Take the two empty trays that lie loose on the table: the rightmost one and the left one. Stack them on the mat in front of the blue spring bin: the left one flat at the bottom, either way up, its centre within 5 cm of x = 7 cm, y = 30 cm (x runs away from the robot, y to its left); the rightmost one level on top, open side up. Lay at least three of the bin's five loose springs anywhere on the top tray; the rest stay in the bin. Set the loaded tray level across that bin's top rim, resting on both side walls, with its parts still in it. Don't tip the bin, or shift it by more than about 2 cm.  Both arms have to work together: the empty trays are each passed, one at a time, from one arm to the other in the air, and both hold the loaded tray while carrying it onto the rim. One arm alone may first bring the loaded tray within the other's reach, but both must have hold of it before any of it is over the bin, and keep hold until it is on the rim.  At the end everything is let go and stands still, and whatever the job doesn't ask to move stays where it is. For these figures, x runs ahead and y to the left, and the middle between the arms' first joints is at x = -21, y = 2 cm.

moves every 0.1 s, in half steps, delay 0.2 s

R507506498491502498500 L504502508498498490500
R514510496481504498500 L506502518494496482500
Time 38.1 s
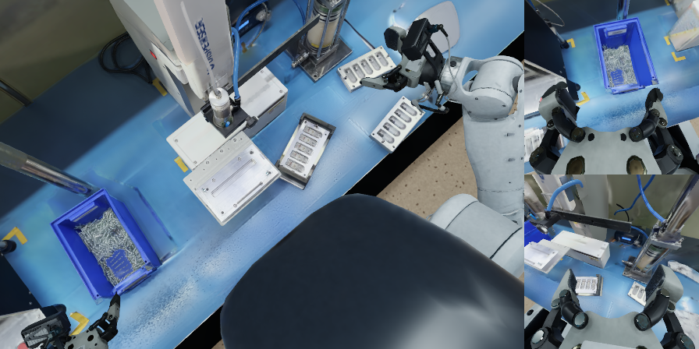C577 R558677359415528544546500589121e625688259 L409704229466559573591501542120e491692143

R522518492469508493500 L510500532490496471500
R529524490461510491500 L515500541488494461500
R529526487456512490500 L514496545486494460500e389492512
R530528491455514489500 L516496544486494460500e384480506
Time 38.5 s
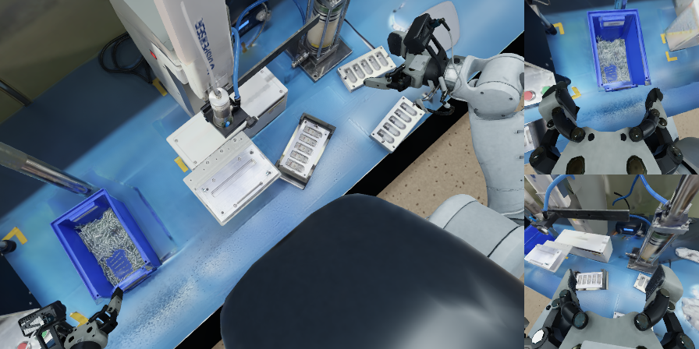C577 R561680358418537542550514585121e629685260 L411705233475569568588487546120e483692145

R528530492456516490500 L516502534482496462500
R526528493456518490500 L519500536483494460500
R525530492458518489500e537444518 L517502532482494459500e380430489
R525530492459520490500e540438517 L520504526481494461500e390426498
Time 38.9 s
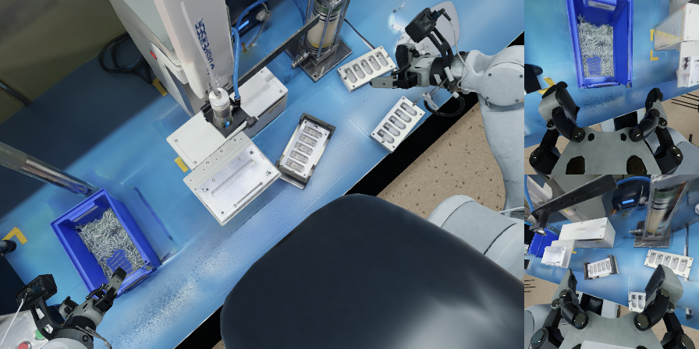C577 R567686355426558535563540567121e636676263 L416705242498581558575463554120e459687148

R526536490459522487500 L521506522478492461495
R525536492459522487500 L526504522477492458495
R522534492460524485500 L532504521477492458500e430442528
R522536492460526485500e521446528 L532506518476492460500e440444529
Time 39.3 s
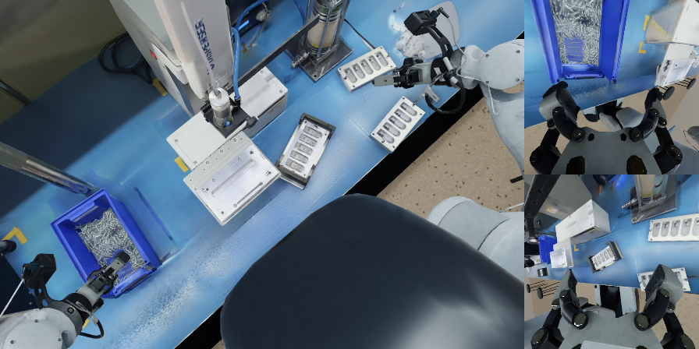C577 R572693353437573526575551541121e641666268 L423706248523585547558450564116e440675150

R519540490463526485495e520442526 L537508512475490461500
R523546491464526484495 L542508509474488463500
R522546489464528484495 L553510505474486466500
R522548489464530484500 L554512500473486470500
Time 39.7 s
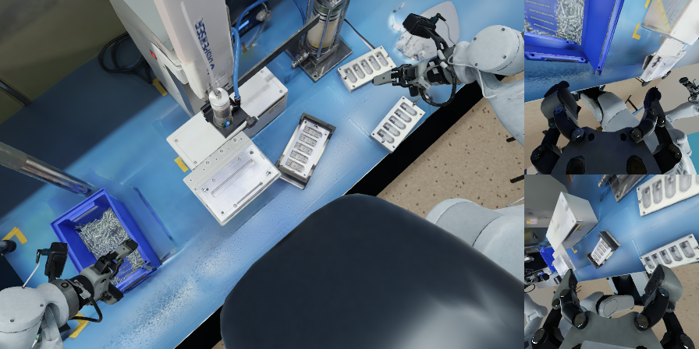C577 R577700352449585516586550511117e644658274 L432707251546582534536447577116e430667155

R520552488466530482500e502460533 L545510498479490478500
R521556487467530481500e500458534 L533508498486492486500
R528562484468530479495 L527506499489492491495e494488498
R530566486470532480495 L525506498492494494495e474450491
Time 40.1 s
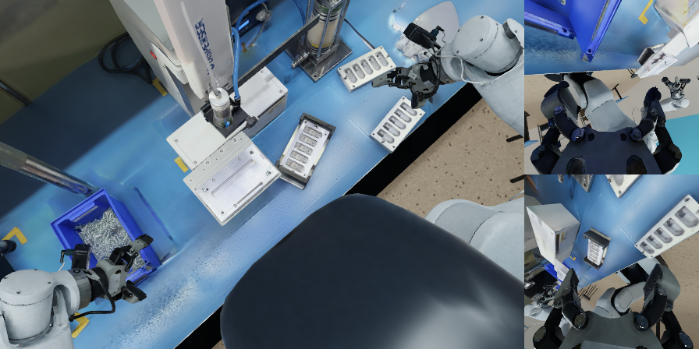C577 R581710350463593503590537478116e644652280 L441709251557578527521455587116e427663158

R527560489477528484500 L518508494491496498500
R523550491483522486500 L515510491488496498500
R520546491483520489500e496468527 L518508494488494498500
R522546492483518489500e492446538 L516508493490494500500
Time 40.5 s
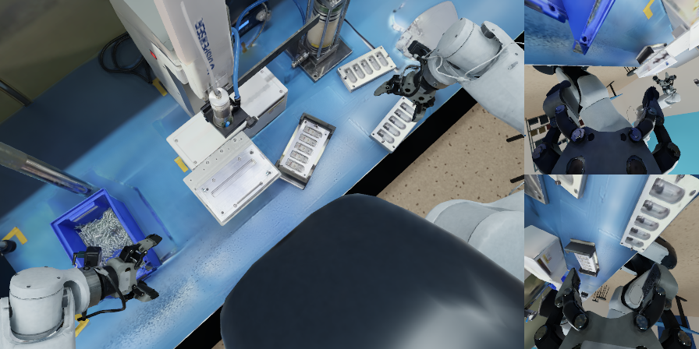C577 R587722347474596493587520454111e642648286 L446710251560576525514459590112e423656158

R540560489481520485500 L518508491490494500500
R547572487479522485500 L521508494490492500500
R544568487479518488500 L524510493489492501500
R538556492485514490500 L528510492486492501500
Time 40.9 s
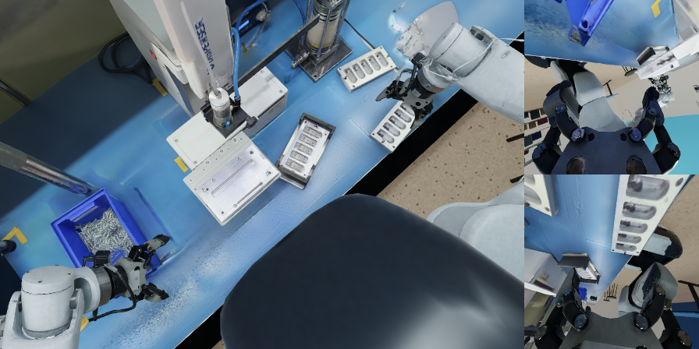C577 R592733346479596484580508440111e640642292 L451712250560577523508466594112e420646159

R521530497492508494500 L530510491485490503500
R508510499 L529512490486488504500
L530512491486488504500
L532512493485488506500
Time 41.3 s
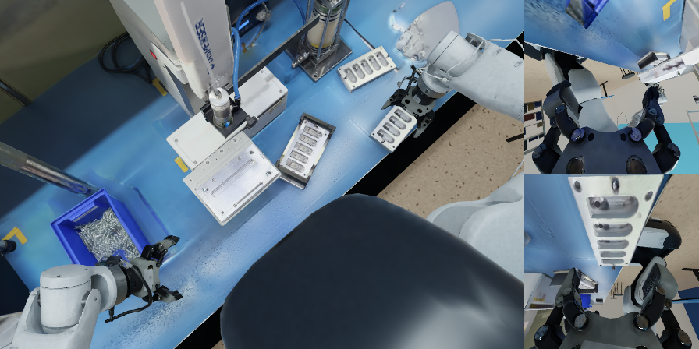C577 R596741345482596479576500435111e638641297 L457714249557579521500475597112e418639161

L534512494486488507500
L534512494488488508500
L535512495488486508500
L537512496486486507500e493478528
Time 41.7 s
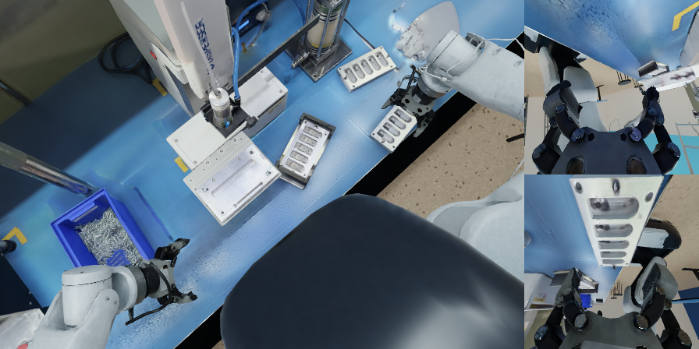C577 R596741345482596479576500435111e637641297 L463717248551584518489485598112e417636164

L535512495487486510500e492472538
L529514496486486514500
L537514496484482516500
L538516498483480517500
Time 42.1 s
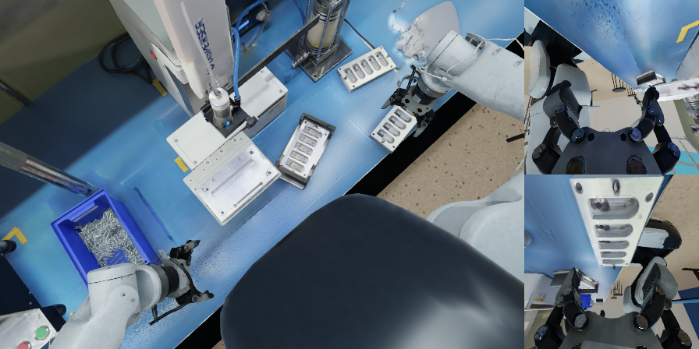C577 R596741345482596479576500435111e637641297 L469719247543589515478494597112e416634170

L541516497483478520500
L543518499483474524500
L543520499481474526500
L540520499481474526500
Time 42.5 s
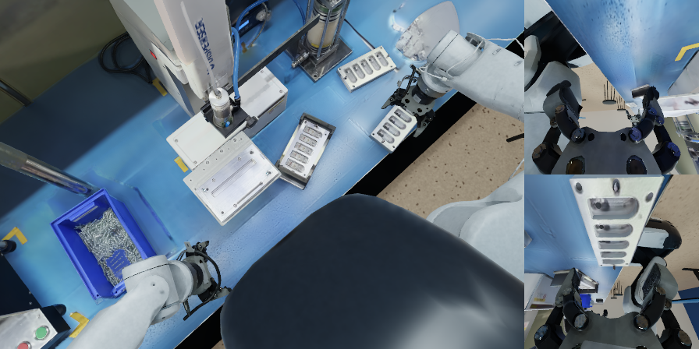C577 R596741345482596479576500435111e637641297 L477723248525596511459501591112e416634182

L536520501484472526500
L532520503484472526500
L526514503488480521500e531530572
L519510505493486515500e526524550
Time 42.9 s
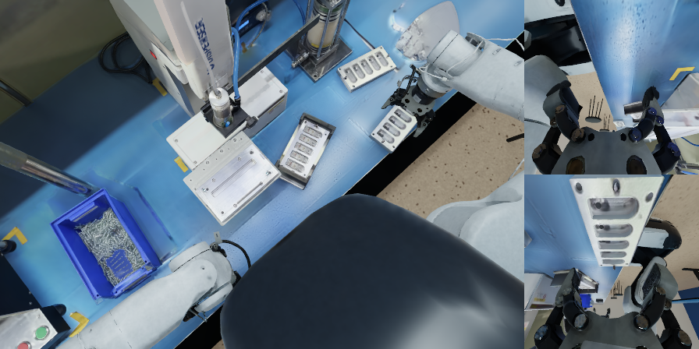C577 R596741345482596479576500435111e637641297 L483727247504600501439502579112e420637200

L510506503496492507500
L504502501
hold
hold
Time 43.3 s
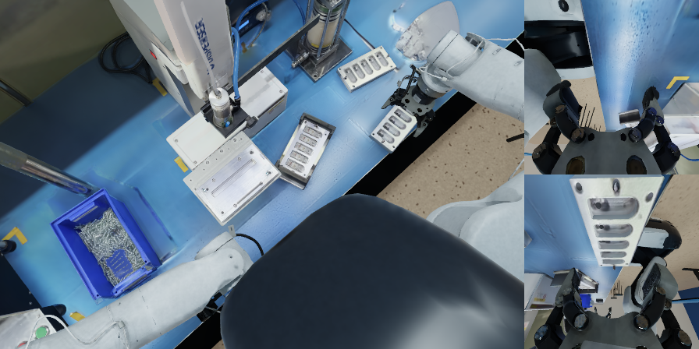C577 R596741345482596479576500435111e637641297 L485729248497600498434500575112e424641208

hold
R507518504
R514532509
R516526506498502499500
R510524503
R506526499
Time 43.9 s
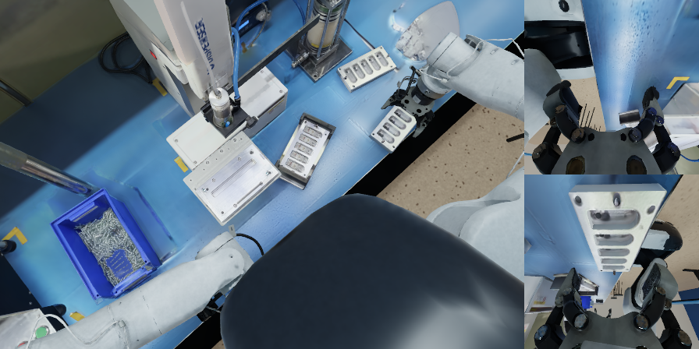C577 R598745346481596479575500434111e635640300 L485729248497600498434500575112e424641208

R507526498
R507522498
R507516498
R505514497
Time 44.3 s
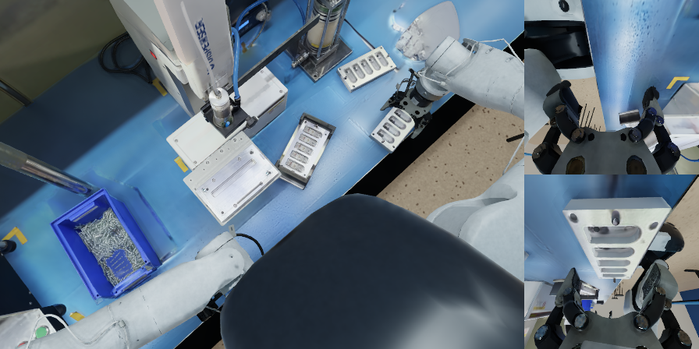C577 R598749347481596479575501434111e633640303 L485729248497600498434500575112e424641208

R503514497
R503514497
R503514497
R504512498
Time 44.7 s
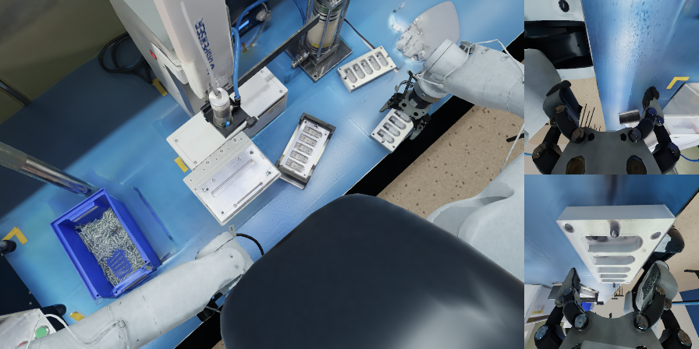C577 R598752347481596479575501434111e631639305 L485729248497600498434500575112e424641208

R505506497500500500460
R503502497500500500460
R503500497500500500460
R498500499500500500460
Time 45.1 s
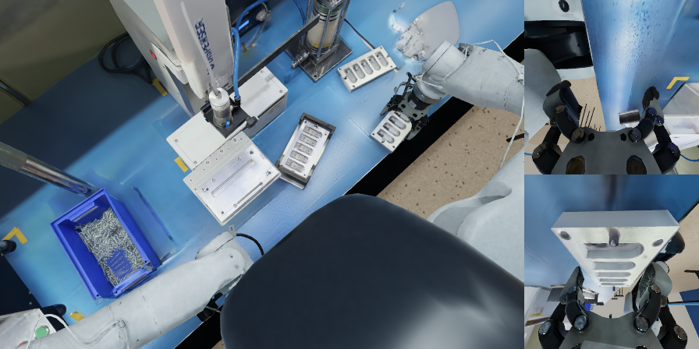C577 R599753346481596479575500434089e630639306 L485729248497600498434500575112e424641208

R498500499500500500460
R498500499500500500460
hold
hold
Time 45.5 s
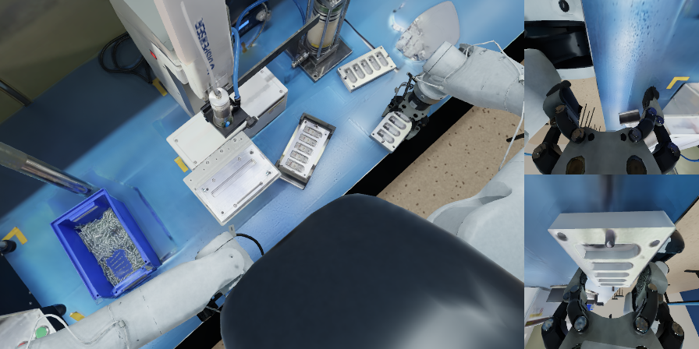C577 R599753346481596479575500434089e631639305 L485729248497600498434500575112e424641208

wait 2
R494478495
R489458491
R464464481
R446478468
R428482443500498503490
R415478433
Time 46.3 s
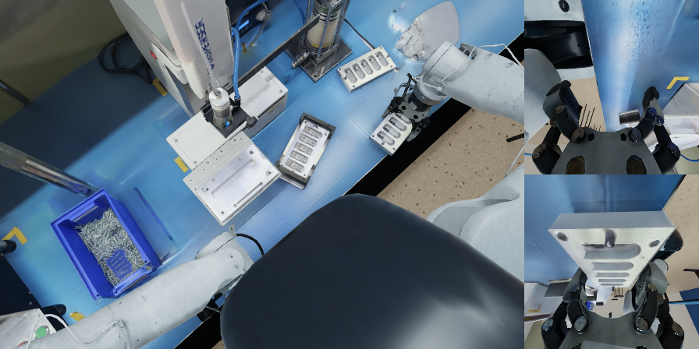C577 R595748341483596479575499434089e636641299 L485729248497600498434500575112e424641208

R412476430499496504490
R425478433499494502490
R432480431
R431478433500494500490
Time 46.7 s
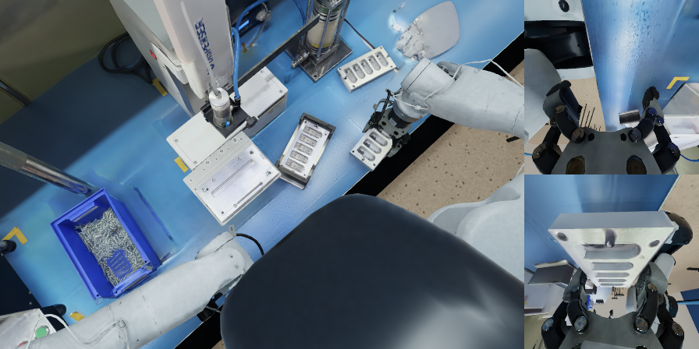C577 R578744328482596479576500435089e638640296 L485729248497600498434500575112e424641208

R430476434
R426474436
R421472435499496502490
R422474434
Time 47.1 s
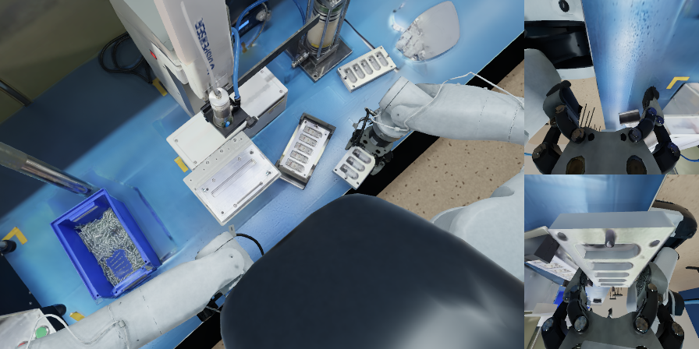C577 R564739314483596479577500436089e636638299 L485729248497600498434500575112e424641208

R416472429
R413470423
R408470419
R407472421
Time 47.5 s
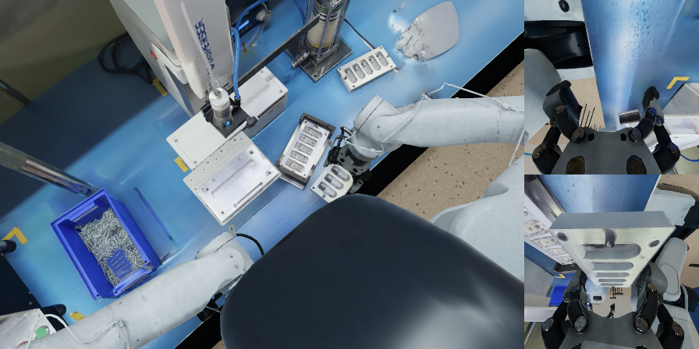C577 R547734300483596479577500436089e627637308 L485729248497600498434500575112e424641208

R406478423499498502490e371452585
R406482423500500503490e347442579
R418490433504500498490
R413498429501504498490
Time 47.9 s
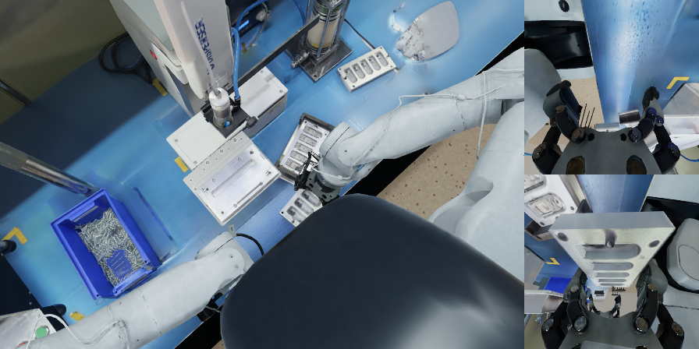C577 R528729284481596478575500434089e606634321 L485729248497600498434500575112e424641208

R421508432500504500490
R432514444500506500490e374494505
R438520446500508500490e380496498
R437526451502508501490
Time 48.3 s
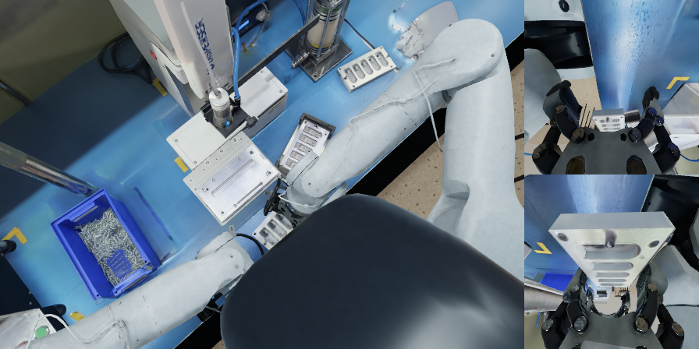C577 R512730271481596479571499430089e579632328 L485729248497600498434500575112e424641208

R446528456500510500490
R455526460497510500490
R474516478e458506489
R488504493e477492494
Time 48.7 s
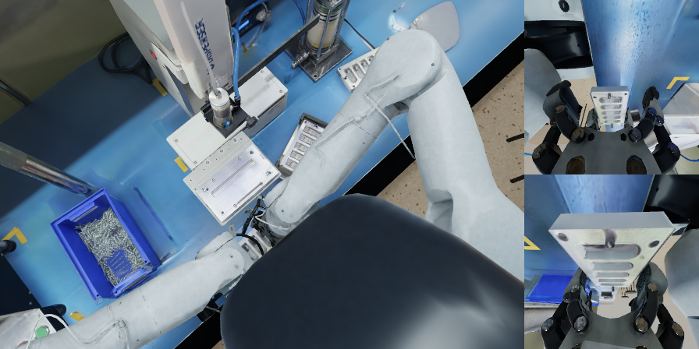C577 R501736262479596482566500425089e562634326 L485729248497600498434500575112e424641208

R496500505
R496500505
R496500502
R495500503
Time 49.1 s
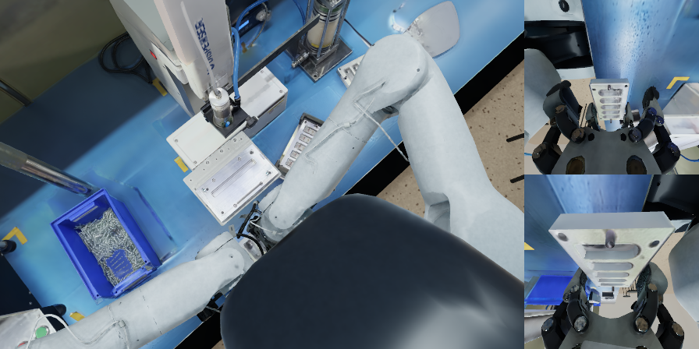C577 R501737261479596481566499425089e558635325 L485729248497600498434500575112e424641208

R496500502
hold
hold
hold
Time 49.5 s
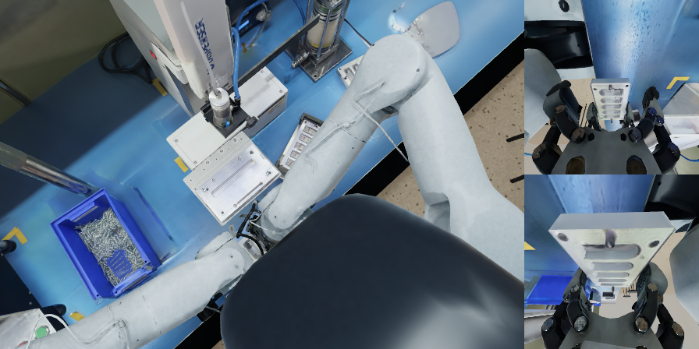C577 R500737261479596481566500425089e558635325 L485729248497600498434500575112e425641209

L514514514500500497500
L527524524500498497500
L523520519
L512522510
L506526508
L506528505498500499500
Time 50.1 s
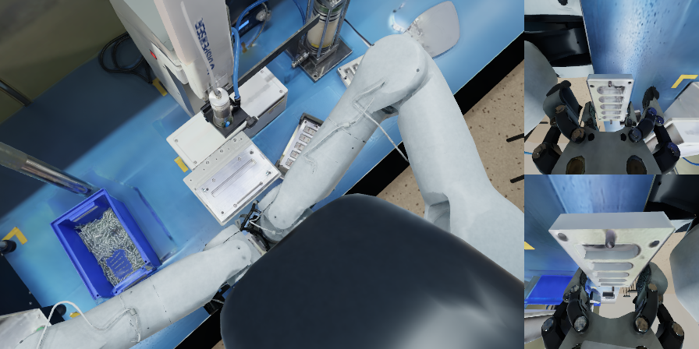C577 R500737261479596481566500425089e558635325 L489733252498600498433501575112e427644212

L506522502
L503518503
L502514501
L502512501
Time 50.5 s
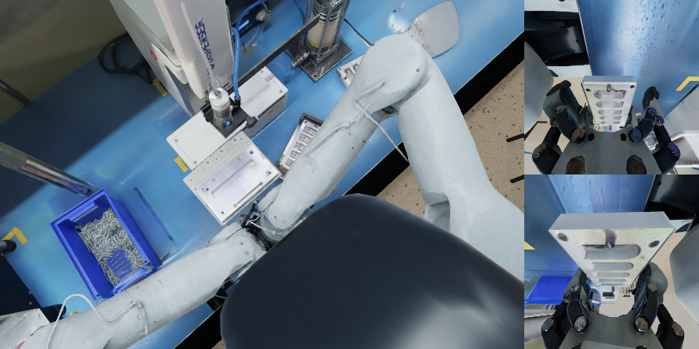C577 R500737261479596481566500425089e558635325 L490737253499600497433502574112e428647214

L502512501
L502514501
L502514501
L502508501
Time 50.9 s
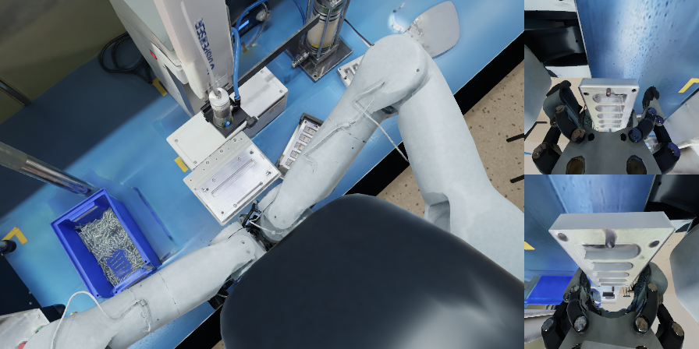C577 R500737261479596481566500425089e558635325 L490739253499600497433502574112e429648214

hold
hold
L500502500501500498460
L500502500501500498460
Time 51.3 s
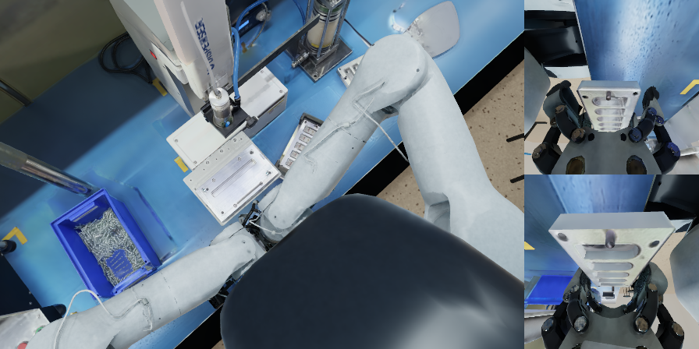C577 R500737261479596481566500425089e558635325 L490740253499600497433502574112e429648214

L499500502500500500460
L500500500500500500460
L500500500500500500460
L500500500500500500460
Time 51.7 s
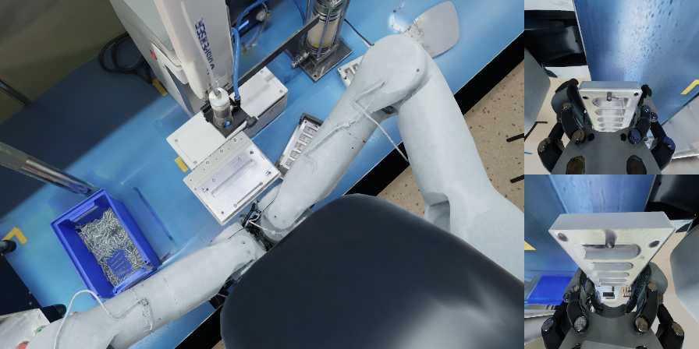C577 R500737261479596481566500425089e558635325 L490741253499600497433502575093e429648214

hold
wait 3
R500500500500498500521
R500500500500498500521
R502500501501500498518
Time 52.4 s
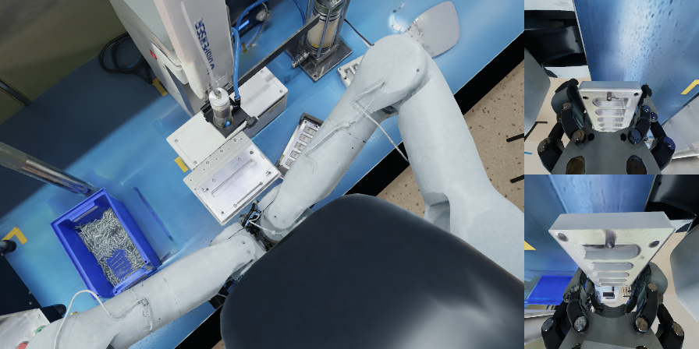C577 R500737261479596481566500425091e558635325 L490741253499600497433502575093e429648214

hold
R509478508
R517456514
R529464524505488504500 L480502483
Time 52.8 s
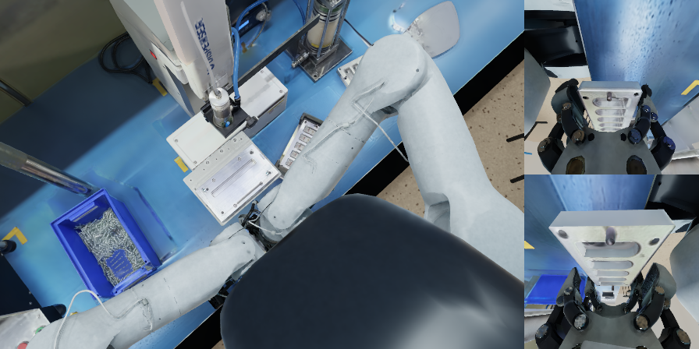C577 R500736261479596481566500425108e558634325 L490741253499600497433502574093e429648214

R541482529508478506500 L461506465500502500490
R556500539511468506500 L439512442497504503490
R563508546515458507500 L431514430497506503490
R565512553516456506500e547454500 L423516427497506503490
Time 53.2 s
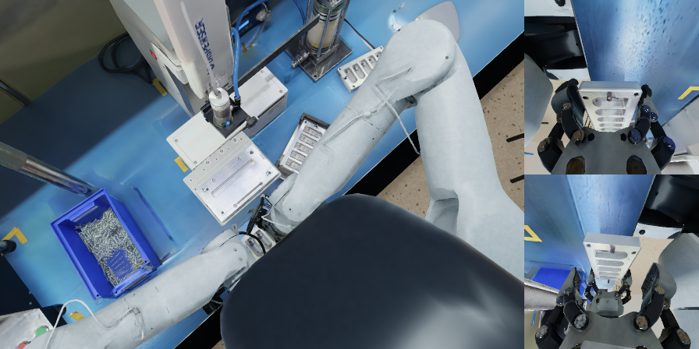C577 R506730266478596482575505434108e566627327 L485742248499600497434502575093e426647208

R564510555513456503500e548456495 L421514430
R559510561514458501500 L418512433496500502490e472486402
R554510560513460503500 L415512433e479488400
R551508558512462502500 L418512436497496503490
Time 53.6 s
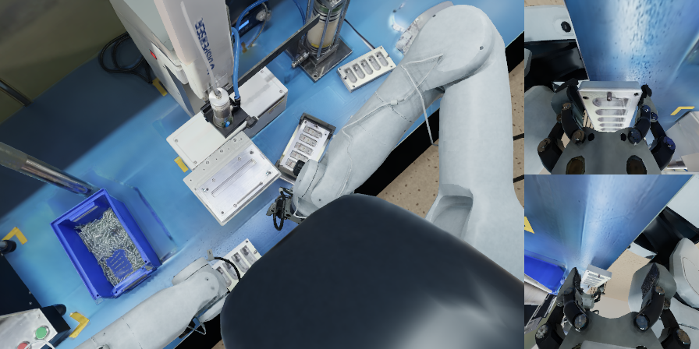C577 R520732277479597485594515468108e578619327 L467745233497600496438501578093e418642190

R550508559512464502500 L416510436
R547506562512462502500 L413508442497494503490
R548506565511462499500 L409508444497492503490
R545506568511462499500 L407508447497490503490e510488415
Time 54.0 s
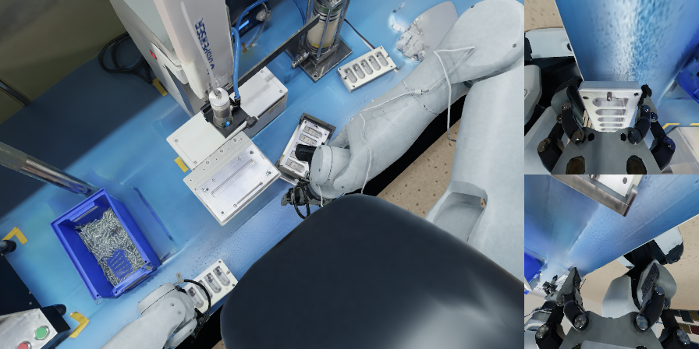C577 R530733288482597486598518500108e587613325 L450748220495600494436501577093e416638171

R545508571511460499500 L405508445497488503490e515492419
R547508575511458499496 L422516456499488502490
R547506578511456499500e510474488 L435522465499488502490
R549506582511456496500e505476488 L467526481499494502490
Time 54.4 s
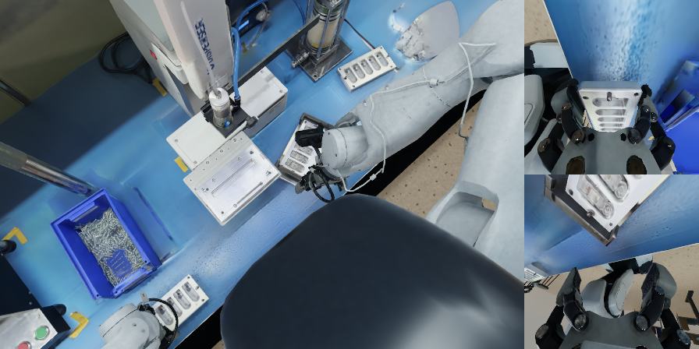C577 R538734299485598487594518528108e591608323 L433750211494600493432501573093e418636159

R548506583510456498500 L488528490
R548504586511456496500 L504516498
R550504587511456493500 L501504498
R547504588509454495500 L500500500500500500514
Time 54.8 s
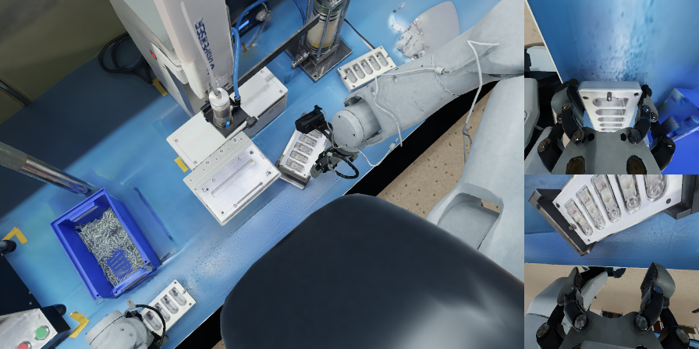C577 R548736316491599489576514563106e590603321 L427754208493599492429501571093e418636157

R547506588509454495500 L500500500500500500513
R549506589509456492495 L501500498500500500511
R549506589508456491495e494512508
R546506592508454491500e497518510 L502482501
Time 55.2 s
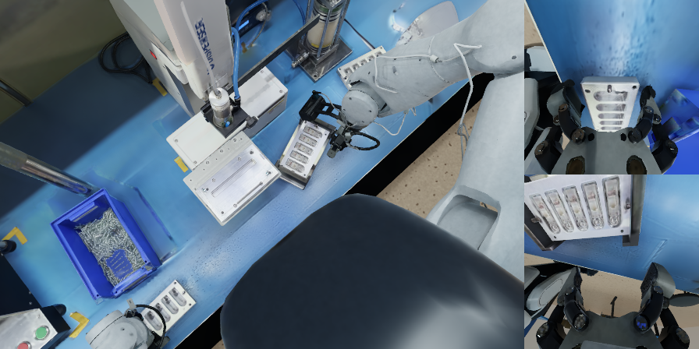C577 R557736333497600493550508586104e586602321 L427754208493599492430501571104e418636157

R543506592506454492500 L502464501
R545506594506456489500 L513450513
R543506595506456487500 L524444525
R542508597506454487500 L526456529
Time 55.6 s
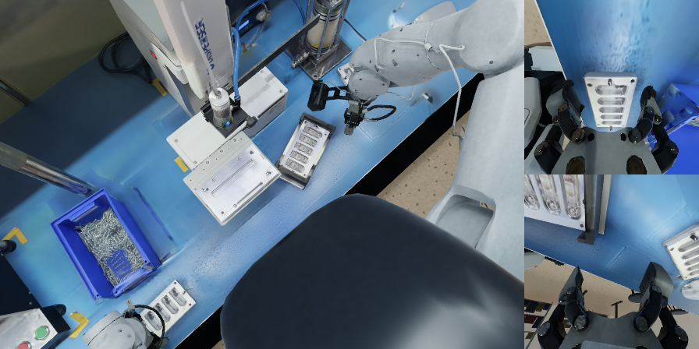C577 R565737352505600497517502599101e583605322 L428748209493599491429501571104e419635155

R542508597506454487500e493540515 L521470525e499504502
R539508597506456487500e496544515 L513486513e500506500
R535508599506458487500 L509496505
R536508594506458484500 L504500498
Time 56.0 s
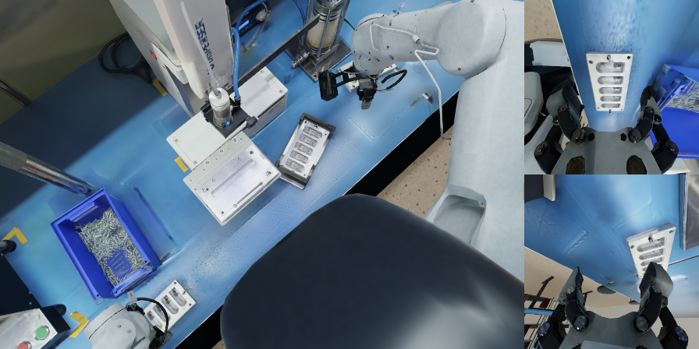C577 R574738372514599504482498598101e579612325 L432741214493599493429500571104e419634155

R534508590504460483500 L504502498
R524508569503472487500 L503502497
R517508548503480490500 L503502497
R509504523501490496500
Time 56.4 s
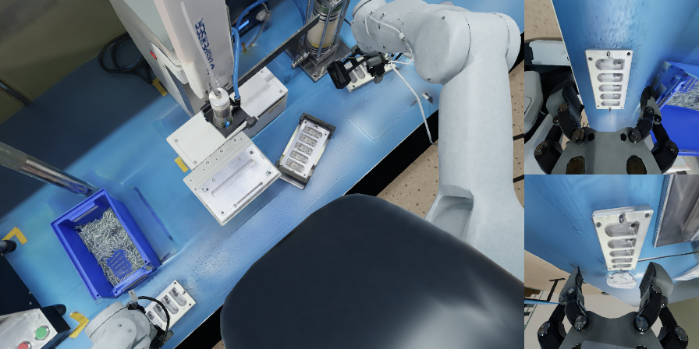C577 R580739390523597512455499590101e576621327 L432741214493599492429500571104e419634155

R502502507
hold
hold
hold
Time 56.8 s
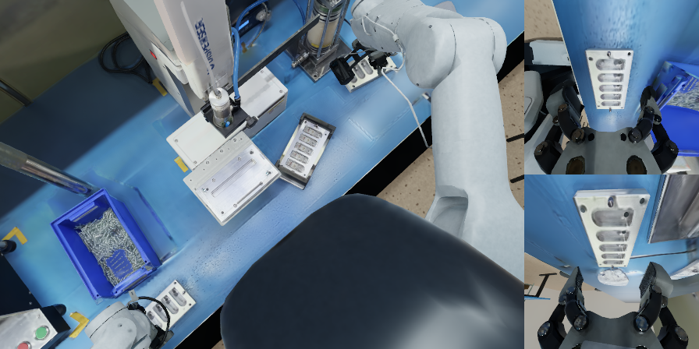C577 R581739393524596514451499587101e574625328 L432741214493599492429501571104e419634155

hold
R500522500
R500540500
R501532498
R500526500
R497526500
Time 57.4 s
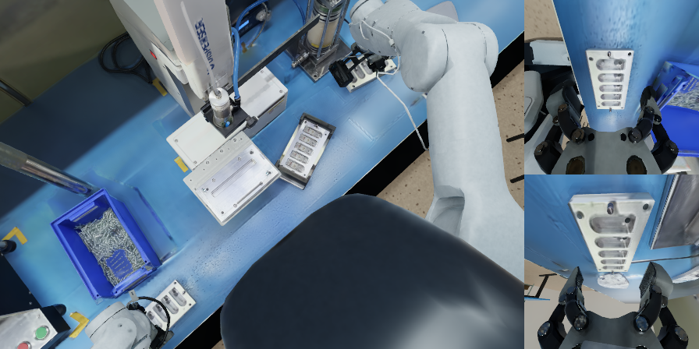C577 R581744393524596514452500587101e574628328 L432742214493599492429501571104e419634155

R500528497
R498522499
R499516502
R497514500
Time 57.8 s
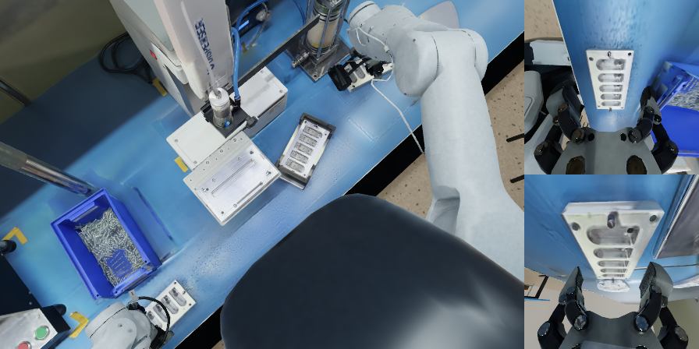C577 R582749393524596514452500587101e573633328 L432742214493599492429501571105e419634155

R500514500
R498514499
R497514500
R497510500
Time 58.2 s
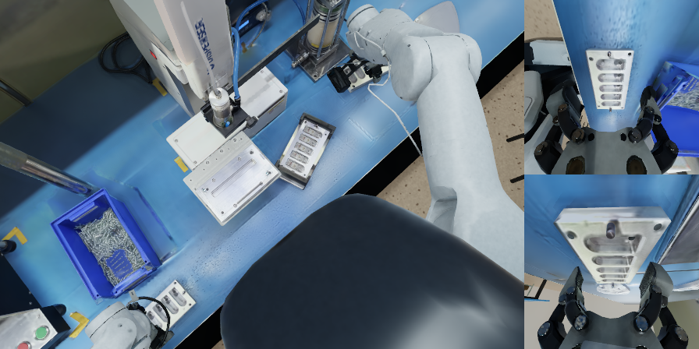C577 R582752393524596514452500587101e572636328 L432742214493599492429501571105e419634155

R500506500498500499460
R499502502500500500460
R497500500500500500460
R497500500500500500460
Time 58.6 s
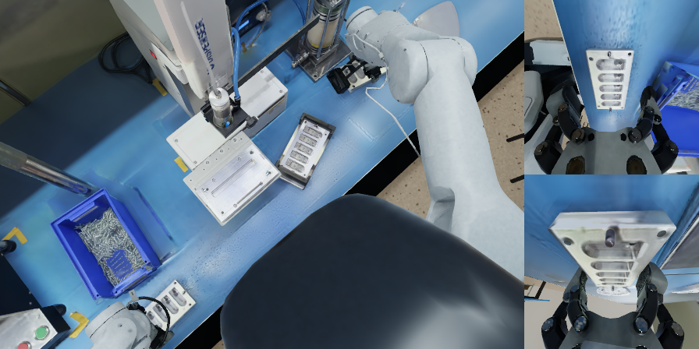C577 R582753393525596513452500587089e572637328 L432742214493599492429501571105e419634155

R497500500500500500460
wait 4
R497484482500508500490
R495468462500516500490
R493454442500528500490
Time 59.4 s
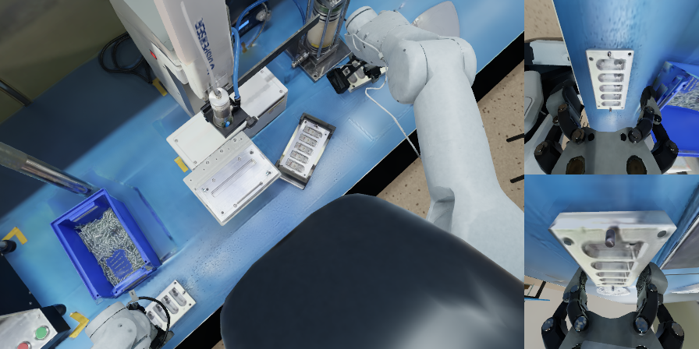C577 R581753392525596513453500588089e572636328 L432742214493599492429501571105e419634155

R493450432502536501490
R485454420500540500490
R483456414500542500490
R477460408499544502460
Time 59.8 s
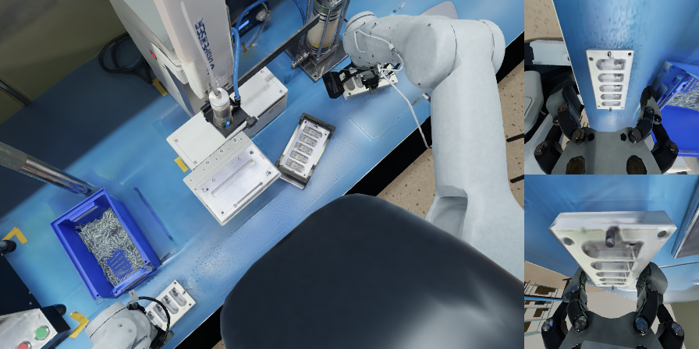C577 R579744377528596507478499597078e575621327 L432742214493599492429501571105e419634155

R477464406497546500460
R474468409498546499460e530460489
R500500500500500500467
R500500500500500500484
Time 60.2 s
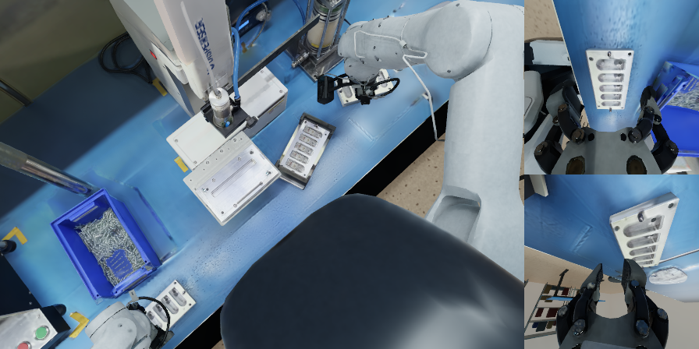C577 R575737358529596498512499599015e578612325 L432742214493599492429501571105e419634155

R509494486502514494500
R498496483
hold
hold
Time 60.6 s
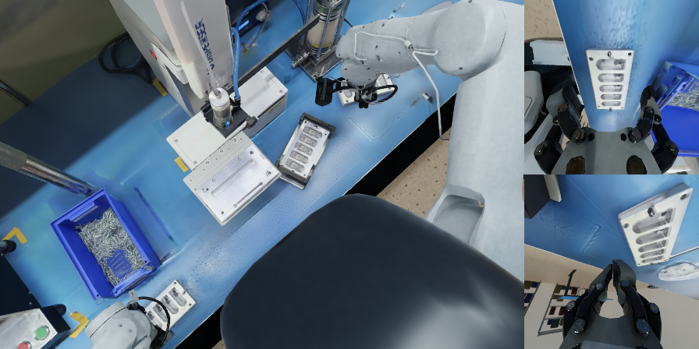C577 R575737358530596497512499599000e580611325 L432742214493599492429501571105e419634155

hold
R500498500499510502500
R501498498499520504500
R502500501498532506500
R502500501496542507500
R500500503496548507500
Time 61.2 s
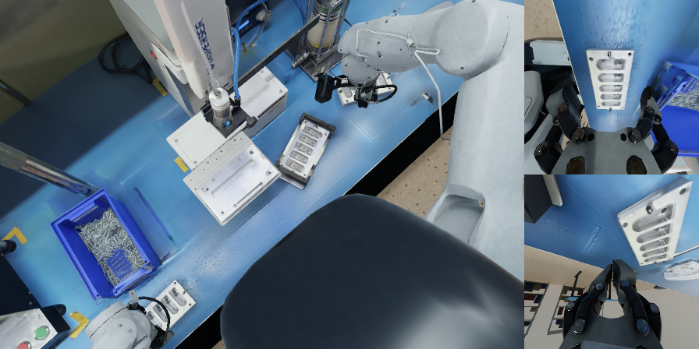C577 R574737358527596492526501597000e582612325 L432742214493599492429501571105e419634155

R502502501496550507500
R500502503498548506500
R502502501497548503500
R502502501499550502500
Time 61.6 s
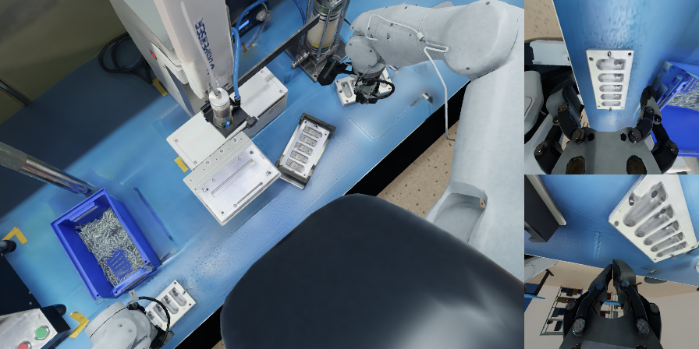C577 R574737358518597483554505584000e586615325 L432742214493599492429501571105e419634155

R502502501499550502500e534520500
R502500501497548500514e535520498
R500502500497550503510
R499502502499550502521
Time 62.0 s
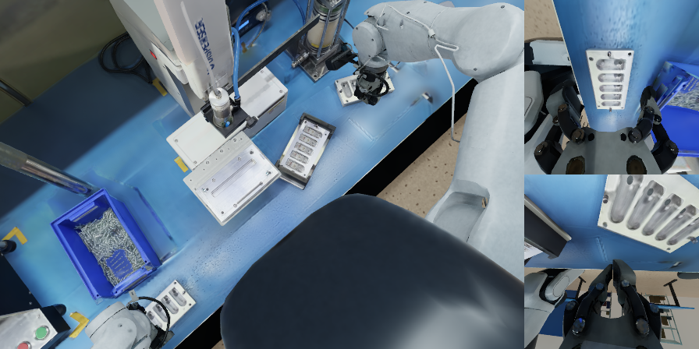C577 R574737358509597476583506555002e591618325 L432742214493599492429501571105e419634155

R502502501498550499514
R500500503498548499524
R500500503498548499517
R501500506498550499525
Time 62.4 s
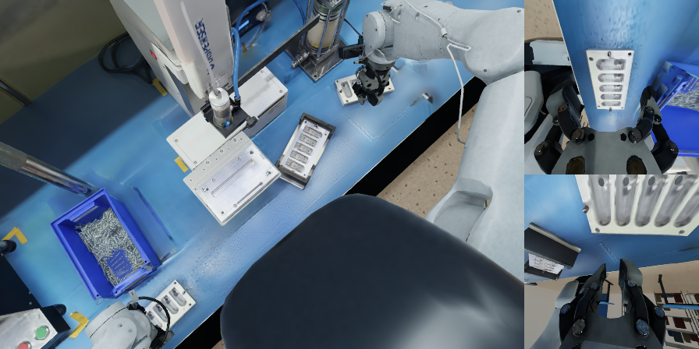C577 R574737358500596473598506521028e596620325 L432742214493599492429501571105e419634155

R500500510498550499517
R500502513501548498525
R500502513501548498518
R500500510498550499526
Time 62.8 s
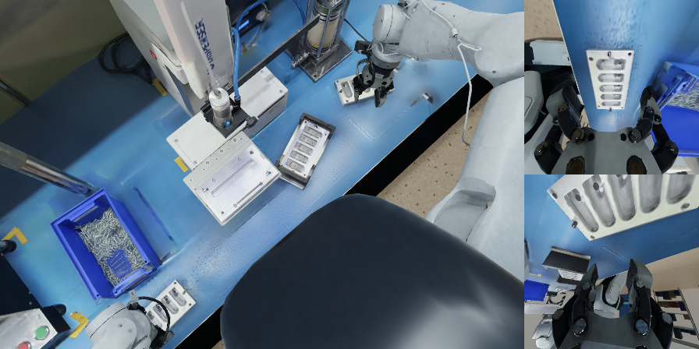C577 R573737360492596474599504484058e601622324 L432742214493599492429501571105e419634155

R499500514498550499518e534518490
R499502520500548497526e532520490
R499502520500548500518
R504502524500550500520
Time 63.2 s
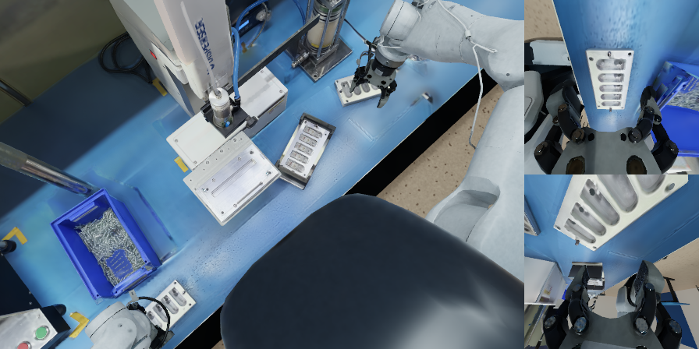C577 R573737362485596478586502449089e606625322 L432742214493599492429501571105e419634155

R506504528498550499512
R506504531498548499507e499506502
R508506535498548499500e495504503
R515508538498546499500
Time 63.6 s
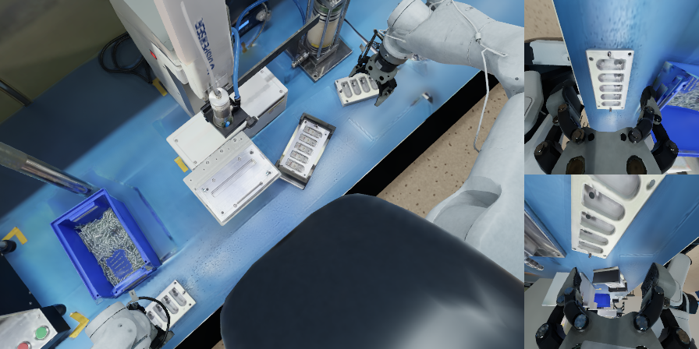C577 R573737367478596483565501424108e609628321 L432742214493599492429501571105e419634155

R514508540498544499500
R511506530498534499500
R509504523500524500500
R505502512500512500500e484494507
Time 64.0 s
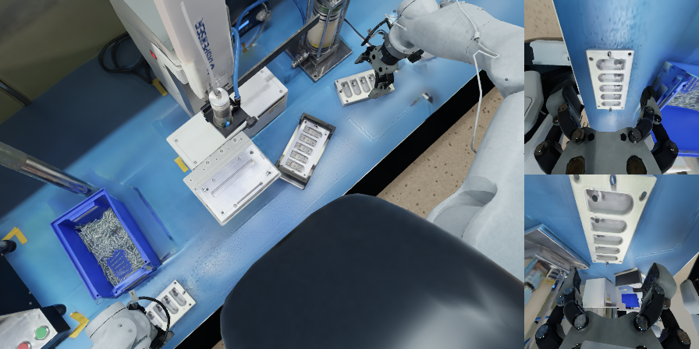C577 R574739376474596490535500406108e608629322 L432742214493599492429501571105e419634155

R505502504e484492507
R507502501
hold
hold
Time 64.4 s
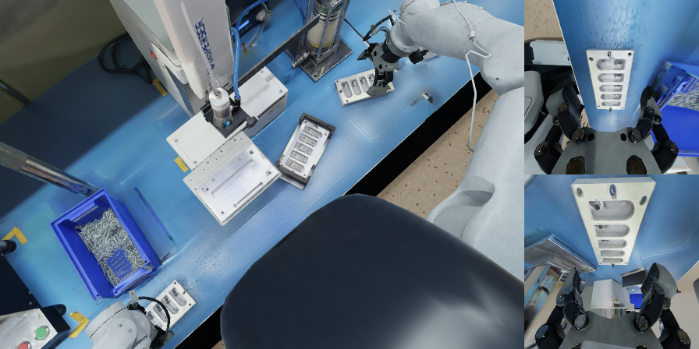C577 R575739377473596491530500405108e606629323 L432742214493599492429501571105e419634155

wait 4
R504520501
R512538502
R513532497498502499500
R507528498
R500528500e470510511
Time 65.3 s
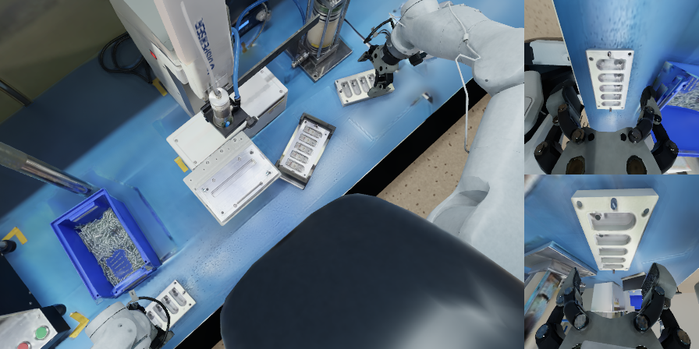C577 R577744377473596492529500404108e603632324 L432742214493599492429501571105e419634155

R503528497e467510512
R511524496
R508518496
R504516498
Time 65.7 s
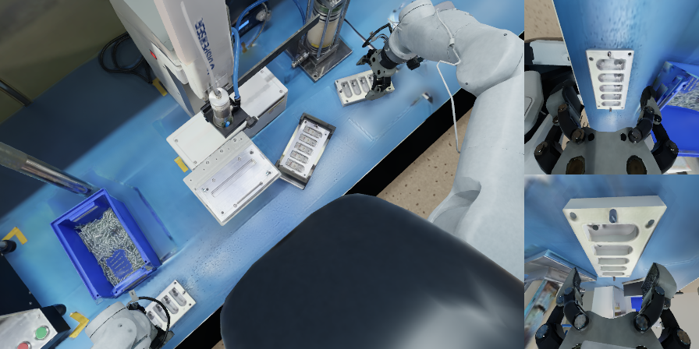C577 R577748378473596492529500404108e599634325 L432742214493599492429501571105e419634155

R500514500
R498514499e478506505
R498514499e476506507
R507514498
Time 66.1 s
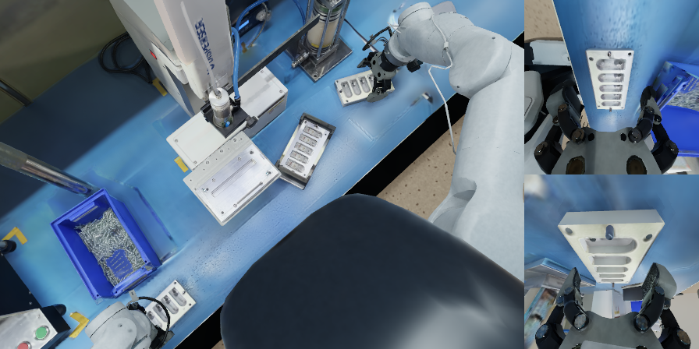C577 R576751378472596492528501404108e597636326 L432742214493599492429501571105e419634155

R505510497500500497460
R503504497500500500460
R500502497500500500460
R500502497500500500460
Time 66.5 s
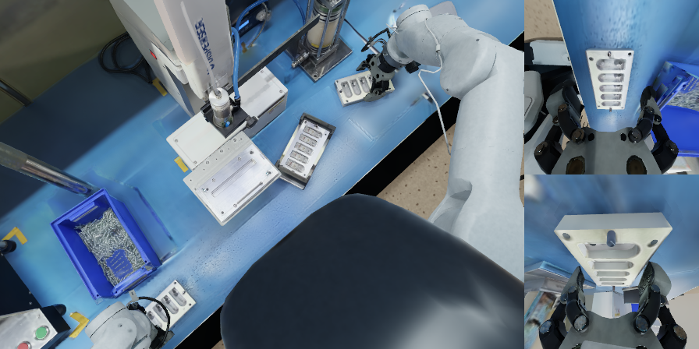C577 R577753378473596492529500404089e595637326 L432742214493599492429501571105e419634155

R500502497500500500460
R500502497500500500460
hold
hold
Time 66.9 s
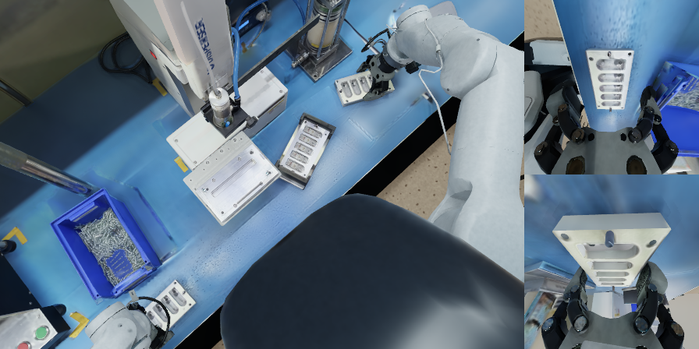C577 R577753378473596492529500404089e596635326 L432742214493599492429501571105e419634155

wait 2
R500480497
R500458497
R493444489499498502490
R488442480502496501490
R483448455500494503490
R479452441500492503490
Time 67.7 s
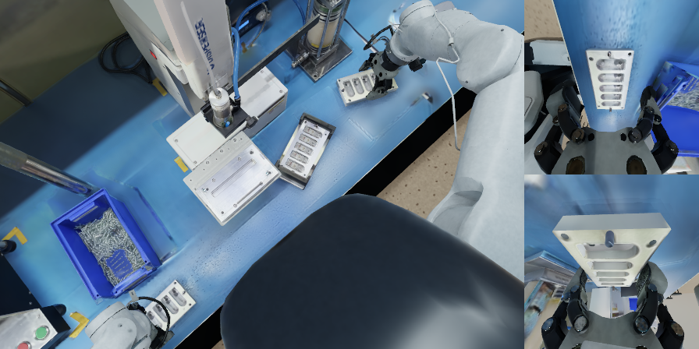C577 R577746375475596491530499405089e600629325 L432742214493599492429501571105e419634155

R468458425500488503490e536436472
R465462417502488504490e527438473
R461466403500488503490
R457470398499488502490
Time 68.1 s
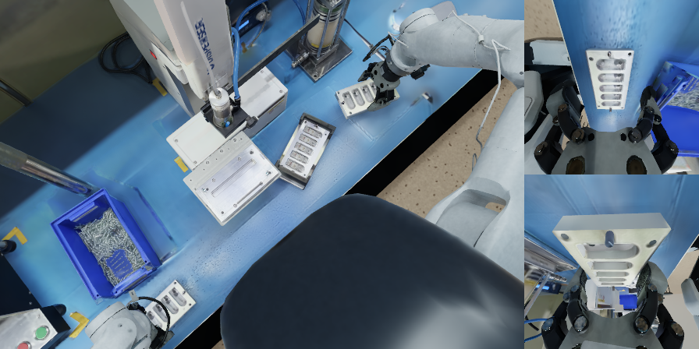C577 R573737359475596490538500407089e608616319 L432742214493599492429501571105e419634155

R450474394499486502490
R451480393499486502490
R447486392499488502490e506476487
R445490393500490500490e505488491
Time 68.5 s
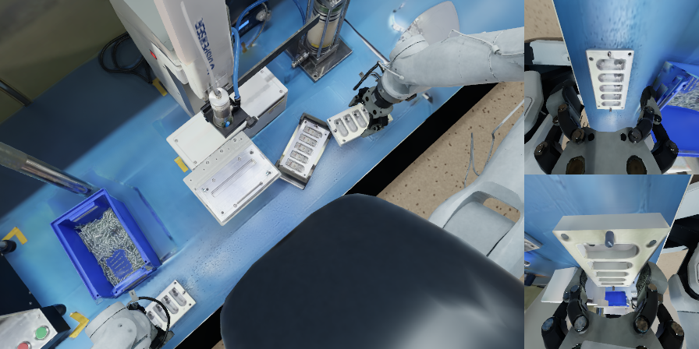C577 R564733337476596487546500411089e611607315 L432742214493599492429501571105e419634155

R440494394499490502490
R434494394497488503490
R433498396499490502490 L522496511499502502500
R430502396499490502490 L543492520496504502500
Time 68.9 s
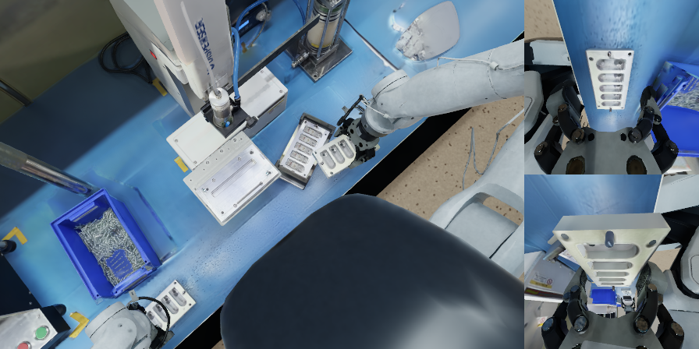C577 R553732316477596486551500414089e610606315 L432742214493599492429501571105e418634157

R426504395496490502490 L572486536496506499500
R425504397496490502490 L583482547497506500500
R424506401497490500490 L589478555501508498500
R422508402497490500490e403544539 L588478557503506497500
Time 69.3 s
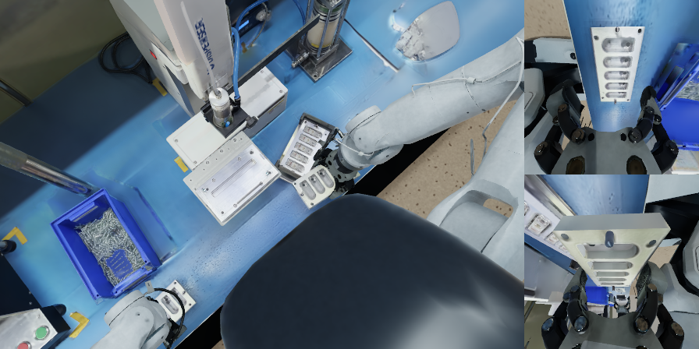C577 R538733297477596485555501417089e602612320 L444739220492599489431502572105e417636166

R418510404497488500490e394550532 L585476560504506495505
R417510406497490500490 L584476561507506495505
R413508413499490502490 L583476563507504495500
R411506419499488502490 L584476561507502495500
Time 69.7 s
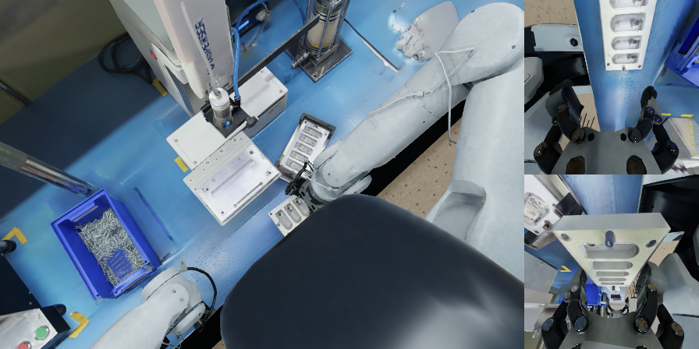C577 R522735279478596484559500419089e582621326 L462734231494599492433502575109e417640183

R422504434499490502490e413544493 L581476562507502495500
R434502448499492502490e437542492 L581476559505502497500
R443502459499494502490 L563482549506502499500
R444500461499494502490 L548486537e521492556
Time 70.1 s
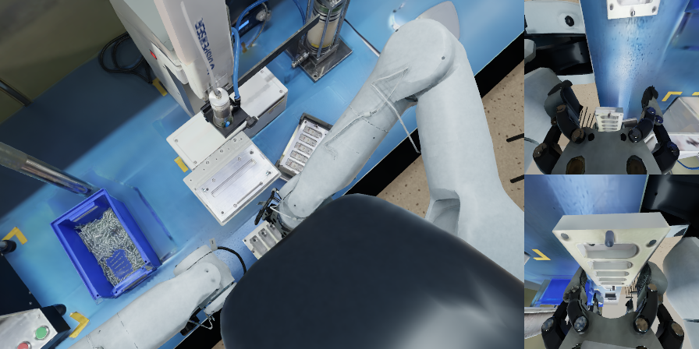C577 R509736267479596483564500423089e564627326 L477730242497600495434501575109e420643197

R465500479 L523492516e510488529
R485498493 L504496508
R496498499
R496498499
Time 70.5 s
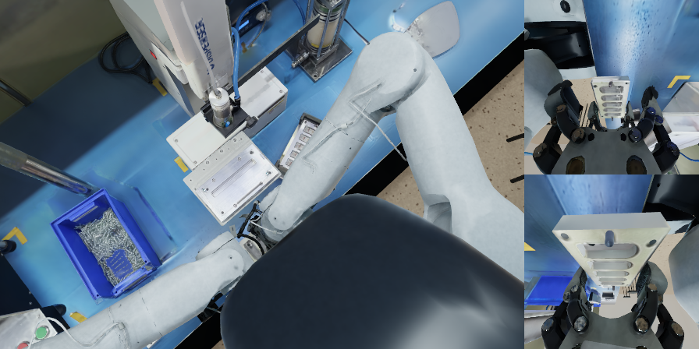C577 R501737261480596481566499425089e555631324 L485728248497600497435500576109e424643207

R496498499
R496498499
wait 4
L514518514503496497500
L527532524501494496500
L524526517
L515526510
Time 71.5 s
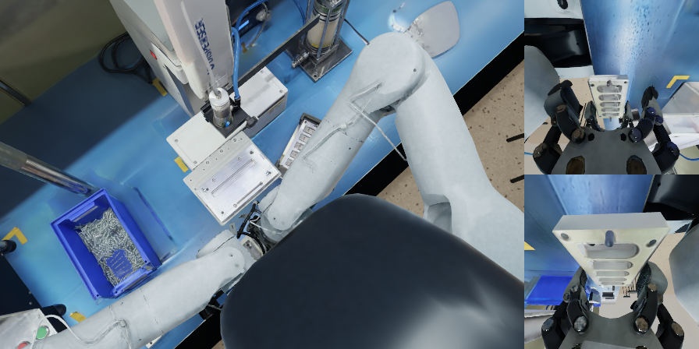C577 R500737261479596481566500425089e555631324 L487731250498600498433500574109e425645209

L512530507
L510530503
L510524503501500498500e507502511
L507518504e505498509
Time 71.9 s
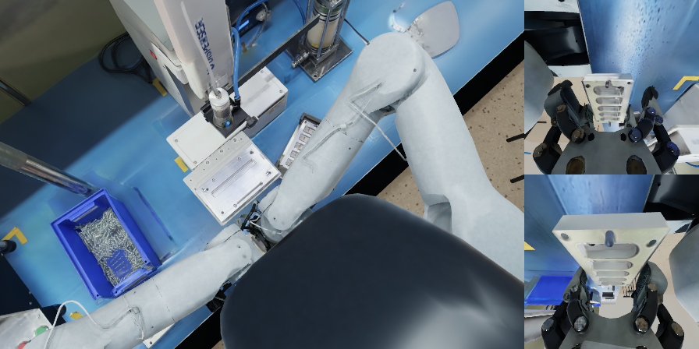C577 R500737261479596481566500425089e555631324 L489736252499600498433501574109e428648212

L502512501
L502512501
L504512501
L506512499
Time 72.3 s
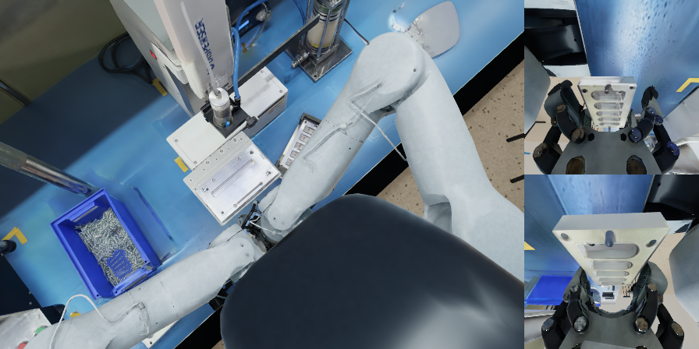C577 R500737261479596481566500425089e555631324 L490739253499600498432501574109e428648213

L506512499
L506510499
L504506501
L504502501
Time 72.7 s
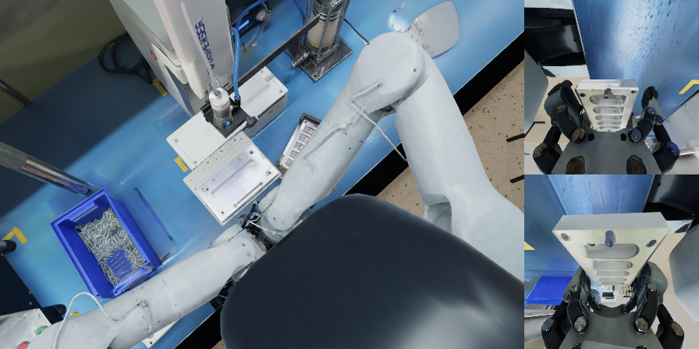C577 R500737261479596481566500425089e555631324 L490741253499600498432501574109e429649213

L503502500500500500460
L503502500500500500460
L503502500501500498460
L500500500500500500460
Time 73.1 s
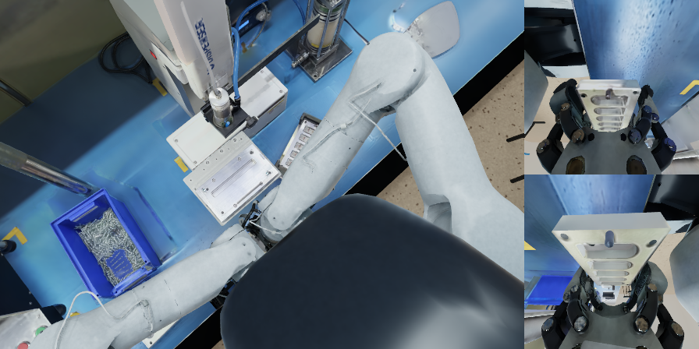C577 R500737261479596482566500425089e555631324 L491741253499600498432501574095e429650213

L500500500500500500460
L500500500500500500460
hold
hold
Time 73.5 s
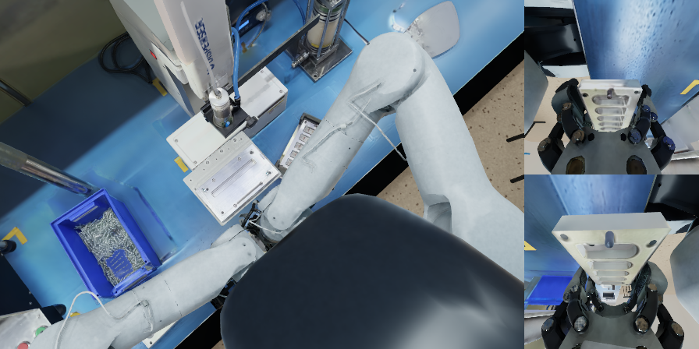C577 R500737262479596482566500425089e555631324 L491741253499600498432501574092e429650213

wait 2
R501500498500500500521
R500500500500500500521
R502500501500500500518
R499502507503500500505
R507482514 L502498501501500498460
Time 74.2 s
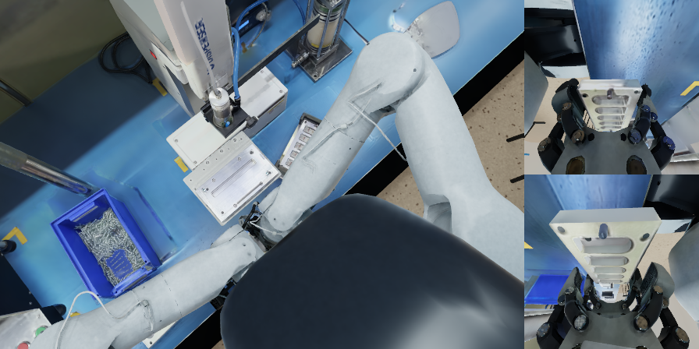C577 R500736260479596481566499425108e556630324 L490742253499600498432501574090e429650213

R514460517 L502498501500500500460
R541468531499496504500 L480500486500500500460
R565486543499488507500e603482520 L459502471
R593508561498486506500e628486514 L430506450499502502490
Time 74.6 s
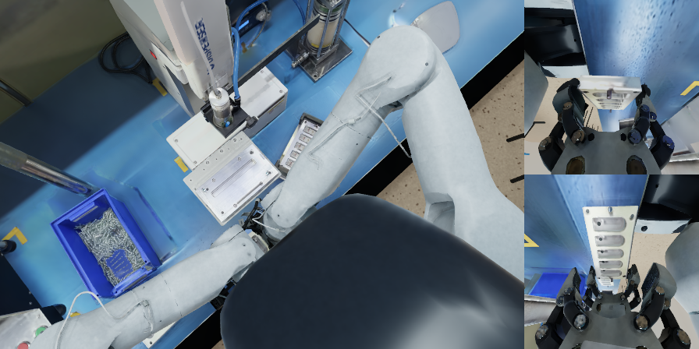C577 R504731263478595480568501427109e564627326 L490742252500600498433501574090e428649210

R599516566496484507500 L420506440499506502490
R599518578498486506500 L411506435
R592514586496488505500 L411506435
R571506602496490505500 L410504436
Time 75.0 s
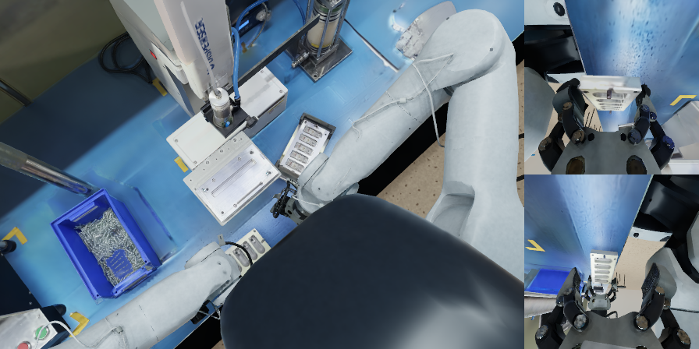C577 R523733275476594474578503438109e588624326 L475743242499600498435501576090e421645197

R551504617497490503500 L410504436e482482392
R520500627499492502500 L410502439e491484391
R500498632497494500500e497496500 L413504439497494500490
R478498627497492500500e460492514 L412504440499492502490
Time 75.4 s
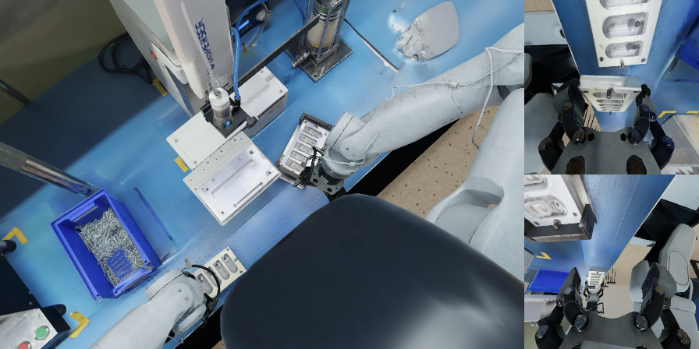C577 R534733295477592467584502446109e604622322 L456743230499600498435500576090e416639177

R468502618497494500500 L408506442499490502490
R470506590498494499500 L424508451499488502490
R478506565 L442510463499490502490e512498448
R487504531e462492508 L464506478497494503490e509504471
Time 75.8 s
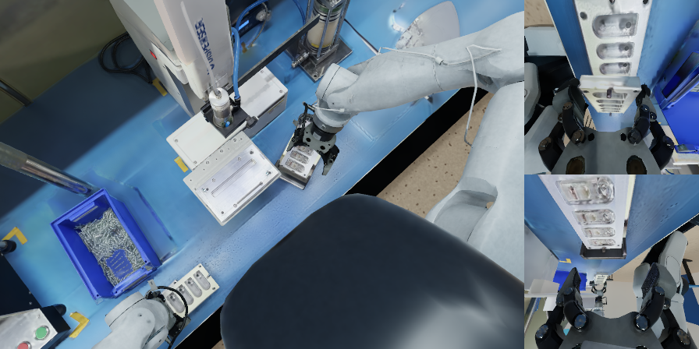C577 R529733318478590463587501451109e598621324 L441744219499600498431501572090e417635162

R497504513e479490503 L482504488
R505504504 L492502494
R503502505 L492502494
R502502504 L492502494
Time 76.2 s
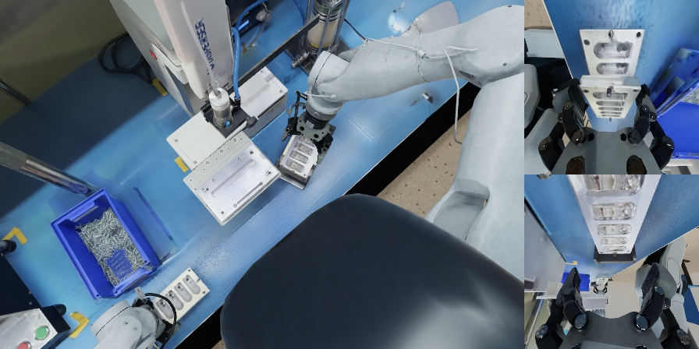C577 R527733321479590463587500451109e592620326 L437745217499600498430501571090e418635157

R502502504 L494502495
L495502496
L495502496
L496502499
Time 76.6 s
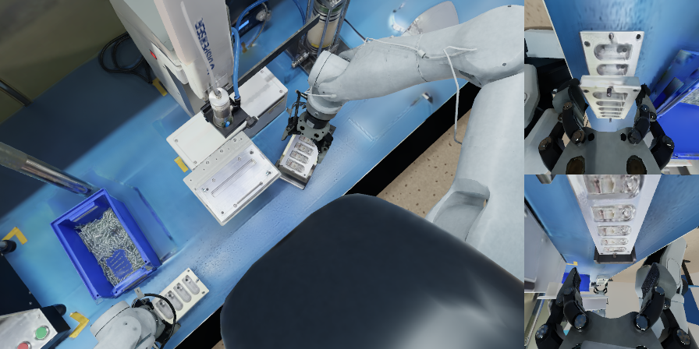C577 R527733321479590463587500451109e592620326 L437745217499600497429501571089e418635157

hold
hold
hold
hold
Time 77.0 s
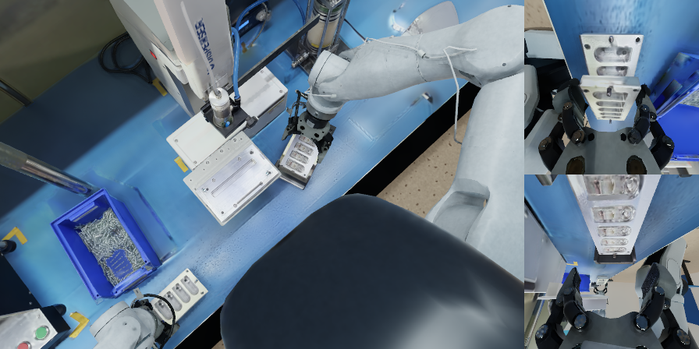C577 R527733322479590463587500451109e592620326 L436745216498600497429501571089e419635155

L492502494507500495490
L480504486510500490490
L478504477509498489490
L482506478509498489490
L495504488505498491490
L497504487505500491490
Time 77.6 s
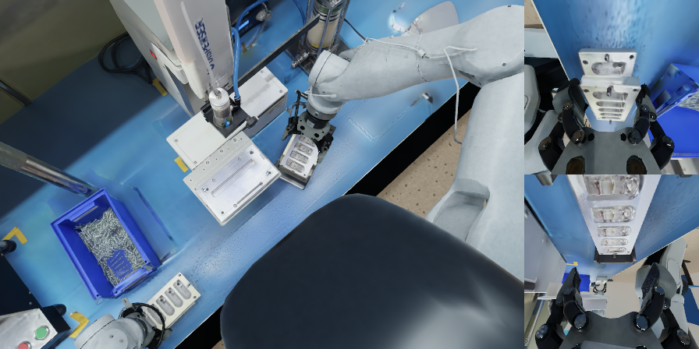C577 R527733322479590463587500451109e592620326 L430747213503600504429499570089e421634149

L497504487508502491490
L496504486505498494490
L502504491504500493490
L504504495504500493490
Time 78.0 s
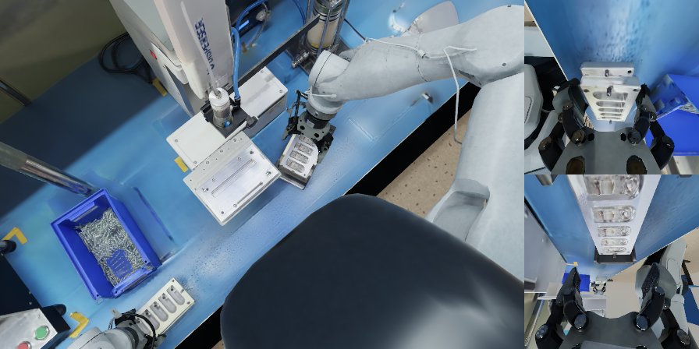C577 R527733322479590463587500451109e592620326 L428748210506600507429500570089e422633146

L502504494504500493490
L504504495504500495490
L505506497504500495490
L505508497505500494490
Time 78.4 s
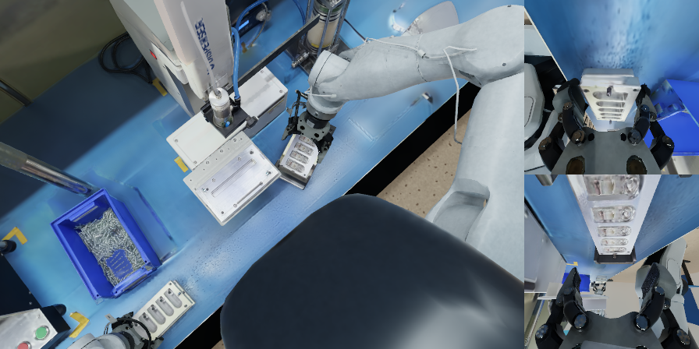C577 R527733322479590463587500451109e592620326 L426749209509599509429500570089e423633144

L504508495
L500500500500500500490
L500500500
hold
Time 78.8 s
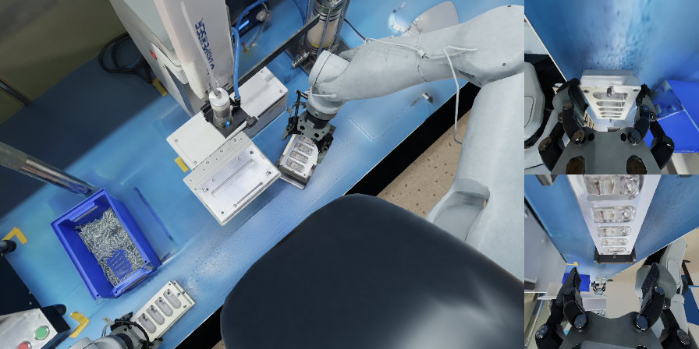C577 R527733322479590463587500451109e592620326 L426749209511599511429500570090e423632143

hold
hold
L502500501501500498515
L502500501501500498515
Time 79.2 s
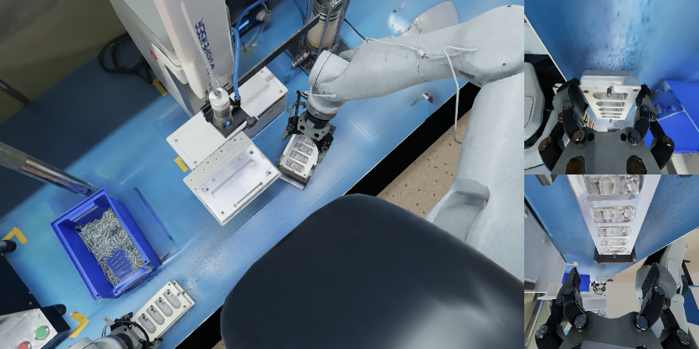C577 R527733322479590463587500451109e592620326 L426749209510599511429500570090e423632143

L503500500500500500513
L509498502
L507474501
L504452501
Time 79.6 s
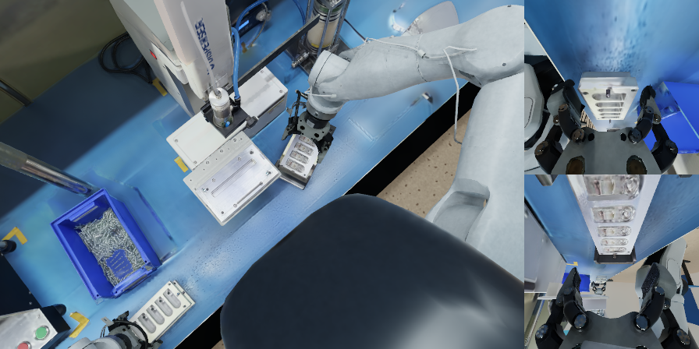C577 R527733322479590463587500451109e592620326 L425749209510599511429499570103e423632143

L504452511497510500500
L509462518492522501500
L514474527489534501484
L518482535486542501484
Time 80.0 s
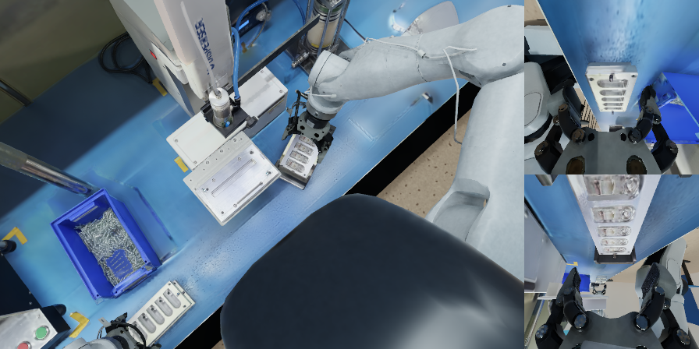C577 R527733322479590463587500451109e592620326 L427741208511599506434503575103e424631143

L514486537487546503477
L509486539490548502485
L504486537494548501481
L501484540497548500487
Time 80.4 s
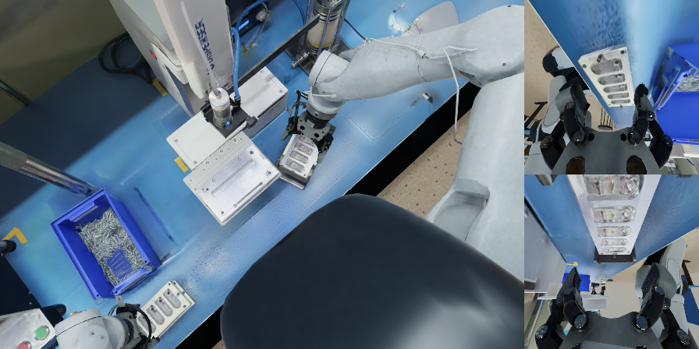C577 R527733322479590463587500451109e592620326 L430738214509599492462511592077e419630153

L495486540499548502482
L490484538499550504488
L482484537501548506490
L481486539503548505495
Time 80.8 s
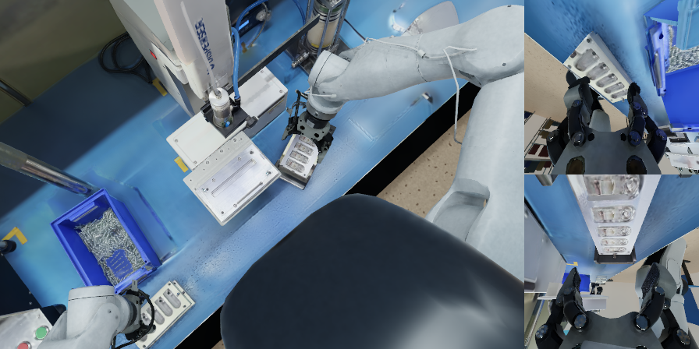C577 R527733322479590463587500451109e592620326 L430736223506599489496511599055e416626166

L479488542505548504500
L477490543506546502500e504456558
L472494547507546504500e509450564
L463496545506548505500
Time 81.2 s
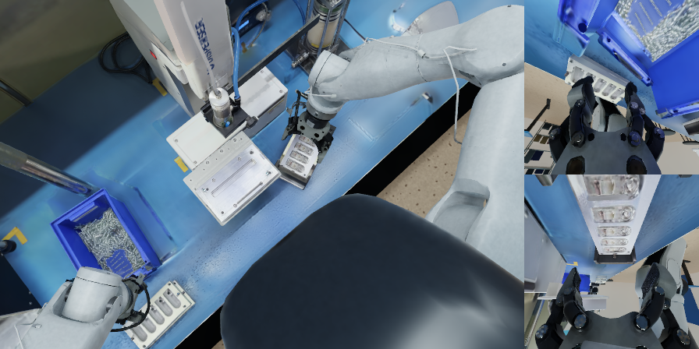C577 R527733322479590463587500451109e592620326 L426734232501600493531507595051e416619177

L469502541506542502500
L470506537504536501500
L474510528503528500500
L477508525502524501500
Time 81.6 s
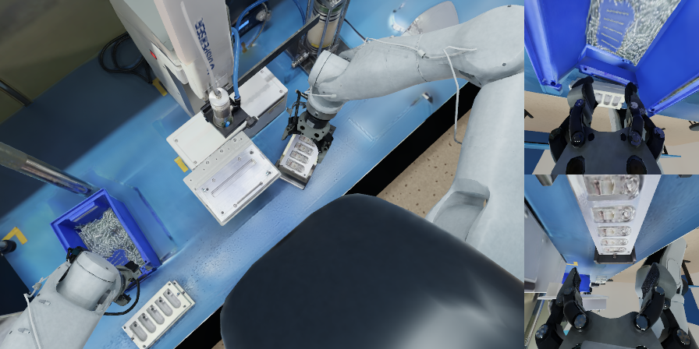C577 R527733322479590463587500451109e592620326 L420734241498600498559503581051e418613187

L476516529501528498500
L472524534503536497500
L473524527500528497500
L480520518497520497500
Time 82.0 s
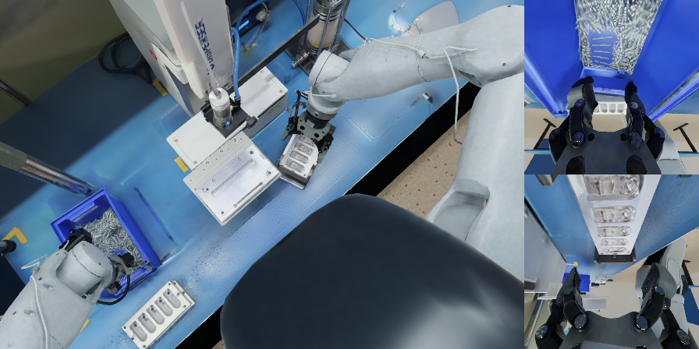C577 R527733322479590463587500451109e592620326 L414737248499600501576500565051e419614194

L490512510498510499500
L497504500
hold
hold
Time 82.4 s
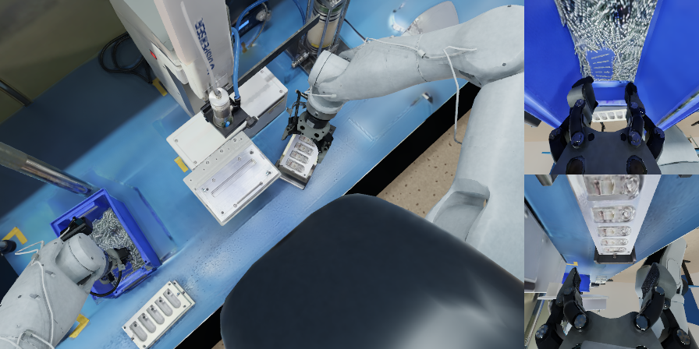C577 R527733322479590463587500451109e592620326 L412739250500600500581500559051e420616199

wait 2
L504522493500500500522
L504540485500500500522
L504534485499500502514
L502528494
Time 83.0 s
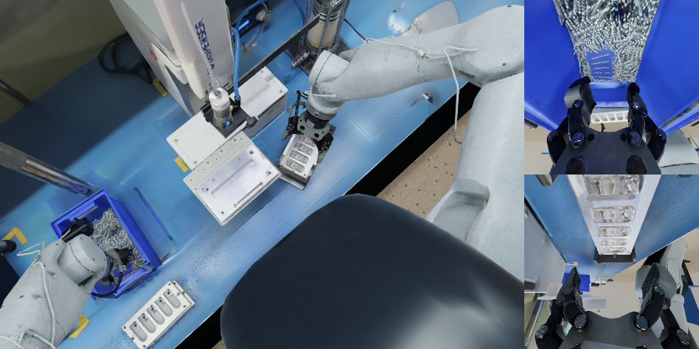C577 R527733322479590463587500451109e592620326 L412743249500600501581499559070e420618199

L500528500
L501528498
L502522501
L503516503
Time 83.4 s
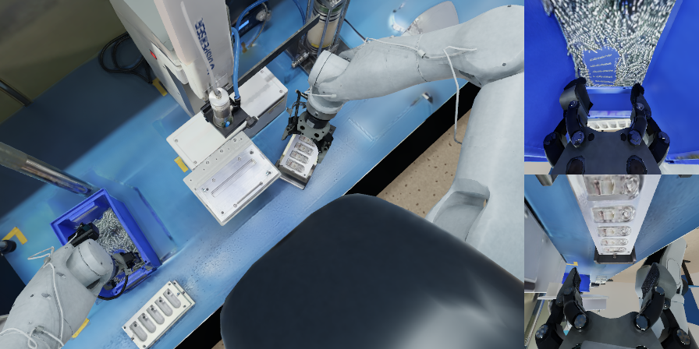C577 R527733322479590463587500451109e592620326 L412748247499600500581501559072e420622200

L500512503
L500512503
L500512503
L502510504e498514496
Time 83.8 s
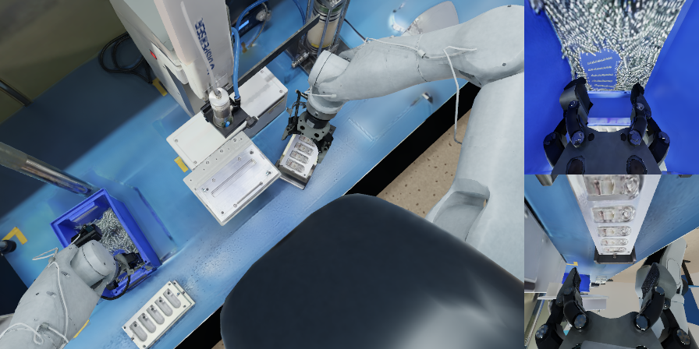C577 R527733322479590463587500451109e592620326 L412751247499600500581501559072e420624201

L500504503501502498490e497510495
L500500500501500498490
L500500500500500500481
L501500498500500500485
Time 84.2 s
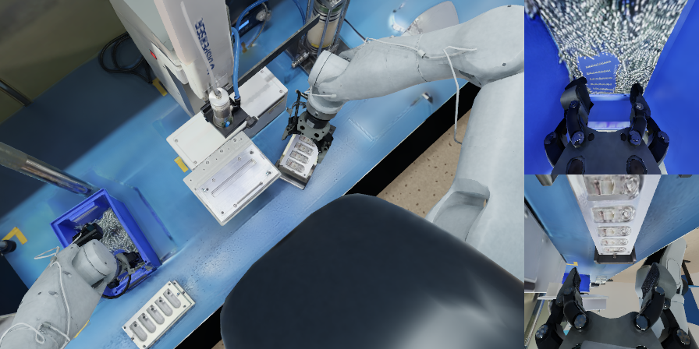C577 R527733322479590463587500451109e592620326 L412752248500600500581500559065e419625201

L501500498500500500480
L501500498498500499487
L503500497498500499482
L501500498500500500488
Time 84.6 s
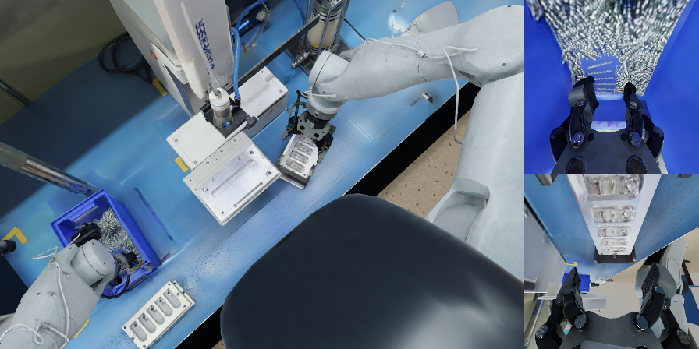C577 R527733322479590463587500451109e592620326 L412752248500600500581500559041e419625200

L501500498500500500482
L500500497500500500487
L498500499500500500492
L498500499500500500493
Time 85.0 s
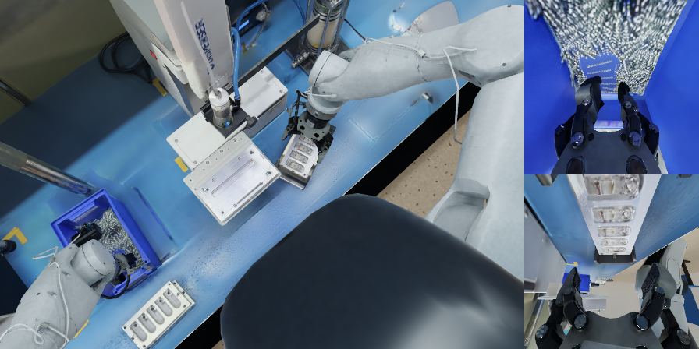C577 R527733322479590463587500451109e592620326 L412752248500600500581500558026e419625200

L498500499500500500493
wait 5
L500476500
L500454500
L503426500
L511410493
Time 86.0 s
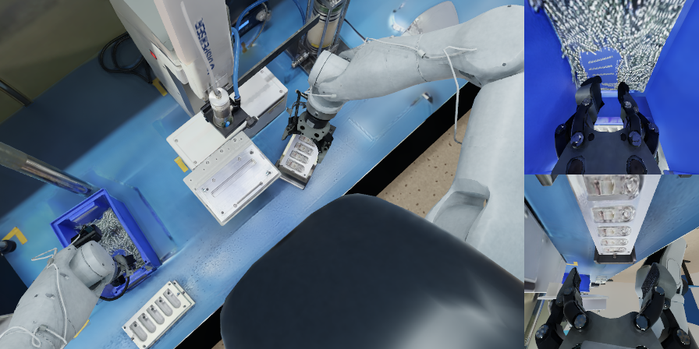C577 R527733322479590463587500451109e592620326 L412749247500600499581500559026e419623199

L531430469503500503490
L549456447506500505490e489474413
L563486430506500502490e488498405
L567502434510500500490
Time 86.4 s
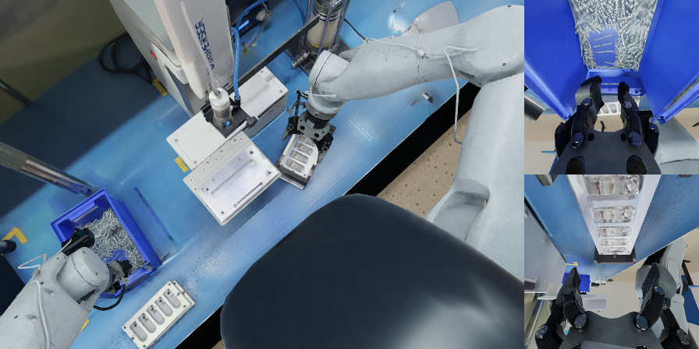C577 R527733322479590463587500451109e592620326 L417735239497600500581502559026e418613187

L567508431510502503490
L565510427507500504490
L549514447506500502490
L531518469503502503490e500524469
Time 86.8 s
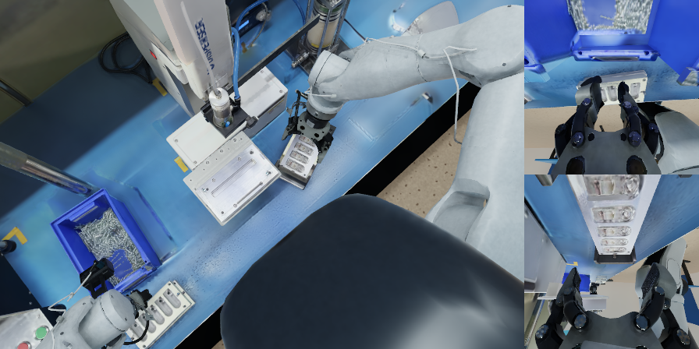C577 R527733322479590463587500451109e592620326 L430737224495600507581500559026e417614172

L513522487
L508524499
L499514504
L501504506
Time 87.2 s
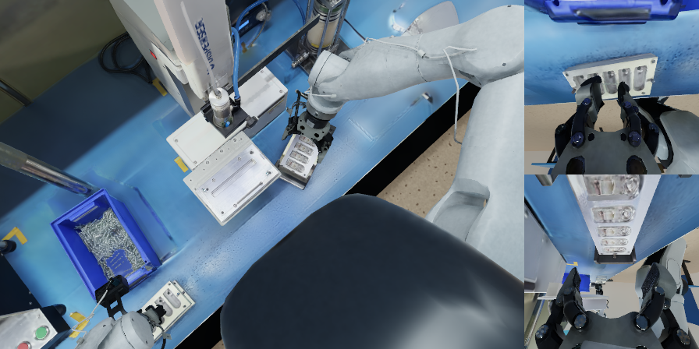C577 R527733322479590463587500451109e592620326 L434741219494600508581500559026e417618166

L498498509503500500514
L498498509503500500513
L498498506502500501509
L498498506
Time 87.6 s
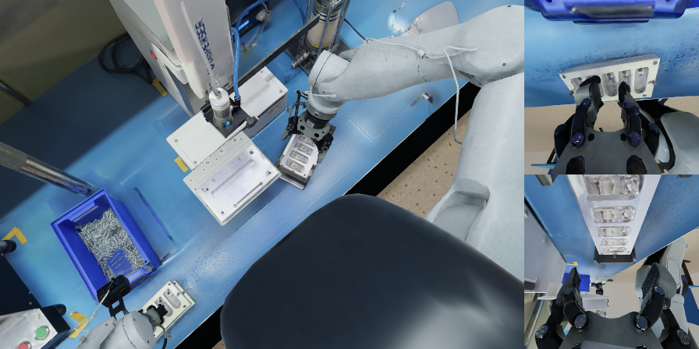C577 R527733322479590463587500451109e592620326 L434742219494600508581500559036e416619167

L499498504
hold
hold
L500498500500500500512
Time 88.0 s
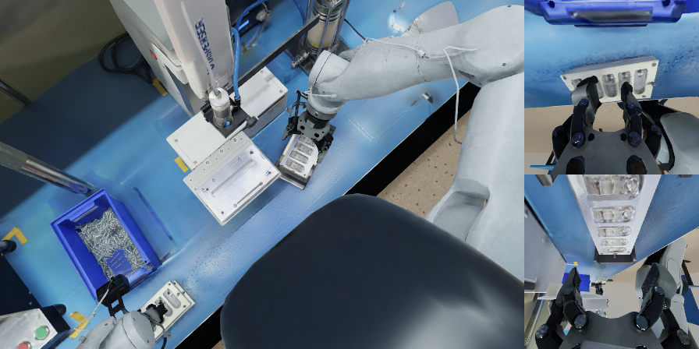C577 R527733322479590463587500451109e592620326 L434742220494599509581500559037e416619167

L500498500500500500512
L496478505500500500508
L494460508
L470458540495498496500
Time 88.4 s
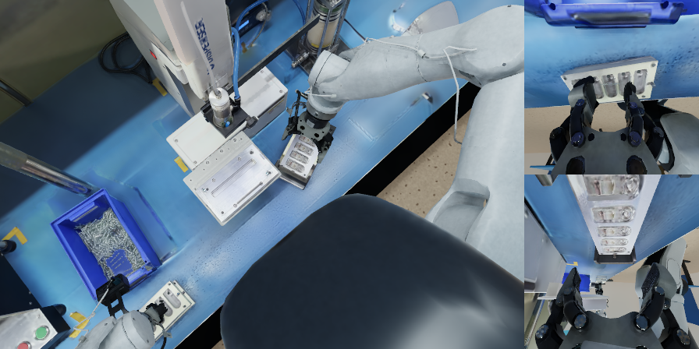C577 R527733322479590463587500451109e592620326 L434740220494600508581500558049e416618168

L448466569492496491500
L428470597494500495500
L427474595491500498500
L431498591494502501500e499520577
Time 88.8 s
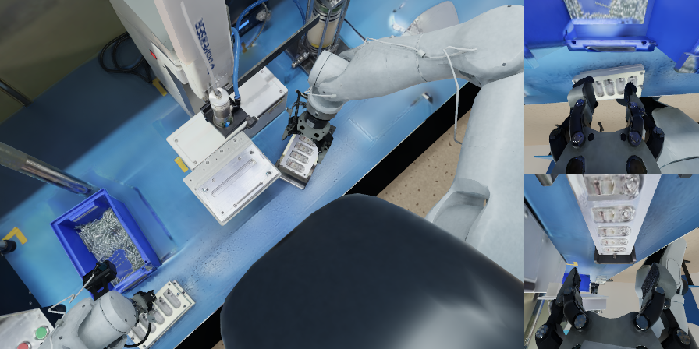C577 R527733322479590463587500451109e592620326 L428734229499600503580499560049e417614173

L432520586e501540571
L449534559
L463536539
L482524516
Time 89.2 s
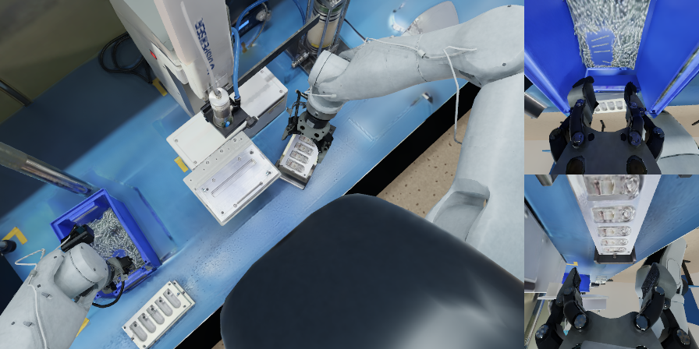C577 R527733322479590463587500451109e592620326 L413735248499600501581500559049e417617189

L493508502
hold
hold
hold
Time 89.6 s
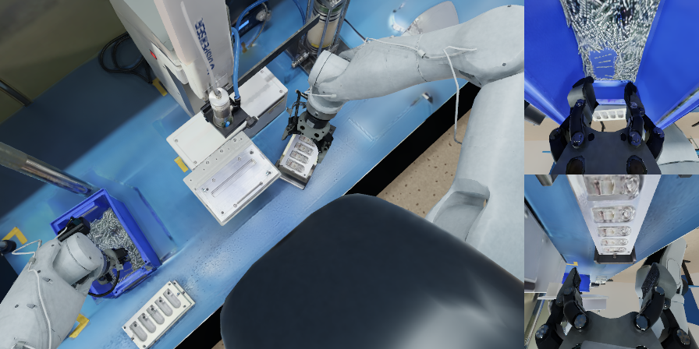C577 R527733322479590463587500451109e592620326 L411738250499600500581500559049e418621193

L500524500500498500522
L499544502500496500522
L501538498498496499513
L500530500498498499505
L500530503
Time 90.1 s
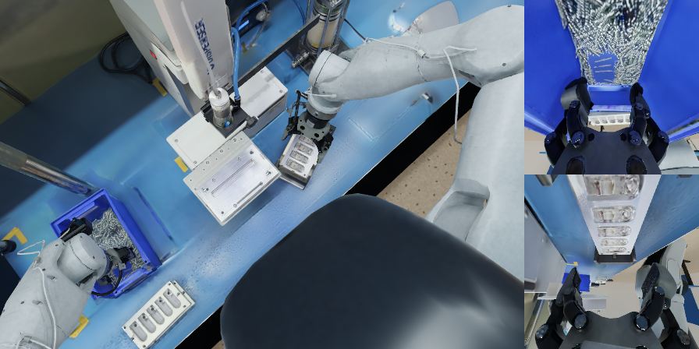C577 R527733322479590463587500451109e592620326 L411744250500600500579500561070e418624195

L503530500
L501524498
L500516500e500518497
L502514501e498516496
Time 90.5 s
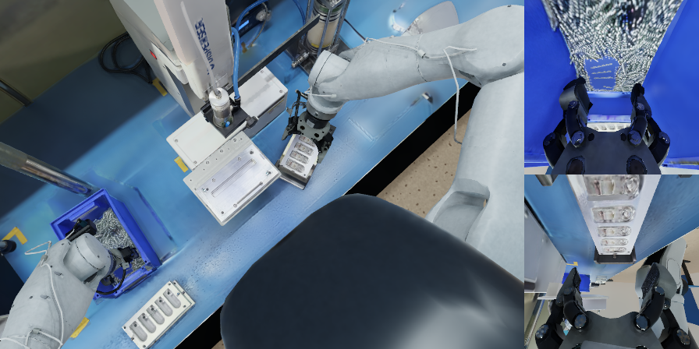C577 R527733322479590463587500451109e592620326 L410748250500600499579500561073e418627197

L500514500
L497514497
L498512499
L500506500502500501489
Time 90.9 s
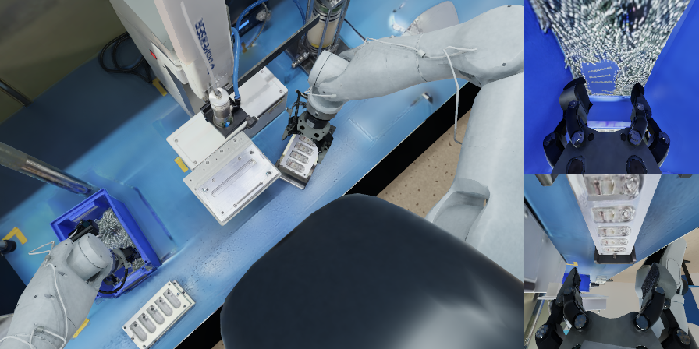C577 R527733322479590463587500451109e592620326 L411752250500600499579500561073e418630197

L499500502502500501489
L500500500500500500480
L501500498500500500485
L500500497500500500480
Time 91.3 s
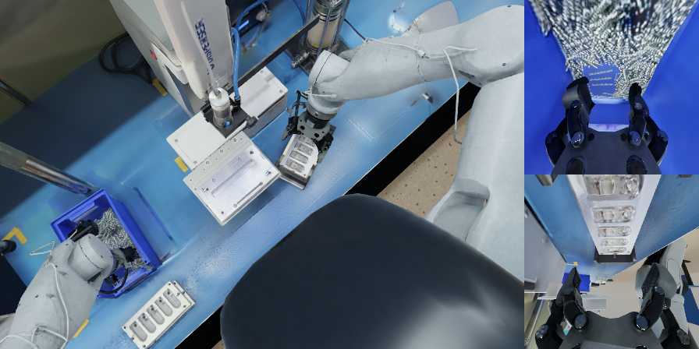C577 R527733322479590463587500451109e592620326 L410752251499600500579500562059e418631197

L501498496498500499487
L501498496498500499483
L498498496498500499488
L497498497500500500482
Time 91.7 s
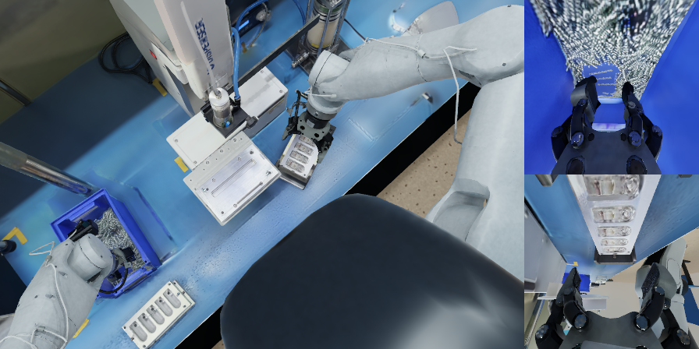C577 R527733322479590463587500451109e592620326 L410752250500600500579500561036e418631197

L497498497500500500487
L496498499500500500492
L496498499500500500492
L496498499502500501492
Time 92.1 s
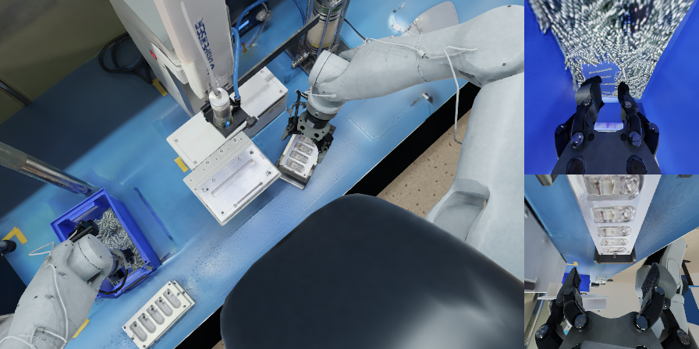C577 R527733322479590463587500451109e592620326 L411752250500600500579500561026e418631196

hold
hold
hold
hold
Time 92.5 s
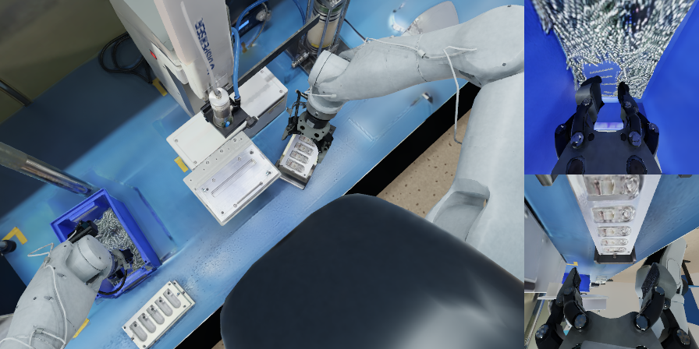C577 R527733322479590463587500451109e592620326 L410751250500600500579500561026e418629195

L500476500
L500454500
L504432495
L510422488
L524438473
L536458460
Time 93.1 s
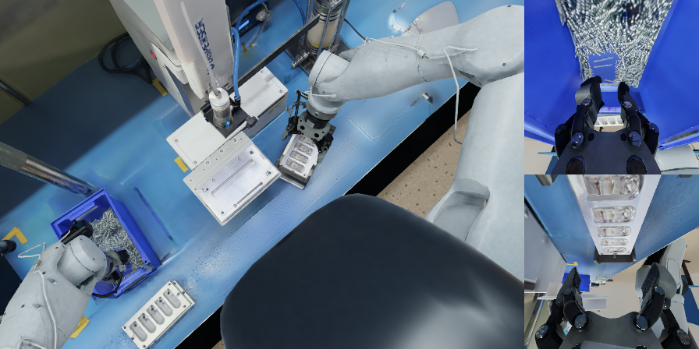C577 R527733322479590463587500451109e592620326 L411739248500600500579500561026e417623190

L552480439502502501490e494494422
L560490430503502503490e496506411
L571502426506502499490
L569508425506504502490
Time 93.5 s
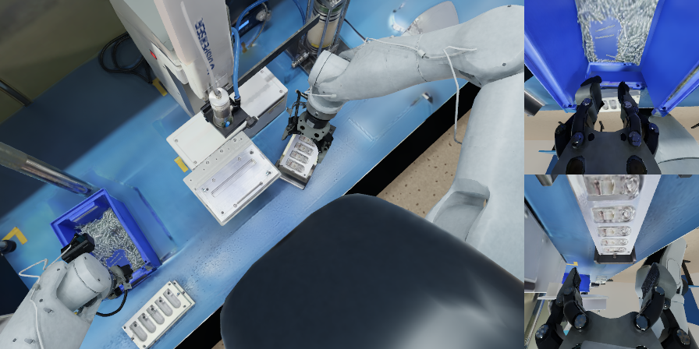C577 R527733322479590463587500451109e592620326 L418734239498600501579501561026e416619179

L569512422507504504490
L568512424507502504490
L553518442504500501490
L536522462503502500490e508522465
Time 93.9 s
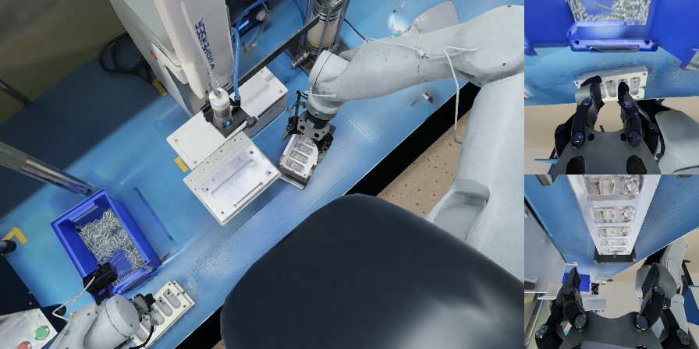C577 R527733322479590463587500451109e592620326 L432736222494600507581501559026e417622162

L517526480e503522487
L509528492
L502516501
L503506500
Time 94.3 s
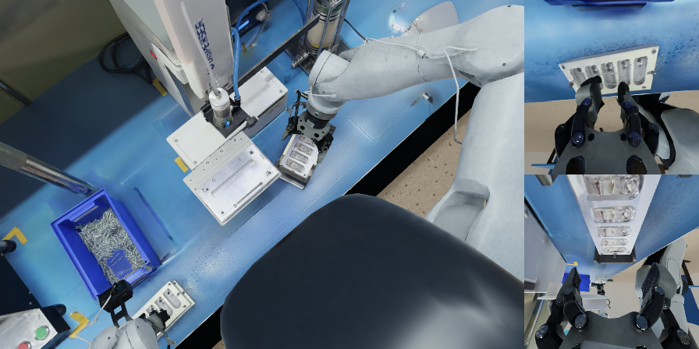C577 R527733322479590463587500451109e592620326 L436741217493599508581500558026e418625156

L503500503501500498514
L502500501501500498513
L502500501500500500509
hold
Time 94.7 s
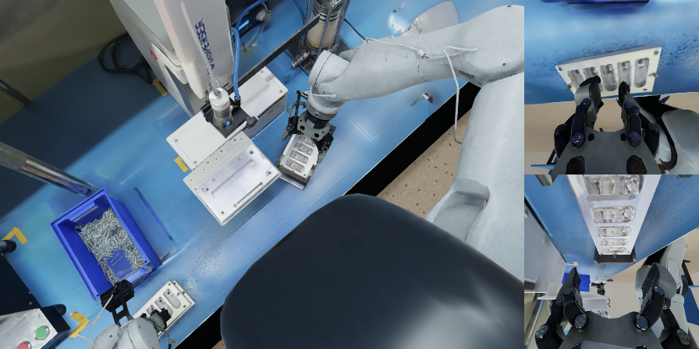C577 R527733322479590463587500451109e592620326 L437741217494599508581500558036e418625157

hold
hold
hold
L500500500500500500512
L500498500500500500512
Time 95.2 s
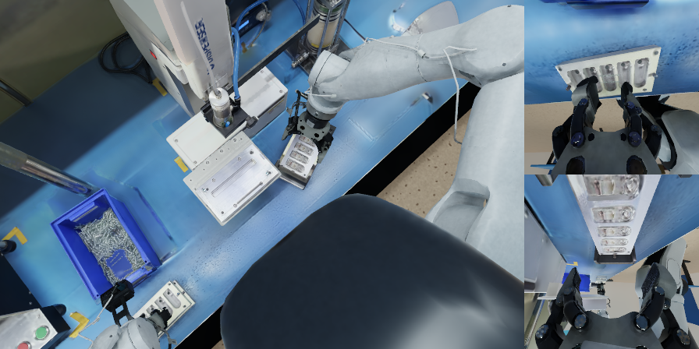C577 R527733322479590463587500451109e592620326 L437741217494599508581500558037e418625157

L497478503500500500508
L495460506
L468460539495500496500
L445468566489500494500
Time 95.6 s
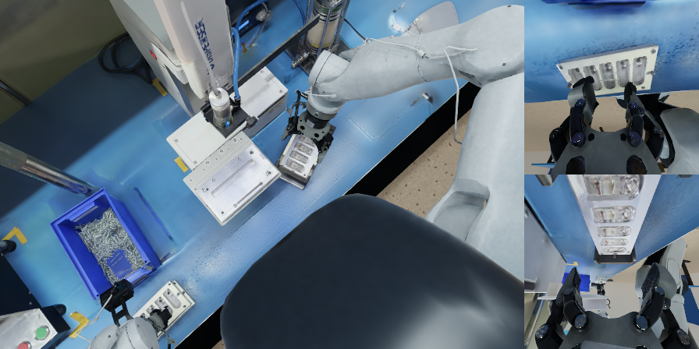C577 R527733322479590463587500451109e592620326 L436738217494600508581500558049e418624159

L427470592493502496500
L429474592493502496500
L432486586
L436494582497502500500e497514567
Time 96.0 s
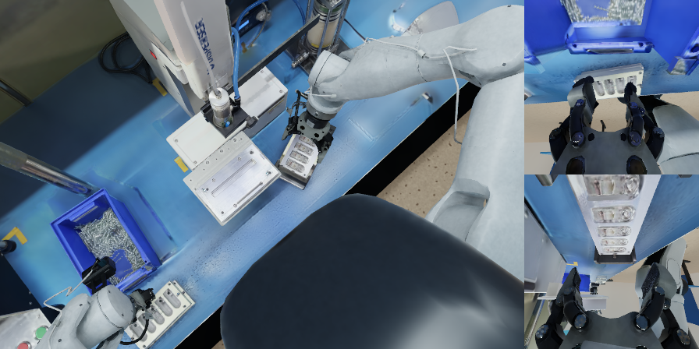C577 R527733322479590463587500451109e592620326 L427733230500600501582500558049e416621168

L448510563e500526554
L454522556502498501500
L464532538502496501500
L469534529
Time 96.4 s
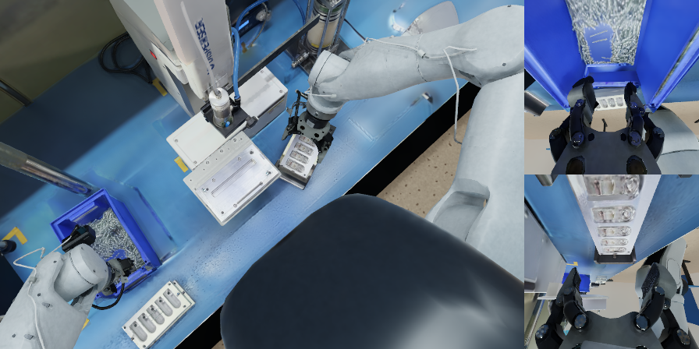C577 R527733322479590463587500451109e592620326 L415733246500600499582500557049e416623183

L483522514
L495506503
hold
hold
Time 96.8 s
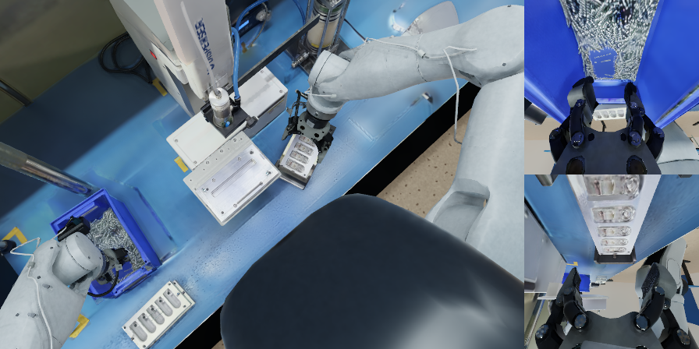C577 R527733322479590463587500451109e592620326 L411738250500600499581500558049e416626188

hold
R511514512500498500500 L492524509502496501520
R521528525500496500500 L486546517502492501520
R519540521 L491558511498494499516
R511542509 L496554505498496499507
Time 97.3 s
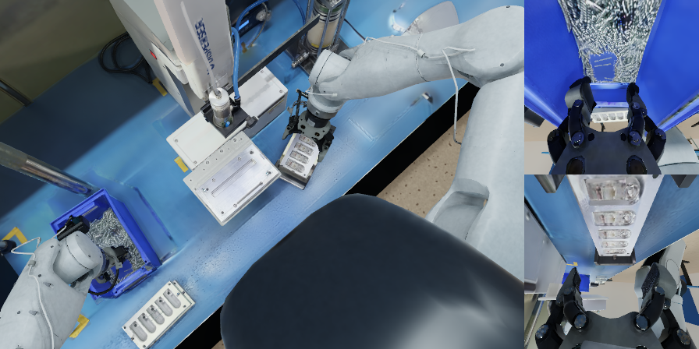C577 R529736324479590463588501453109e591621326 L409742252499600501580500561067e417629190

R506534499e469510506 L499540502
R501530498e471506504 L500526500
R504528501 L499518502
R504526498 L500514500
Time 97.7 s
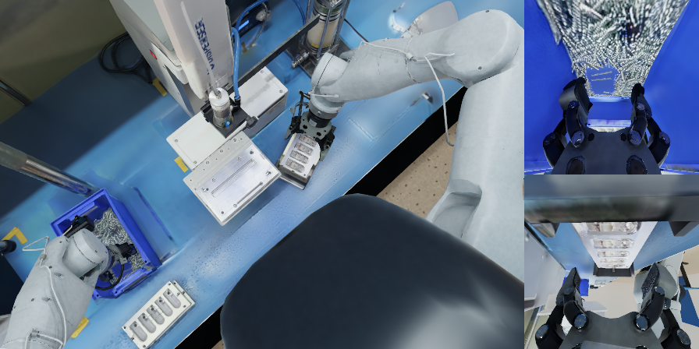C577 R530742325479590463588501453109e588624327 L409750253500600500579500562073e418634194

R501520498 L500510500e501514496
R498512499 L500506500e499512494
R498510499 L500504497500500500488
R498510499 L497500495500500500488
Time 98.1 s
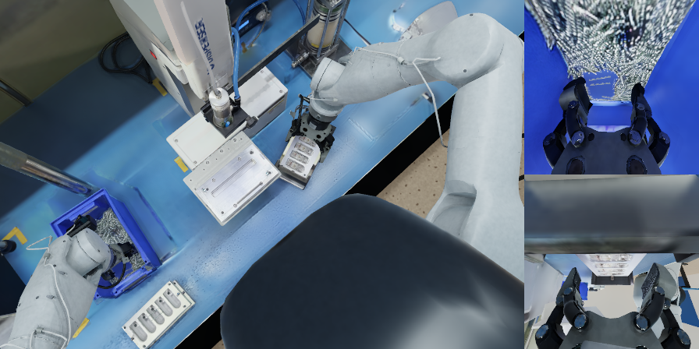C577 R531747325480591463588500453109e585626328 L409752253500600500579500562073e418637194

R498512499 L497500497500500500493
R497510500e482502500 L500500497
R497506500500500500460e482496500 L500500497500500500487
R504502501498500499460 L500498497500500500487
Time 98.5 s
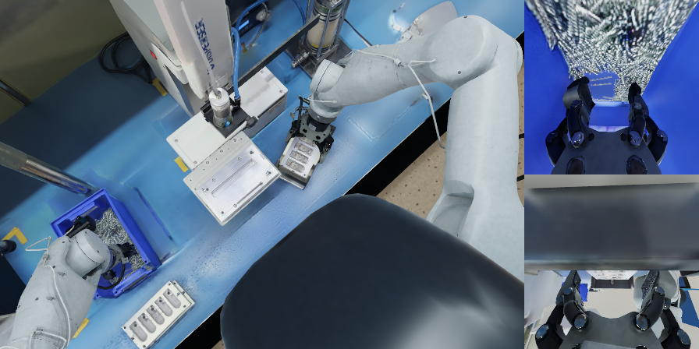C577 R530749325480590463588500453109e584627328 L409752253500600500579500562063e418637194

R502500501500500500460 L500498497500500500481
R502500501500500500460 L498498499500500500487
R500500500500500500460 L498498499500500500482
R500500500500500500460 L497498497500500500488
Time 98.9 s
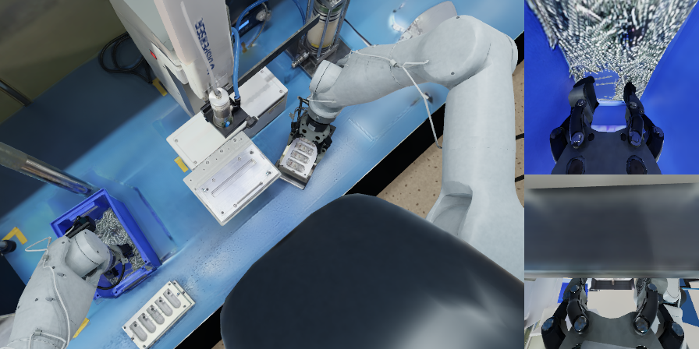C577 R530749325480590462588500453089e582627328 L408752253500600500579500562041e418637193

L497498497500500500482
L497498497500500500487
L498498499500500500492
hold
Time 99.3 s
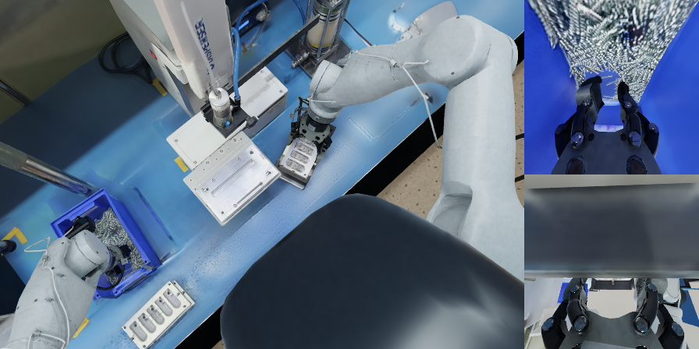C577 R530749325480590462588500453089e582627328 L408752253500600501579500562019e418637193

hold
hold
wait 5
L500486500500500500532
L500472500500500500532
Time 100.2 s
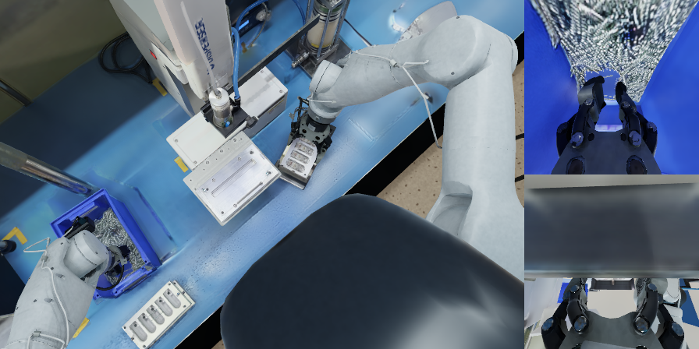C577 R530749325480590462588500453089e582627328 L408751252500600500579500562018e417636192

L505454497502502501520
L510444490500504500500
L512448492500506500500
L508454496
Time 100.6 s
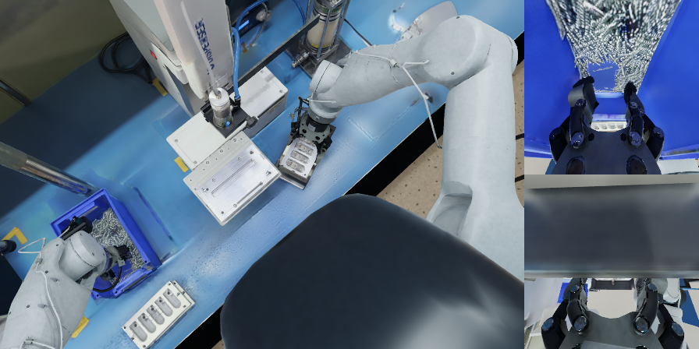C577 R530749325480590462588500453089e582627328 L410743251501600500580499561049e417632190

L505474497
L500492500
hold
hold
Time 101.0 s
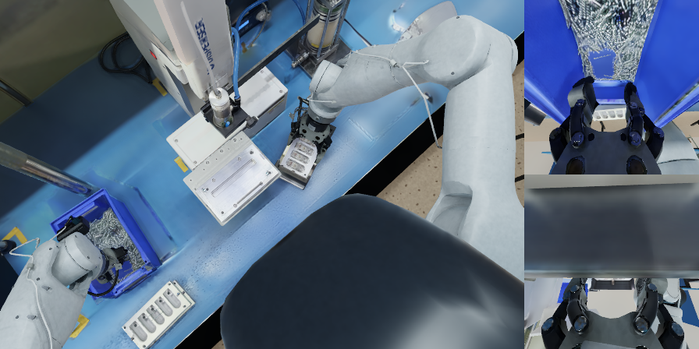C577 R530749325480590462588500453089e582627328 L411737250500600501581500559049e416628187

hold
L492514509500498500513
L483528520499496502513
L484540523500496500520
L487540523500496500514
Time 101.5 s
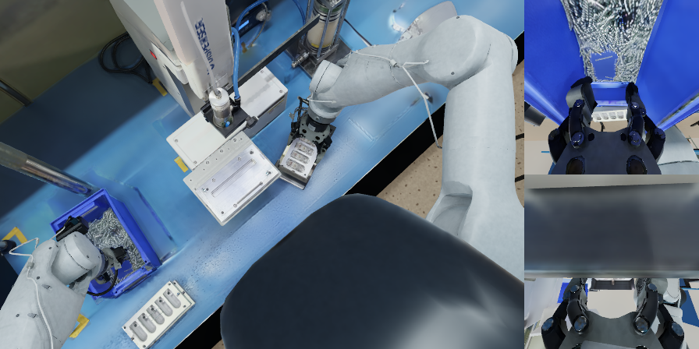C577 R530749325480590462588500453089e582627328 L409739251500600500580500560057e416629188

L490532515500496500508
L497528510
L500526503
L501524498
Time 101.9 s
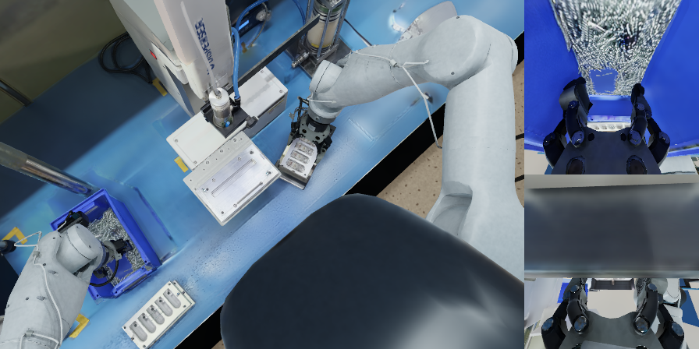C577 R530749325480590462588500453089e582627328 L407747255499600500579500562073e418634194

L500520500
L500512500
L500510500
L499512502
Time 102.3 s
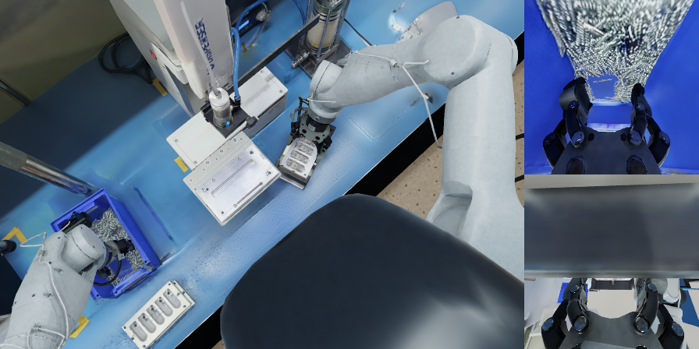C577 R530749325480590462588500453089e582627328 L407750255499600500579500562073e418636195

L500514500
L500508500
L500502500500500500489
L499500502500500500489
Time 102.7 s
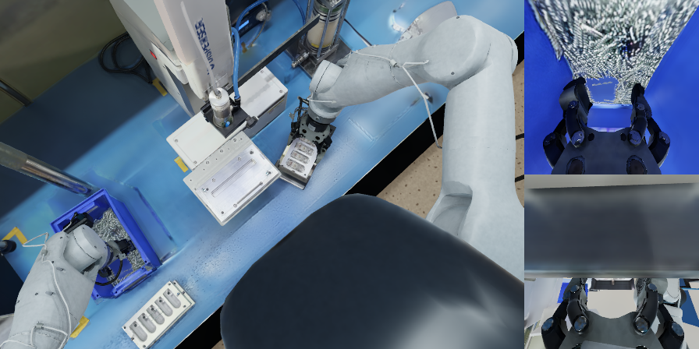C577 R530749325480590462588500453089e582627328 L407752255499600500579500562073e418637196

L500500500500500500480
L500498500500500500486
L498498499500500500481
L498498499500500500487
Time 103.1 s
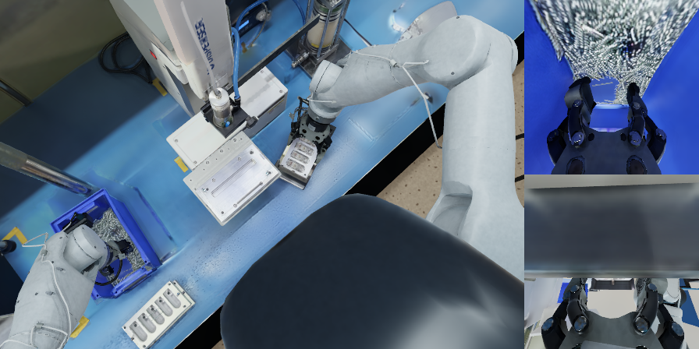C577 R530749325480590462588500453089e582627328 L406752255499600500578500562052e418638196

L500498497500500500483
L500498497498500499488
L498498499498500499482
L497498500500500500487e499506492
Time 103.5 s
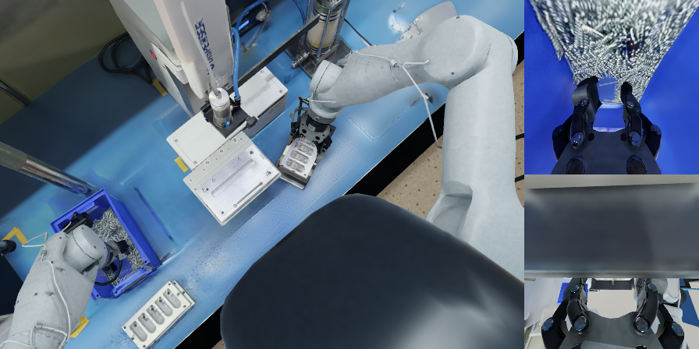C577 R530749325480590462588500453089e582627328 L407752255500600500578500562031e418638195

L502498501500500500493e499506492
hold
hold
hold
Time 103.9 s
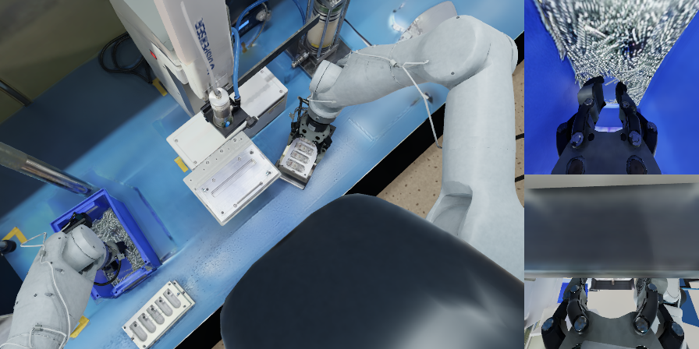C577 R530749325480590462588500453089e582627328 L406751255500600500578500562019e418638195

hold
hold
hold
hold
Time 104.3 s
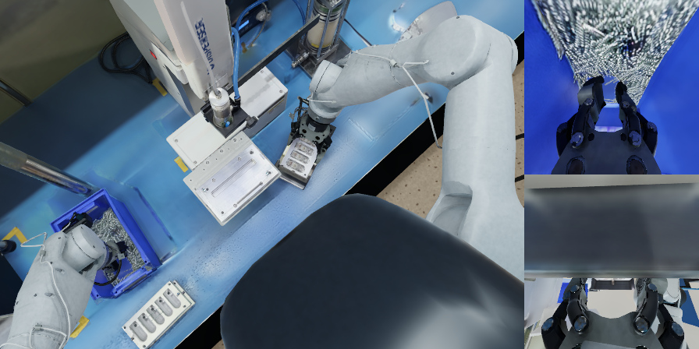C577 R530749325480590462588500453089e582627328 L406751255500600500578500562019e418638195

hold
hold
L501486498500500500531
L503470497500502500531
L508452491502504501520
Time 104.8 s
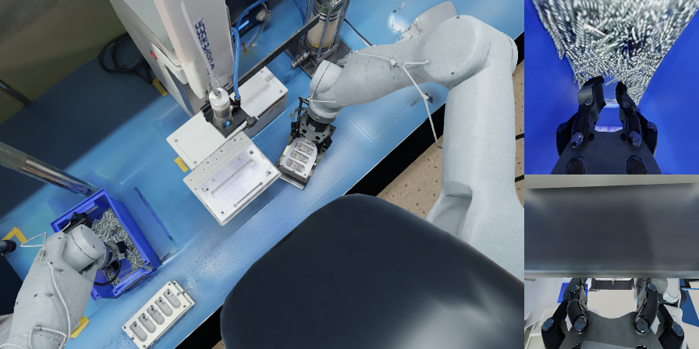C577 R530749325480590462588500453089e582627328 L407751254500600499578500562029e418637193

L517442483502504501500
L519448480500504500500
L518456484501506498500
L509476492
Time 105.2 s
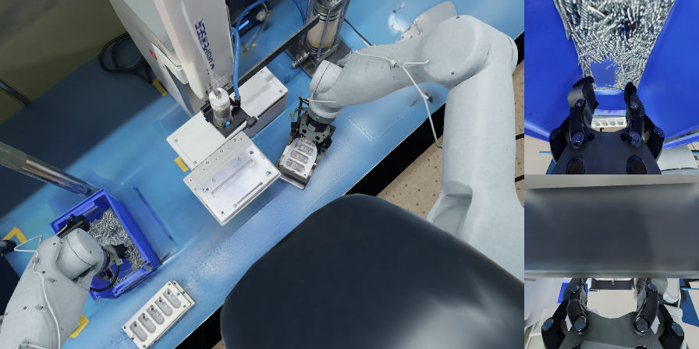C577 R530749325480590462588500453089e582627328 L409742252500600500580501561049e416632189

L501492498
hold
hold
L505510491499506502511
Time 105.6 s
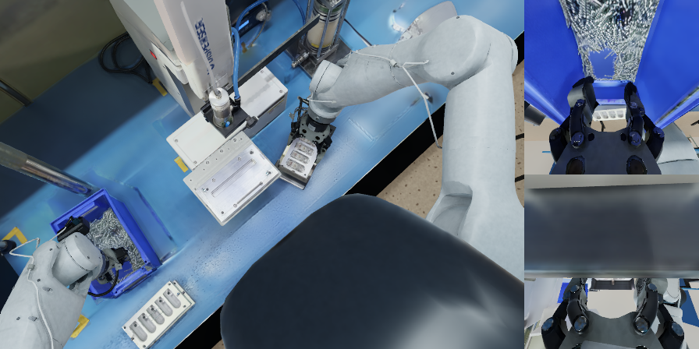C577 R530749325480590462588500453089e582627328 L411738250500600500581500559049e416629186

L510522485499514502511
L515536479500518500520
L515542476500516500515
L514534480498512499509
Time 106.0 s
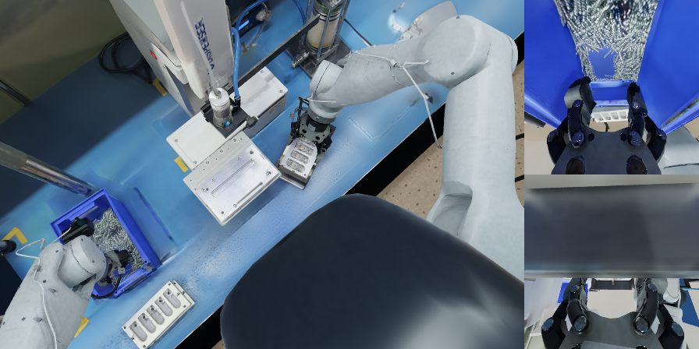C577 R530749325480590462588500453089e582627328 L412741248499600500585501552065e416630186

L508528491498506499500
L503526497
L501524498
L501520498
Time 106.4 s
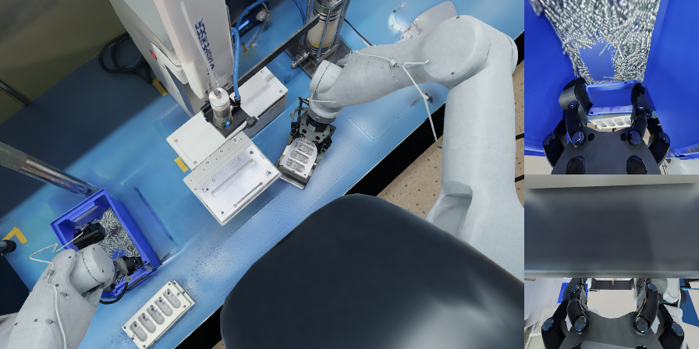C577 R530749325480590462588500453089e582627328 L413747246499600500588501548073e416632186

L500514500
L502512501
L502512501e500514497
L503514500e501516496
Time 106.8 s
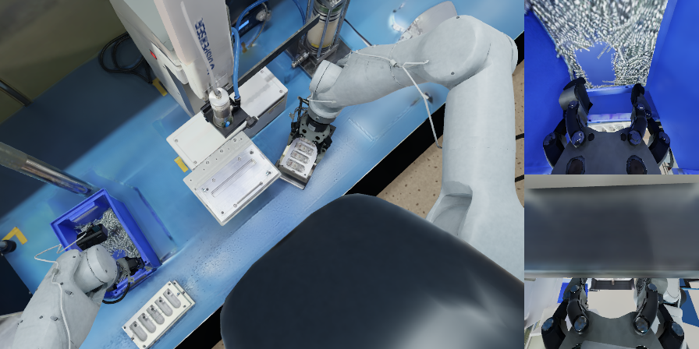C577 R530749325480590462588500453089e582627328 L413750245499600500588501548073e416634187

L502510501
L498504499500500500489
L499498502503500500489
L499498502501500498480
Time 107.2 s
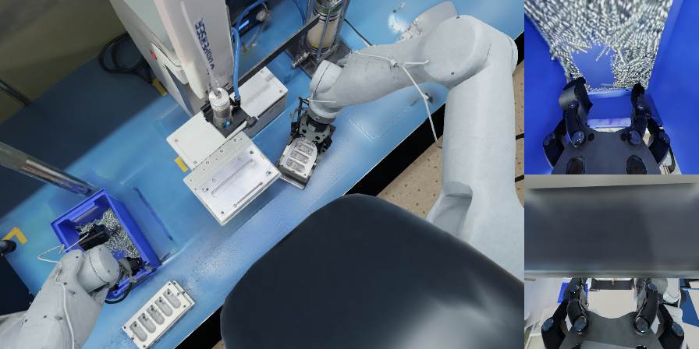C577 R530749325480590462588500453089e582627328 L414752245499600499588501547072e416636187

L498498499500500500486
L500498500500500500481
L500498500500500500487
L497498500500500500482
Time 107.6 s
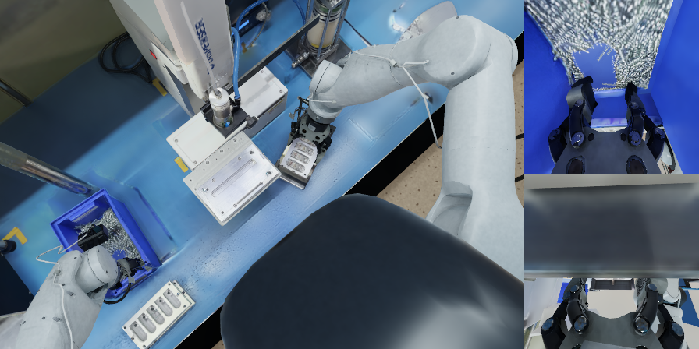C577 R530749325480590462588500453089e582627328 L413752245500600500588500547047e416636186

L498498499500500500488
L498498499500500500482
L500500500500500500487
L500500500500500500492
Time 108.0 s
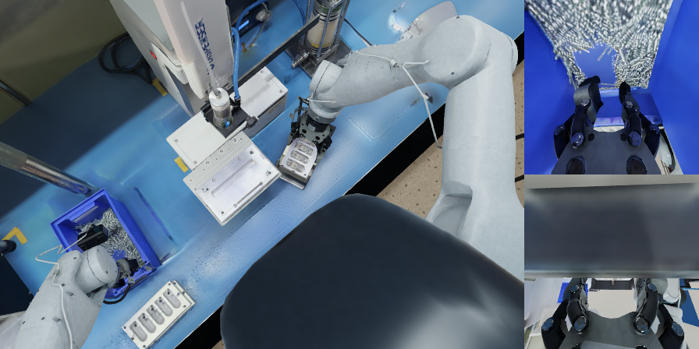C577 R530749325480590462588500453089e582627328 L413751245500600500588500547026e416636186

L500500500500500500493
L500500500500500500493
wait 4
L500478500
L500454500
L503434497501496506490
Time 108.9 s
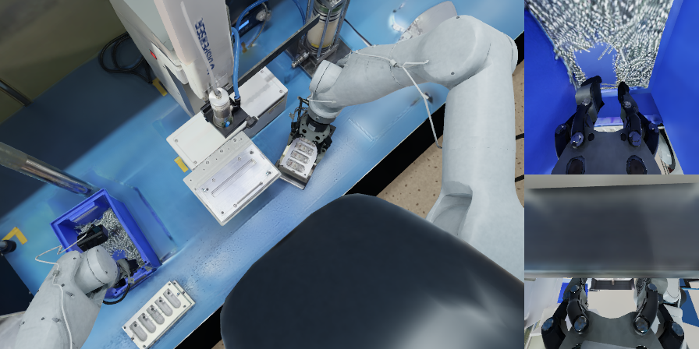C577 R530749325480590462588500453089e582627328 L414750245500600500588500547026e416634185

L509424492500494513490
L526438478500490518490
L538458466501486524490e499490457
L553478448501488521490e500506456
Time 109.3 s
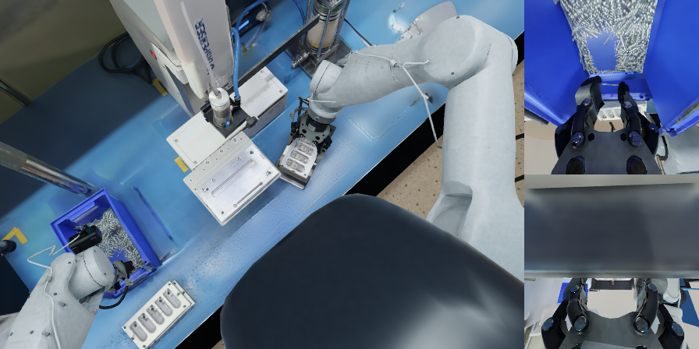C577 R530749325480590462588500453089e582627328 L415737242491600499585508552026e415629179

L564486444502490517490
L560496443502492510490
L553502451502496504490
L550506443503496497490
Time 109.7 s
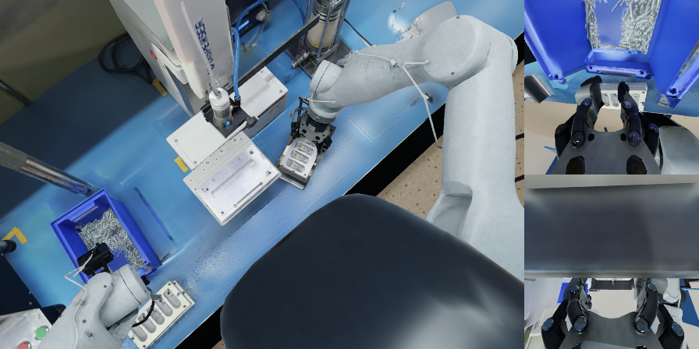C577 R530749325480590462588500453089e582627328 L425733232477597499578519559026e415627171

L539502436504502498490
L547512433508502484490
L549518437510506475490
L530522454508502481490
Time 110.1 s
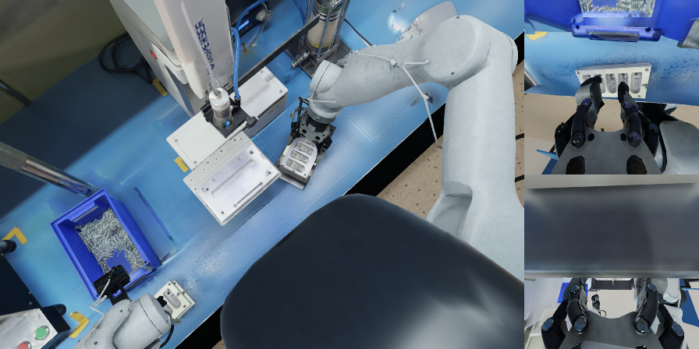C577 R530749325480590462588500453089e582627328 L435735221483598504579512560026e416623165

L516524474506500487490
L505526491502502494490
L501528493
L501516498
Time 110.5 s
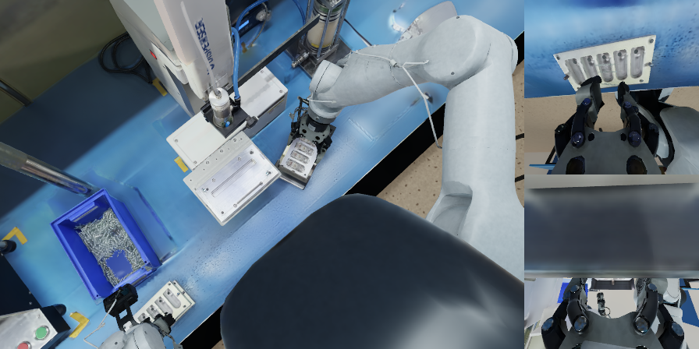C577 R530749325480590462588500453089e582627328 L439740214493599509581501559026e418624155

L501506498
L500502500501500498514
L500500500500500500513
L497500500500498500509
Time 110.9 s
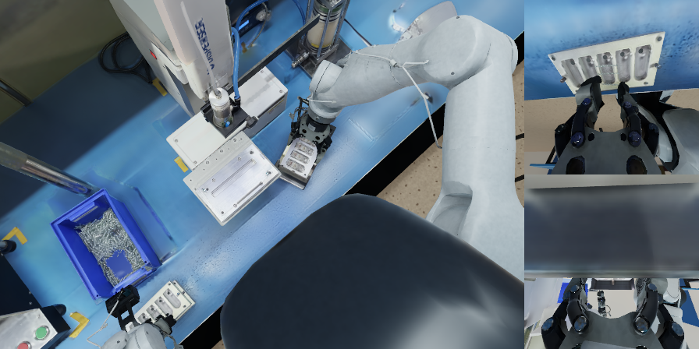C577 R530749325480590462588500453089e582627328 L440742214494599508581500558028e418625156

hold
hold
hold
hold
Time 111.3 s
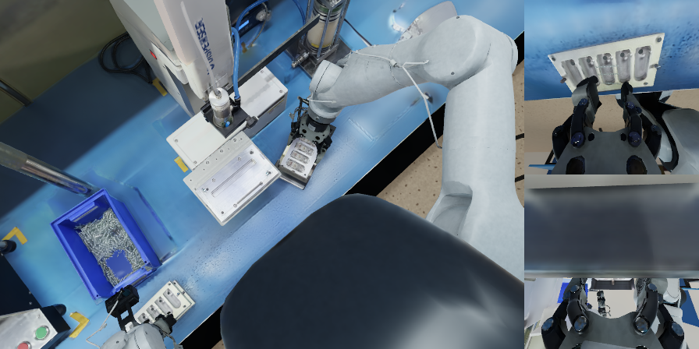C577 R530749325480590462588500453089e582627328 L439742214493599508581500559037e418625156

L500500500500500500513
L500500500500500500513
L503474497500500500507
L505448494
L508440494
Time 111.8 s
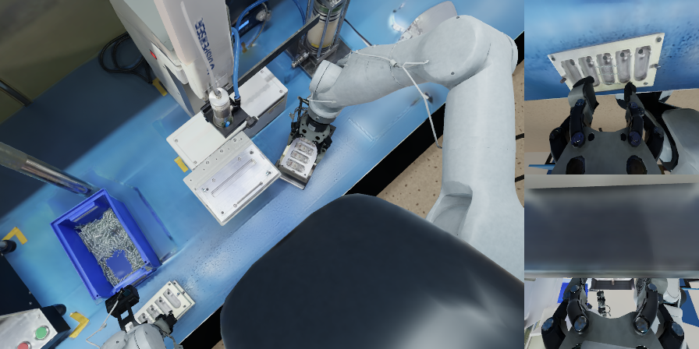C577 R530749325480590462588500453089e582627328 L440741214494599508581500559049e419625155

L510442490
L507466495
L502488501
hold
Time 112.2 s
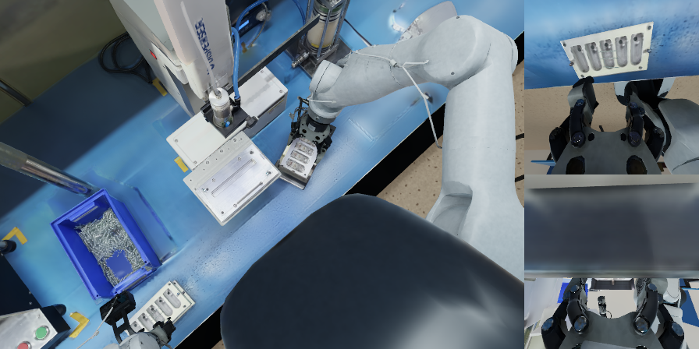C577 R530749325480590462588500453089e582627328 L442730212494599508581500559049e422622146

hold
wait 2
R500488500
R500476500
R497458500
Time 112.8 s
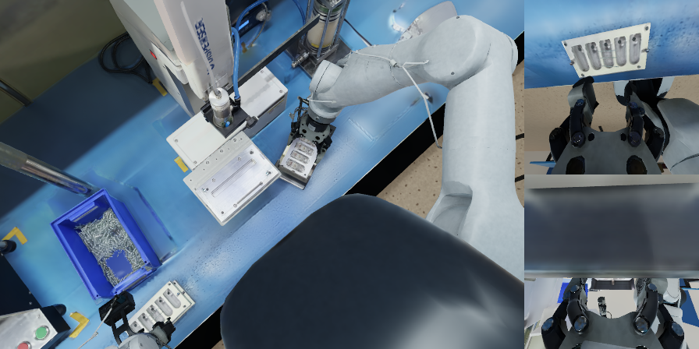C577 R531749325480591462588500453089e583626328 L441730212494599508581500559049e423622145

R496446499
R494444501
R494446501
R496468502
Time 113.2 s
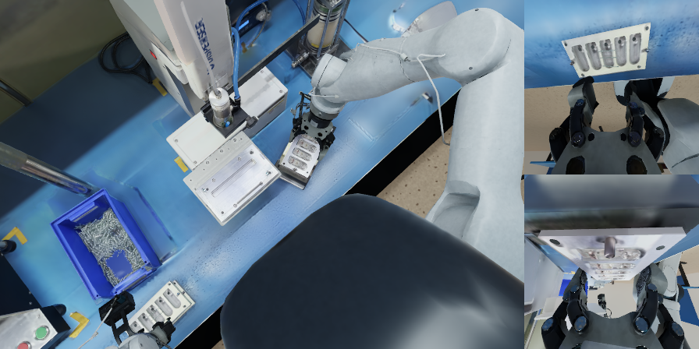C577 R531740325481591462588499453089e586621327 L441730212494599508581500559049e423622145

R494488501
R497498497
R497498497
R497498497
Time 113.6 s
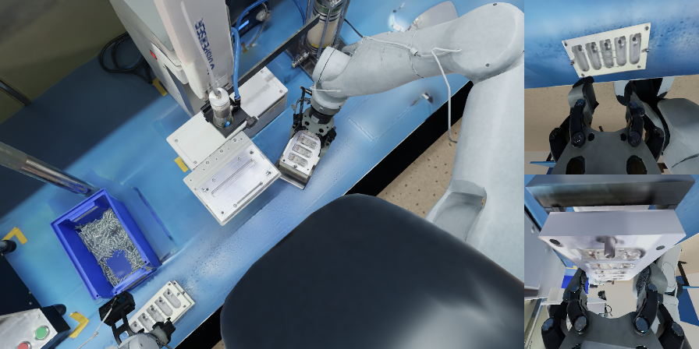C577 R531736325480591463588500453089e590617325 L441730212493599508581500559049e423622145

R497498497
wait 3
R509484492500506500490
R520470485500514500490
R533470478500524500490
R540474471500530500490
R538480466499530502490e575484468
R532484467500530503490e566486467
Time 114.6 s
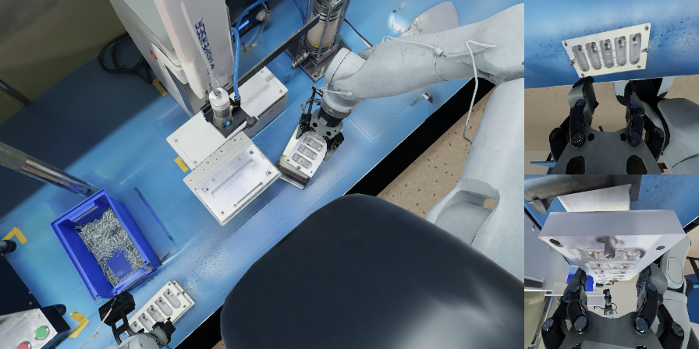C577 R537731321475591466579499439089e601615322 L441730212493599508581500559049e423622145

R530488470500530500490
R527492468500532500490
R519496467500532500490
R519498464499530502490
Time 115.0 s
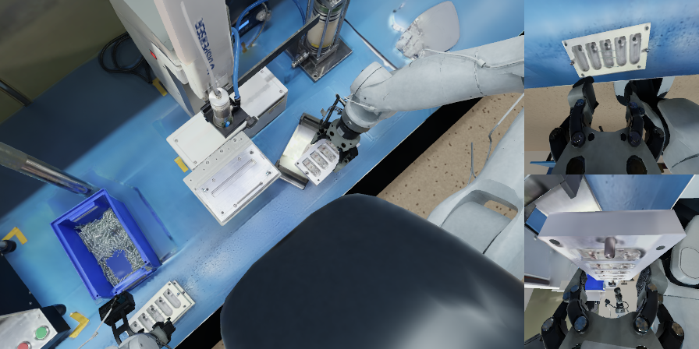C577 R543729315467591474563500422089e613612316 L441730212493599508581500559049e423622145

R513500462500530500490
R512504460498530499490
R501506452498528499490 L507506514498492496505e486492533
R496510448498530499490 L517512527498486493505e478494552
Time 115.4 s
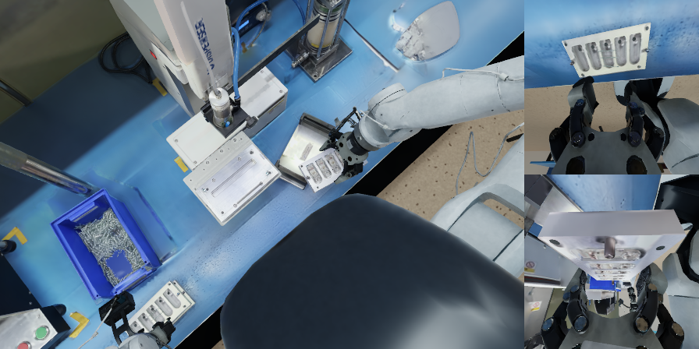C577 R545729308461590482543501410089e619611312 L441730212493599508581500559049e422622147

R480512439497526500490 L518514535499484492509
R471516437498522499490 L523516535499480489506
R466512446497514500490 L522516533499476489511
R470508457496506502490 L523516535500472490509
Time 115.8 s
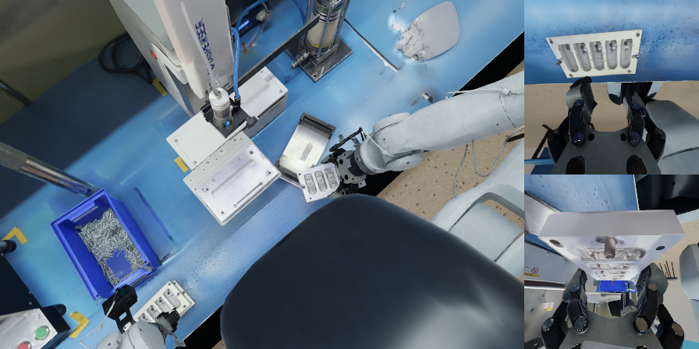C577 R542731300459591490526501403089e621615311 L445732217499600507573496568057e419623153

R474506471 L523514532500468490513
R478504474499502502490 L524510527502468488509
R476504475 L521508522502468491513e496512515
R476504475500502500490 L518506520502466494510e497508513
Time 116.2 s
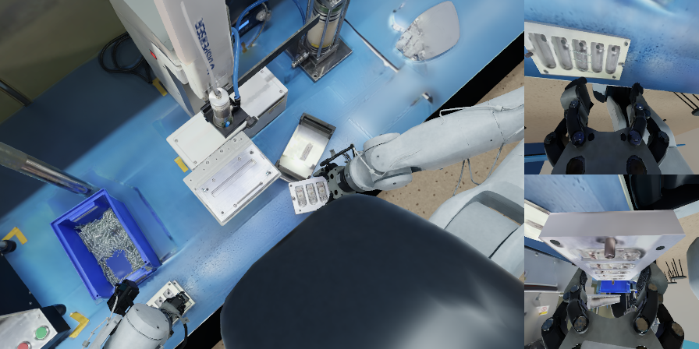C577 R536733292459591491520500402089e628633308 L450734224506599508553490584073e417628159

R472504474 L516504516504466495514
R466502475499504504490e512594450 L515502513504466495510
R463500475e494576466 L515502510502466494513
R464502471 L514500509501464496509e499502507
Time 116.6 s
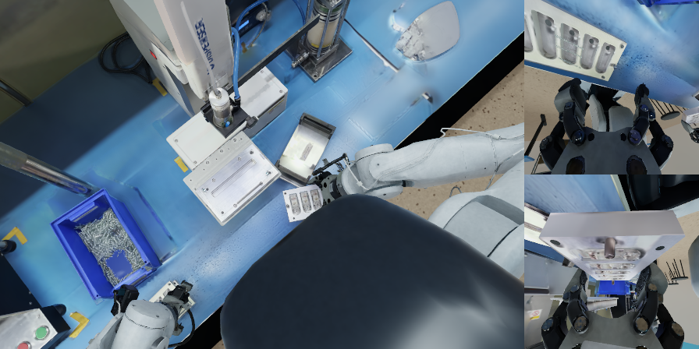C577 R532735287459591492519500402089e633654297 L453735227507599512529487595090e417630160

R452504461499494504490 L511498506500464497513e497498510
R443506453497492503490 L511496506498468499509
R462504471 L507498504500482500506
R459502471500494503490 L509498505500484500500
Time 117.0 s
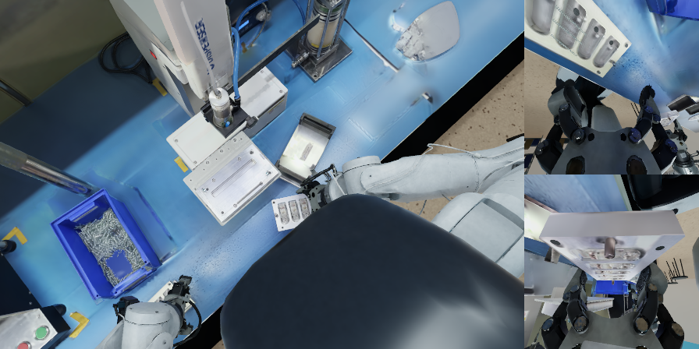C577 R524736280459591491522500402089e629670291 L455735228506599513502487599105e417632160

R453508466503490500490 L507498504498476499500
R447504457499490502490 L509498505498478499500
R446502458499488502490 L509498505498478499500
R443504456500486500490 L511496506497476500500
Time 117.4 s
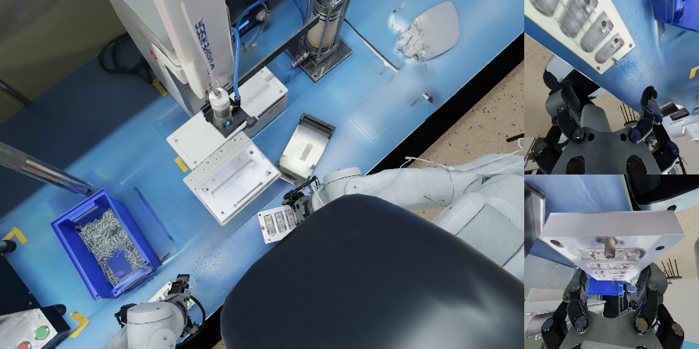C577 R515737273459591488527500404089e620683287 L456735228504599513488488598107e417632162

R445504460500486500490 L509496505497478500500
R445504460500484503490 L511496506497478500500
R443504459502484501490e430528510 L509498505494476501500
R447502457500484500490e433520515 L511498506496480499500
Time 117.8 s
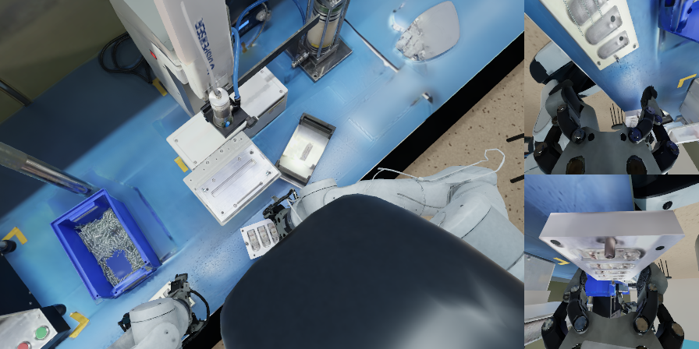C577 R504738266460590484536500407089e607692285 L457734229502599511470490595107e416633165

R446502458500482500490 L509496508494478501500
R445504457500480500490 L509496508493476502500
R446502458500482500490 L511496509494480501500
R451500462500482500490e432502517 L509498508494480501500
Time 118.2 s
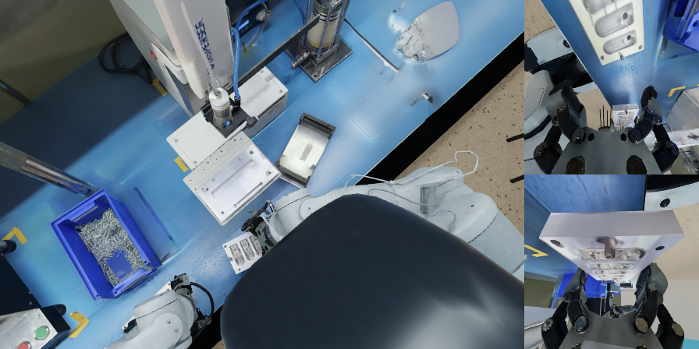C577 R493739257463591479548500412089e594696287 L459733230500600507454494589107e416635169

R455500463500482500490e436496525 L508498506494480501500
R459500471502484501490 L508498506494484501500
R465500476502488501490 L506498505494488501500
R480500483502492501490 L506498505497492500500
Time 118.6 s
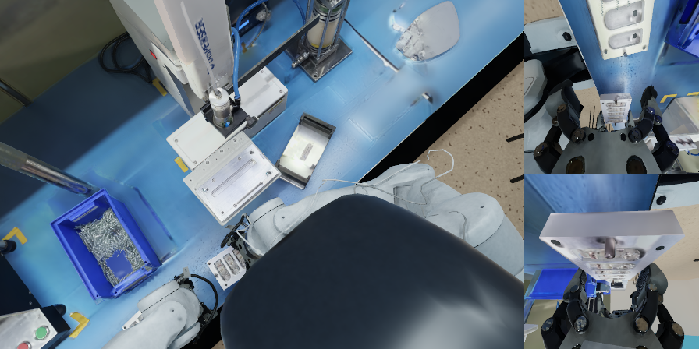C577 R484739250466591475558500418089e582697288 L461732231499600502443497582107e416636173

R486500486500492500490e473486524 L503498505500494500500
R486502486500492500490e470482530 L503500503498494499500
R485502493503494500490 L503500503497494500500
R488502493501496498490 L503500503497494500500
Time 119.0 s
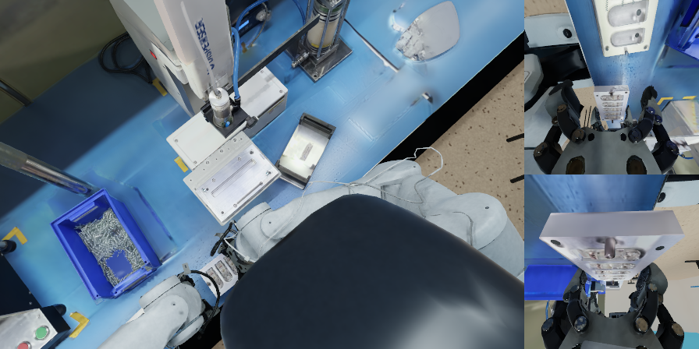C577 R480739247467590473562500422089e575697290 L462732231499600501439499579107e416636176

R490500490500496500490 L503500503
R492500491500496500490e481484523 L503500503499496502500
R490500490500496500490e477480528
R490502497503494500490 L504500501498496499500
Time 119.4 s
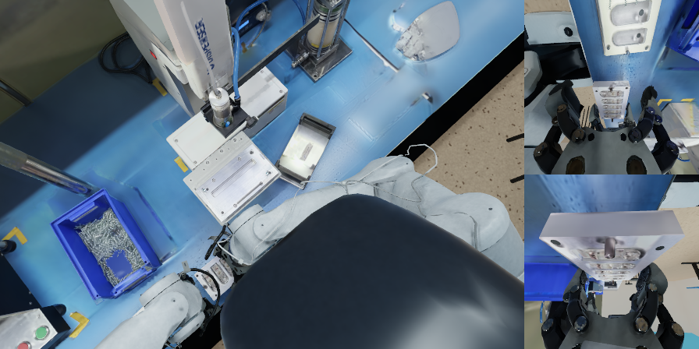C577 R478739245468590472564499423089e571695292 L462732232498600500436499577107e416636177

R494502498
R497500495
Re497494510 Le500492510
Re497494510 Le500492510
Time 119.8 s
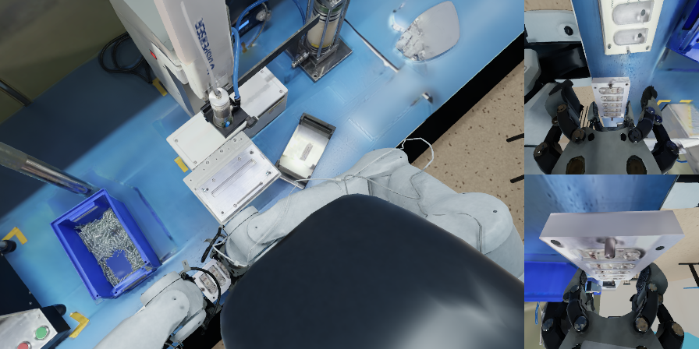C577 R477740244468591472566500425089e569693295 L462732232498600499435500576107e416636177

hold
hold
hold
hold
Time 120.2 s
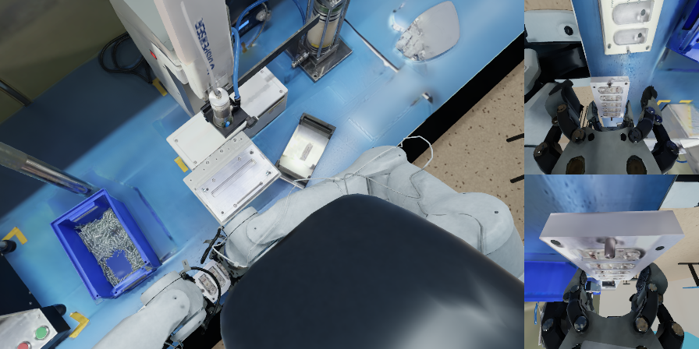C577 R477740244469591472566499425089e568692295 L462732232498600499435500576107e416636179

hold
L514512511
L525524520500498497500
L521520515
L511520509
L508524506
L507524504
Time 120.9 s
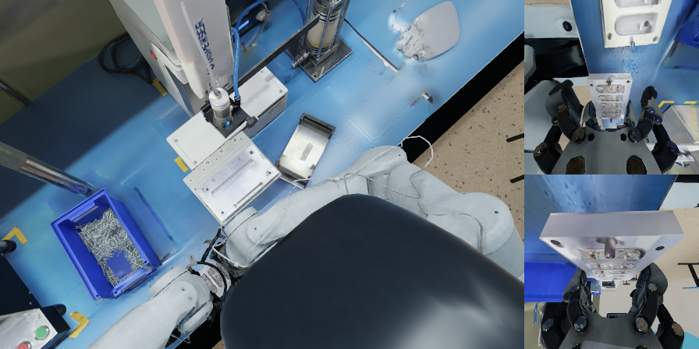C577 R477740244469591472566499425089e568692295 L466736235500600499434501575107e416639184

L506520502
L506516502
L503508500
L503508500
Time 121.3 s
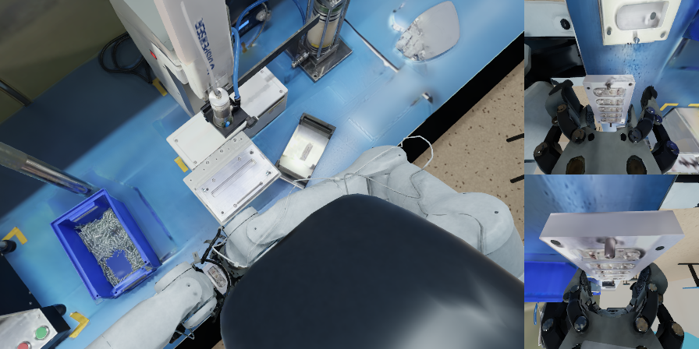C577 R477740244469591472566499425089e568692296 L467740236500600499434501575107e417641186

L502510501
L502514501
L500514500
L501510498
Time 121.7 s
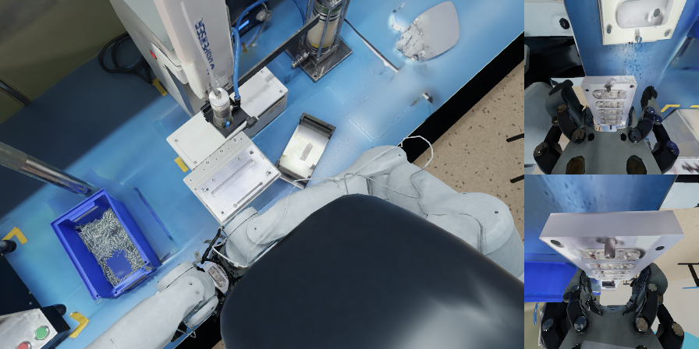C577 R477740244469591472566499425089e568692296 L467741236500600499434501575107e417642187

L501504498
hold
L500502500500498500460
L500502500500498500460
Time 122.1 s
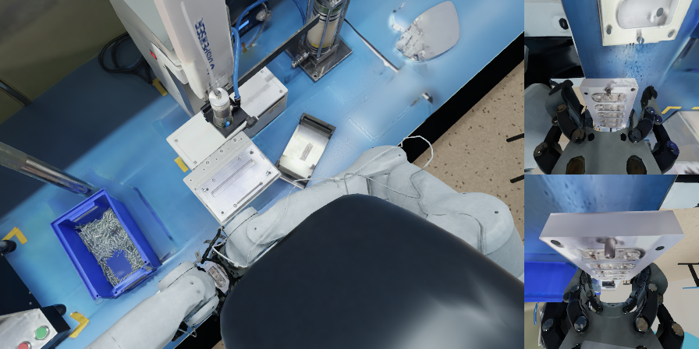C577 R477740244469591472566499425089e568692296 L467743236500600499434501575107e417643187

L501500498498500499460
L500500500500500500460
L500500500500500500460
L500500500500500500460
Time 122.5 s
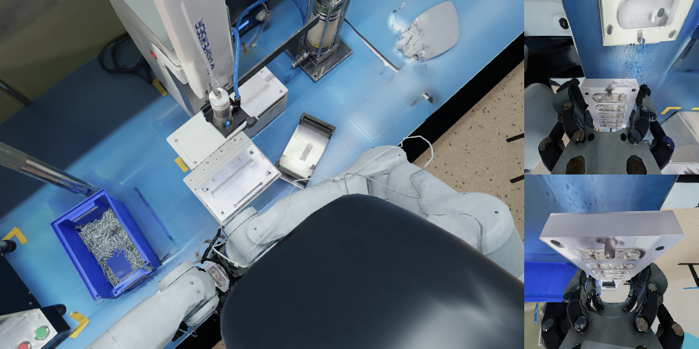C577 R477740244468591472566500425089e568692296 L467743236500600498433501575090e417643187

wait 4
R488482493499502504490 L487482494500502500490
R474464484499504507490 L473466486500506503490
R460456480498506506490 L457458483500506503490
R452458476499508504490e448486501 L450460482502506501490
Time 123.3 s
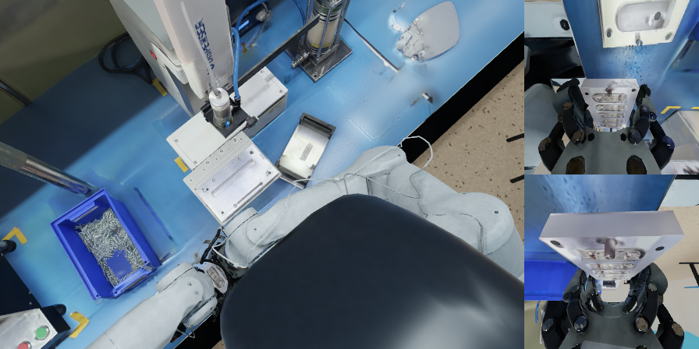C577 R475737243466590472565500424089e565692295 L465740235499600498435501576090e417640184

R447460480499508504490e442478504 L446462484502506501490
R444460483499506504490 L443462487502506501490
R442462486498508506490 L441464490500506500490
R442464489498508506490 L441468493500506500490
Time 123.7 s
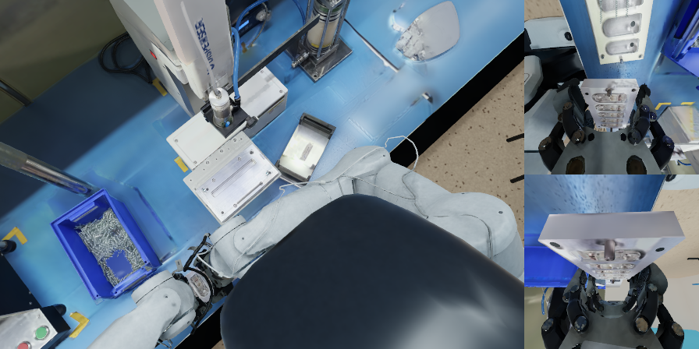C577 R465729238463589473560501420089e556690294 L455732231499600499440500580089e416633174

R441468493499506504490e446470502 L440470497
R437468495499506504490e444464506 L438470500502504501490
R433470502499504504490 L434474505e506494464
R433474502498504506490 L434476508502502501490e507498469
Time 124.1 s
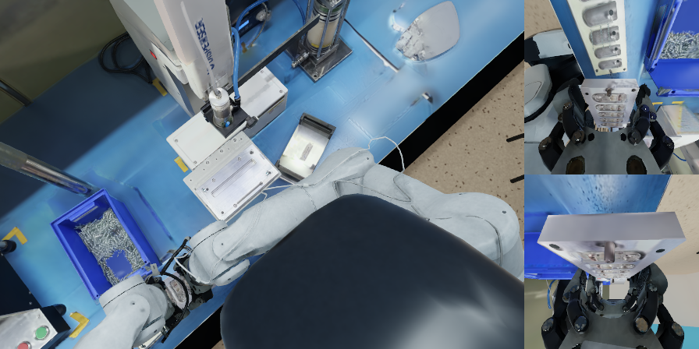C577 R453723236459587473556500417089e546686292 L443726230499600498444501583089e416629165

R435476506498504506490 L436480509
R436480509e457468496 L436482512501502498490
R435482514499504504490e457466496 L435484516
R434484518499502504490 L435486519
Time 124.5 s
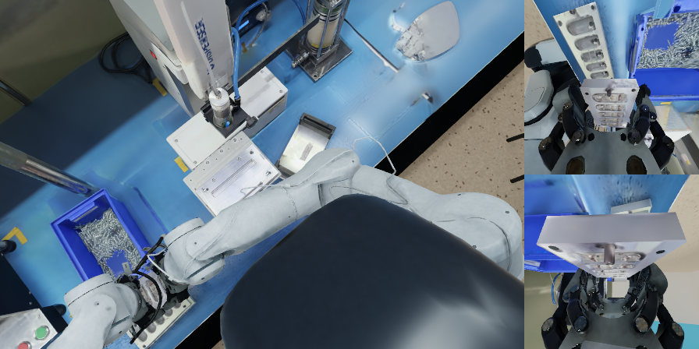C577 R440719238457586472554500416089e538681291 L430722231499600498446501584089e417628161

R435490519499500504490 L437492520
R435490522 L437494526
R440494523499500504490 L441498524
R441494524498498506490 L443500525500496503490
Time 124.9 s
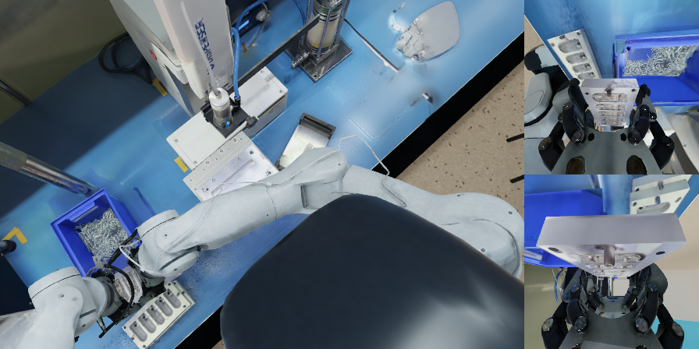C577 R428717241454584472554501416089e530675289 L418721235499600498446501584089e417627162

R447498524 L450502523
R454498519497498503490 L455502520500496500490
R470496511 L471502513
R475496511 L478502511e498486519
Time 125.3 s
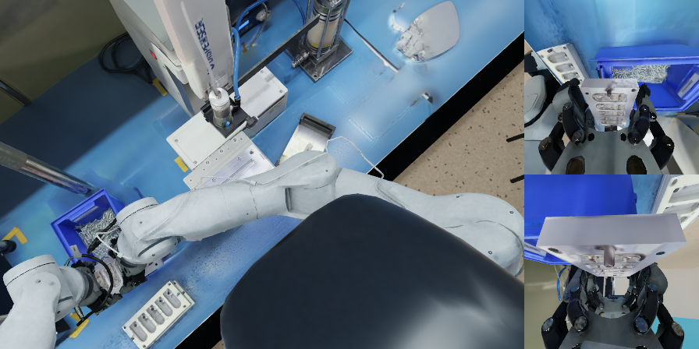C577 R417718246453583470556501417089e525670286 L407721239499600498444501583089e416627167

R474496510499498502490 L477504509500496500490e499484520
R475496508 L477500509
R482494506 L482500506
R485494503499500502490 L485500506
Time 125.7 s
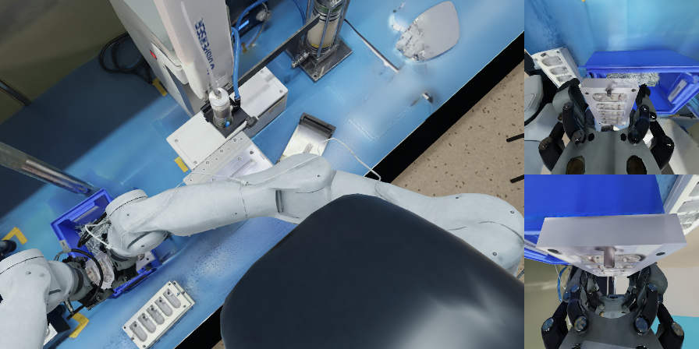C577 R414718248453582469557501418089e522667284 L404721241499600499443501582089e415626170

R485496503 L486502504
R485496503499498502490 L486502504500498500490e500484513
R486496504e490480500 L489500504e500480516
R485494503e490480500 L486498504500498503490
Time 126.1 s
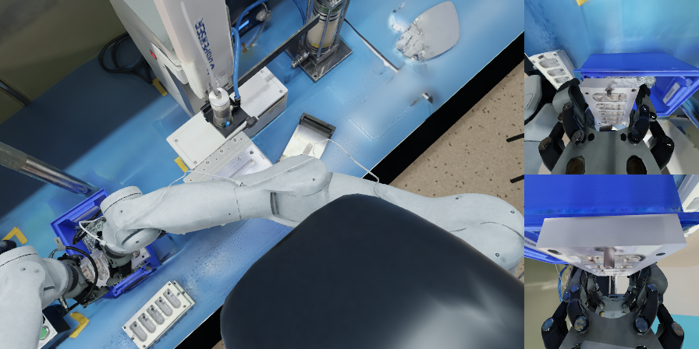C577 R411718249453582468558501418089e519665282 L401722242500600499442501581089e415625172

R486496504500498503490 L489500504
R492496501 L495500503
R497496500
hold
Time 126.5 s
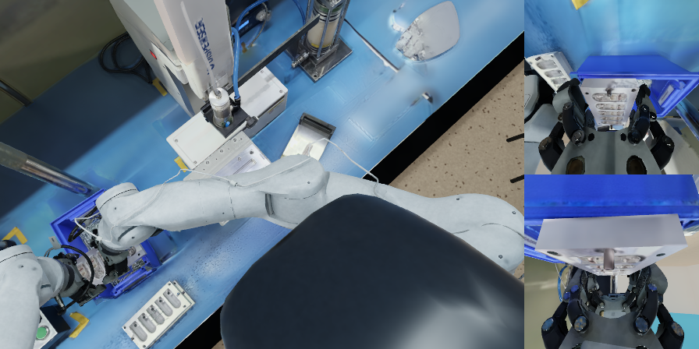C577 R409718250452581467558501419089e518662281 L399722243499600499441500581089e415624174

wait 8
R500506497 L500508500
R501512498 L501514498
R503514497 L503516497
R501508498 L501510498
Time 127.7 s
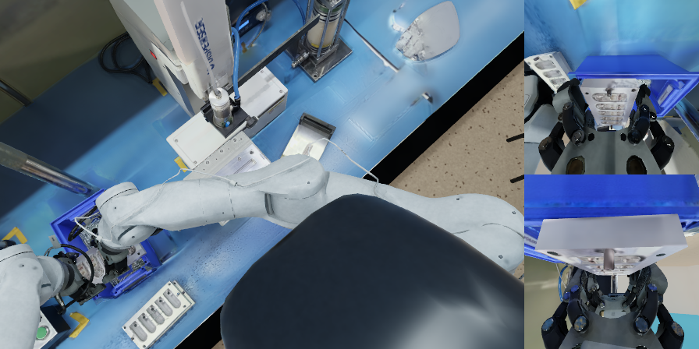C577 R409719250452581467558502419089e518662281 L399723243498600499441500581089e415624174

R501512498 L503510500e501486514
R500514500 L503512500e500484516
R501510498 L500508497
R501510498 L501506498
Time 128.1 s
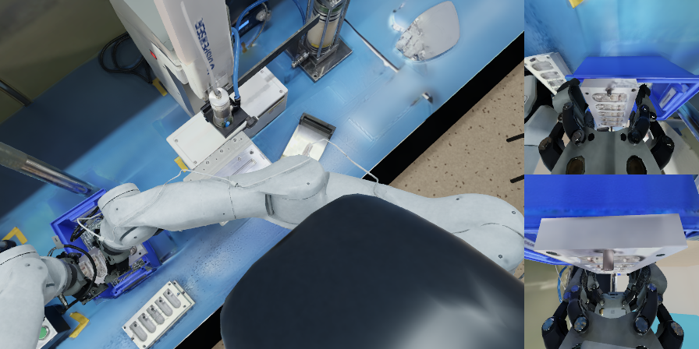C577 R409720250452581467559502419088e518663281 L399725243498600499441500581089e415623176

R501514498 L501510498
R500514500 L503508500
R502512501e496494499 L503506500e501492511
R502510501 L503506500e501492508
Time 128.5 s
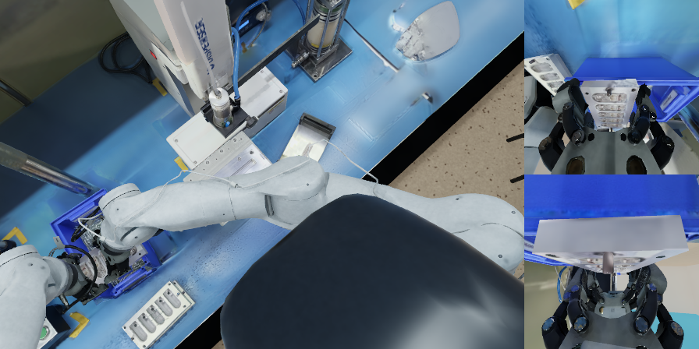C577 R409720250452581466559502419088e518663281 L399726243498600499441500581089e415622177

R503512503 L503504500
R503512503 L503504500
R503512503 L503504500
R502512501 L503504500
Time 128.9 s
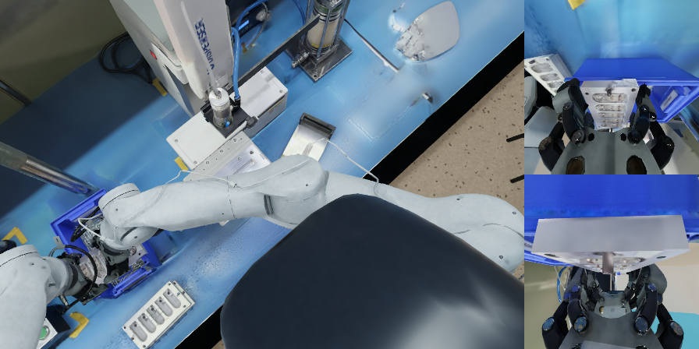C577 R408720250452581466559502419087e518662281 L399726243498600499441500581089e415622177

R502512501 L503504500
R503510503 L504504501
R503510503 L504504501
R503512503 L503504500
R503512503 L503504500
R503512503 L504504501
R503508503500502497517 L504502501501500498515
R503506503500502497517 L503500500500500497515
R503506503501502498515 L503500500498500499513
R504510508
R507496511 L498482499
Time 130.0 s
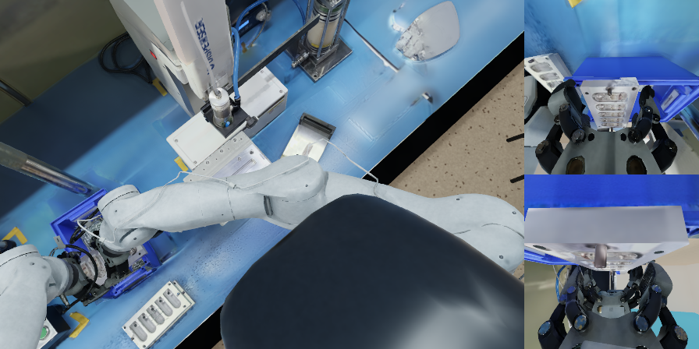C577 R408720249451580466559501419101e517662281 L399726243499600499441500581102e415621178

R507478514 L498462499
R511464506 L502450494e506460484
R514462501 L507448488e508456478
R534480481 L520464462
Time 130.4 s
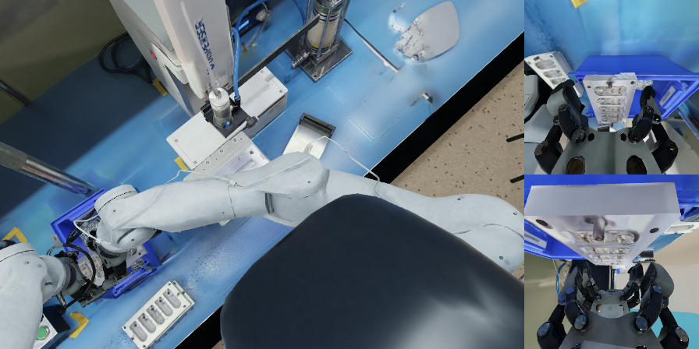C577 R409715248451581466559502419103e518661283 L400721243499600498441501581103e416619176

R552498465 L536484444
R565512452 L546496434
R568518452 L548496436
R556518463 L539496446
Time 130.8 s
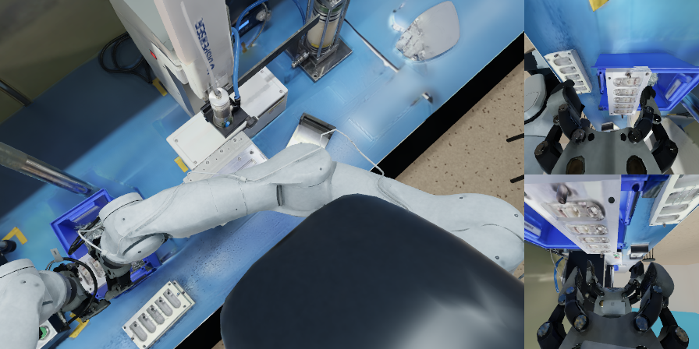C577 R417708241451580466558502419103e522665288 L406716233498600498441501581103e417615166

R544516472 L531496459
R526516490 L515496479
R512518502 L504498493
R504518511
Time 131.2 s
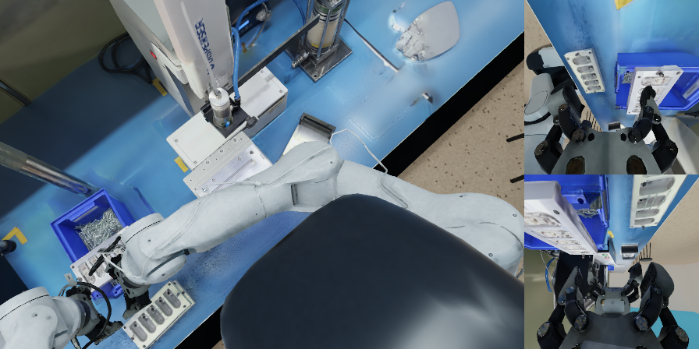C577 R425708233451580466559502419103e526669290 L413716225499600498441501581103e419615156

R504518511 Le502492501
R504518511 Le502492501
R505518509
R504512508
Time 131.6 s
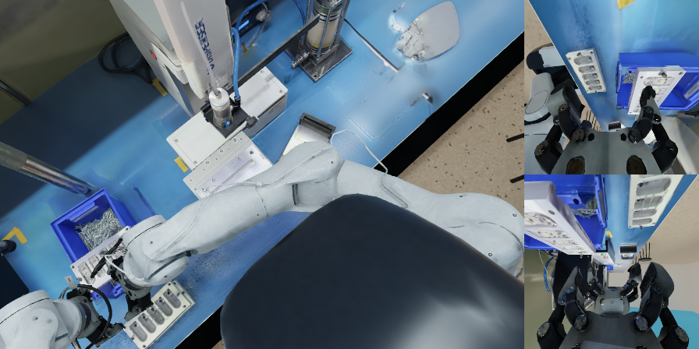C577 R425709233451580466559502419103e527670290 L412715225499600498441501581103e419615155

R502508504
R500504503
hold
hold
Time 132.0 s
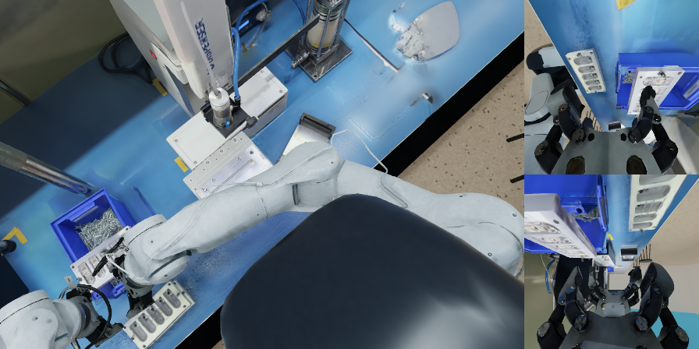C577 R425710234452581467558501419103e527670290 L412715225499600498441501581103e420615156

hold
hold
hold
hold
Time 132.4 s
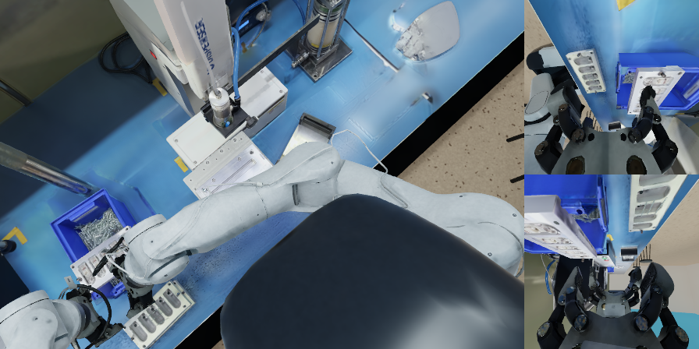C577 R425710234452581467558501419103e527670290 L412715224499600498441501581103e420615156

hold
hold
hold
hold
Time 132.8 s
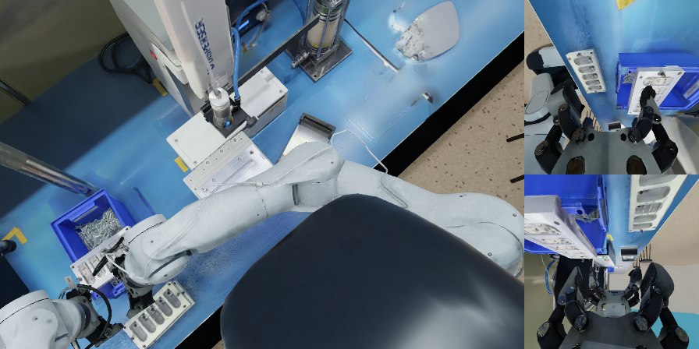C577 R425710234452581467558501419103e527670290 L412715225499600498441501581103e420615156

hold
hold
hold
hold
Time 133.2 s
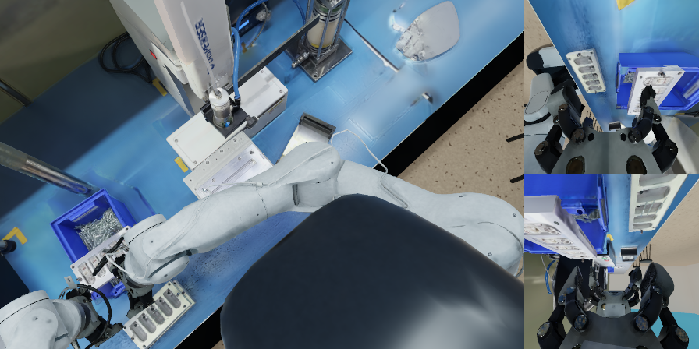C577 R425710234452581467558501419103e527670290 L412715225499600498441501581103e420615156

done
